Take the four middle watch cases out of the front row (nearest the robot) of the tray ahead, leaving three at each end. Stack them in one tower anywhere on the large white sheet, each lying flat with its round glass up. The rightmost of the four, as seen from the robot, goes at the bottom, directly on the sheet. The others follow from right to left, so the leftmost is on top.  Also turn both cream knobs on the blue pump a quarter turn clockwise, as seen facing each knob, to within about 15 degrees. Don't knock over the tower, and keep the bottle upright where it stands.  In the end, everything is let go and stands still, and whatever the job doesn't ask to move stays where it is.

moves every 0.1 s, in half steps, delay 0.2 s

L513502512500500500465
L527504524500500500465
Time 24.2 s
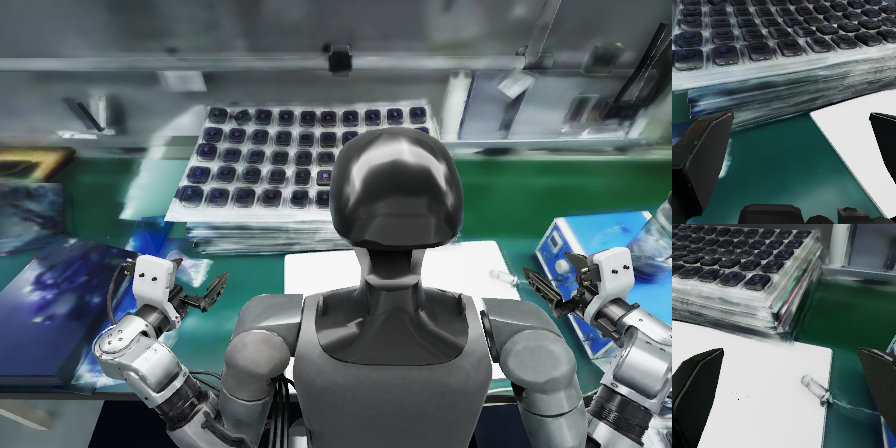C551 R584637345463526589593506537082e574639271 L446640343534526590594496466076e465649280

L558506552500500500478
L577510573499500501495e515516522
L601514591490494505500e491502516
L611516598482488505500
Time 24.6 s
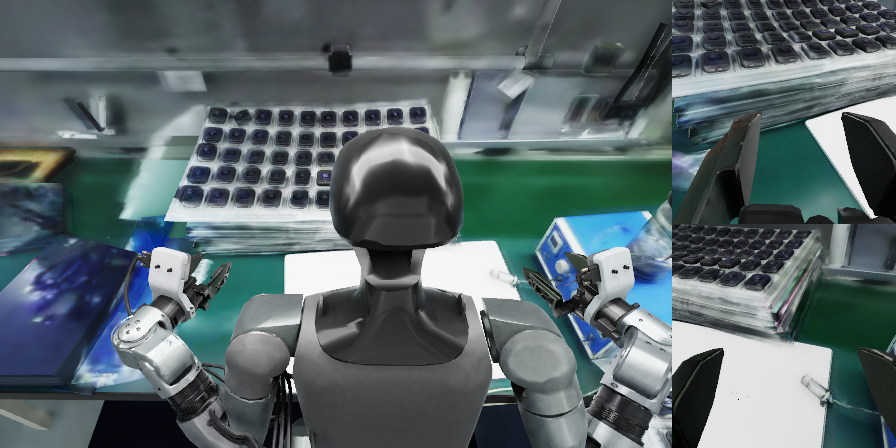C551 R584637345463526589593506537082e574639271 L453641350533525591594496467047e463650283

L628518600478488504500
L638522595474488498500
L638528592472486499500
L629540584466486505500e569514678
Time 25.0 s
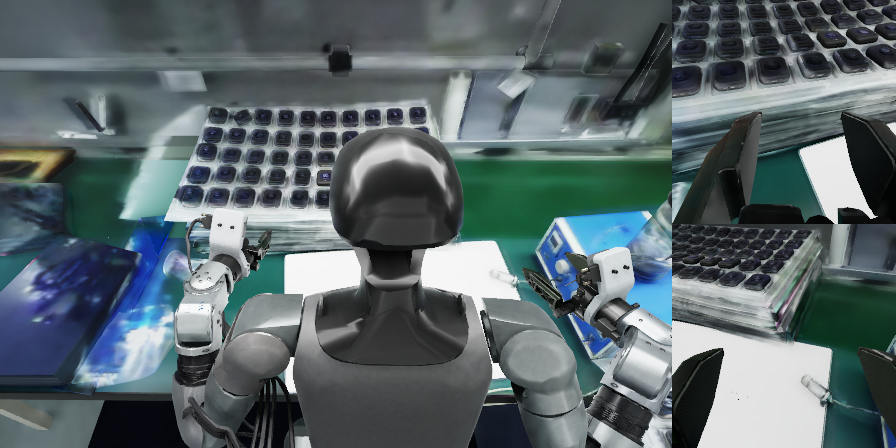C551 R584637345463526589593506537082e574639271 L470641370520533592598498479047e459648294

L620548582462488512500e574488636
L616542586467484513500
L609532585474484508500
L592528580476482511500
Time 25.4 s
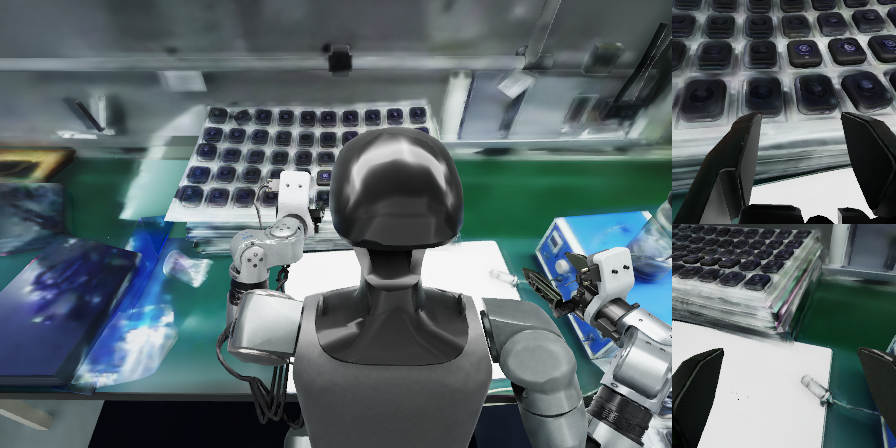C551 R584637345463526589593506537082e574639271 L492645386512549587599496489047e469649322

L560518562483484509500
L542510546490488508500
L520502523496494504500
L512492514
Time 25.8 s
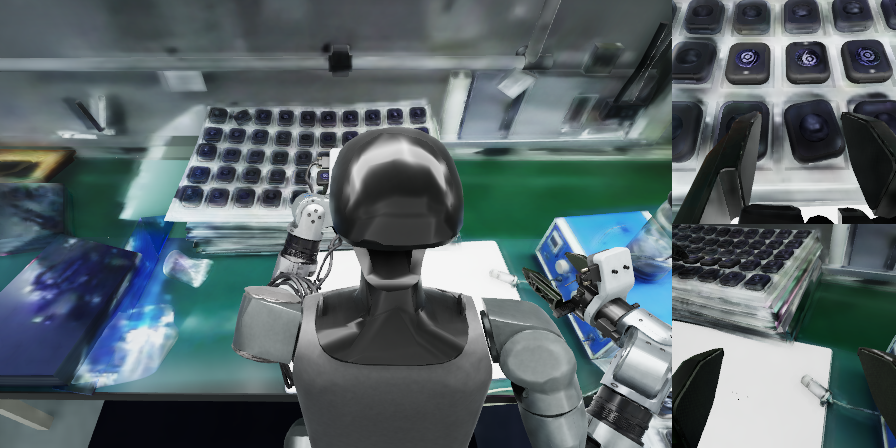C551 R584637345463526589593506537082e574639271 L504650397501559580600500498047e481645333

L507486507
L506482505506500500500
L509482505506500500500
L506482505506500500500
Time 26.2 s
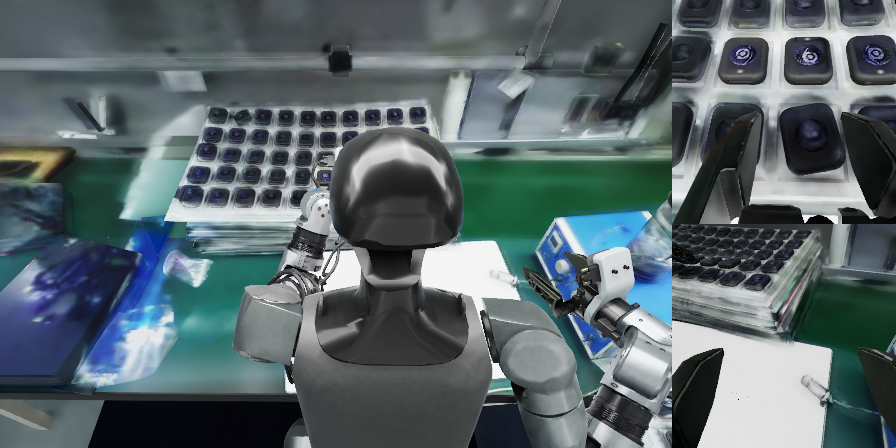C551 R584637345463526589593506537082e574639271 L505651398500561579600501499047e483643334

L504486504
L503492503
L501494501
hold
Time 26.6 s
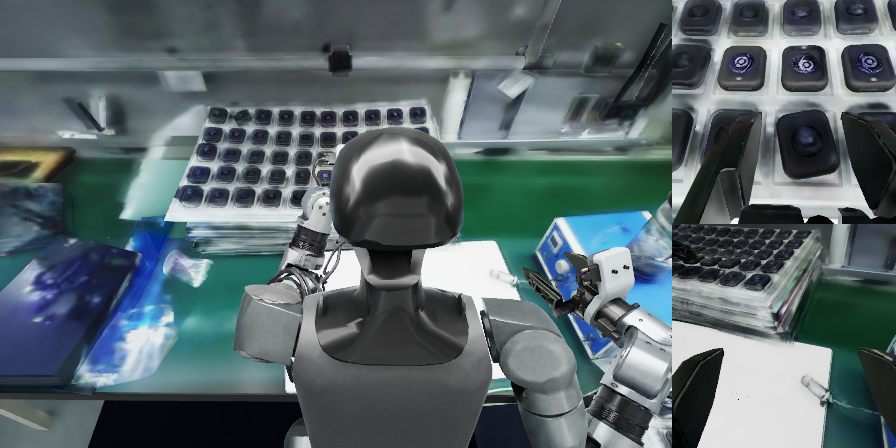C551 R584637345463526589593506537082e574639271 L506650399500560580600501499047e483643335

hold
hold
L503504500500490500500
L504508498500478500500
L504512498500468500500
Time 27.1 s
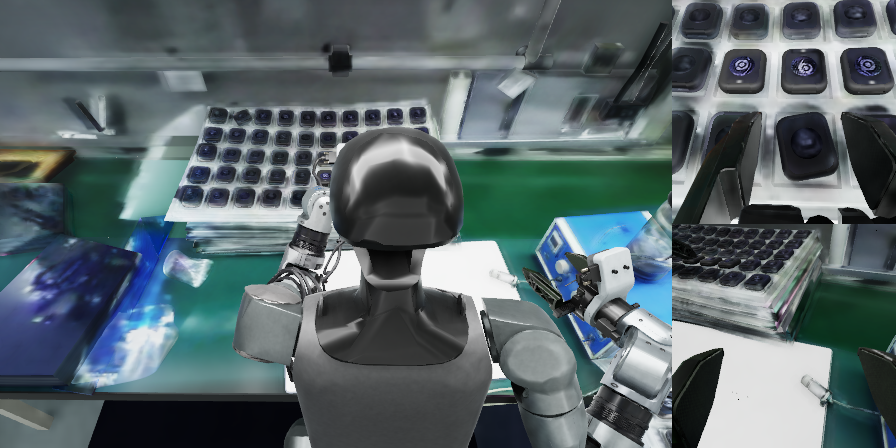C551 R584637345463526589593506537082e574639271 L506649399499559581600501501047e485643335

L499514499500466500500
L496516499499476501500
L494516497499488501500e519506488
L496524499e511510485
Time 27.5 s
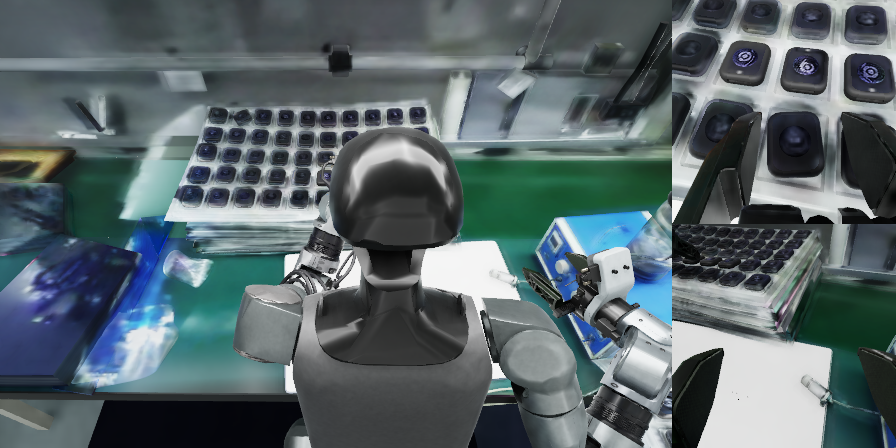C551 R584637345463526589593506537082e574639271 L507650399485558580598500518047e489644333

L496530499
L494532500
L497534500
L501528499
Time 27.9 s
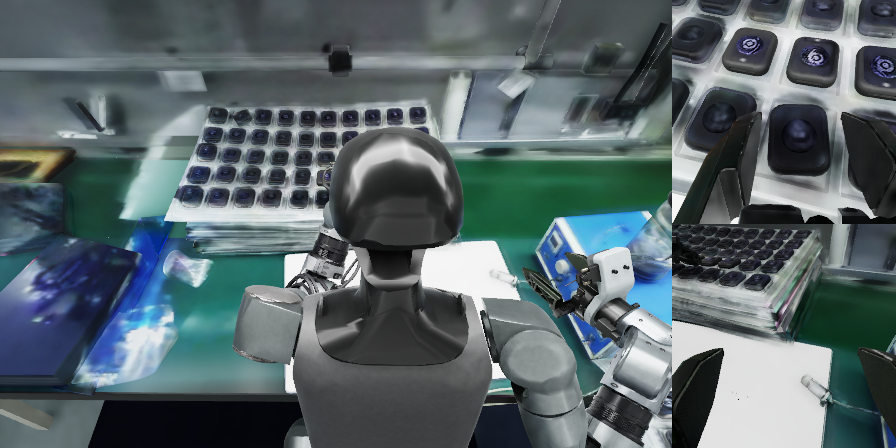C551 R584637345463526589593506537082e574639271 L506655398484559579598500520047e490645331

L500522500
L500514500
L499510499
L500508497
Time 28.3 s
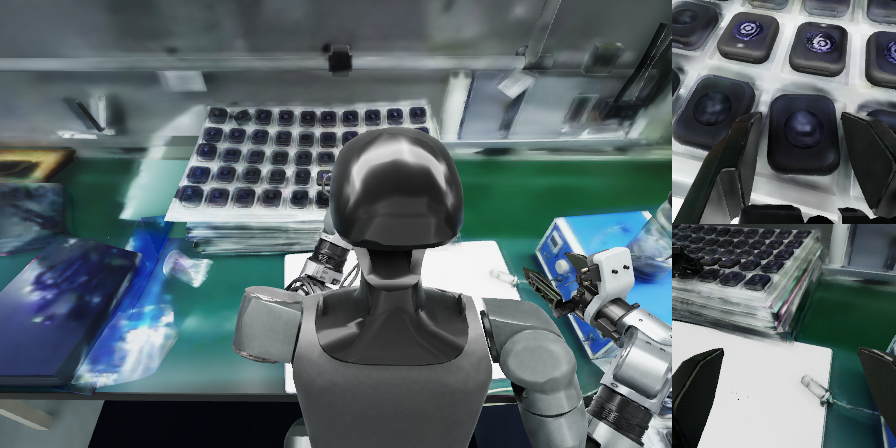C551 R584637345463526589593506537082e574639271 L506657399484558580598500520047e490646330

L500508497
L500506497499500501460
L500506497499500501460
L500506497499500501460
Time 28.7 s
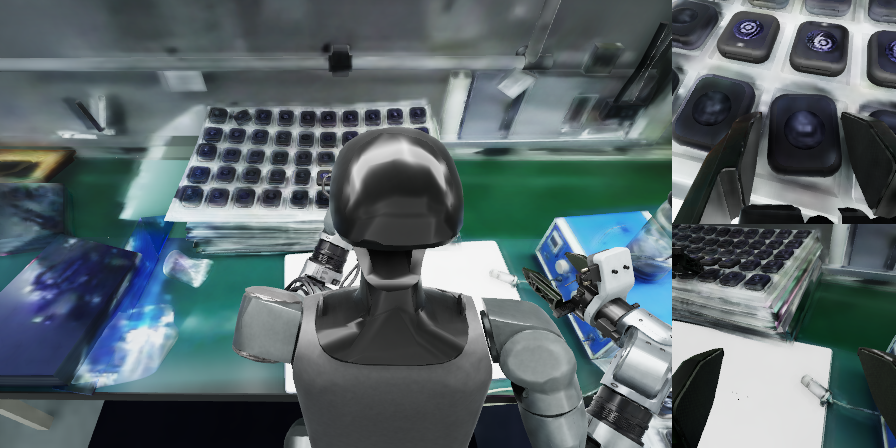C551 R584637345463526589593506537082e574639271 L506657399484558580598500520040e490646330

L500506497499502501460
L500506497499502501460
L501502499
L501500499
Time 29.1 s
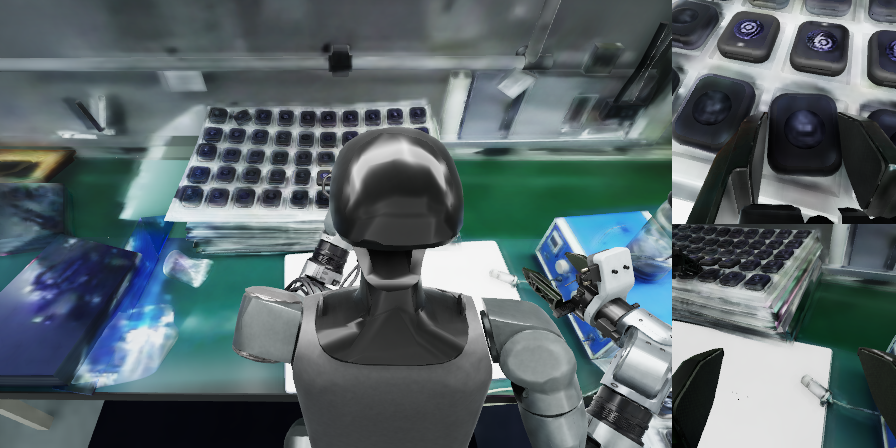C551 R584637345463526589593506537082e574639271 L506657399484558580598500520040e489646330

L501500499
L501498499
hold
hold
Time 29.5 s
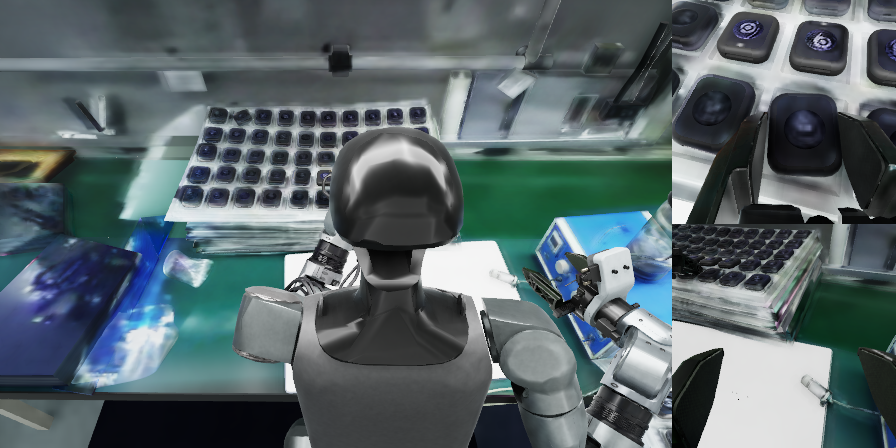C551 R584637345463526589593506537082e574639271 L506657399484558580598501519040e489646330

L501482499
L500464497
L499454462500520497490
L498452431501542496490
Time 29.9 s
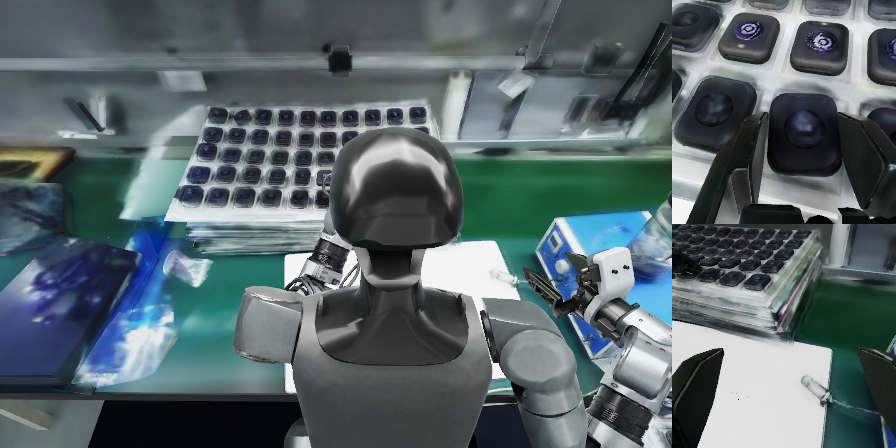C551 R584637345463526589593506537082e574639271 L506656398483559579598503519040e489646330

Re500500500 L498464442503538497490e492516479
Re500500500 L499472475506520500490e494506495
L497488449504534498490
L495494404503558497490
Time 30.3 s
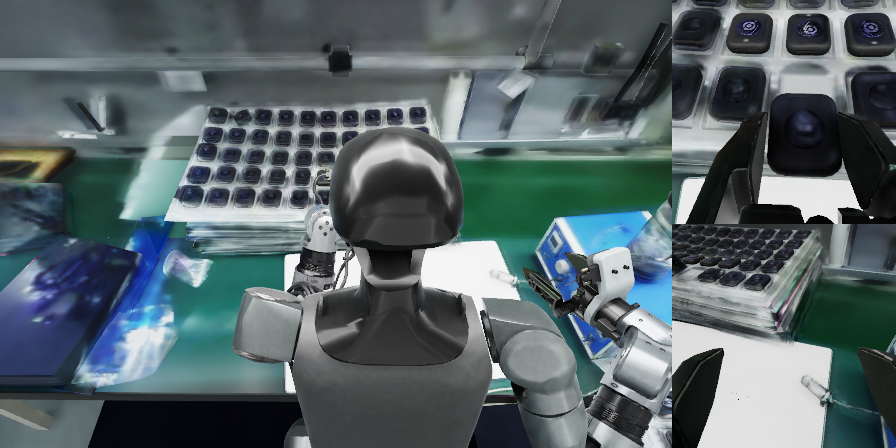C551 R584637345463526589593506537082e574639271 L505651388499560580600502500040e483649326

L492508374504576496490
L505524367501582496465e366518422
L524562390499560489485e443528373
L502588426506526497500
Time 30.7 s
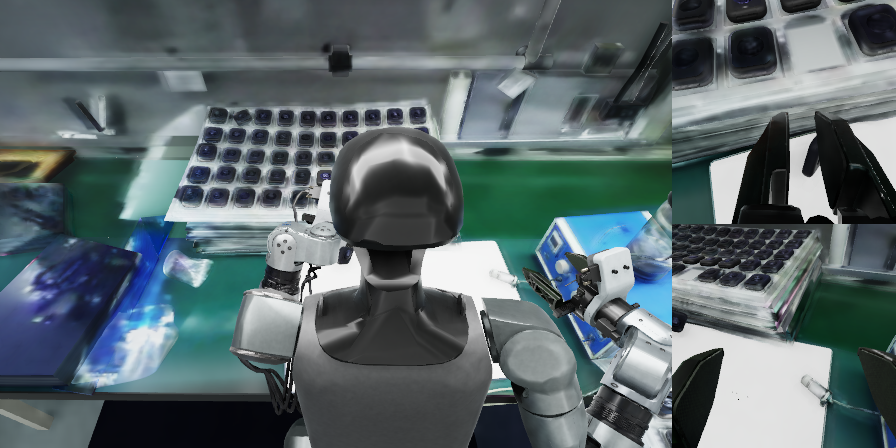C551 R584637345463526589593506537082e574639271 L503655371527561575594501466000e472652318

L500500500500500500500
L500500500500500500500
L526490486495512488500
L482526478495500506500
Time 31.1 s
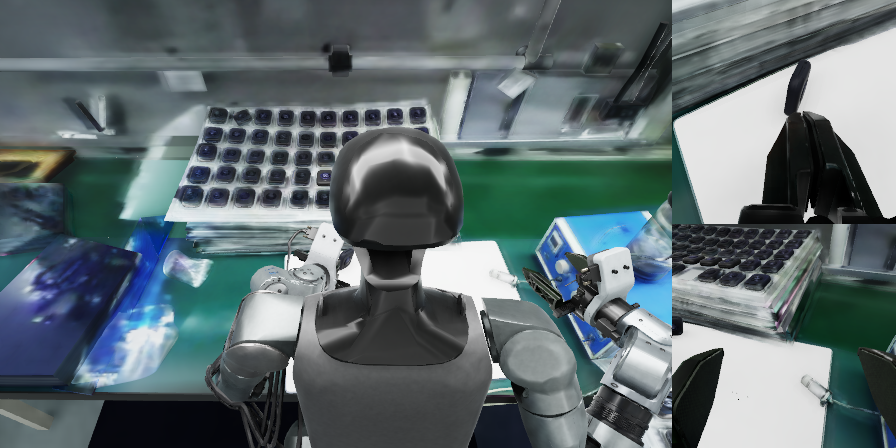C551 R584637345463526589593506537082e574639271 L506660364538561570589496455000e465654304

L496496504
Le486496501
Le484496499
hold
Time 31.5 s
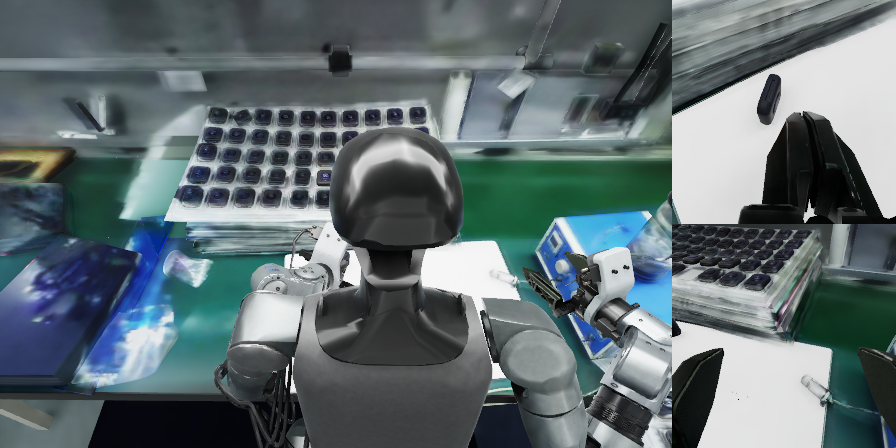C551 R584637345463526589593506537082e574639271 L503664361536564568589498455000e467654305

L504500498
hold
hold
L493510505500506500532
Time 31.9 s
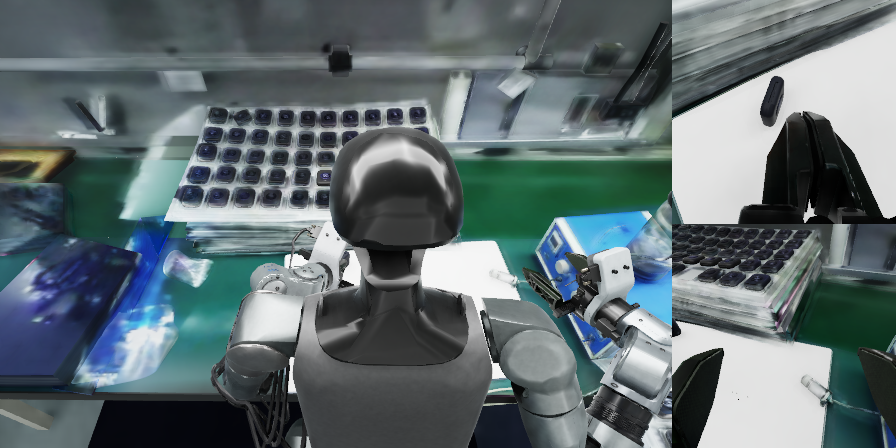C551 R584637345463526589593506537082e574639271 L504664361536564568589497455000e465654305

L485518511500510500532
L477528522503516503523
L482530529506522500505e431458499
L486536533507528501500e439458507
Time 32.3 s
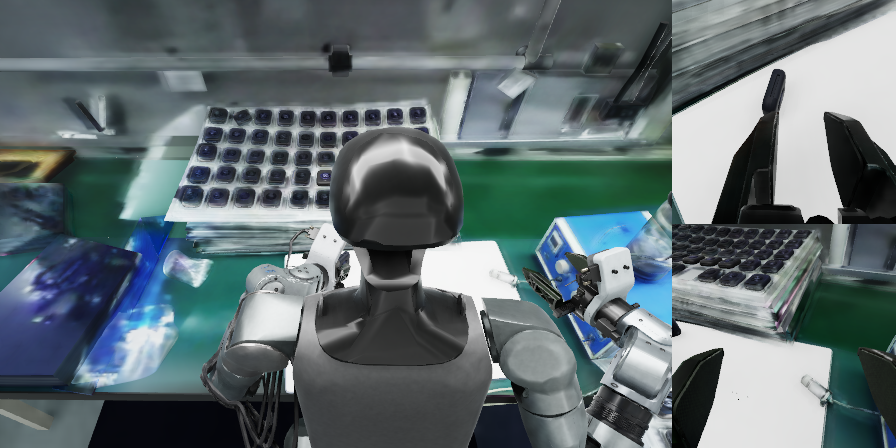C551 R584637345463526589593506537082e574639271 L502668362542565564585497448031e458650304

L495536536507528501500
L506536535506522500500
L509536535506516503500
L508530526504508501500
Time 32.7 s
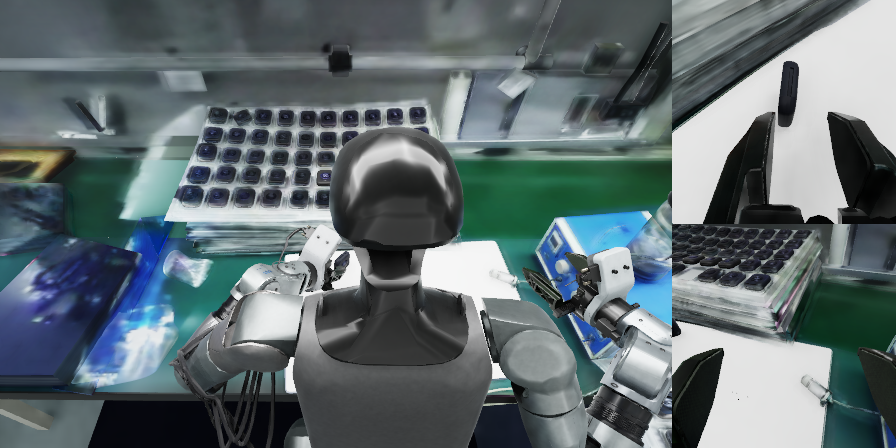C551 R584637345463526589593506537082e574639271 L501674367551564558577497436031e452646306

L505522521
L502508515
L496498513
L496494510
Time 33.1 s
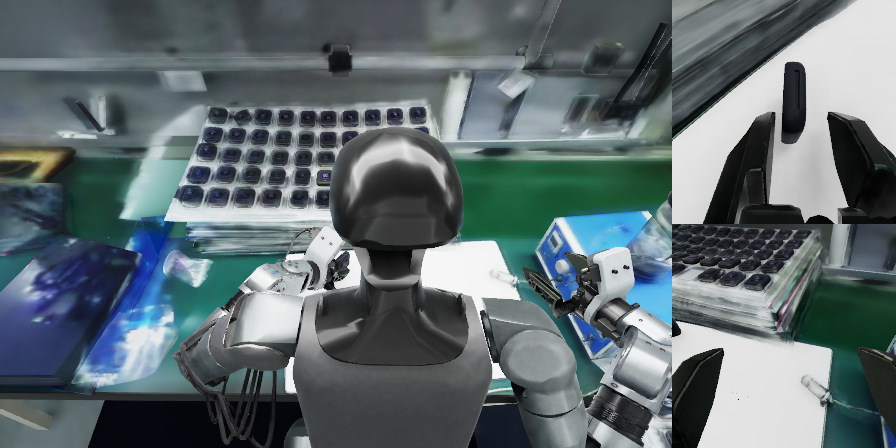C551 R584637345463526589593506537082e574639271 L503680369553564556574497433031e452646308

L496492510
L495492509
L495492509
L496494507
L497494506
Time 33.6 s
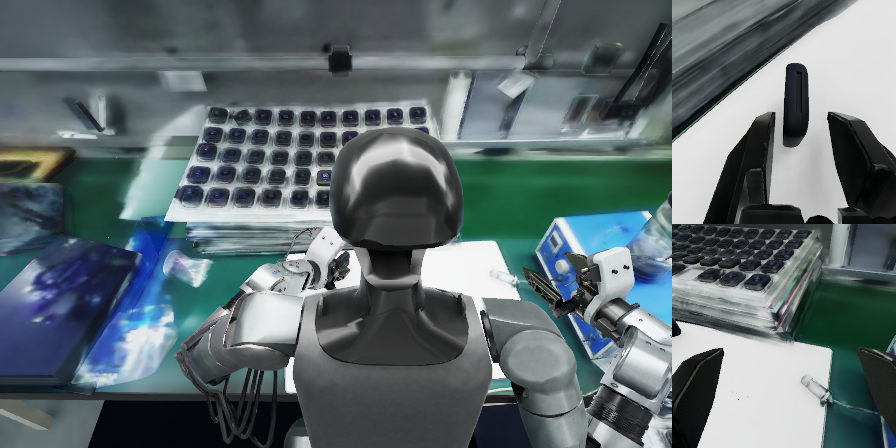C551 R584637345463526589593506537082e574639271 L503679370553563556574497433031e452646308

L499496504
L499498501
L499500501
hold
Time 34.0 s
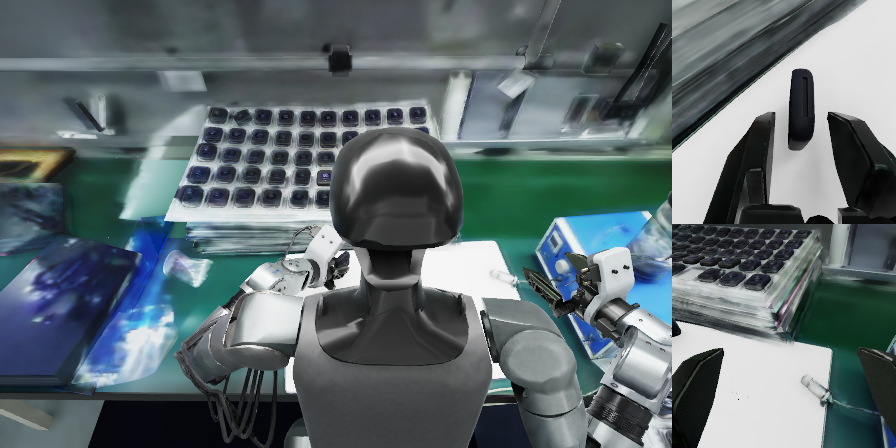C551 R584637345463526589593506537082e574639271 L503679370553563557574499433031e452646308

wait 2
L499500499499500501469
L499500499499500501469
L500500500499500501482
L501500499500500500489
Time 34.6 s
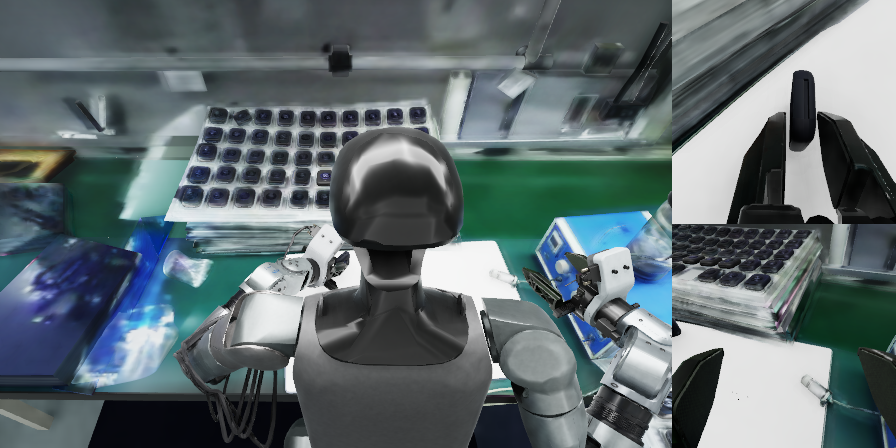C551 R584637345463526589593506537082e574639271 L503679371552563557574499433012e452646308

L501500499500500500489
L501500499500500500489
L500488494498498496490
L498476490497496494490
L495474485480476474490
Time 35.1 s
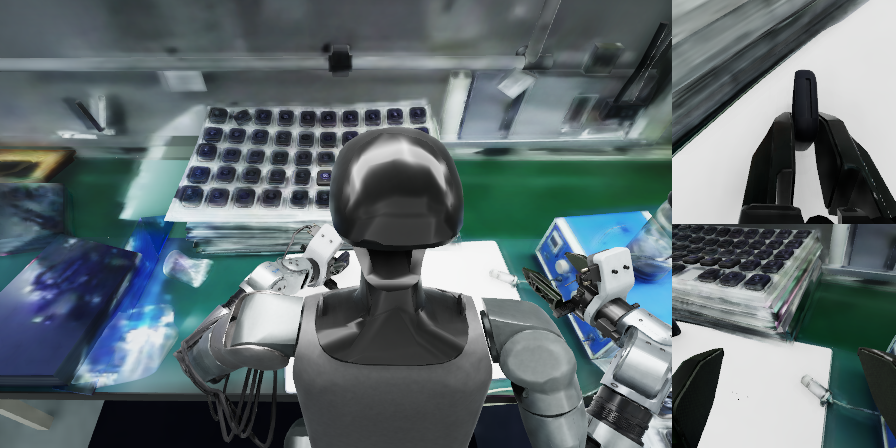C551 R584637345463526589593506537082e574639271 L503678371552563558574499433011e453646308

L493480481464456454490
L492488476453444439490
L487490475451444435490
L487496475451444435490
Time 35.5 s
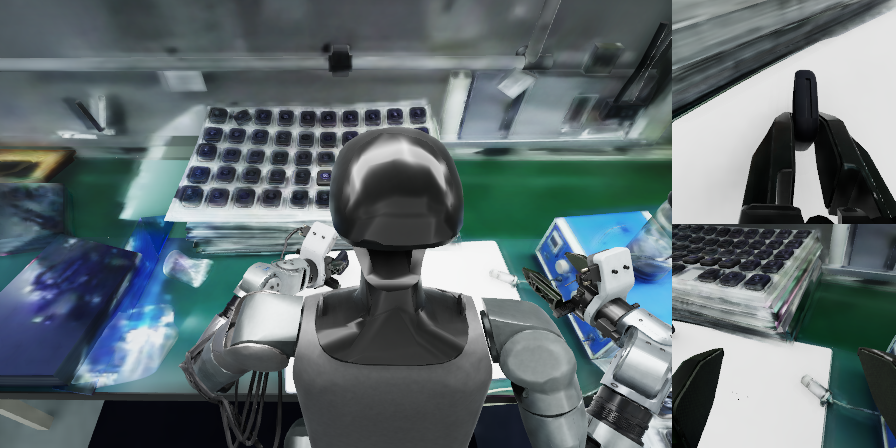C551 R584637345463526589593506537082e574639271 L501675367553561559584466458011e458650302

L487502475450444433490
L492506479453450439490
L495510482457458443490e550514472
L498514487466468454490e542510481
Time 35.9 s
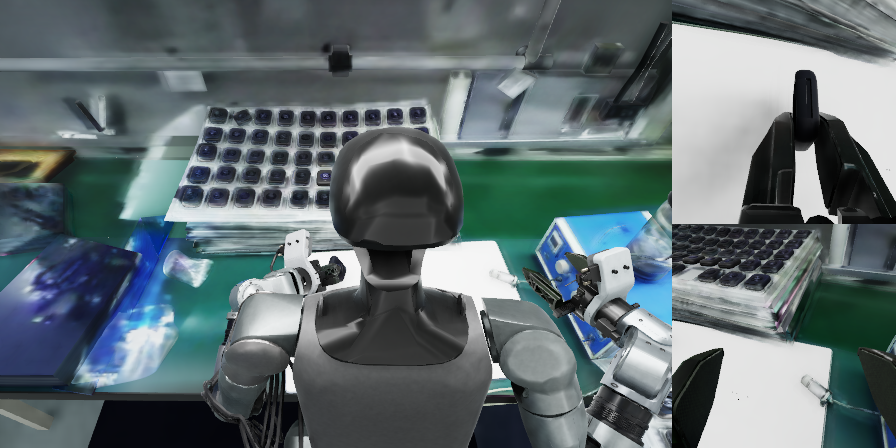C551 R584637345463526589593506537082e574639271 L499676363555557561572431500011e466654295

L501518487474476463490
L501518490483488480490
L507518493492494488490
L507512495
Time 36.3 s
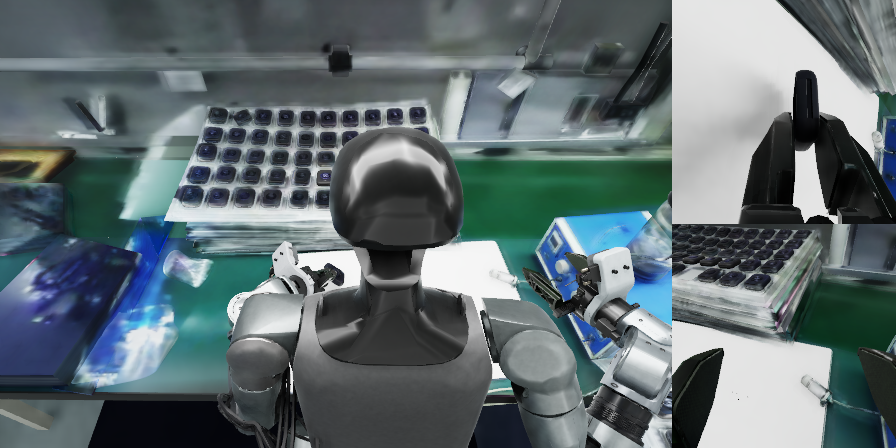C551 R584637345463526589593506537082e574639271 L498679362557555561557420520012e471655292

L507508495
L508504494
L510502495
L510502495
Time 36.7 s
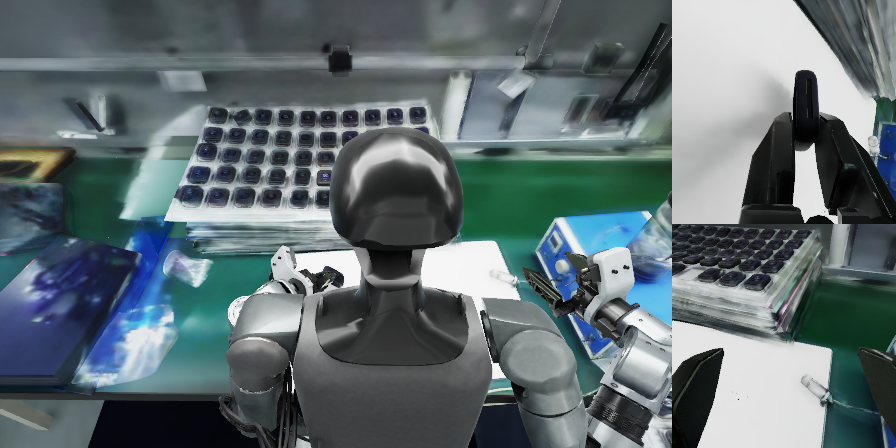C551 R584637345463526589593506537082e574639271 L498679362556555562556420521012e471655292

L507502495
L506502497
hold
hold
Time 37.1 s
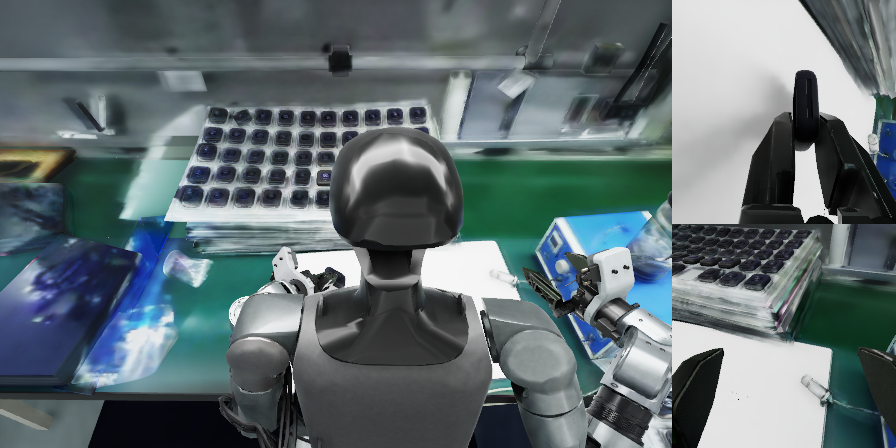C551 R584637345463526589593506537082e574639271 L499680361557555561555419521012e471655292

hold
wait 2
L500498500500500500519
L500500500500500500519
L500498500500500500515
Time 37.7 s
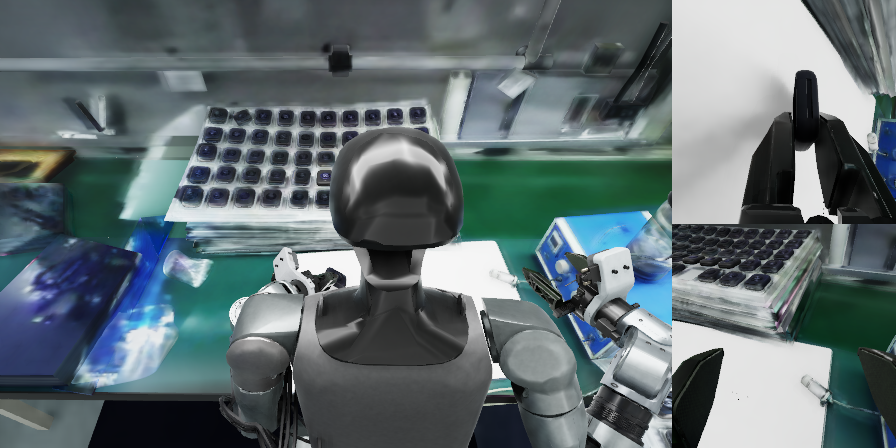C551 R584637345463526589593506537082e574639271 L499680361558555561555419521014e471655292

hold
hold
hold
hold
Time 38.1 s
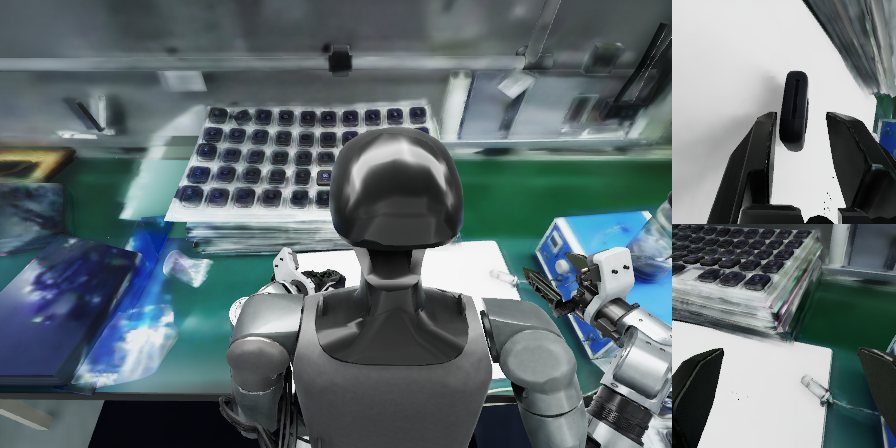C551 R584637345463526589593506537082e574639271 L499680361557555561555420521029e471655292

L492498490496502504500
L484498482491502510500
L472496469481502518500
L466494464477500522500
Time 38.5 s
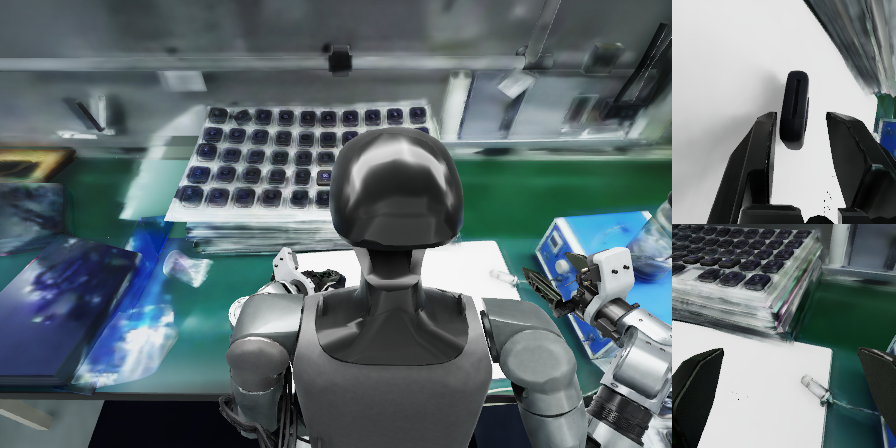C551 R584637345463526589593506537082e574639271 L498680360556558559558421523029e471655291

L470492468485500514500
L479494476493500505500
L487498488
L493498496
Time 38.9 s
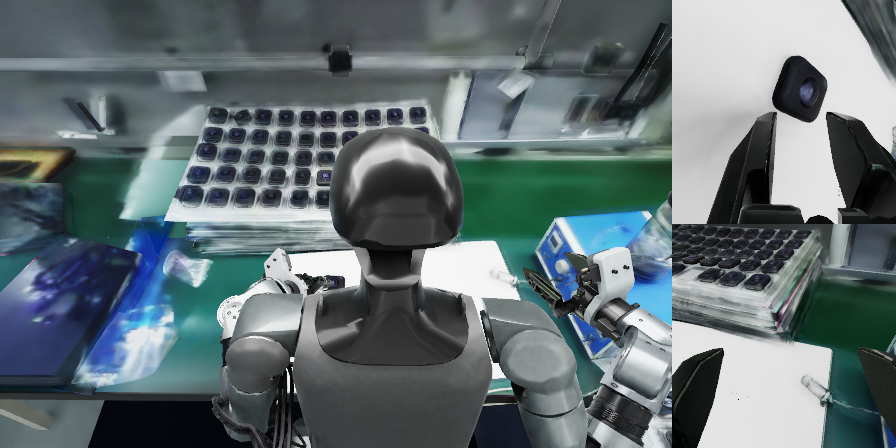C551 R584637345463526589593506537082e574639271 L493679355551568553564429530029e468654290

L496500499
L496500499
L496500499
L496502499
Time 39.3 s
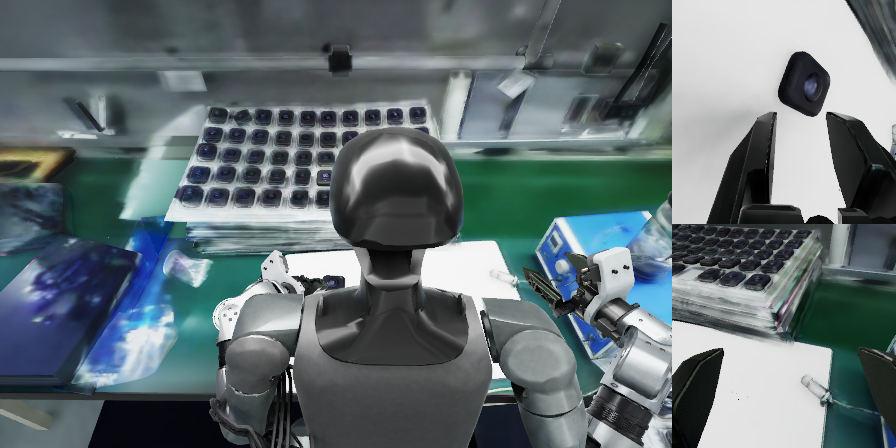C551 R584637345463526589593506537082e574639271 L493679354551568553564429530029e467654289

hold
hold
hold
L499490501507506504518
L499478504513512506518
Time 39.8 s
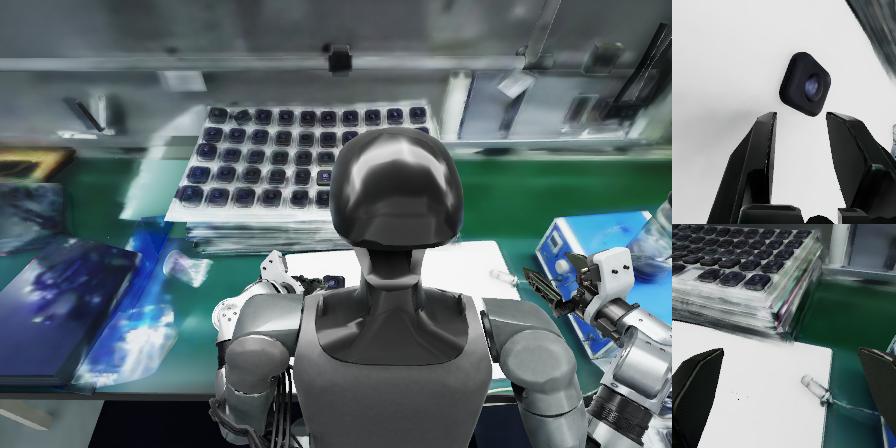C551 R584637345463526589593506537082e574639271 L492679354551568553564429530029e467653289

L499456507532530521510
L502442510548546533500
L502432513563558544500
L501430514566560549500e445476528
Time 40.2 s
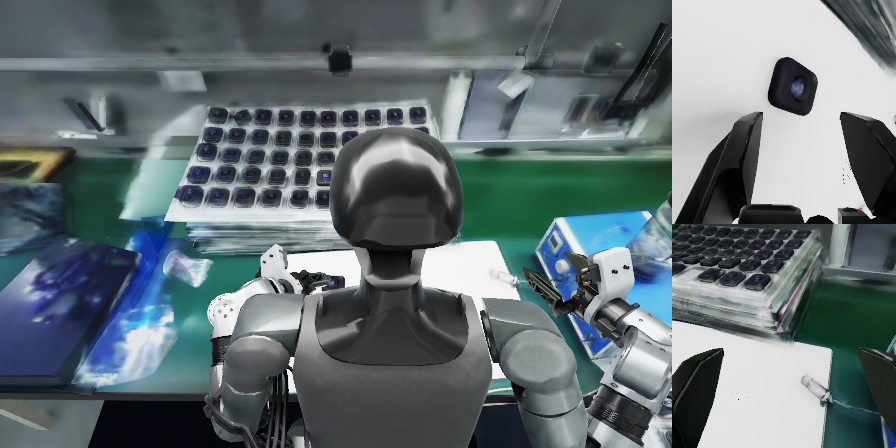C551 R584637345463526589593506537082e574639271 L492672355553564555573433508046e462652291

L498430523564554558500e436466542
L499430534563548565500
L506428559554528562500
L500436575546510563500
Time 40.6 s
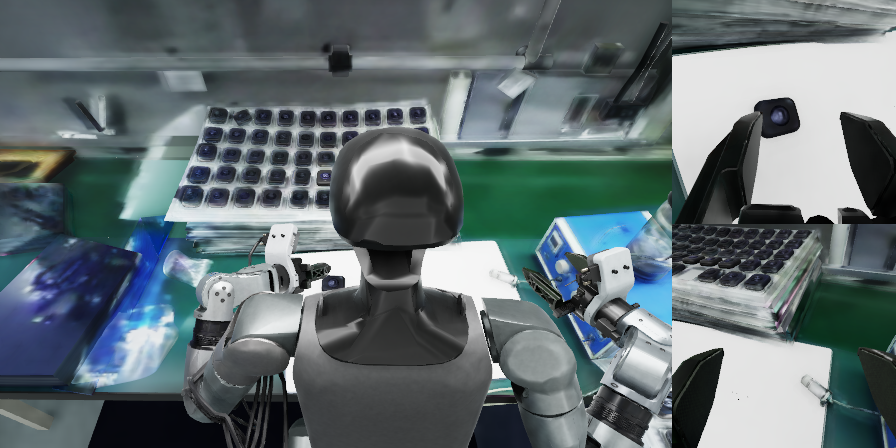C551 R584637345463526589593506537082e574639271 L493659359553559561584466458046e454647300

L504460606522472539500e499464620
L502484632504444517500e537478620
L500508640493428502500
L498522633492430500500
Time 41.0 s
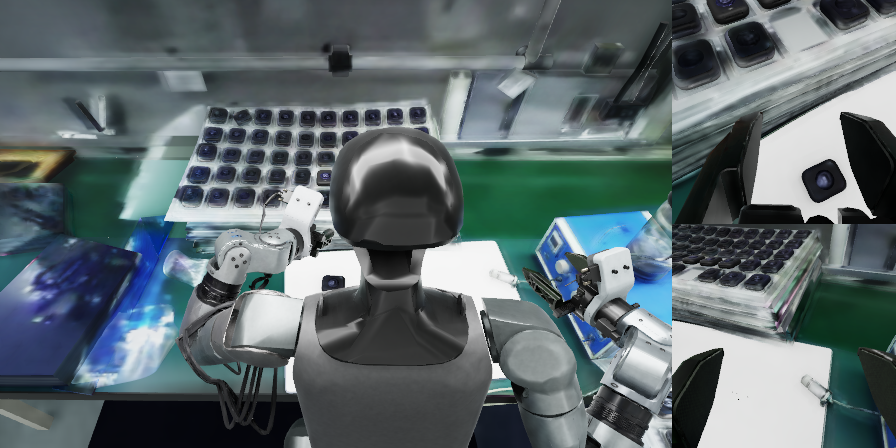C551 R584637345463526589593506537082e574639271 L493648378531556577593500462046e454643318

L487522604495442506500
L484514577497456506500
L484504542502476504500
L490496523503488503500
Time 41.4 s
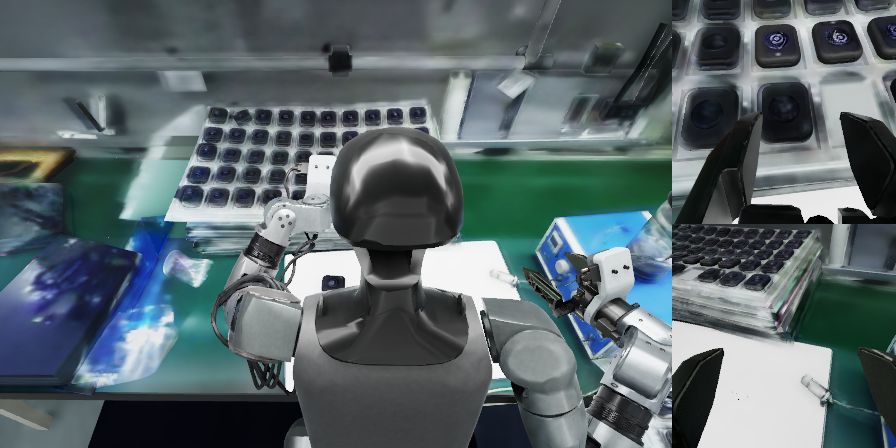C551 R584637345463526589593506537082e574639271 L495652395506560579600499494046e464642331

L492488512506494503500
L495486509
L498484509506498500500
L498484509
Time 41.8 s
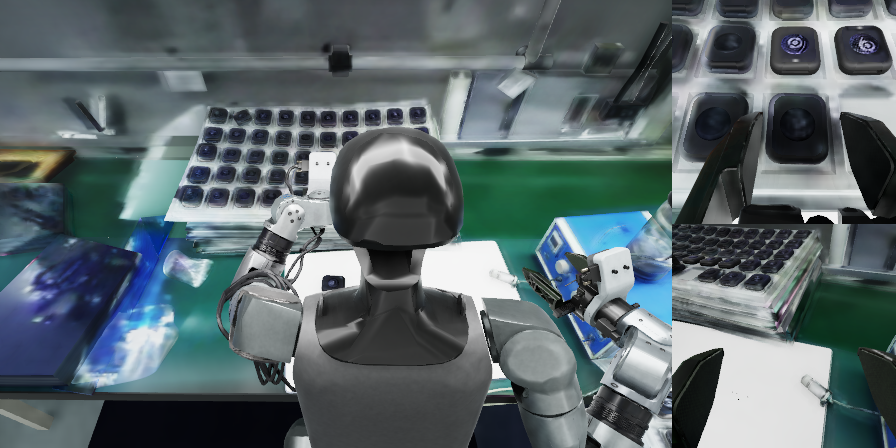C551 R584637345463526589593506537082e574639271 L494653397501561579600500498046e466642332

L499486507
L497490506
L499494504
hold
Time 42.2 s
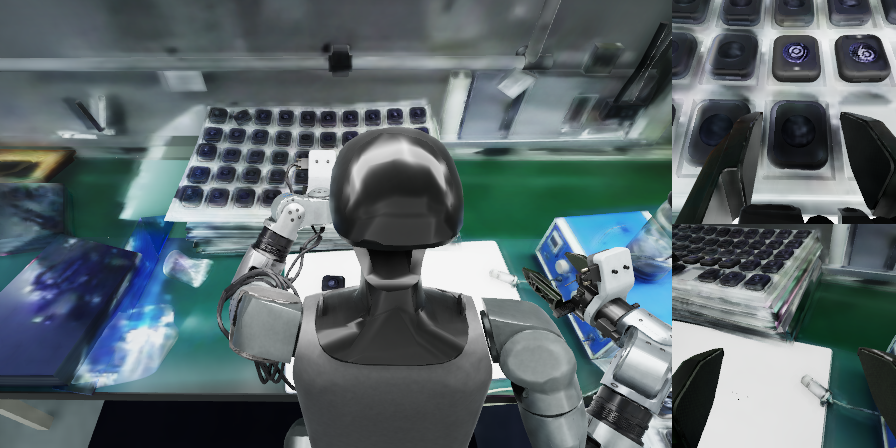C551 R584637345463526589593506537082e574639271 L493652398501559580600500499046e466641333

hold
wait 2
L499512501500502500500
L500524503500506500500
L499534501499506501500
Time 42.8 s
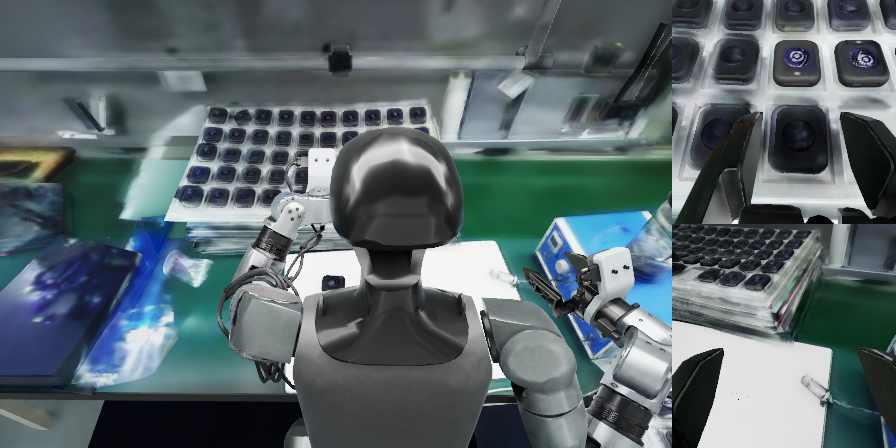C551 R584637345463526589593506537082e574639271 L493652399502559581600500498046e466641333

L499538499
L500530497
L500522497
L501512499
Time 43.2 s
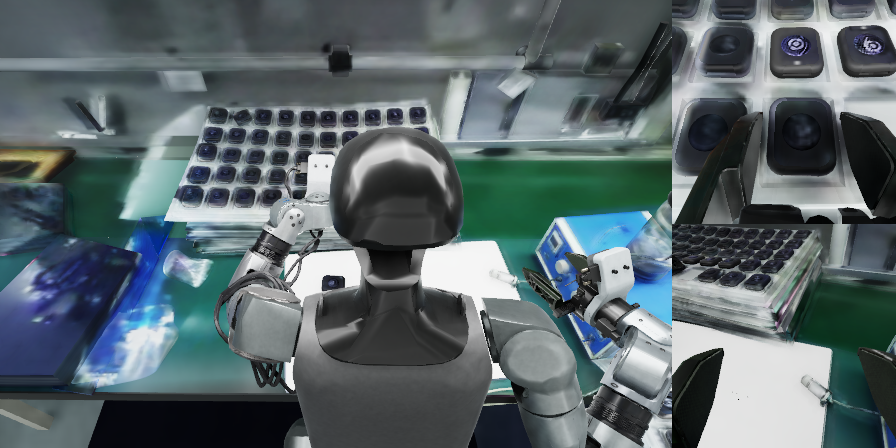C551 R584637345463526589593506537082e574639271 L493657399503559581600500496046e465642331

L501508499
L500508497
L500508497
L501508496499500501460
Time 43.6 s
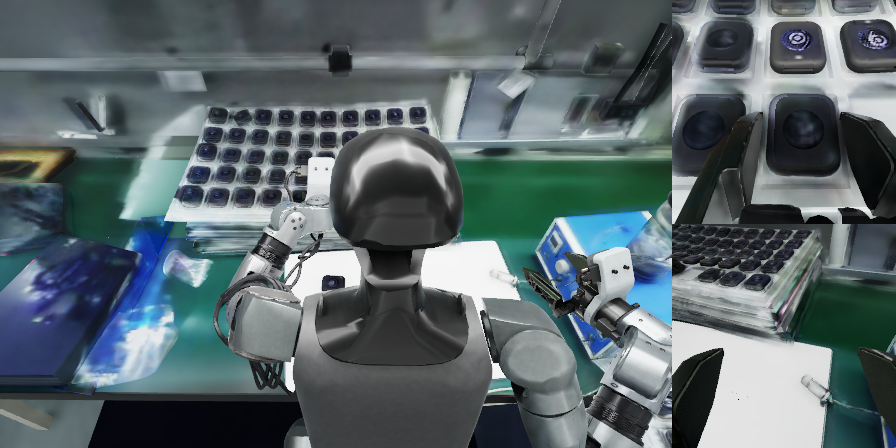C551 R584637345463526589593506537082e574639271 L493657399503559581600500496046e465643331

L501508496499500501460
L498508496499500501460
L501508496497500500460
L500506497497502500460
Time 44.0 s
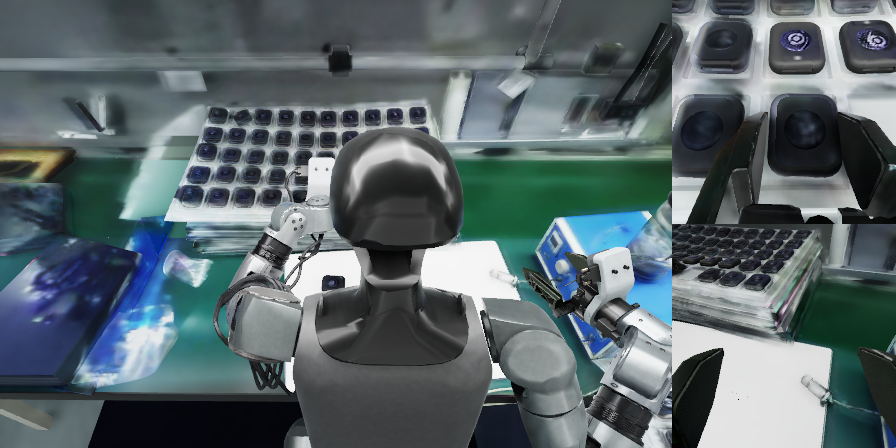C551 R584637345463526589593506537082e574639271 L493657399503558581600500496040e465643330

L500504497
L500500497
hold
hold
hold
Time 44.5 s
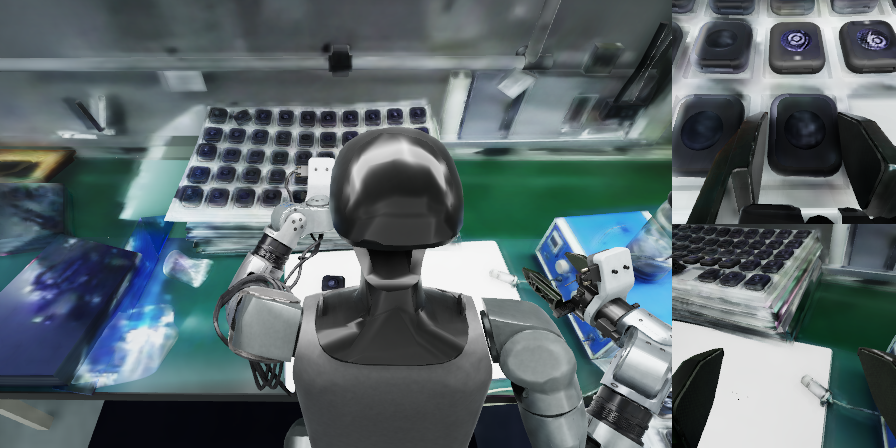C551 R584637345463526589593506537082e574639271 L493657399504558581600500496040e465643330

hold
L500480497
L501462496
L510454453501518499490
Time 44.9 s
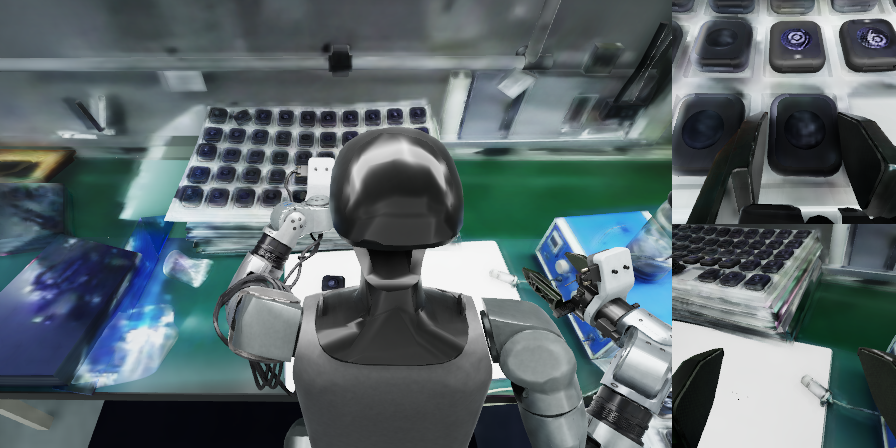C551 R584637345463526589593506537082e574639271 L493657399503559580600500496040e464643330

L520450413504538496490
L529464372507554495490
L536476355507562495490
L537520366507550495490
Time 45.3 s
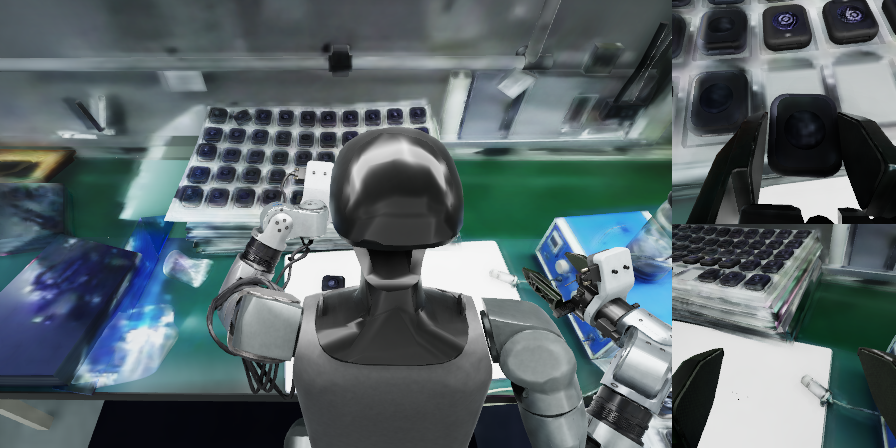C551 R584637345463526589593506537082e574639271 L494653385516562577598501479040e460644324

L534556388508536494490
L517582440510516495490
L502586483514504499490
L503574508516500501490
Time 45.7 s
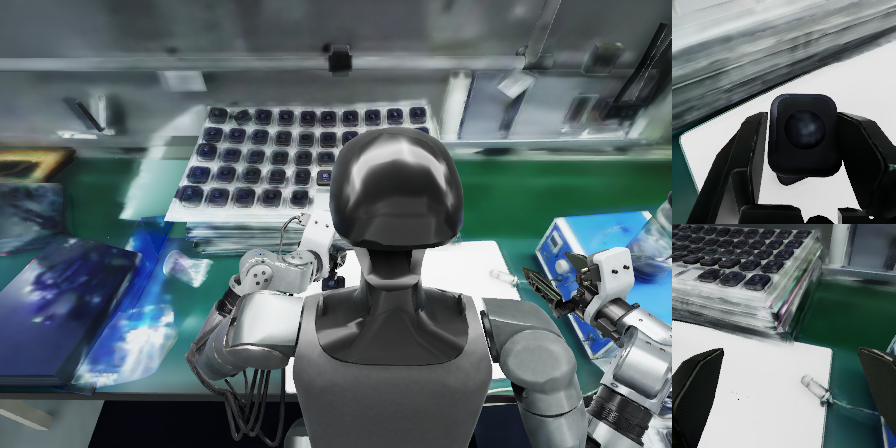C551 R584637345463526589593506537082e574639271 L499665362536564568590496456040e455648306

L505570512513500501490
L506546511510502498490
L505532507507502498490
L504512504507502498490
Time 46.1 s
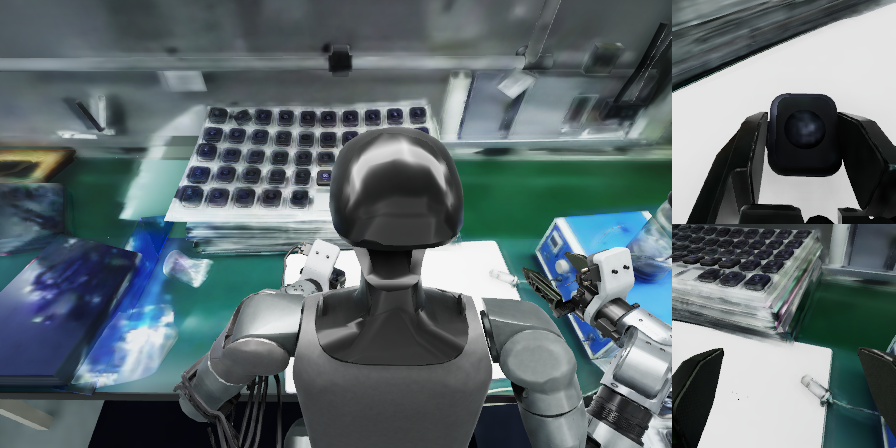C551 R584637345463526589593506537082e574639271 L499679362535561571590499456040e455648296

L504500504507500498490
L504498501
hold
hold
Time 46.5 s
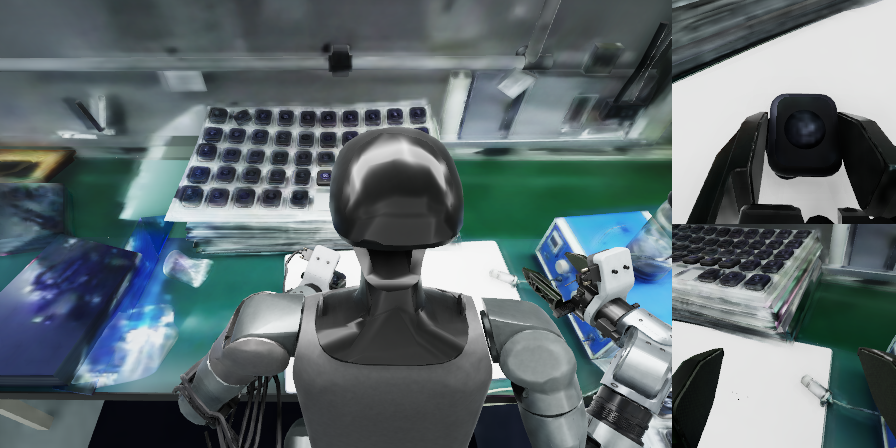C551 R584637345463526589593506537082e574639271 L499680363536559572590500456040e455649295

hold
hold
hold
L501498499500502500514
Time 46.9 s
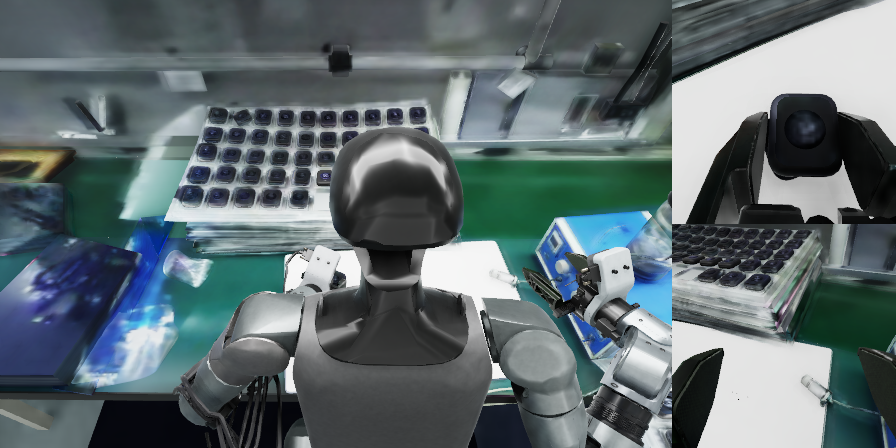C551 R584637345463526589593506537082e574639271 L499680363536559572590500456040e455649295

L501498499500502500508
L500498500500500500506
hold
hold
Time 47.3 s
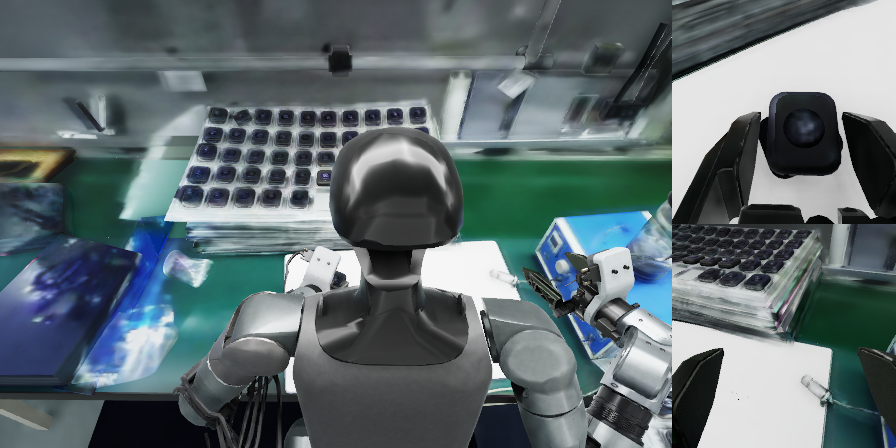C551 R584637345463526589593506537082e574639271 L500681363536559572589500455048e455649295

hold
L500478503
L499460504
L498414509
L493380510
L480364534499496499500
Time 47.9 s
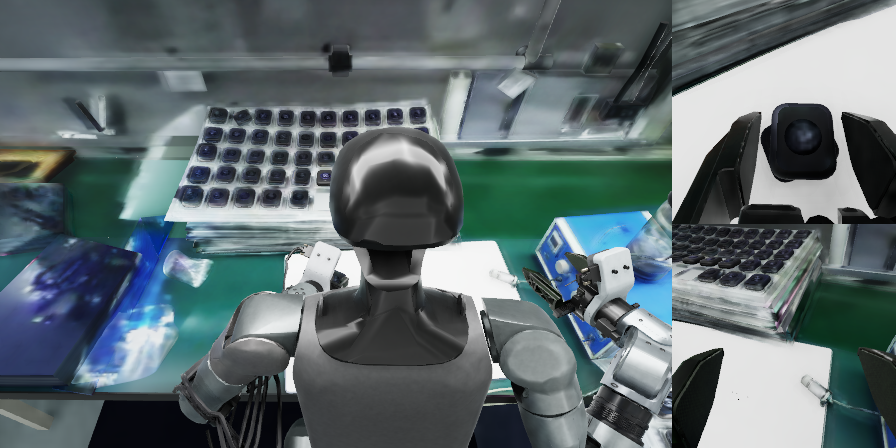C551 R584637345463526589593506537082e574639271 L499674364535559573590500456048e456649300

L469372550496494499500
L443422584494476500500
L429466608490458499500
L424502623491444498500e504468558
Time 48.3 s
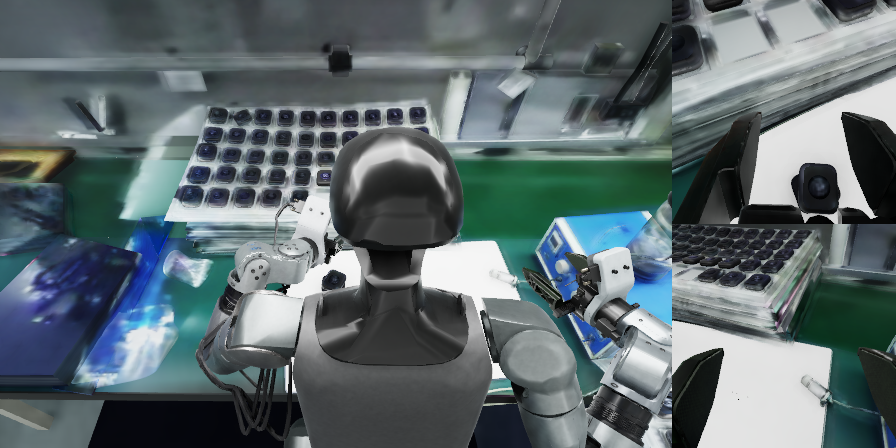C551 R584637345463526589593506537082e574639271 L493650377528557577593502465048e458647317

L424512626494444497500e508470553
L437516597497456500500
L457510572499468499500
L475504537500484500500
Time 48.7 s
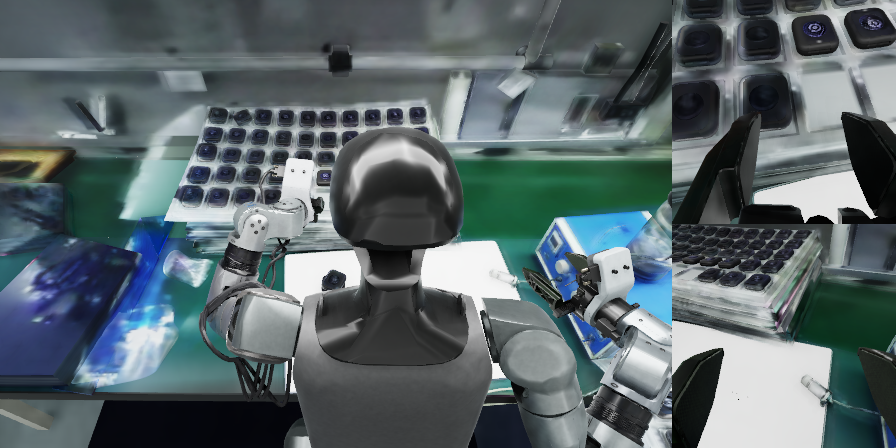C551 R584637345463526589593506537082e574639271 L483651394508559580600500490048e459642326

L488498519501492499500
L495492509
L496492507
L497492506
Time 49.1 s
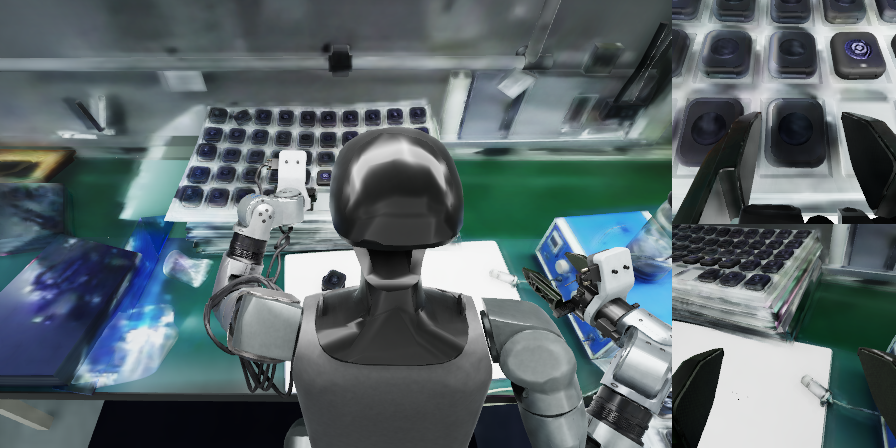C551 R584637345463526589593506537082e574639271 L480653398502560580600500497048e460641329

L497490506
L497492506
L499494504
L497496503
hold
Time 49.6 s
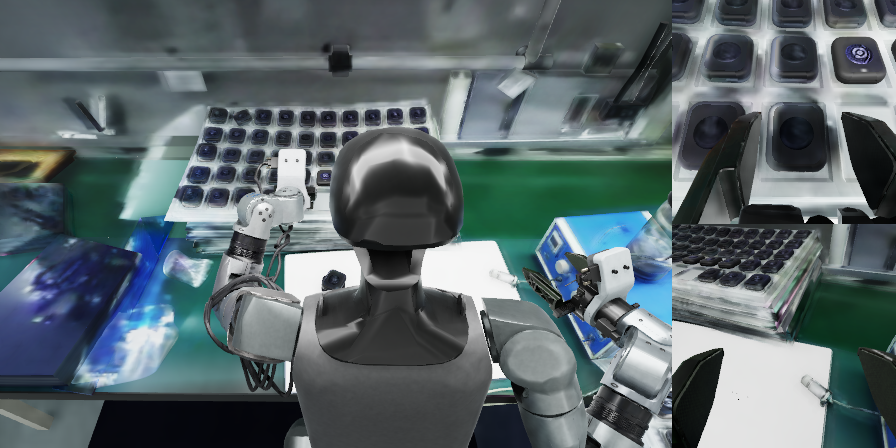C551 R584637345463526589593506537082e574639271 L480652398502560580600500498048e460641329

hold
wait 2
L500512500
L497522500
L497532500
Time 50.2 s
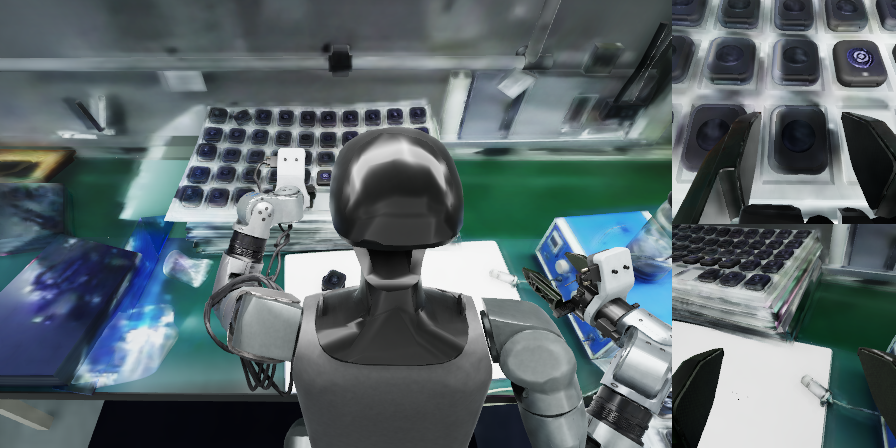C551 R584637345463526589593506537082e574639271 L480652399502559581600499498048e460641329

L499534499
L501528499
L501522499
L501512499
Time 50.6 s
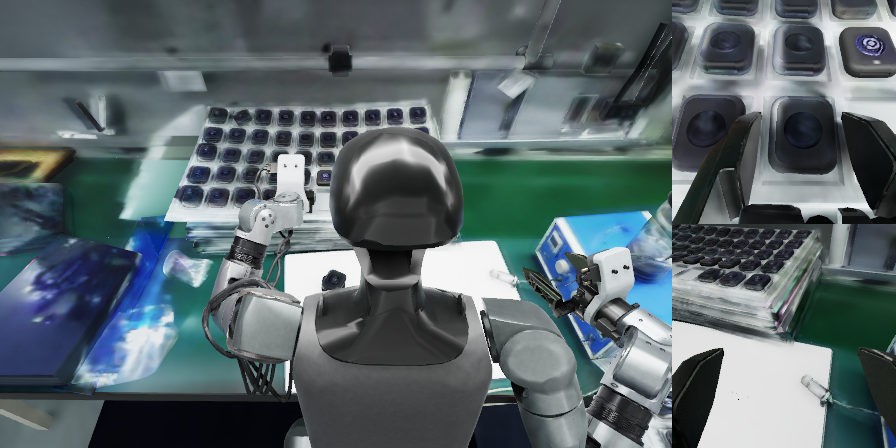C551 R584637345463526589593506537082e574639271 L479657399502559581600500498048e459642327

L501508499
L503508497
L503508497
L501508496499500501460
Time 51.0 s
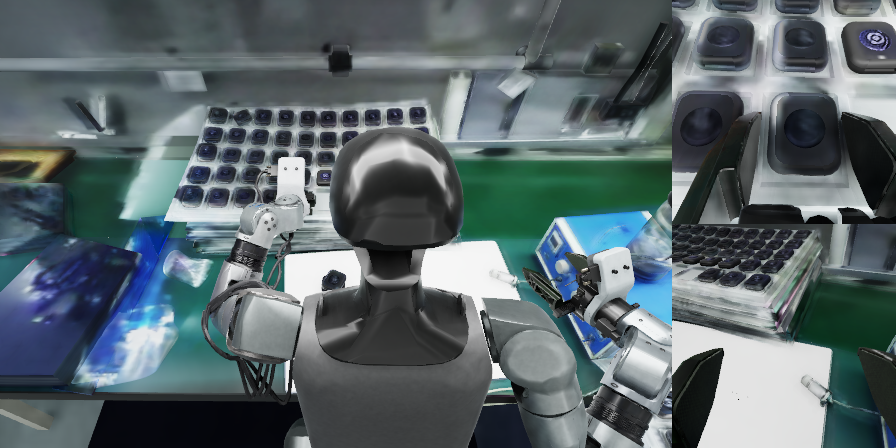C551 R584637345463526589593506537082e574639271 L479657399502559581600500498048e459643326

L501508496499500501460
L503508497499500501460
L503508497497502500460
L503506497497502500460
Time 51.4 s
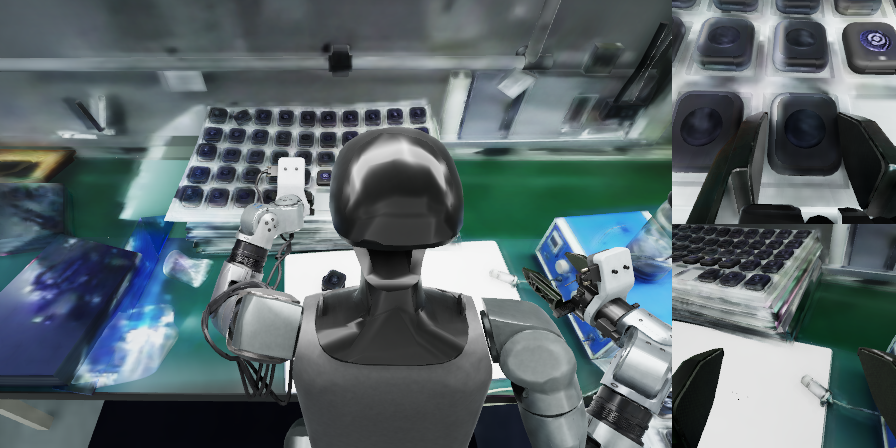C551 R584637345463526589593506537082e574639271 L479657399501558581600500498040e459643326

L501504496
L501500496
hold
hold
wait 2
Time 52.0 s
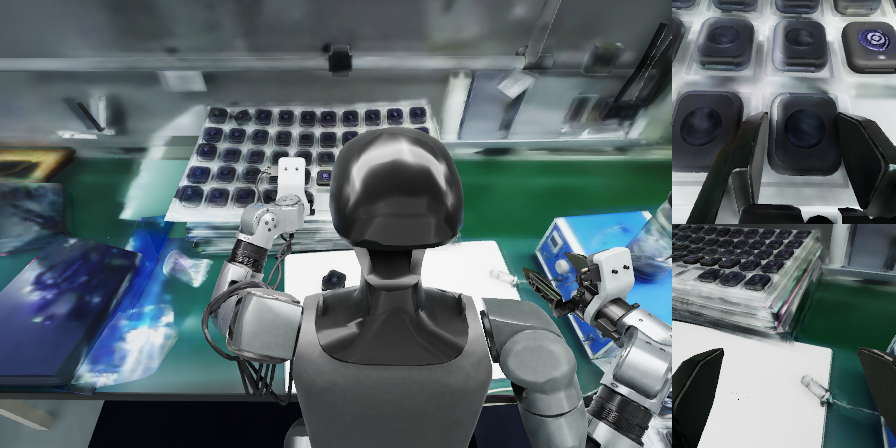C551 R584637345463526589593506537082e574639271 L479657399502558581600500498040e459643327

L501480499
L503460497
L526454456501520499490
L548452420503538497490
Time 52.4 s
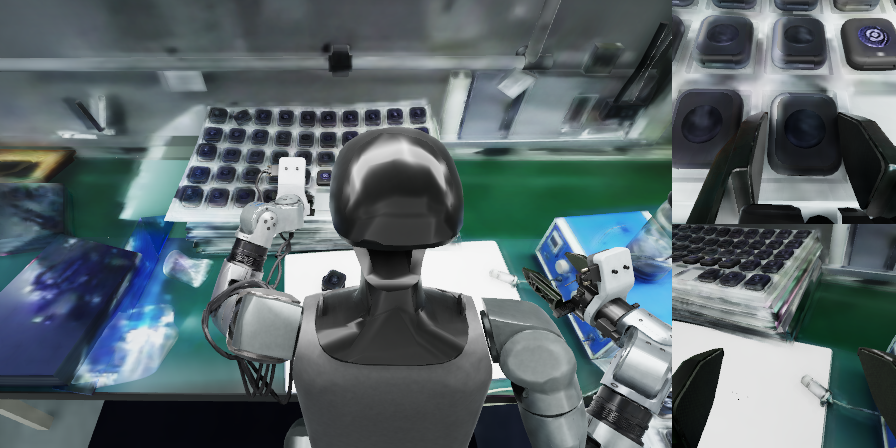C551 R584637345463526589593506537082e574639271 L479656398501561579600501497040e459643326

L572466382506556497490
L581476368506564497490
L580512370507552495490
L575540381507536495490e495534401
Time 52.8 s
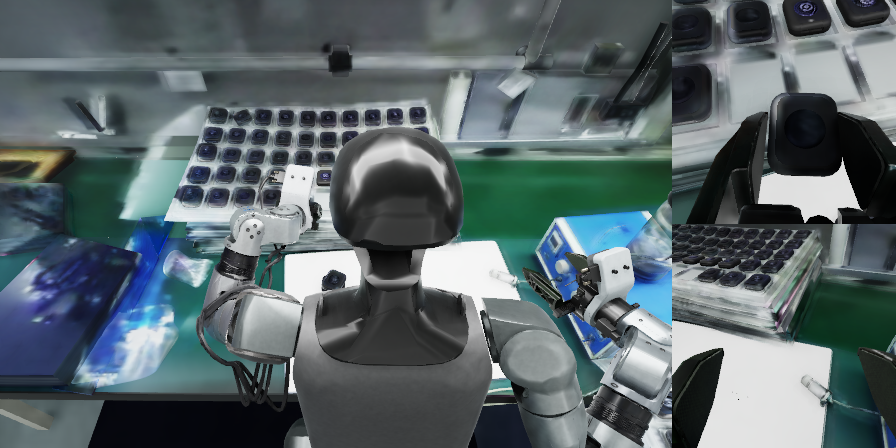C551 R584637345463526589593506537082e574639271 L489652380523562575595500470040e457644319

L551574422507516495490e507534385
L528586463511504499490
L514578496513498498490
L508568510513500501490
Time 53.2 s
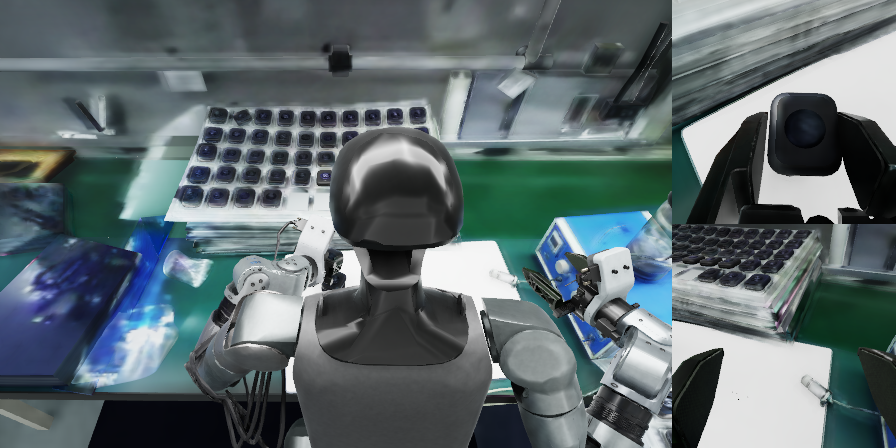C551 R584637345463526589593506537082e574639271 L499666362537563569589497455040e455649304

L505548512510500501490
L503536508508500500490
L502514504506500500490
L502502504
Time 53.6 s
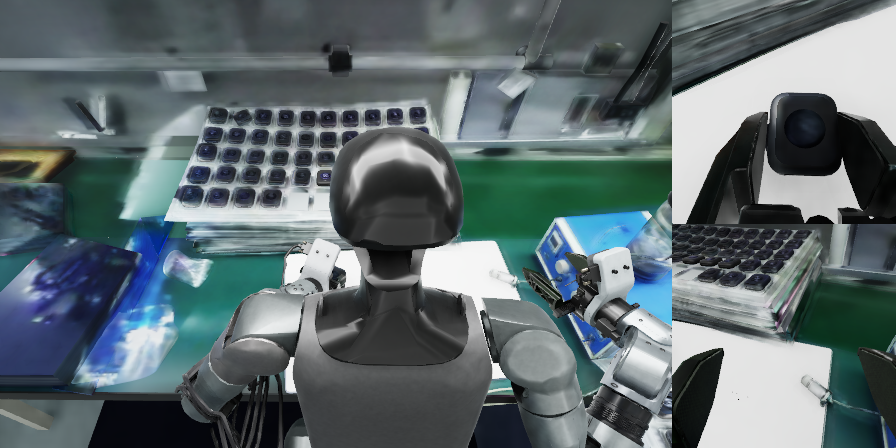C551 R584637345463526589593506537082e574639271 L499677362536561571590499455040e455649296

hold
hold
L500500500503500500514
L500500500503500500508
L500500500503500500507
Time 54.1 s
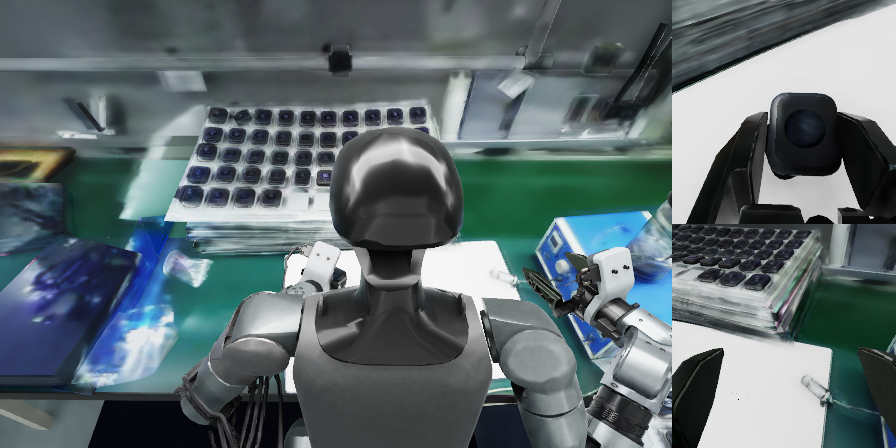C551 R584637345463526589593506537082e574639271 L499677363536560572589499455040e456649295

L501494501
hold
hold
L500480503
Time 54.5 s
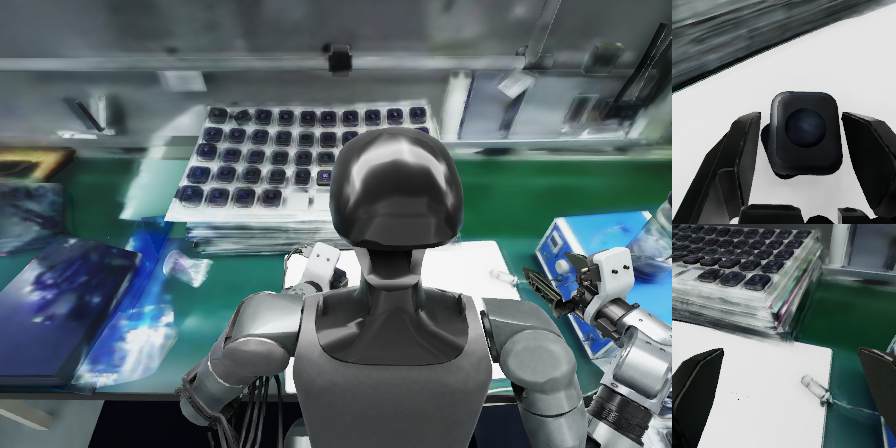C551 R584637345463526589593506537082e574639271 L499678363536559572590500455048e455649295

L499464504
L493426507
L492398509
L473382524
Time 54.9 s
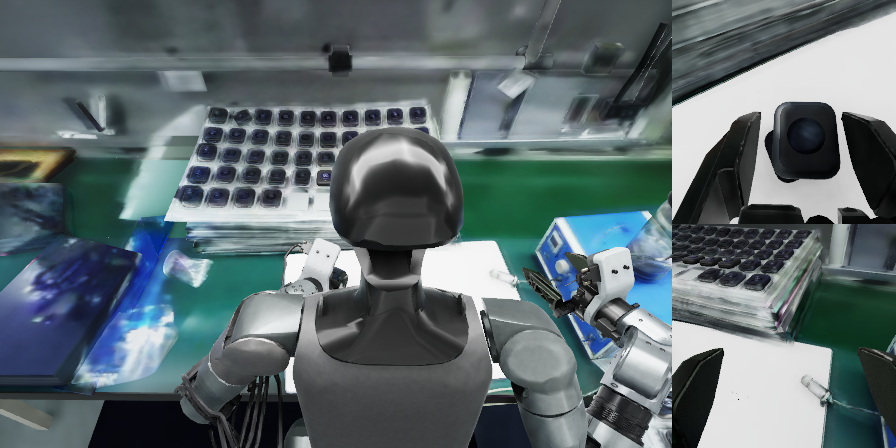C551 R584637345463526589593506537082e574639271 L499672364535558573590501456048e456649299

L457386536494504500500
L427424560493490499500e456446587
L412458577490474496500e450442552
L397488599494456495500
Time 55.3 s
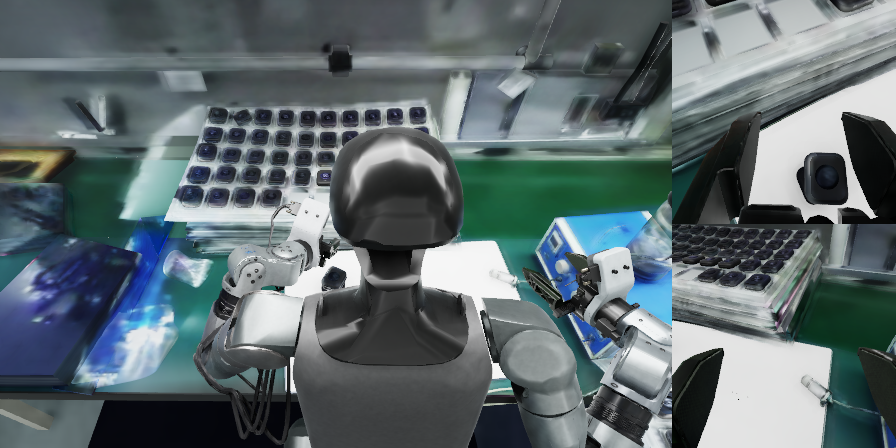C551 R584637345463526589593506537082e574639271 L492651372534558574590503456048e456647313

L402498608498452493500
L398510604500450497500
L406510595499454499500
L429506570500466500500
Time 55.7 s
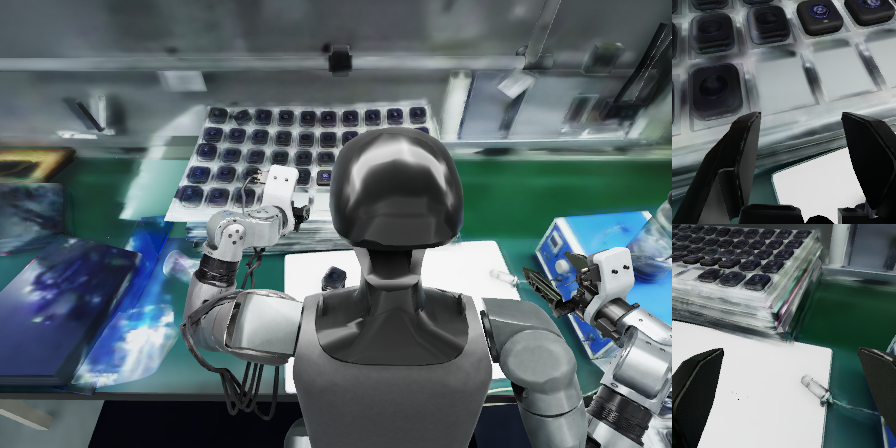C551 R584637345463526589593506537082e574639271 L475651389515559579598500481048e452640321

L449506551500476500500
L472502526500486500500
L485494516501492499500
L496492507
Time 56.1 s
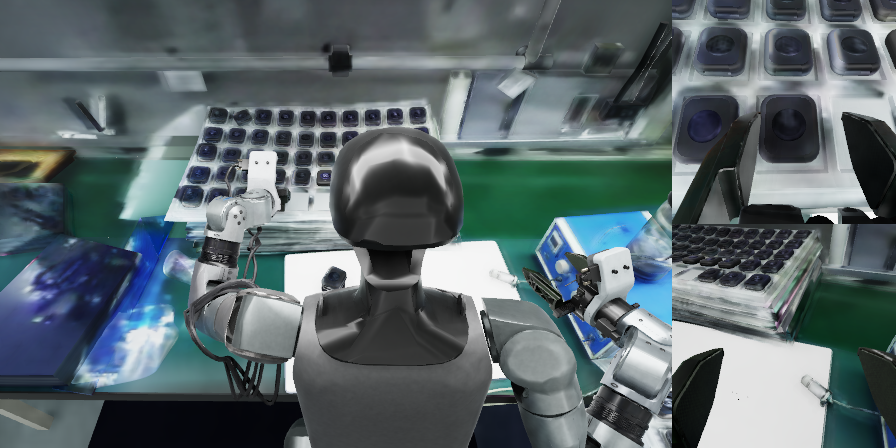C551 R584637345463526589593506537082e574639271 L466653398502560580600501497048e453639325

L497490506
L497490506
L497490506
L499490504
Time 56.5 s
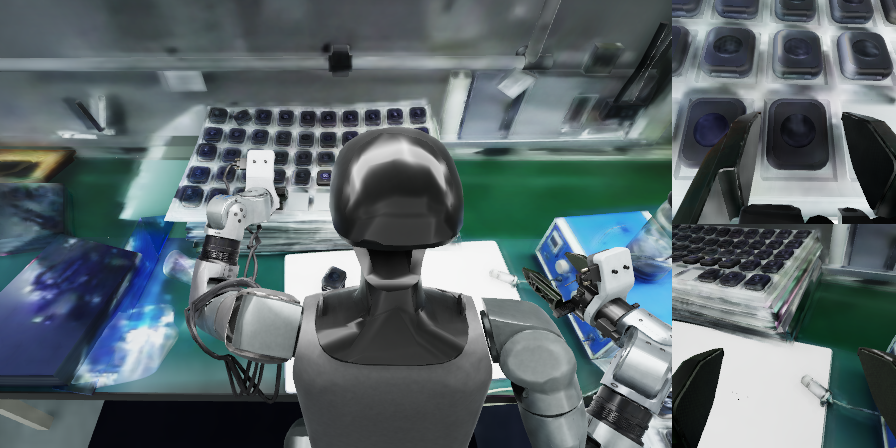C551 R584637345463526589593506537082e574639271 L465653399502560580600500498048e453638325

L497494503
hold
hold
hold
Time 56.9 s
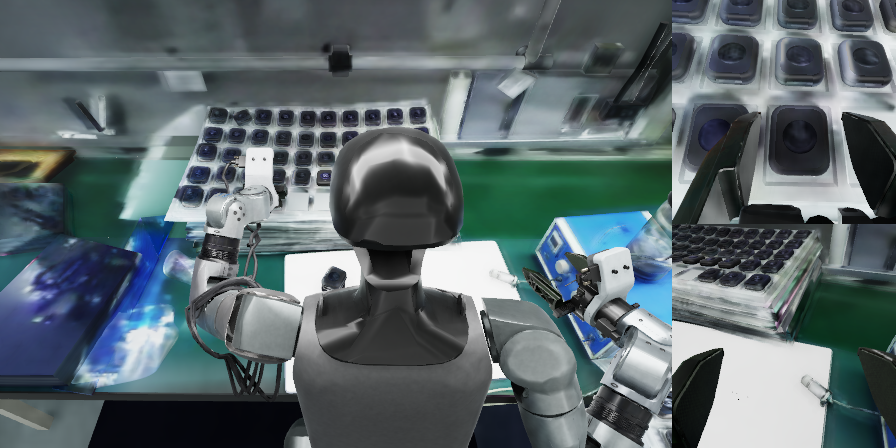C551 R584637345463526589593506537082e574639271 L465652399501560580600500499048e453638325

L500510500500502500500
L501520499500504500500
L499530499
L499534499
L500526500
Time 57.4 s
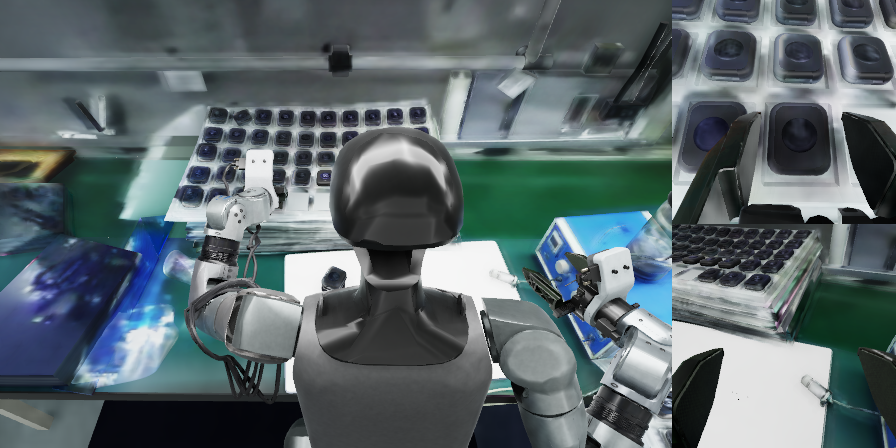C551 R584637345463526589593506537082e574639271 L465654399503560580600499497048e453639324

L500520500
L501512499
L501510499
L501510496
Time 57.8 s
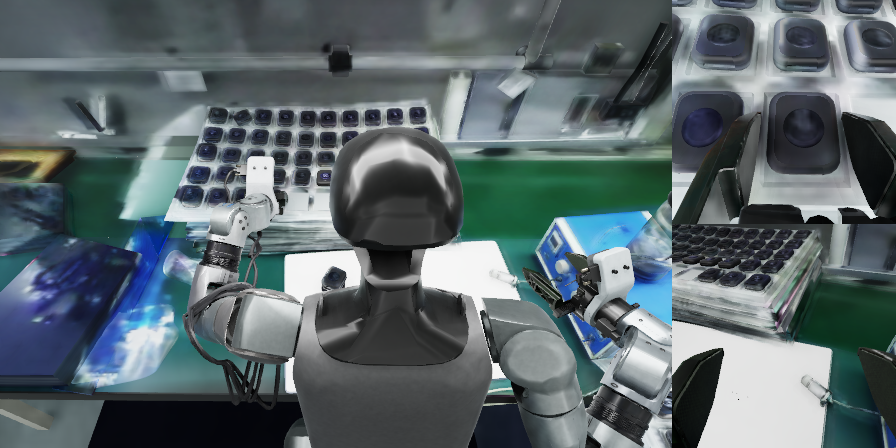C551 R584637345463526589593506537082e574639271 L465657399502559581600499497048e452640323

L501510496
L501510496497500500460
L501510496497500500460
L501510496497502500460
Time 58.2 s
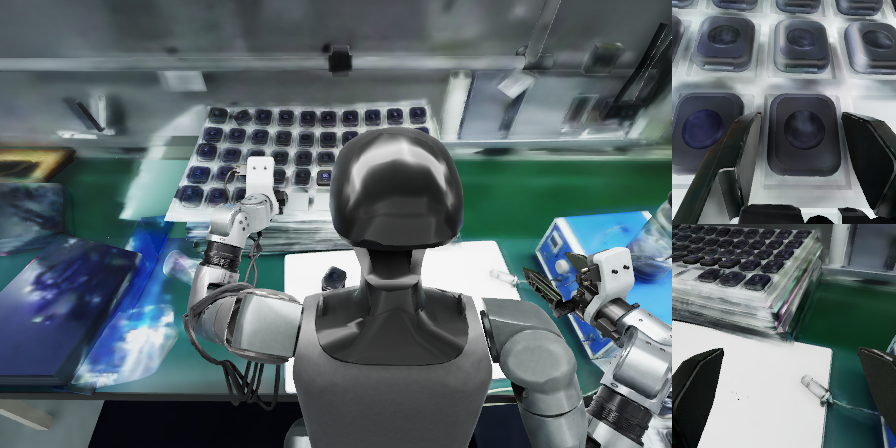C551 R584637345463526589593506537082e574639271 L465657400502558581600499498040e452640323

L501508496496502502460
L501508496496502502460
L501504496
L501500496
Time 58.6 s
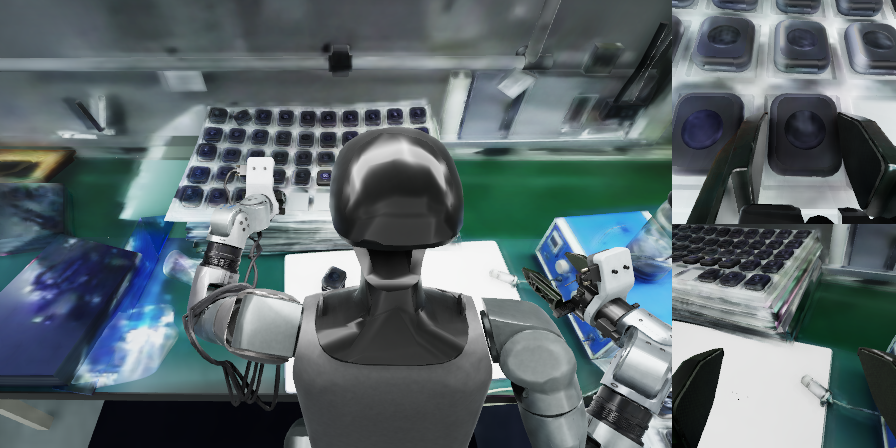C551 R584637345463526589593506537082e574639271 L465657400502558581600499498040e452640323

hold
hold
hold
hold
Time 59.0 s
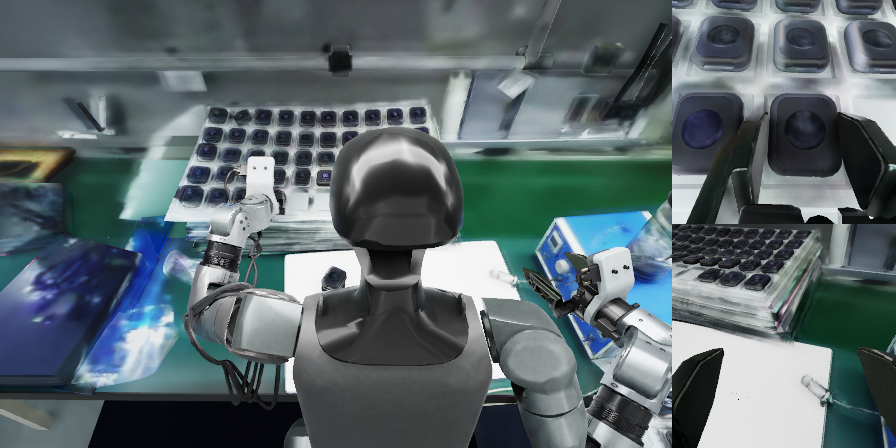C551 R584637345463526589593506537082e574639271 L465657399502559581600500497040e452640323

L501482499
L501466499
L530454470503514500490
L558448445507528498490
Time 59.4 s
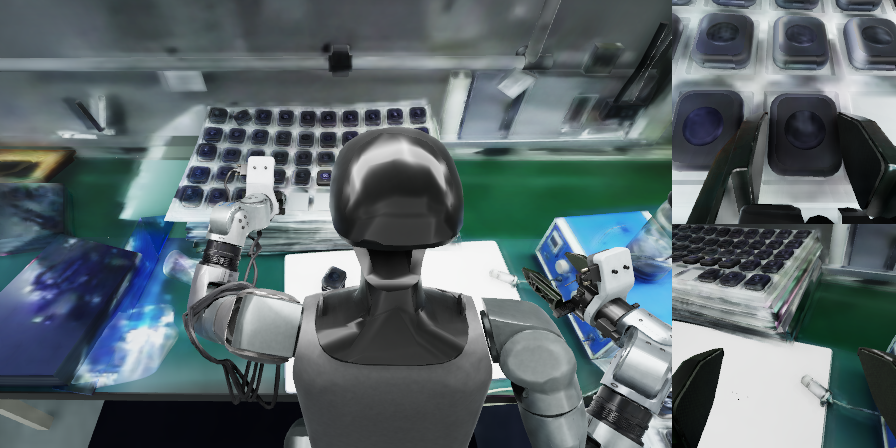C551 R584637345463526589593506537082e574639271 L465656398502561579600501497040e452640323

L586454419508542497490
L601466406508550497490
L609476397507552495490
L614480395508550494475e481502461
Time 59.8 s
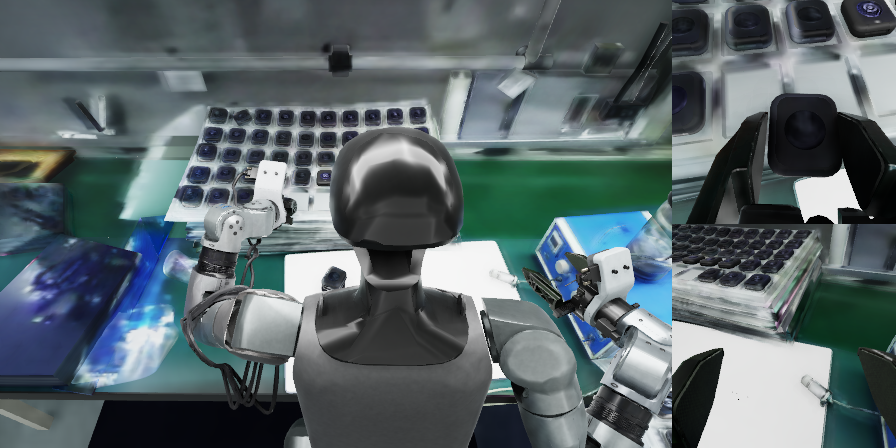C551 R584637345463526589593506537082e574639271 L479652383522562575596501472015e451641318

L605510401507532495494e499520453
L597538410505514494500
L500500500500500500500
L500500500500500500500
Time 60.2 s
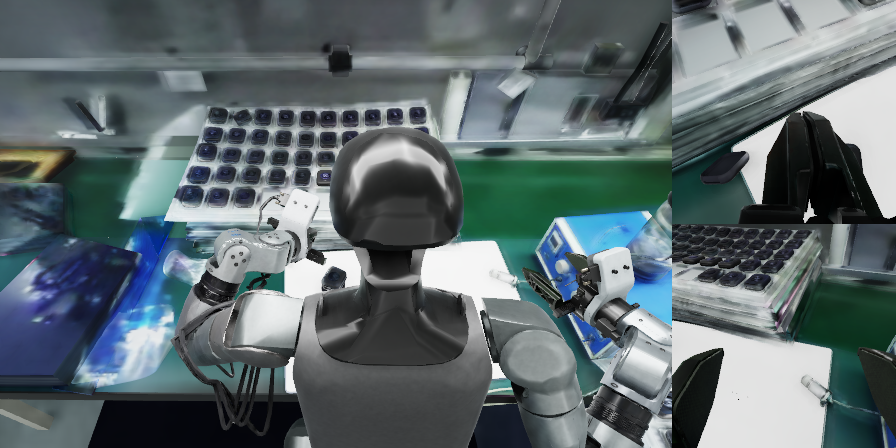C551 R584637345463526589593506537082e574639271 L495656366537562569589498454000e450643313

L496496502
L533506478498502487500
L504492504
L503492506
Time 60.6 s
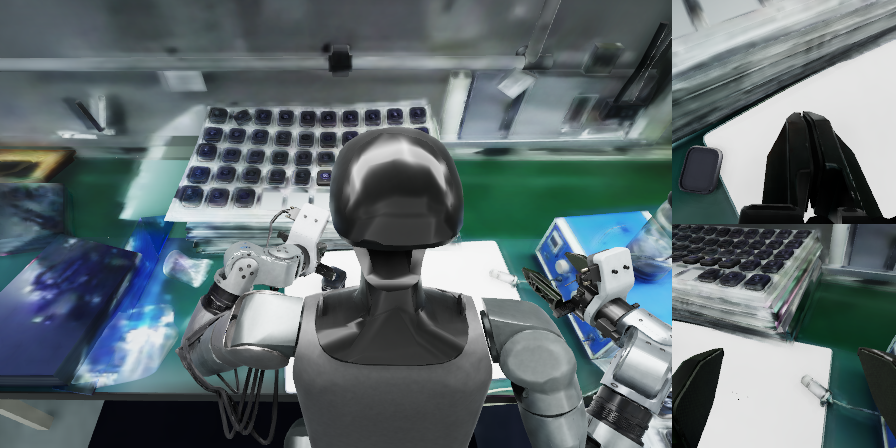C551 R584637345463526589593506537082e574639271 L495657365536564568588500453000e452645310

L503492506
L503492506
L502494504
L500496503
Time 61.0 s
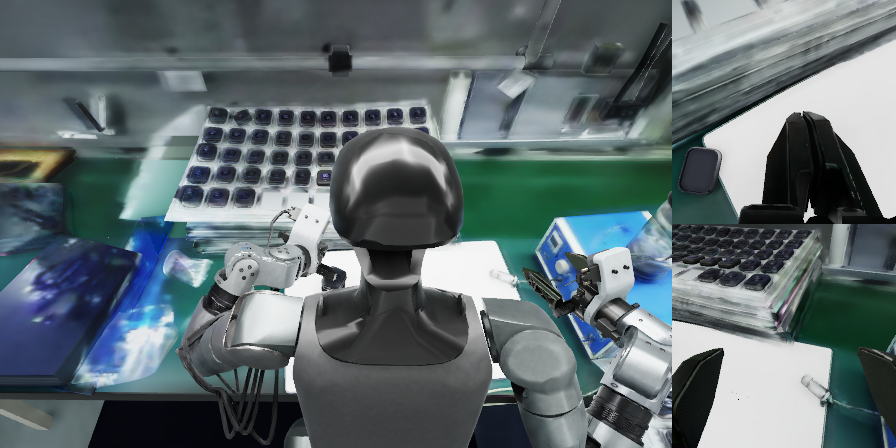C551 R584637345463526589593506537082e574639271 L495657366536563569589499454000e452645310

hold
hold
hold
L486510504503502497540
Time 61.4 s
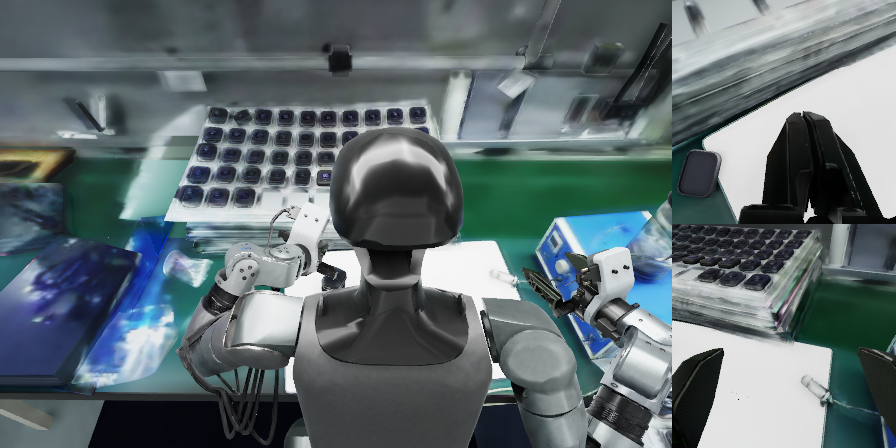C551 R584637345463526589593506537082e574639271 L495657366538562569589498454005e451645307

L471522506504502496540
L448534513510504492540
L437534519516506488526
L430534523523508486513
L432532528525510485505
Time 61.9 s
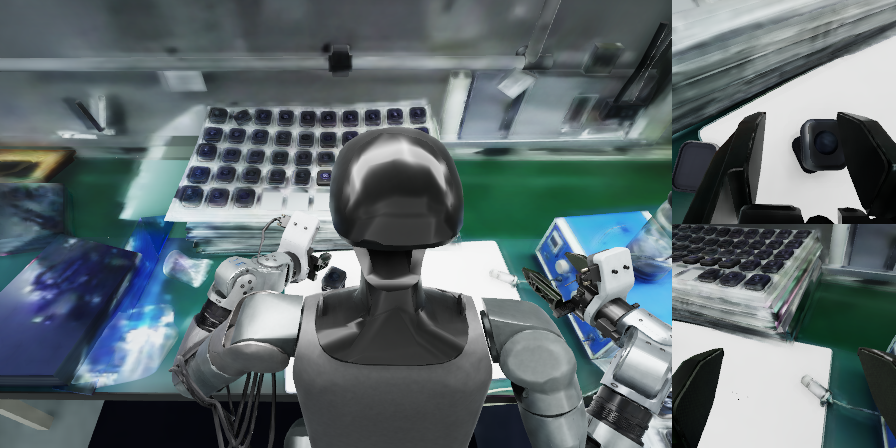C551 R584637345463526589593506537082e574639271 L489664365543560568587492452051e450645300

L435536525522512485500
L434540519518512484500
L434544513512508489500
L435546509507504495500
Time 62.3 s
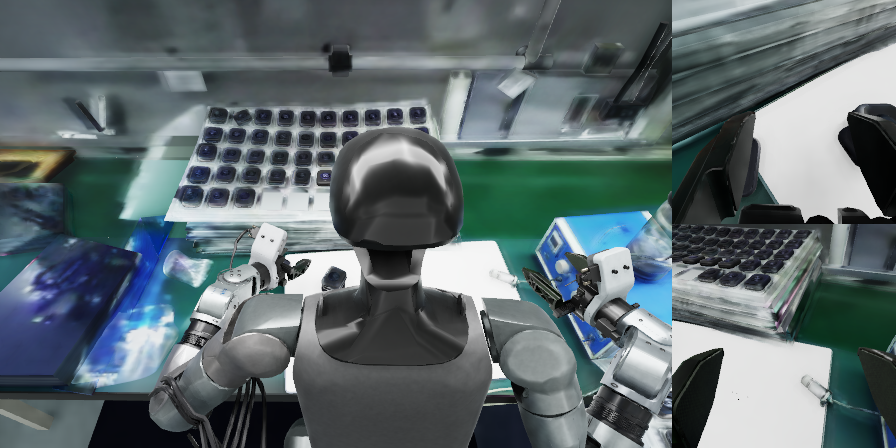C551 R584637345463526589593506537082e574639271 L478670369553546571583489445055e448642291

L451534507
L463526505
L482512502
L492506500
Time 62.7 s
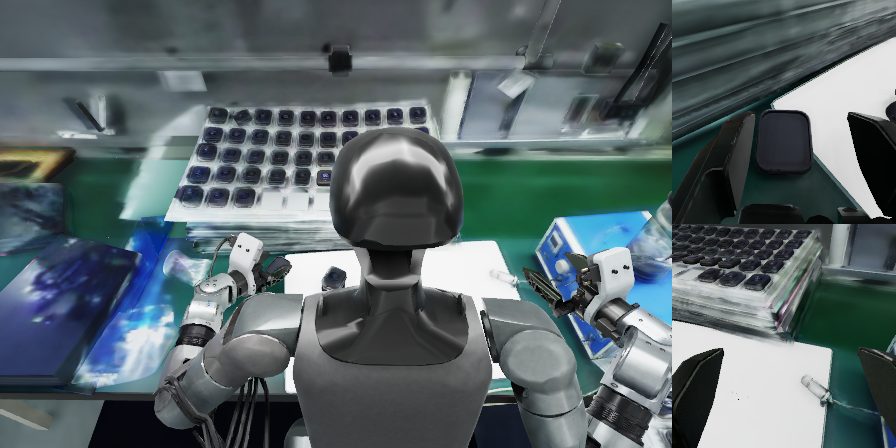C551 R584637345463526589593506537082e574639271 L469677370555543572582489444055e449643292

hold
hold
hold
hold
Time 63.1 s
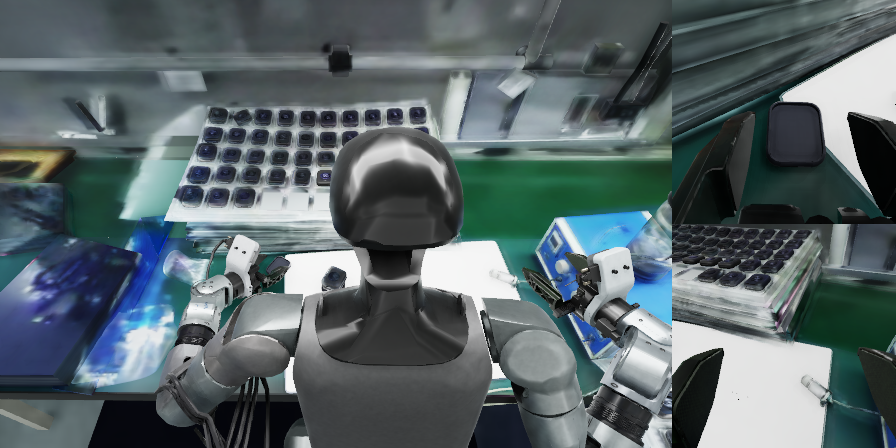C551 R584637345463526589593506537082e574639271 L468677370555543572582489443055e449643293

L502510504501496501500
L505520510503496506500
L506530511503496506500
L505534510503498506500
L502528504
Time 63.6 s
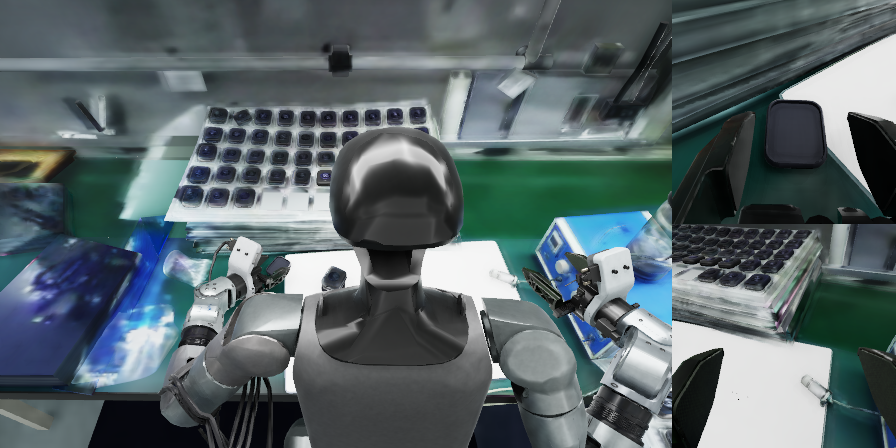C551 R584637345463526589593506537082e574639271 L469680372554542573583491445055e450645293

L501520501
L500510500
L501504501
L500500503501500501460
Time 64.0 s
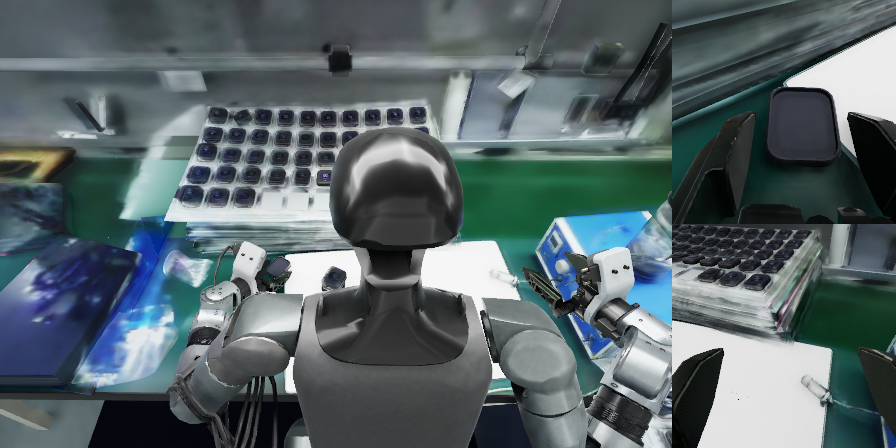C551 R584637345463526589593506537082e574639271 L469684372552543574583492445055e452646295

L501500501501500501460
L501498501501500501460
L501498501500500500460
L501498501500500500460
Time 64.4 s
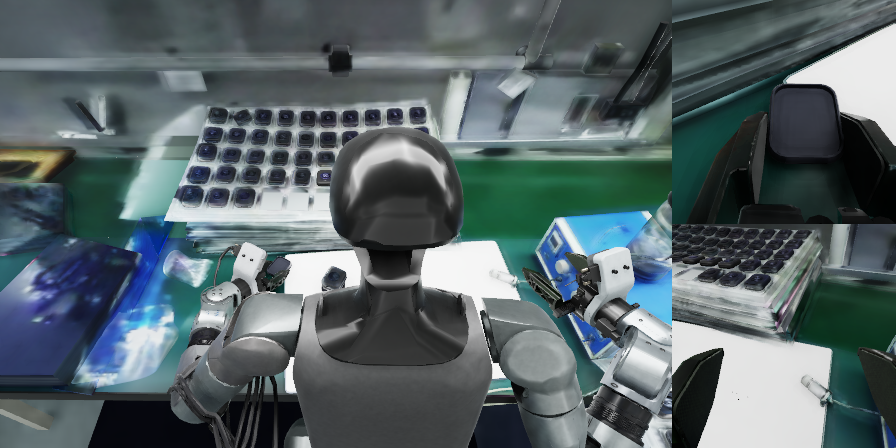C551 R584637345463526589593506537082e574639271 L469684372552543574583493445040e452646295

L500500500500500500460
hold
hold
hold
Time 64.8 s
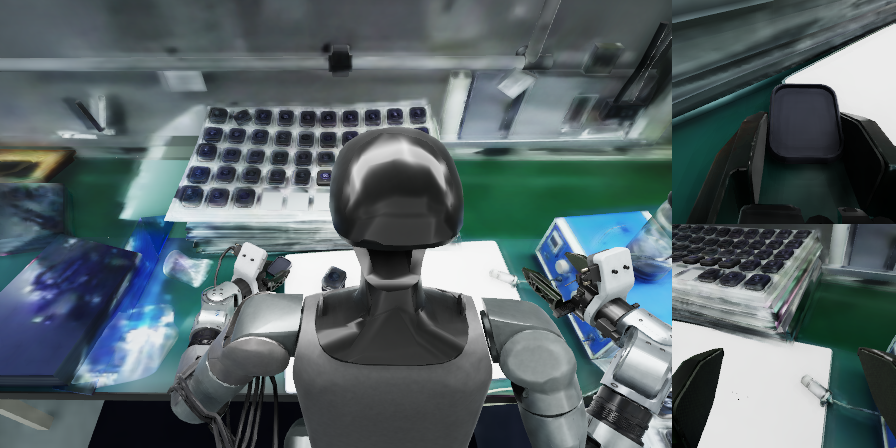C551 R584637345463526589593506537082e574639271 L470684372552543574583493445040e452646294

hold
L500488500
L500476500
L500452500503504506490
L499434501508506510490
L500430503529520537490
L501436501547532558490
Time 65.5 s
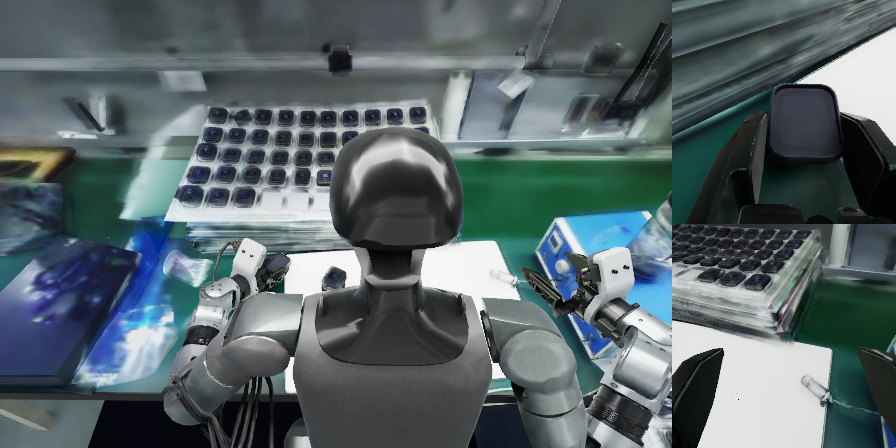C551 R584637345463526589593506537082e574639271 L469678372552544573582498443040e450644293

L500440503563542576490
L501442501569544579490
L501442501569538581490e494490489
L497444500569528584490e498492485
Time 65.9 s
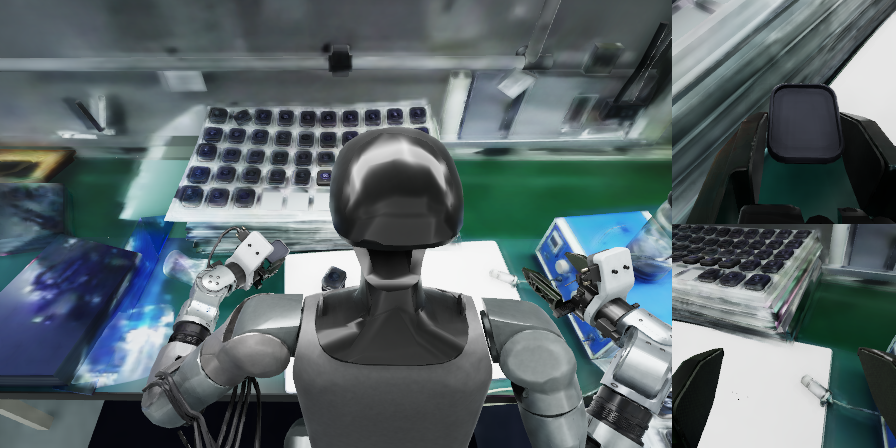C551 R584637345463526589593506537082e574639271 L470666372552539576555552435040e446639291

L499440504570520587490
L500440506568518591490
L504440514566514594490
L504444520563512597490
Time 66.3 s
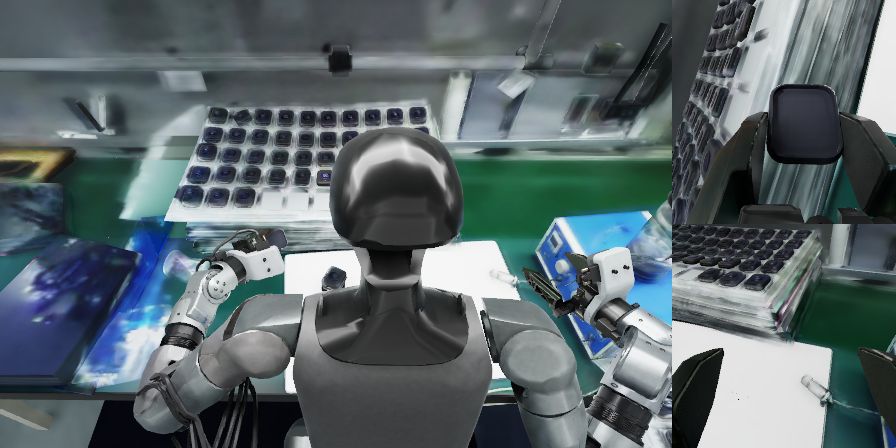C551 R584637345463526589593506537082e574639271 L470658373546533582516588455040e445638289

L504450531560506600490
L505456537556504602490
L509468543552502604490
L512478546548500605490
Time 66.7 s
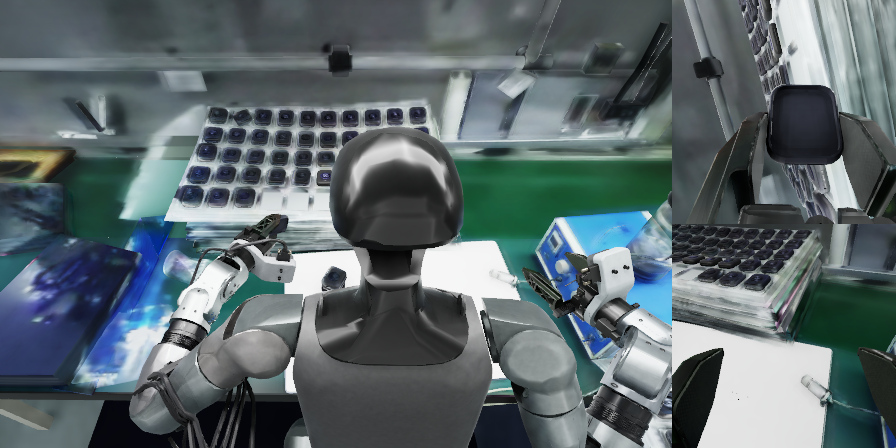C551 R584637345463526589593506537082e574639271 L472649377535526590460591490040e444637291

L512490549544498607490
L514496547540496608490
L511502548534494609490
L511504545530492610490
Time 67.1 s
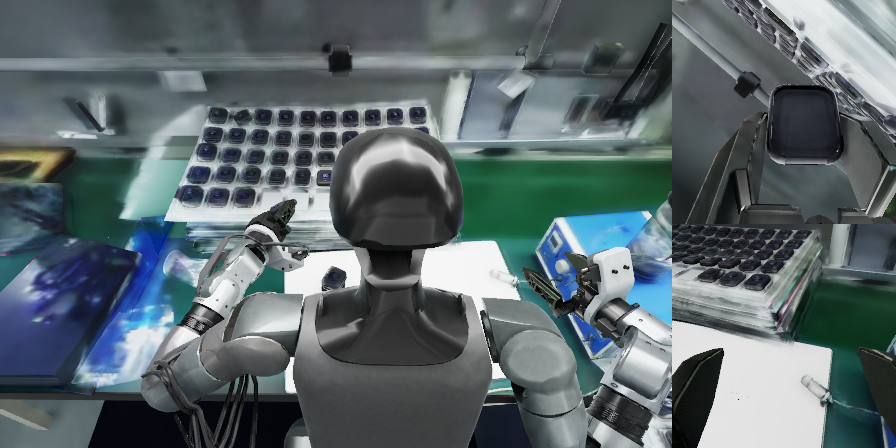C551 R584637345463526589593506537082e574639271 L476646385523518596414550511040e444636302

L514512550518488576490
L507544546503478535490
L503574532492482515490
L501564523496492507490
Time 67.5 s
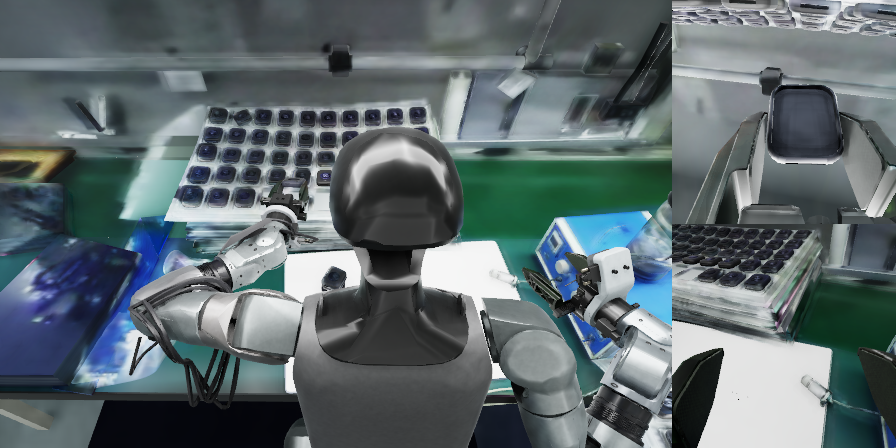C551 R584637345463526589593506537082e574639271 L480645396511511599401503510040e442626319

L492544512502496504490
L495524509
L497506506
L499502504
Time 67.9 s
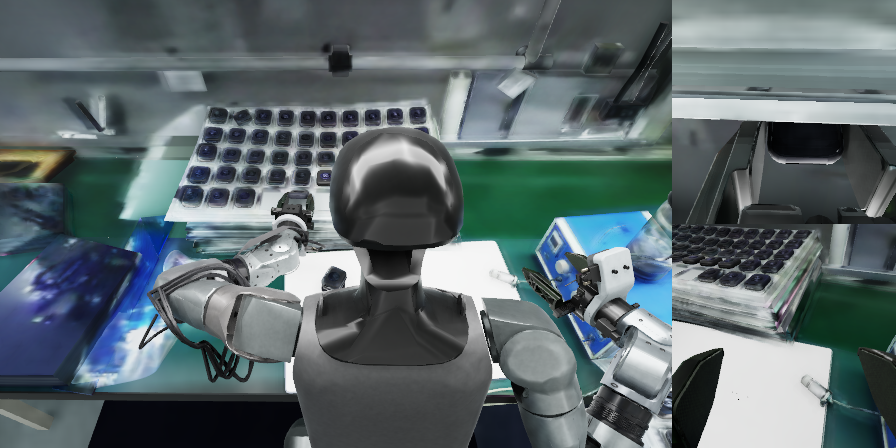C551 R584637345463526589593506537082e574639271 L480654398507514599400500507040e445628325

hold
hold
hold
hold
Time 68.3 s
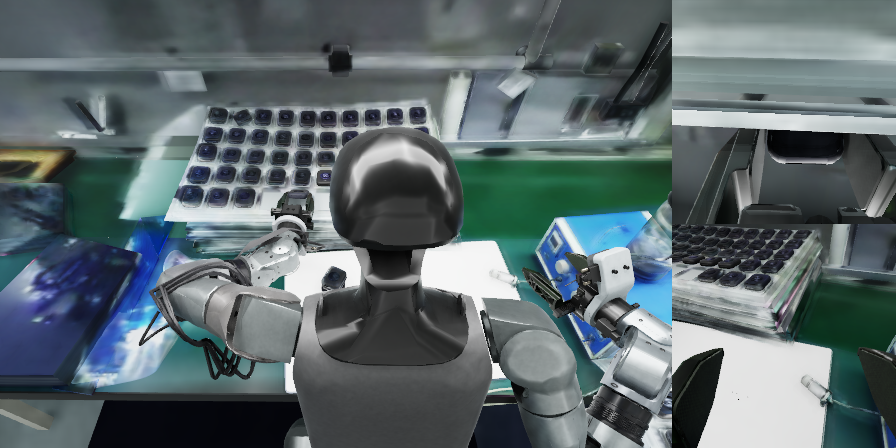C551 R584637345463526589593506537082e574639271 L480654399507512599400500507040e446628326

L499502501499500501514
L499502501499500501511
L499502501499500501509
L499496501
L499494501
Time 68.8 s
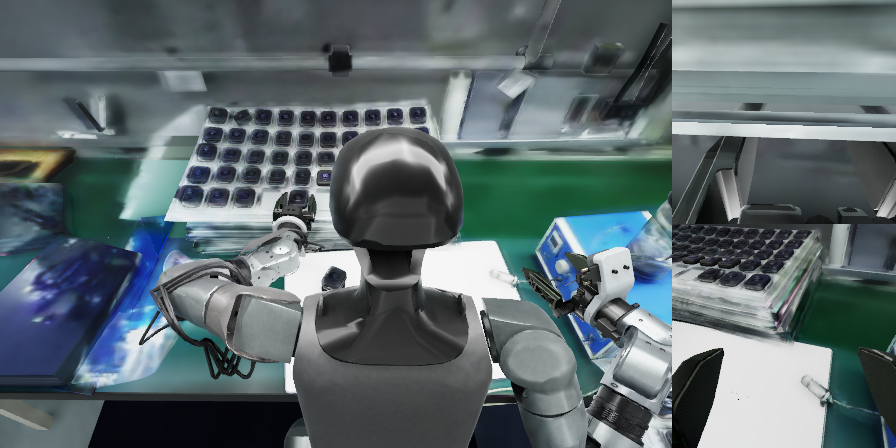C551 R584637345463526589593506537082e574639271 L480655399507513599400499507049e446628326

L499494501
L499484499
L500472494
L501454490
L502442486
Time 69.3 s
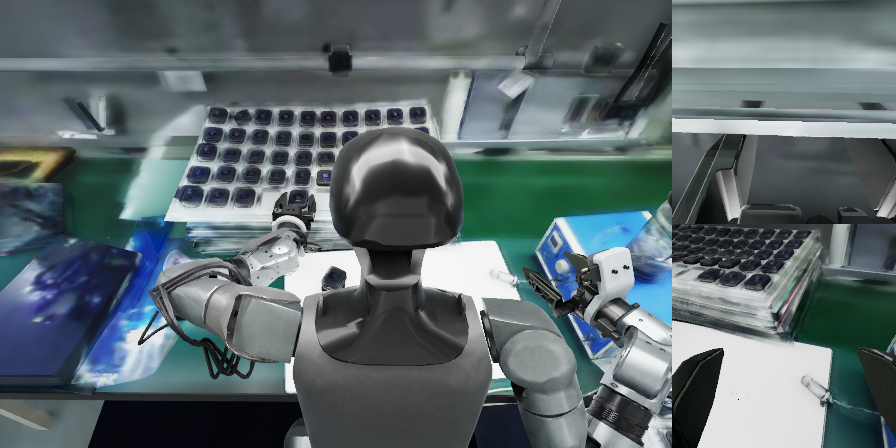C551 R584637345463526589593506537082e574639271 L480654398507514599400498508049e445627325

L504454490497504462500
L507472495491510427500e488484486
L504480501482512395500e488492484
L499480504477512385500
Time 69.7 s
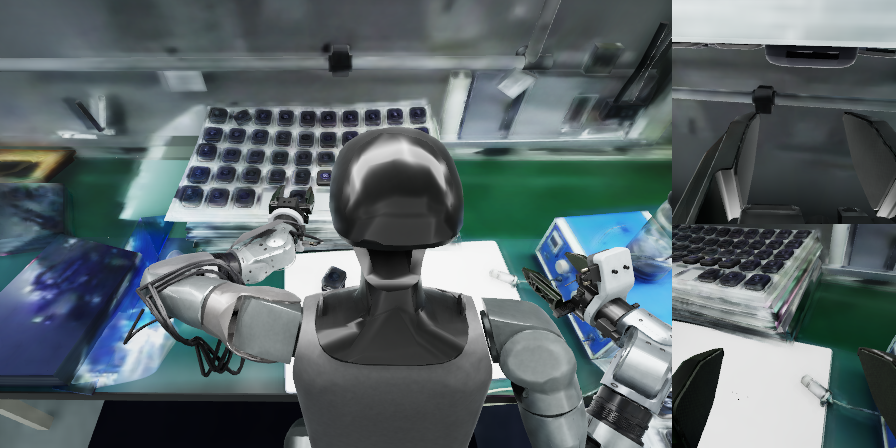C551 R584637345463526589593506537082e574639271 L481647396513515598402515510049e442623323

L500480503470510381500
L500476506466508383500
L502482507459506385500
L505490507453504385500
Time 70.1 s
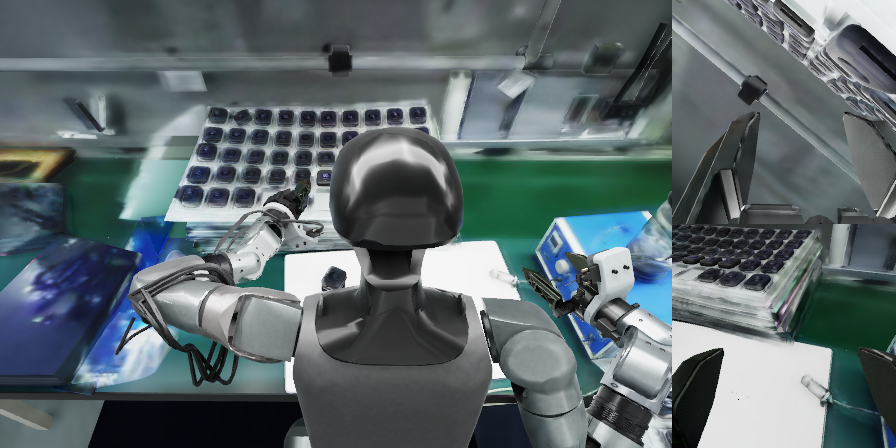C551 R584637345463526589593506537082e574639271 L481645396530518594434574507049e440621320

L500494508452492386500
L499496507449482389500
L499498507448476391500
L499500507448474391500e507538490
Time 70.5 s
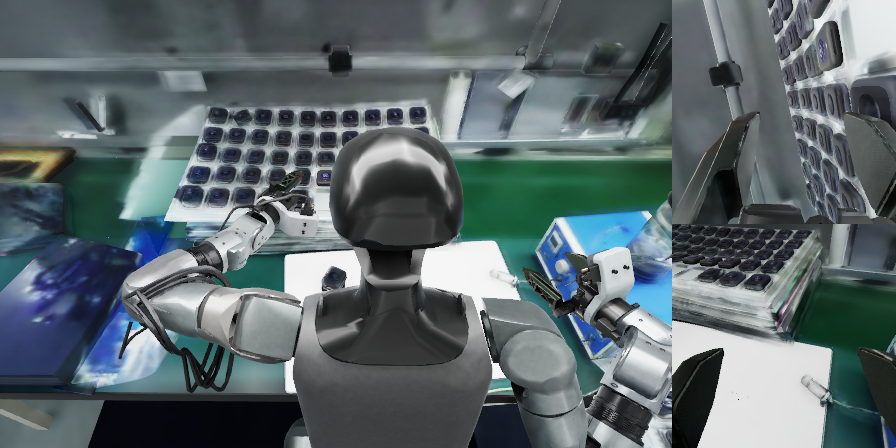C551 R584637345463526589593506537082e574639271 L481645397540522589494598479049e440621318

L497502506446472392500e509544487
L496496507448470394500
L492492509448470396500
L496500504446470395500
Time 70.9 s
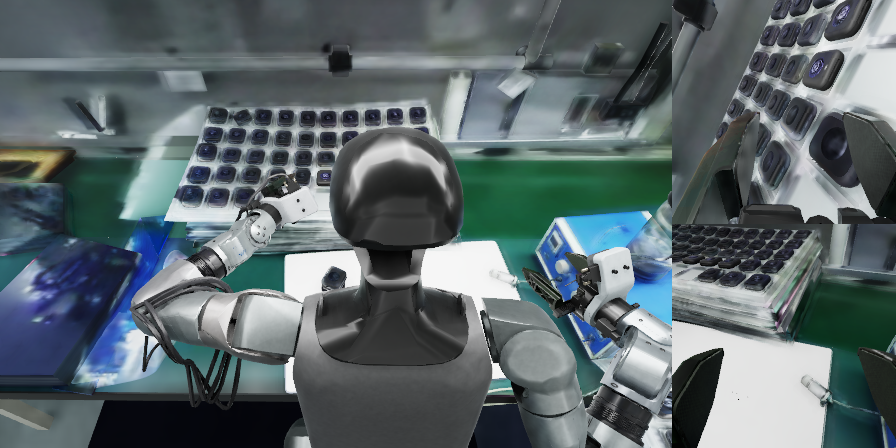C551 R584637345463526589593506537082e574639271 L481647398540525588556570455049e441627317

L494508503445452412500
L493512505438438431500
L499518499437432462500
L501524493438434482500e560528568
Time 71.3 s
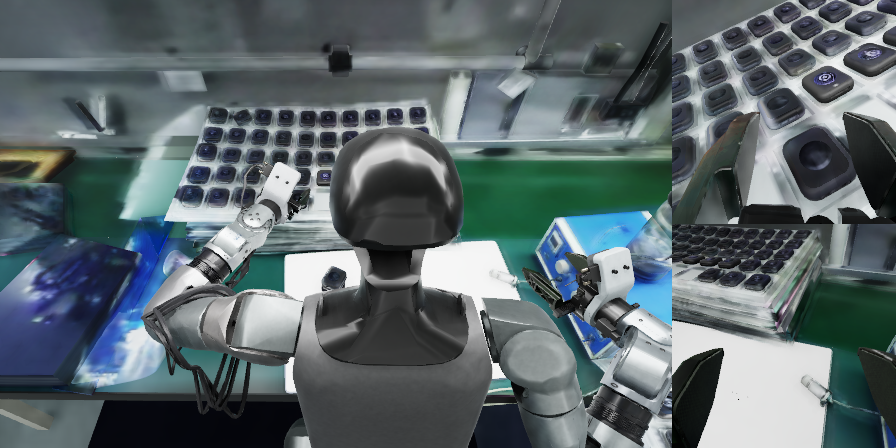C551 R584637345463526589593506537082e574639271 L479648400530533590592515464049e445632319

L501528487450452495500e555524555
L495526488463466499500
L487516494480482504500
L500506497492494500500
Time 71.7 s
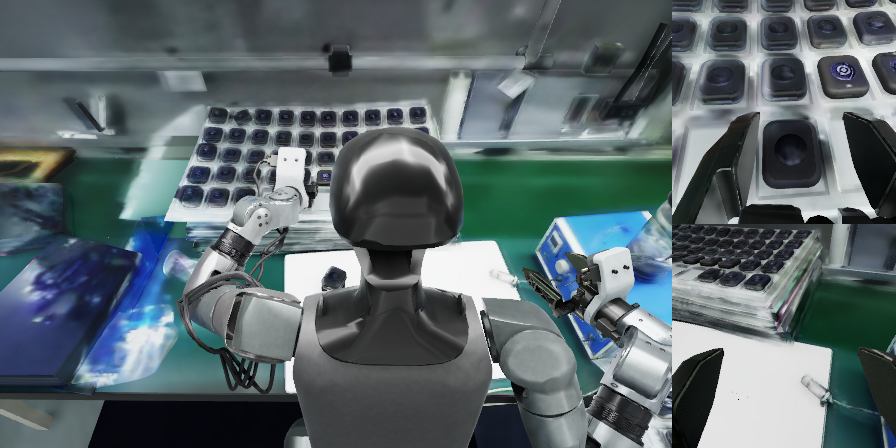C551 R584637345463526589593506537082e574639271 L479651399504556583600500495049e452635327

hold
L504498498
L504498498
L504498498
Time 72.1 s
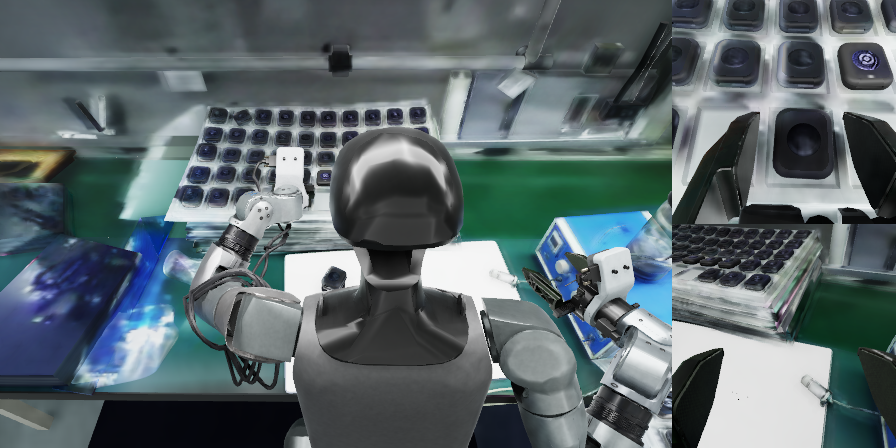C551 R584637345463526589593506537082e574639271 L479652399501559581600501499049e453636329

L504498498
L503498500
hold
hold
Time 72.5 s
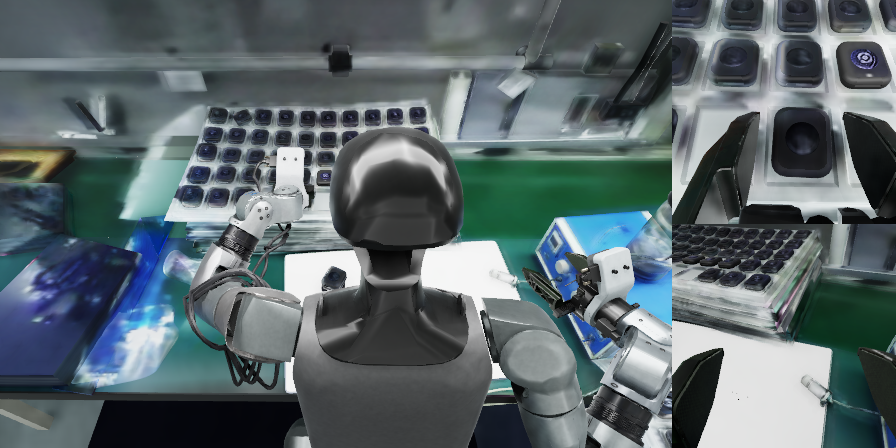C551 R584637345463526589593506537082e574639271 L479651399501559581600501498049e453636329

hold
L503510500500504500500
L504522498500508500500
L501532499501506501500
L494534500
L496526502
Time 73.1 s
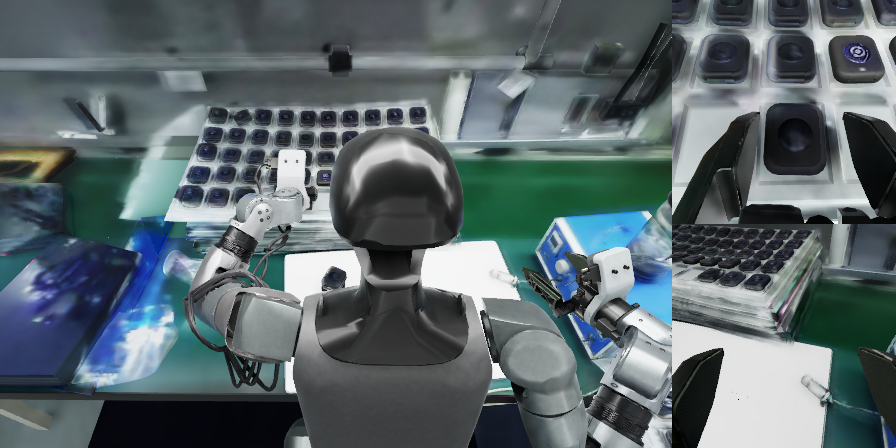C551 R584637345463526589593506537082e574639271 L480654398505560580600499494049e453636328

L499520501
L497512500
L496508502
L497506500
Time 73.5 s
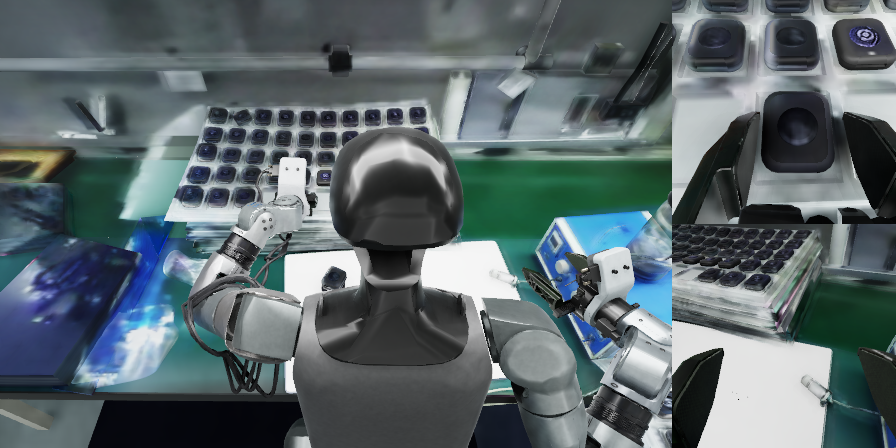C551 R584637345463526589593506537082e574639271 L480657399505559581600500494049e453638327

L496506499
L496506499499500501460
L496506499499500501460
L501506499497502500460
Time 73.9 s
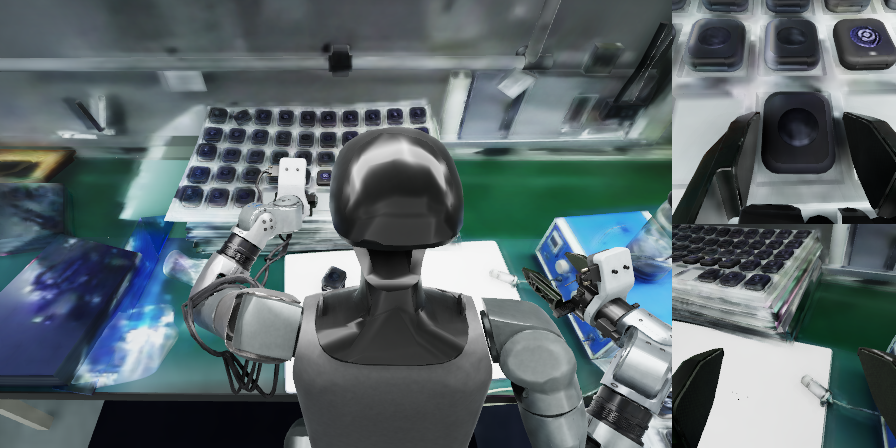C551 R584637345463526589593506537082e574639271 L479657399504558581600500495040e453638326

L501506499497500500460
L500506497497500500460
L500502497
L500500497
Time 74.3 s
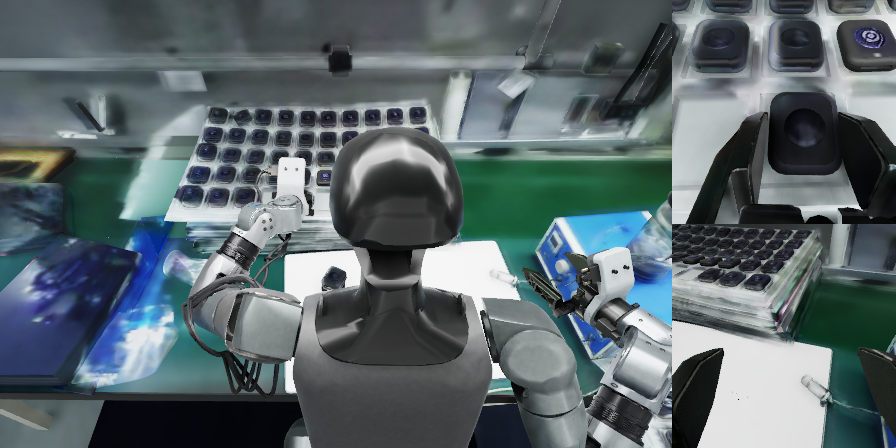C551 R584637345463526589593506537082e574639271 L479657399504558581600500495040e453637326

hold
hold
hold
hold
L501486499
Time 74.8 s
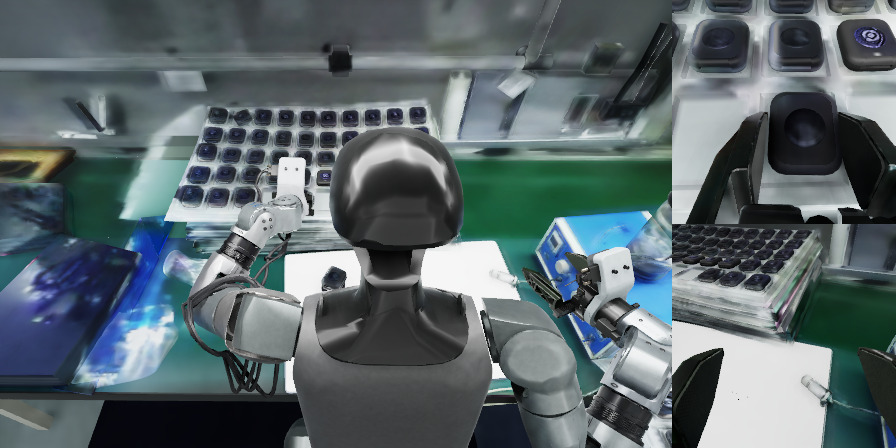C551 R584637345463526589593506537082e574639271 L479657399504559581600500495040e453637327

L500472500
L510454482500508500490
L520438466504516498490
L542452430506532497490
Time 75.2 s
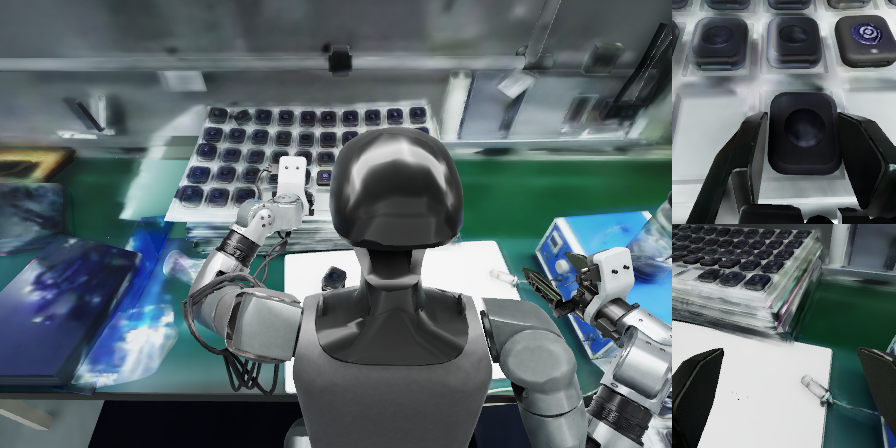C551 R584637345463526589593506537082e574639271 L480655398505561579600501493040e452636326

L557470404506544497490
L568486386504550498490
L572482387506554497490
L567510393504536496490e499532445
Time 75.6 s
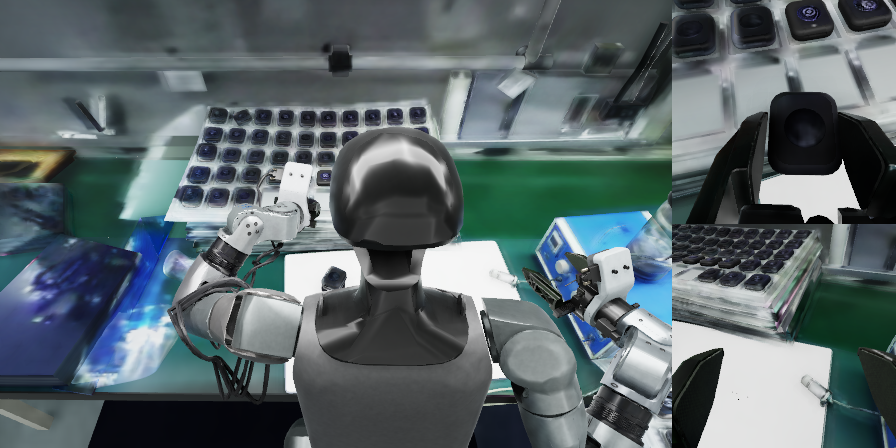C551 R584637345463526589593506537082e574639271 L489651380526561575594501467040e448637319

L559536402506520497490e519554434
L541566437507506495490
L516584471509498502490
L504582496509496502490
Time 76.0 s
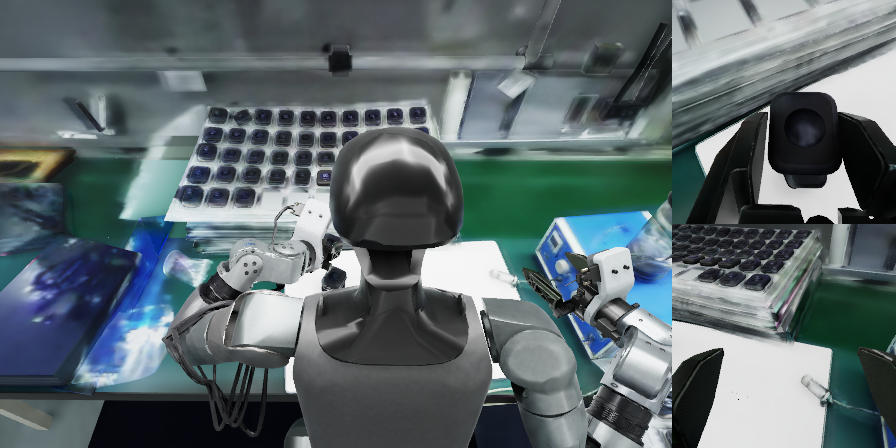C551 R584637345463526589593506537082e574639271 L499661363538562569589497454040e449642308

L499570507510498504490
L499548510509500502490
L502534507507500501490
L504516504
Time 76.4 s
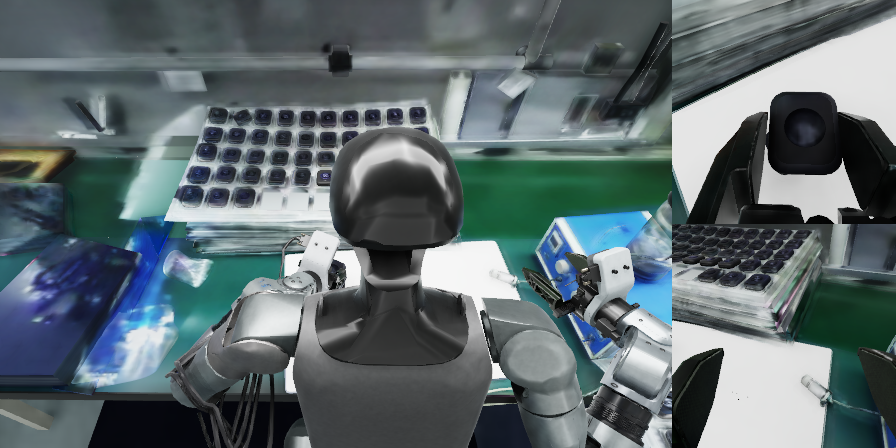C551 R584637345463526589593506537082e574639271 L499672362536561571589499455040e451646299

L504506501
L503498500
hold
hold
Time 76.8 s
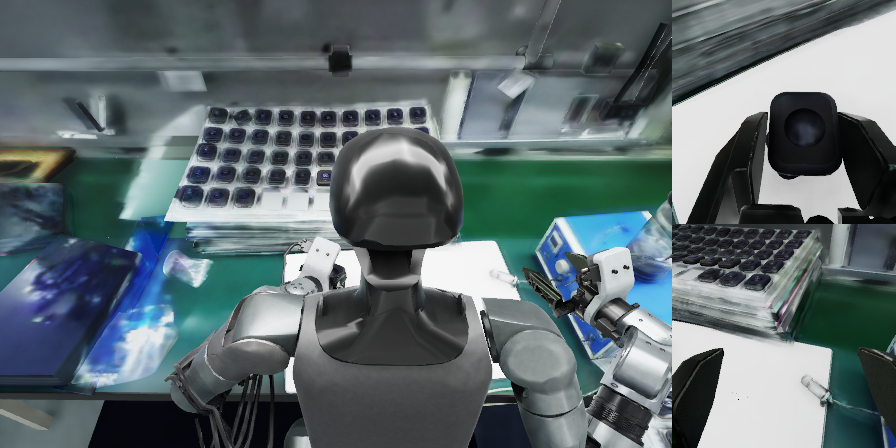C551 R584637345463526589593506537082e574639271 L499674363536560572589500455040e452646298

hold
hold
hold
hold
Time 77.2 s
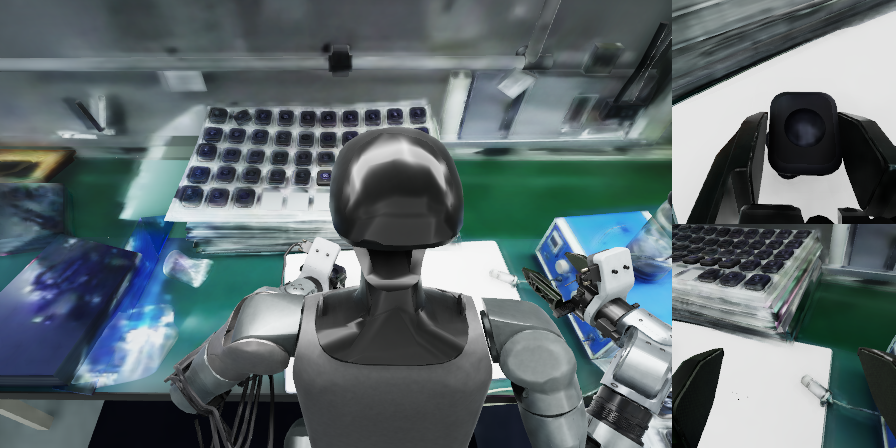C551 R584637345463526589593506537082e574639271 L499674363536560572589500455040e452646298

hold
R503506506498508493460 L501498501501500499514
R506512511495516488460 L500498500501500499513
R512526522490532472472 L500500500500500500512
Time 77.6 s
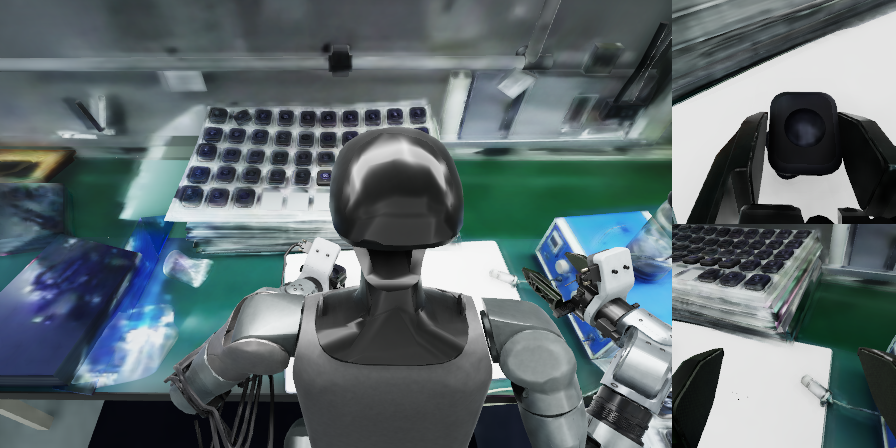C551 R584637345463526589593505537069e573639271 L499674363536559572589500455040e452646298

R520536529487546461491
R524546533483556450500
R529550534482562446500
R531552528480564444500 L500484500
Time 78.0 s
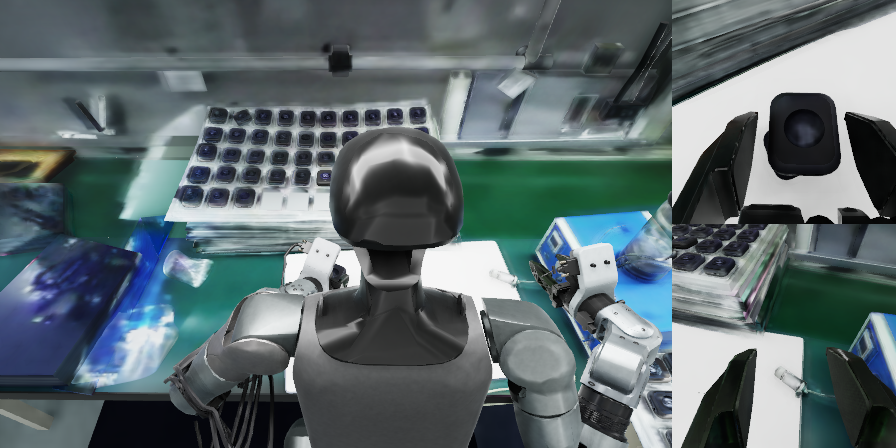C551 R588643350492537593598488513041e573639271 L499674363536559572589500455052e452646298

R530554524480564444500e578464522 L500468500
R519560512479560449500 L483444504504510496500
R524564500482566451500 L465430503510520492500
R533564481477566445500 L456440506511522491500
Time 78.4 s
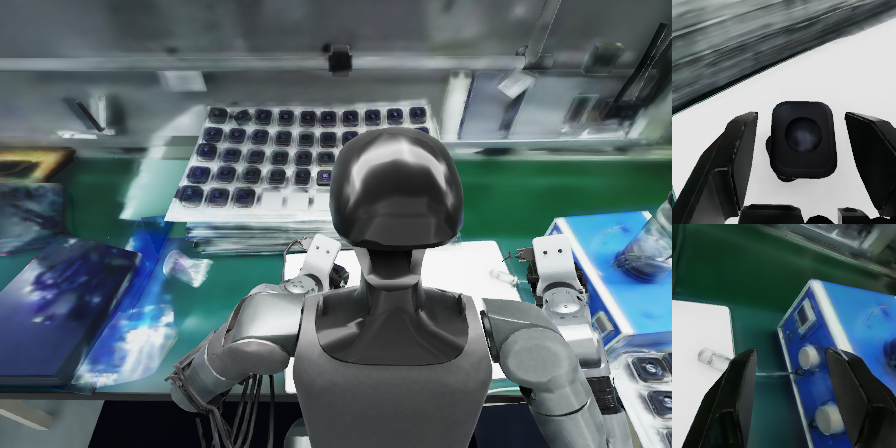C551 R595652355541541582587455479041e577638274 L499670363537558572589501454052e450644298

R538562467474566442500 L465452509514520488500
R535550456474566439500 L479472511510510492500
R533540452477564439500 L484486512507502498500
R527528452479558443500 L493492510
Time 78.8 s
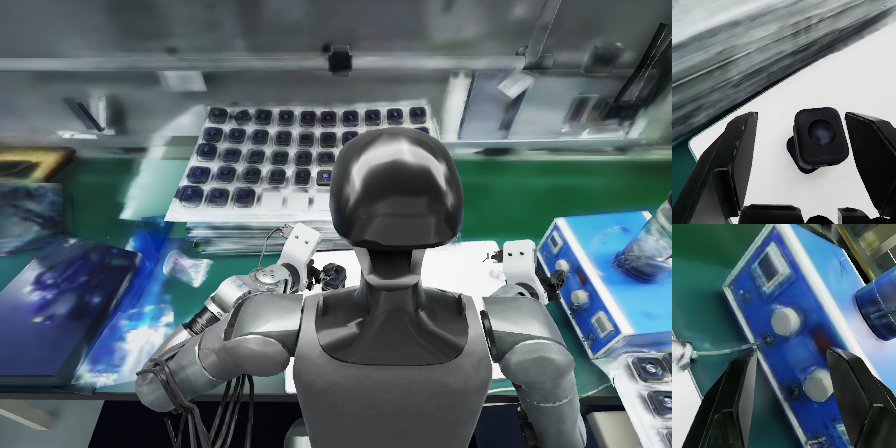C551 R601663351580530552555428457041e571647287 L493662363549553569582499443052e443637296

R522518455483552447500 L493498507e492488503
R514508467488538460500 L493498505e490486505
R511500475491528468500 L494500503
R505494491498512482500
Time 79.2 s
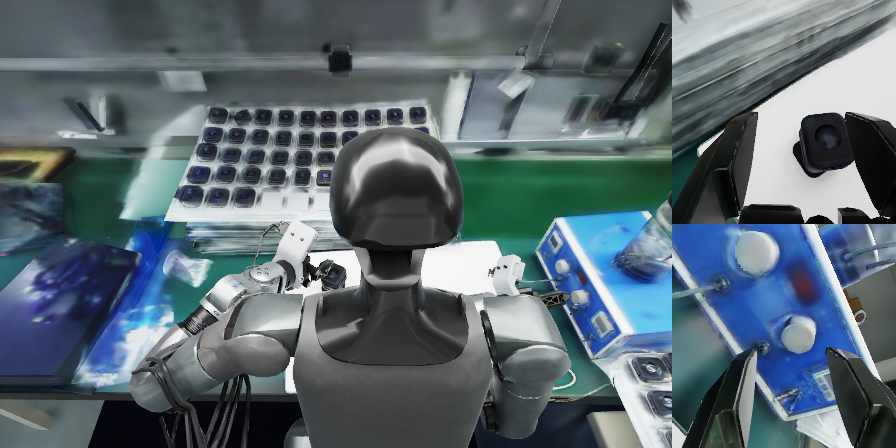C551 R605668343598509520517412455041e562652293 L492661364549552570582501443052e443636296

R499492501501504490500
R496492507503498494500
R496492507
R495492509
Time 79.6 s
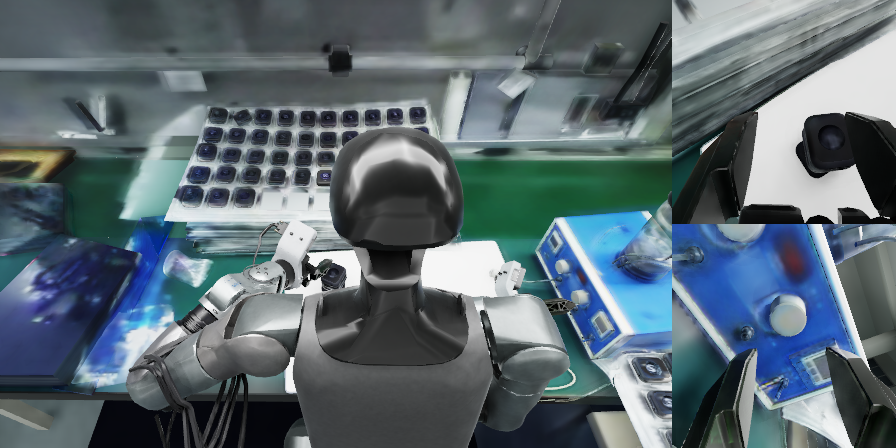C551 R607668341599502514508410456041e560652295 L492661364549552570582500443052e442635296

R495490509
R495492509
R496496507
R497498503
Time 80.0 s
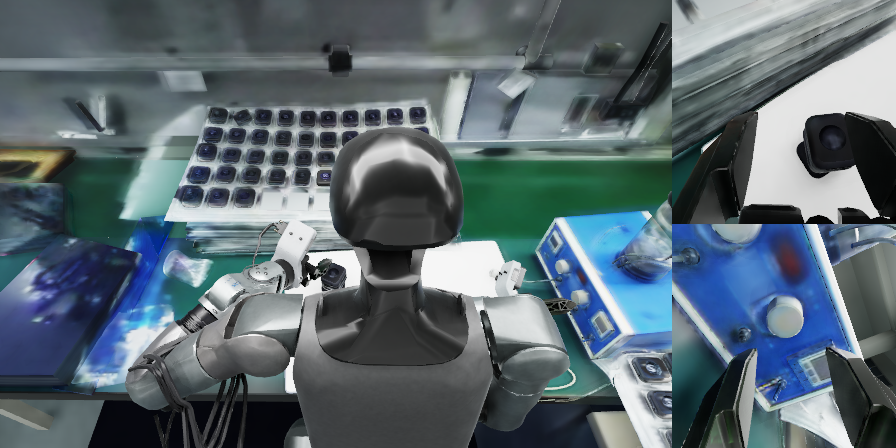C551 R607667341599501514507411456041e560652295 L492661364549552571582500443052e442635296

hold
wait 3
R510500509500506500500
R519500517500510500500
R533504517499510501500
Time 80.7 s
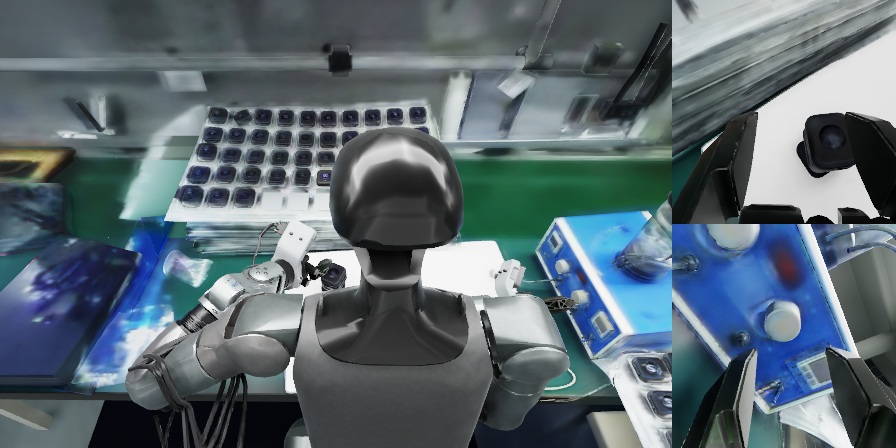C551 R607667342599500515507411455041e560652296 L492661364549552570582500443052e442635296

R544506505496508502500
R540508501
R527508500
R514506499e497500503
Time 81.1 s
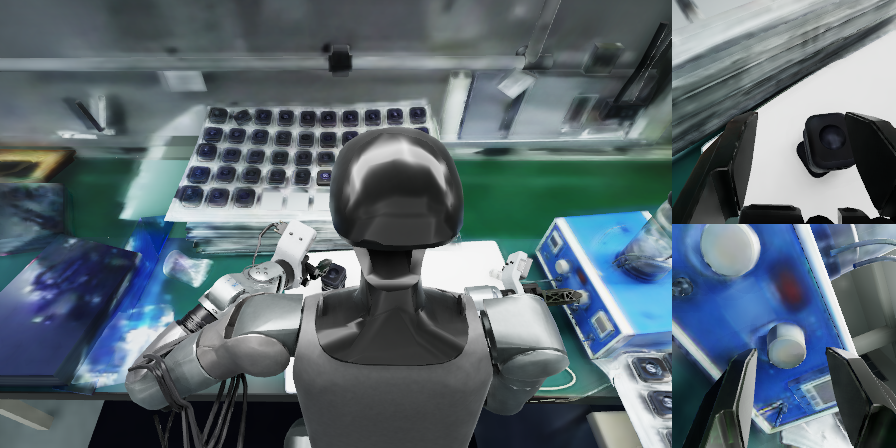C551 R612666345599499511504411455041e561652300 L492661364549552570582500443052e442635296

R508504500
R506498500500502500460
R506498500500502500460
R506500500500502500474
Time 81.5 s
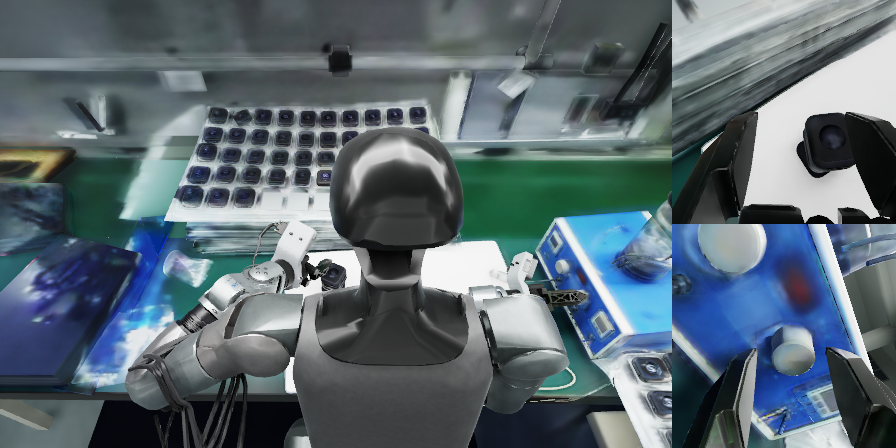C551 R613667345599501511506411455026e562652301 L492661364549552570582500443052e442635296

R504498498501502499475
R504498498501500499475
R504498498500500500475
R504498498520500502490
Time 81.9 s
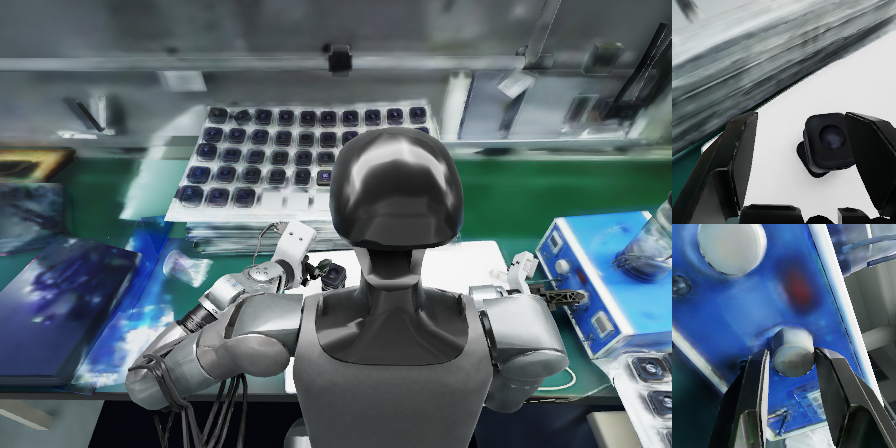C551 R613668345599501510505411455026e561652301 L492661364549552570582500443052e442635296

R504498498540500504490
R504498498573500506490
R503498500594502509490
R504498501610502510490
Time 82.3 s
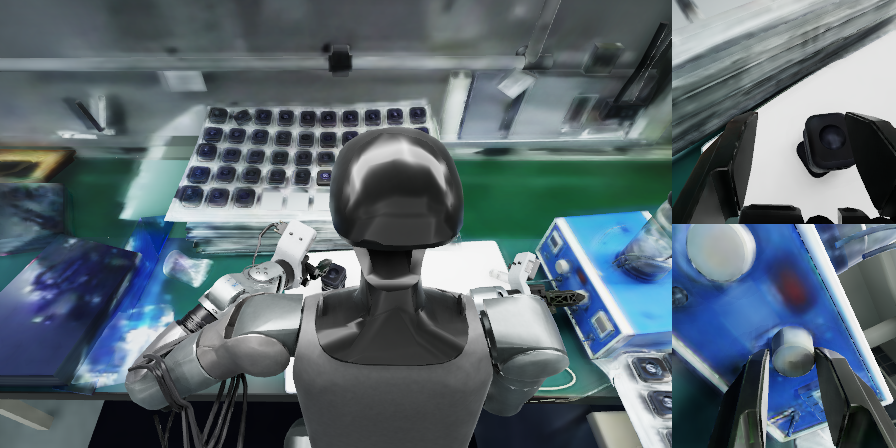C551 R613667345599501511507421439026e560652299 L492661364549552570582500443052e442635296

R504498501615502513490
R504498501617500511490
R503498500615500513490
R503498500607500510490
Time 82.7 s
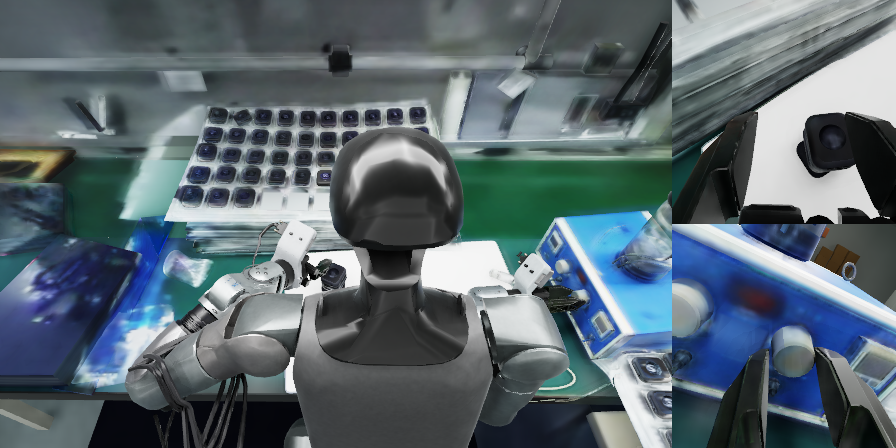C551 R614667345600501509509483402026e557653297 L492661364549552570582500443052e442635296

R503498500598500511490
R503498500577500507490
R503498500560498505490
R503498500533498503490
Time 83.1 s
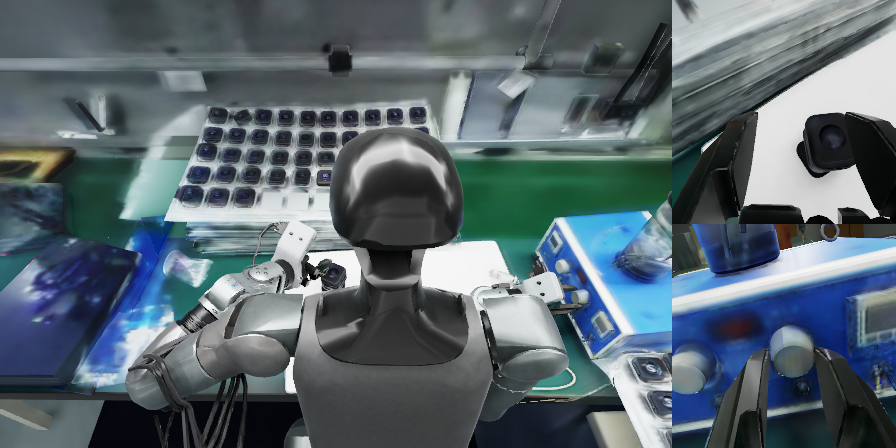C551 R614667345600501509508532406026e555653298 L492661364549552570582500443052e442635296

R504498501516500501490e490500508
R504498501e493500505
R504498501
R504498501
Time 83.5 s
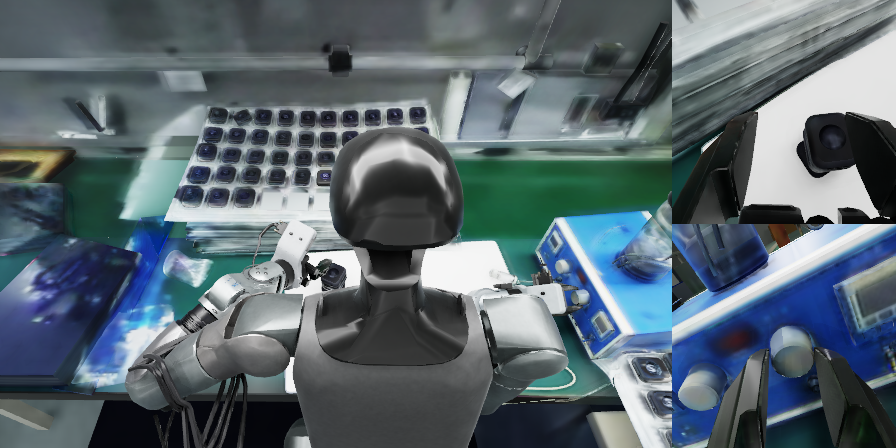C551 R614667344600502509507545411026e554653300 L492661364549552570582500443052e442635296

R504498501
R504498501
R504498501
R504498501501498499515
R504498501501498499515
R501498501500498500513
R499504501
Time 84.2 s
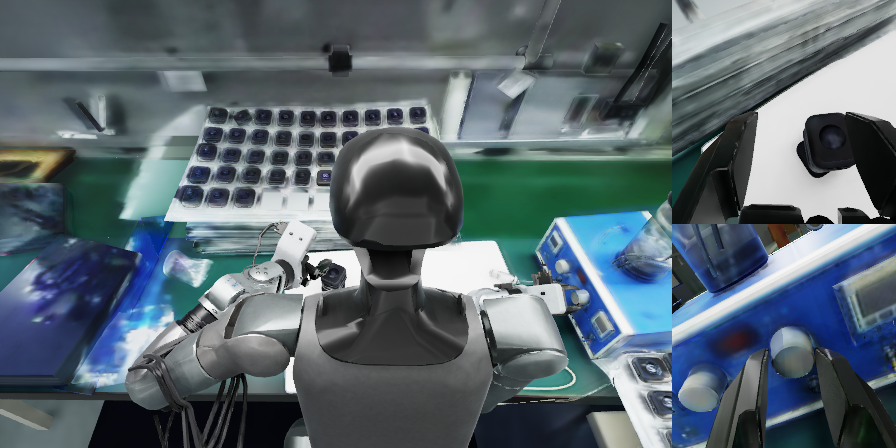C551 R614666344600500510508545411038e554653300 L492661364549552570582500443052e442635296

hold
hold
hold
Re506500500 Le500500500
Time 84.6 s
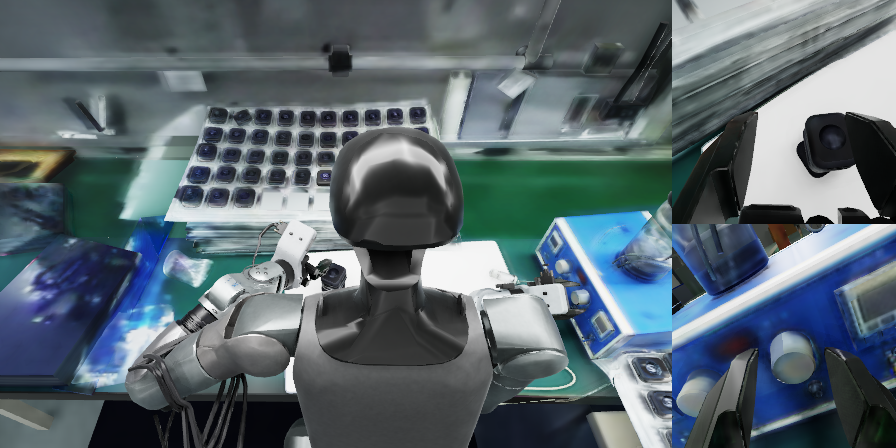C551 R615667344600501509508545411039e554653300 L492661364549552570582500443052e442635296

R493500499490500499500
R492500500491500498500e505500494 Le500500500
R485498502486500498500
R489496503489500498500e505500494 Le500500500
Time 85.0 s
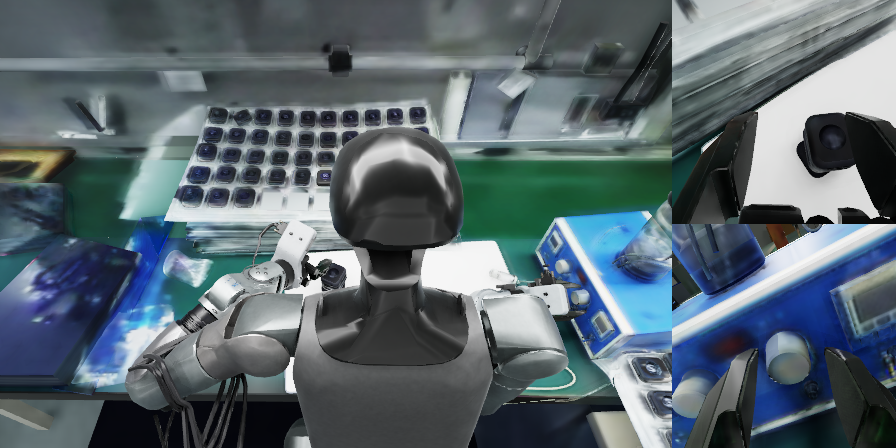C551 R614667344600502508507542409039e555653299 L492661364549552570582500443052e442635296

R479498505462500498500
R482498508467500497500e507500490 Le500500500
R474496511449500497500
R474498523430500496500
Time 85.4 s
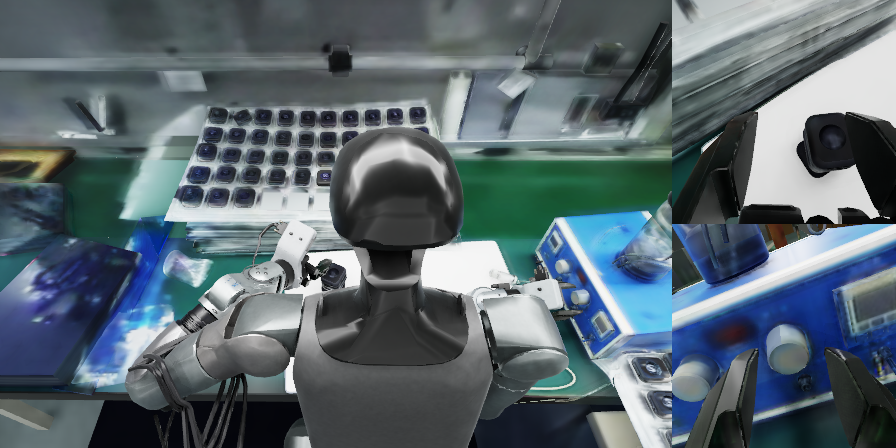C551 R612667344600502508507528404039e555653299 L492661364549552570582500443052e442635296

R473496533406500496500
R482496543396502495500
R490494544395502494500
R495498541395502494500e491490570
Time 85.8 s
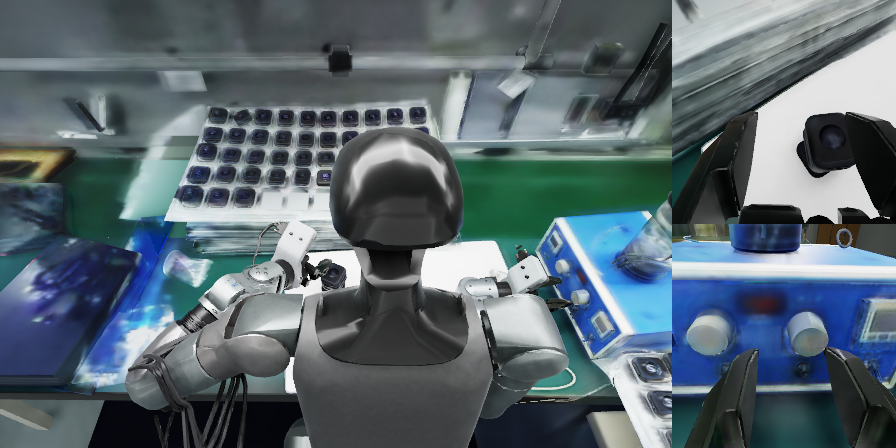C551 R608667350600505506507482402039e555652302 L492661364549552570582500443052e442635296

R499502537395504494500e488484576
R507504528405506495500
R517502523413504495500
R522504514433502496500
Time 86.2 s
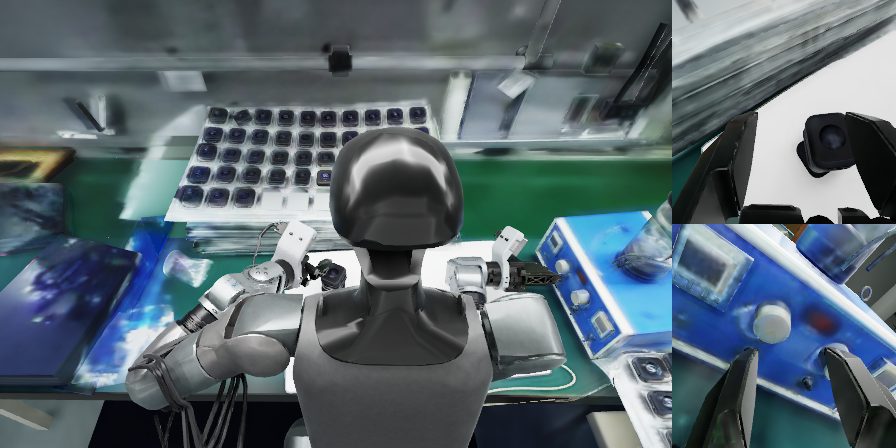C551 R606666359600505504506431428039e555650313 L492661364549552570582500443052e442635296

R526502513449502497500
R527502509472502499500
R526498507487502499500
R516498503
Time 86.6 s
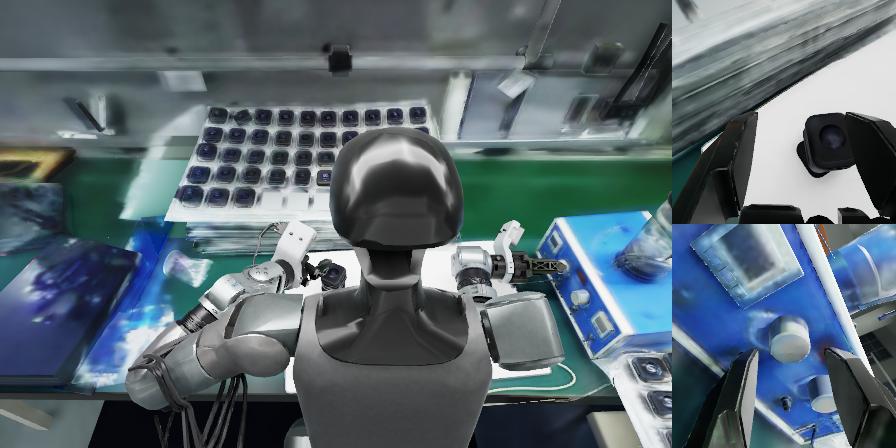C551 R611667361600504501504411455039e558647321 L492661364549552570582500443052e442635296

R507496504
R502494507
R502494507
R500494506
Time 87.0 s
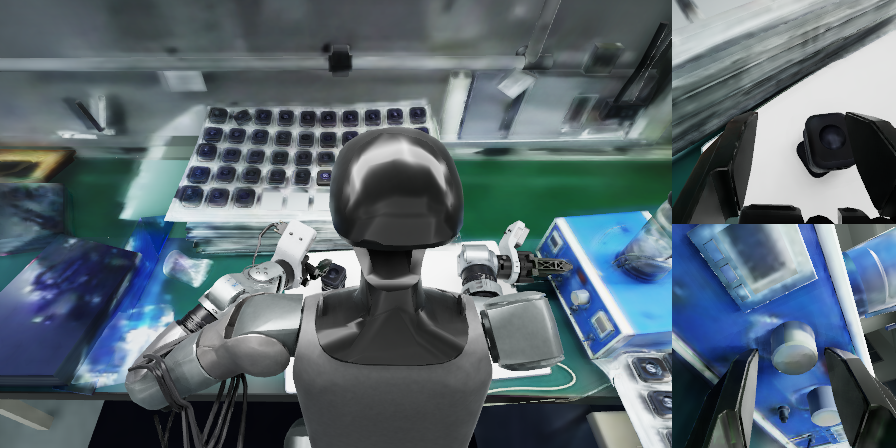C551 R613668361600504500504410456039e559646323 L492661364549552570582500443052e442635296

R500492506
R500492506
R500494506
R500496503
hold
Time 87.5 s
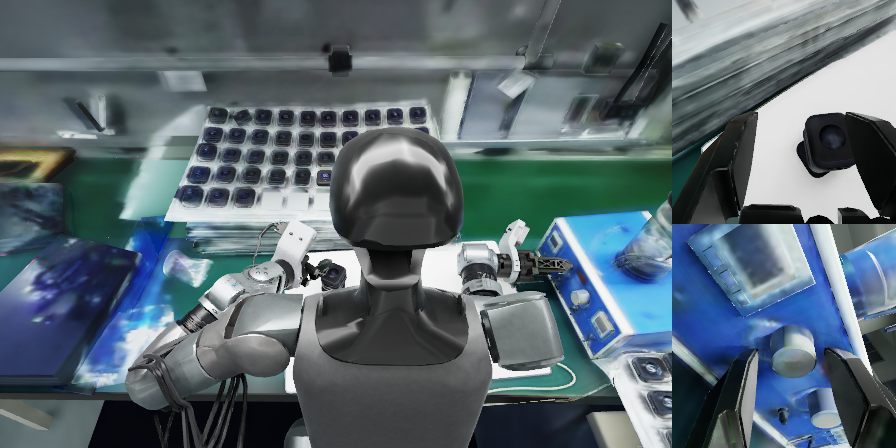C551 R613667361600504500504411455039e559646323 L492661364549552570582500443052e442635296

hold
R501500499500500500461
R500500500500498500461
R500498497500500497475
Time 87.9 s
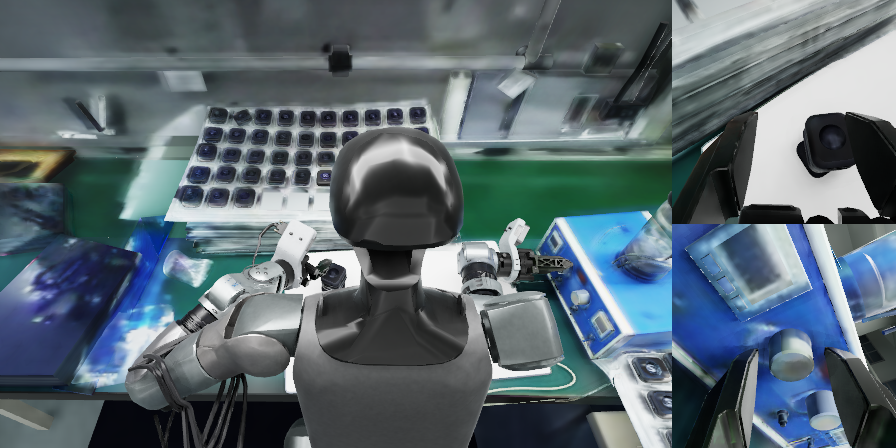C551 R613667362600505501505411455026e559645323 L492661364549552570582500443052e442635296

R500498497500500497475
R501498496499502499475
R501498496518500500490
R500500497537500501490
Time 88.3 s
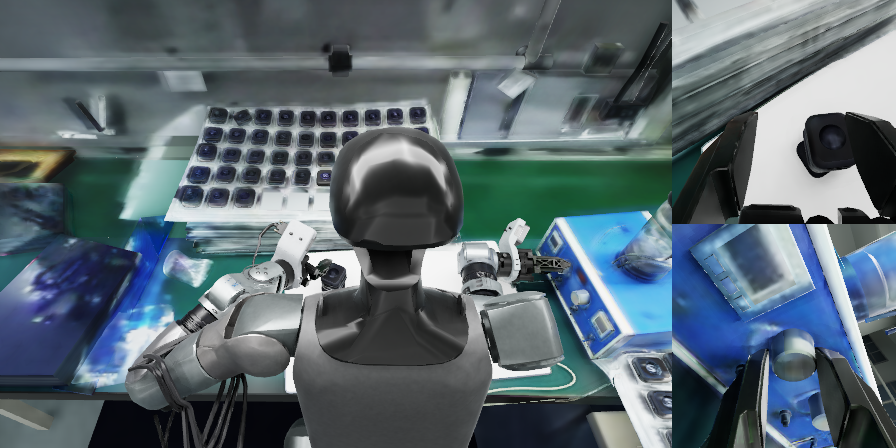C551 R613667362600505501505411454026e559646322 L492661364549552570582500443052e442635296

R501498499571502502490
R500498500594502507490
R500498500611502508490
R500498500618502510490
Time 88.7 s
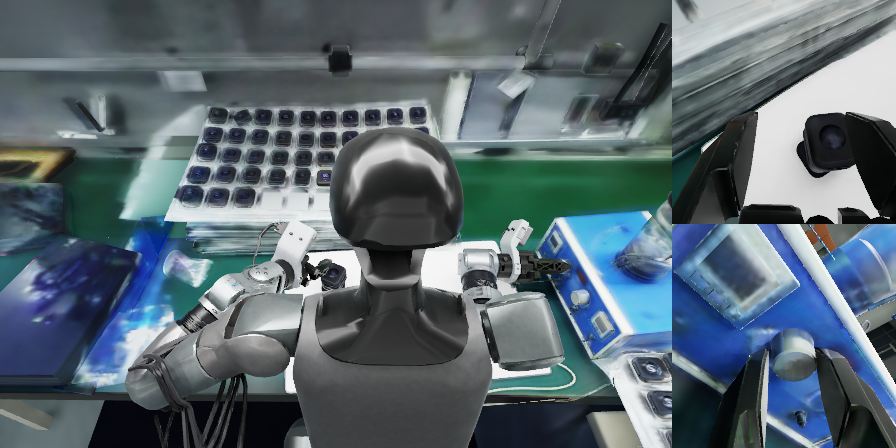C551 R613667362600505503506431428026e558648319 L492661364549552570582500443052e442635296

R499498501618502510490
R499498501618502510490
R499498501608500509490
R500498500601500508490
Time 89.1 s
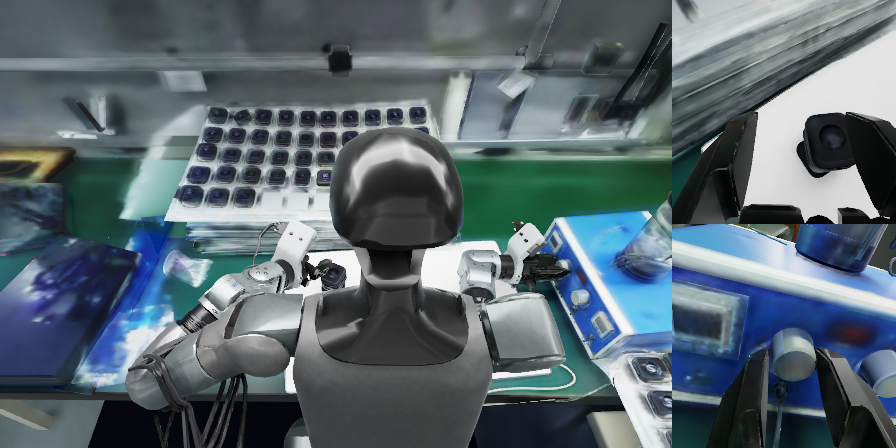C551 R613667362599508507508490401026e556650314 L492661364549552570582500443052e442635296

R500496500578500506490
R500498500561500504490
R500498500536500502490
R500498500518500500490
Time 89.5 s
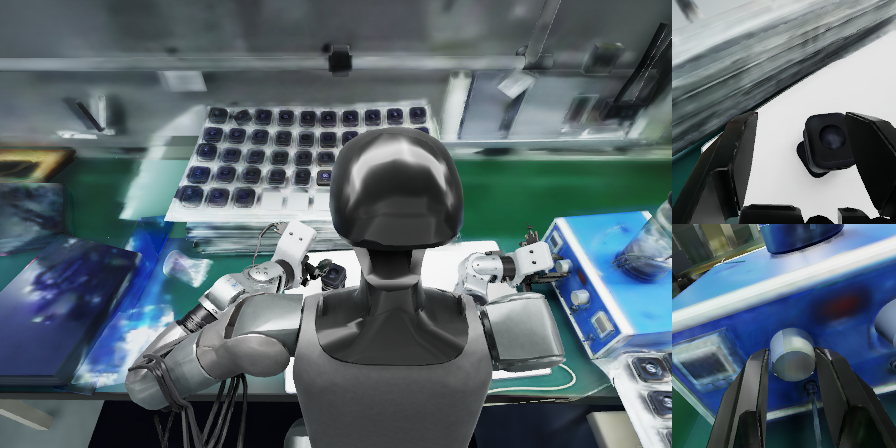C551 R613667361599508510507540408026e555650315 L492661364549552570582500443052e442635296

R500498500507500501490
hold
R500498500506500500519
R500498500506500500519
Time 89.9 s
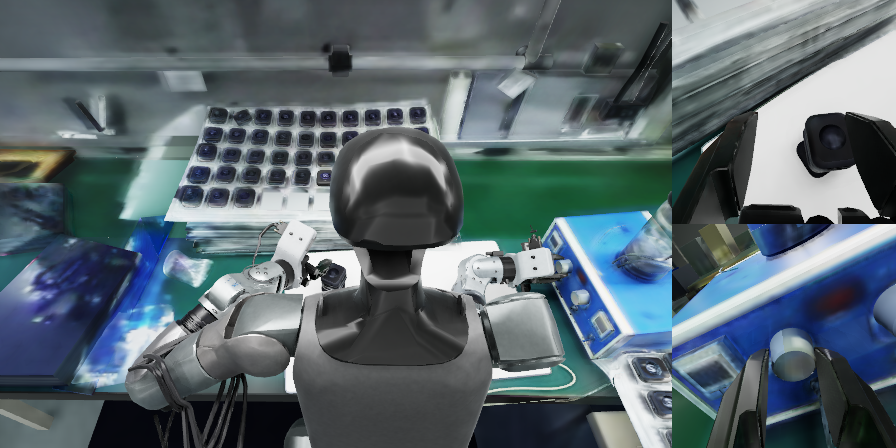C551 R613667361599508511506543410026e555649316 L492661364549552570582500443052e442635296

R499498501503500500516
R497502506
R497502506
hold
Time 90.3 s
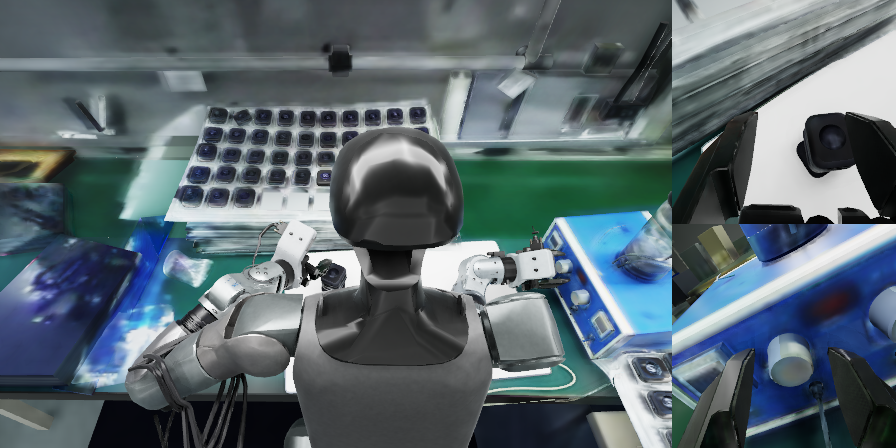C551 R613666361599507510506545411044e555649316 L492661364549552570582500443052e442635296

hold
R477498498499498501500
R477498498e492506485 Le500500500
R484494499e501504487 Le500500500
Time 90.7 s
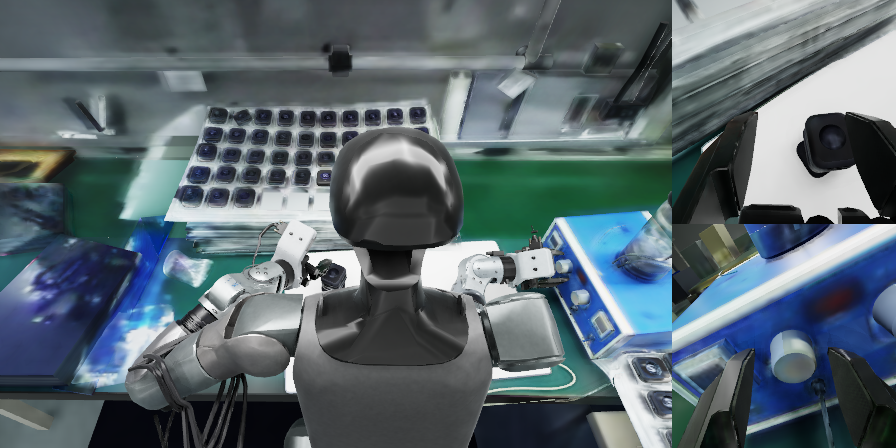C551 R612667361599509510505545411044e554650316 L492661364549552570582500443052e442635296

R476490503498494496500
R477498498e496506486 Le500500500
R464486498497494500500
R477482501e496506480 Le500500500
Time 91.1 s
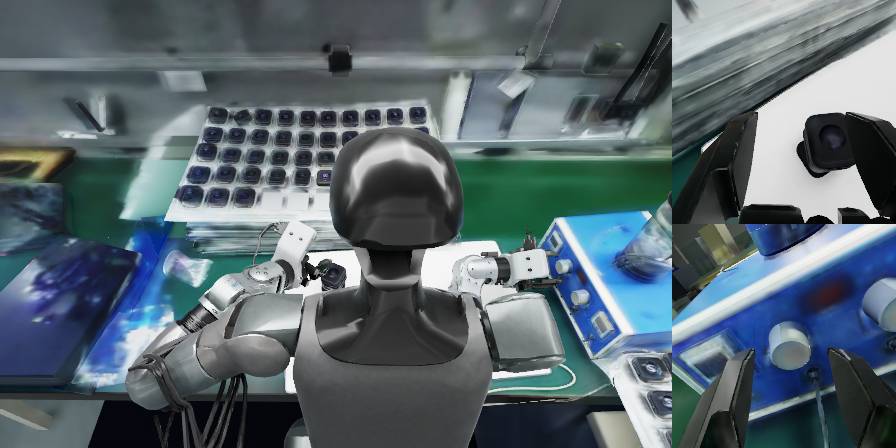C551 R608667360599509512506544410044e553651313 L492661364549552570582500443052e442635296

R467476500494492500500
R478482504496494499500
R483488501
R494494500
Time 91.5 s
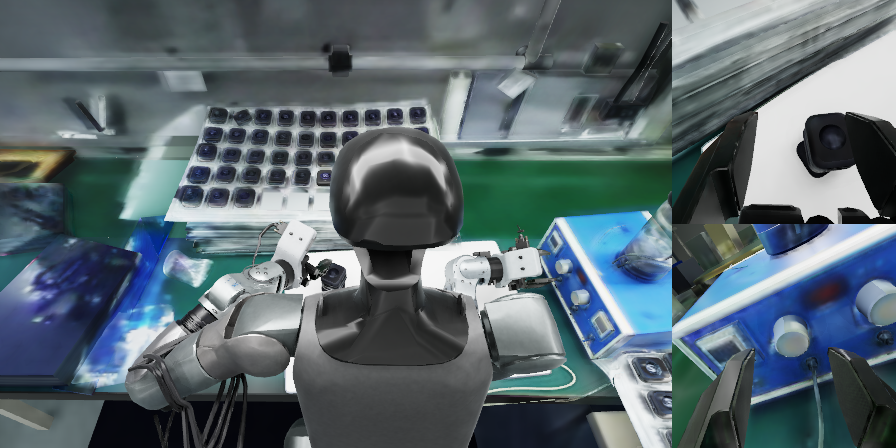C551 R604664360598510514509542410044e552651310 L492661364549552570582500443052e442635296

R497496500
hold
hold
hold
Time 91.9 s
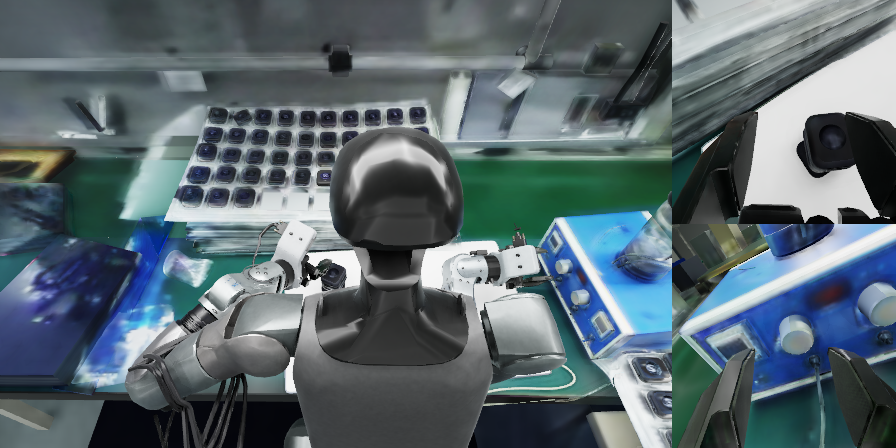C551 R603664361598510515509542410044e552652309 L492661364549552570582500443052e442635296

hold
hold
hold
hold
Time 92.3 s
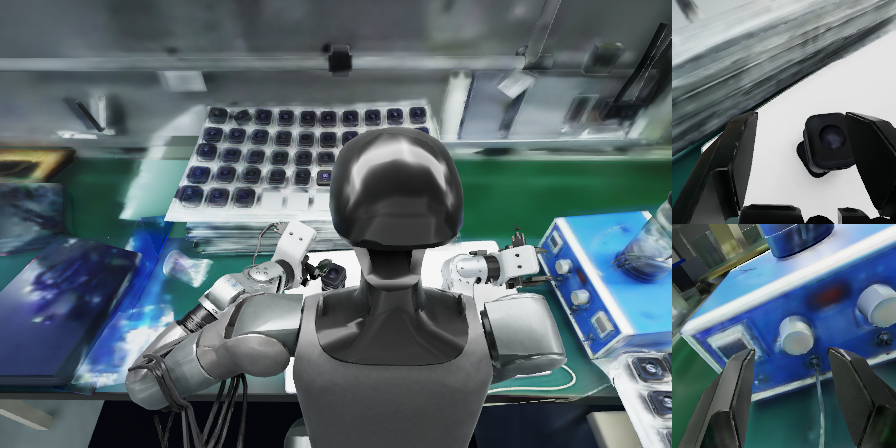C551 R603664360598509515510542410044e552652309 L492661364549552570582500443052e442635296

hold
hold
hold
hold
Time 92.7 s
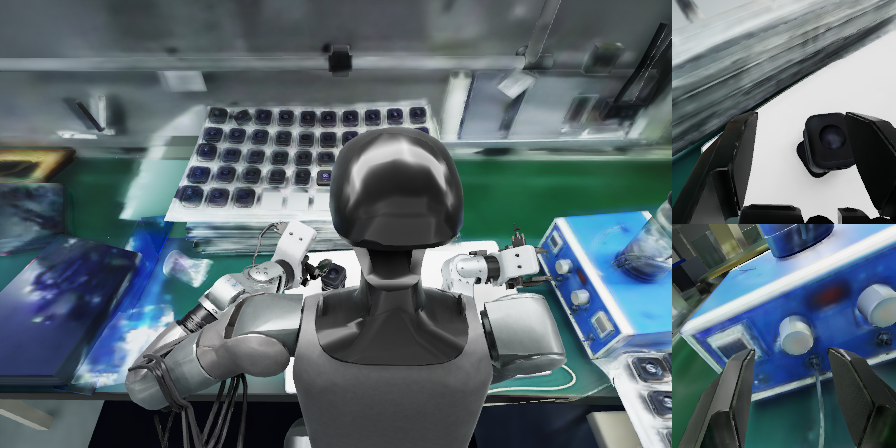C551 R603664360598510515510542410044e552652309 L492661364549552570582500443052e442635296

hold
hold
hold
hold
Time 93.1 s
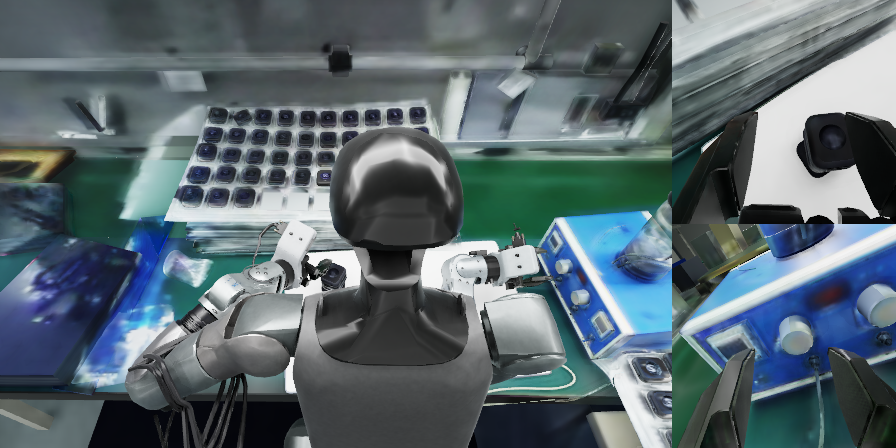C551 R603664360598510515510542410044e552652309 L492661364549552570582500443052e442635296

hold
hold
hold
hold
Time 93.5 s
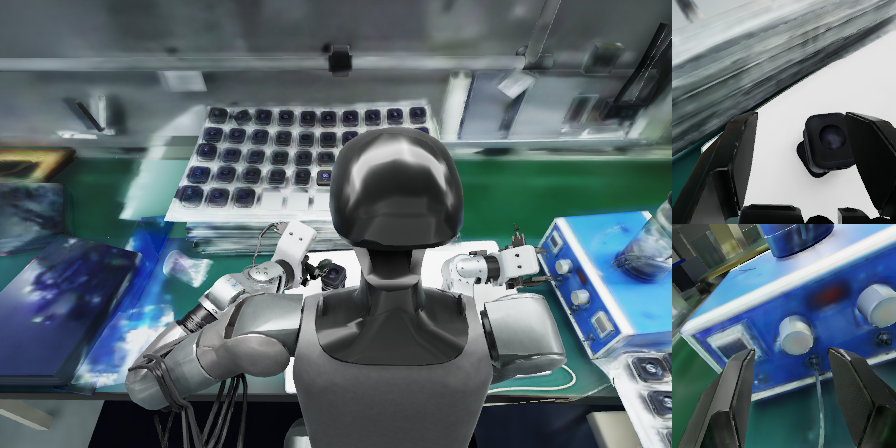C551 R603664360598510515510542410044e552652309 L492661364549552570582500443052e442635296

done
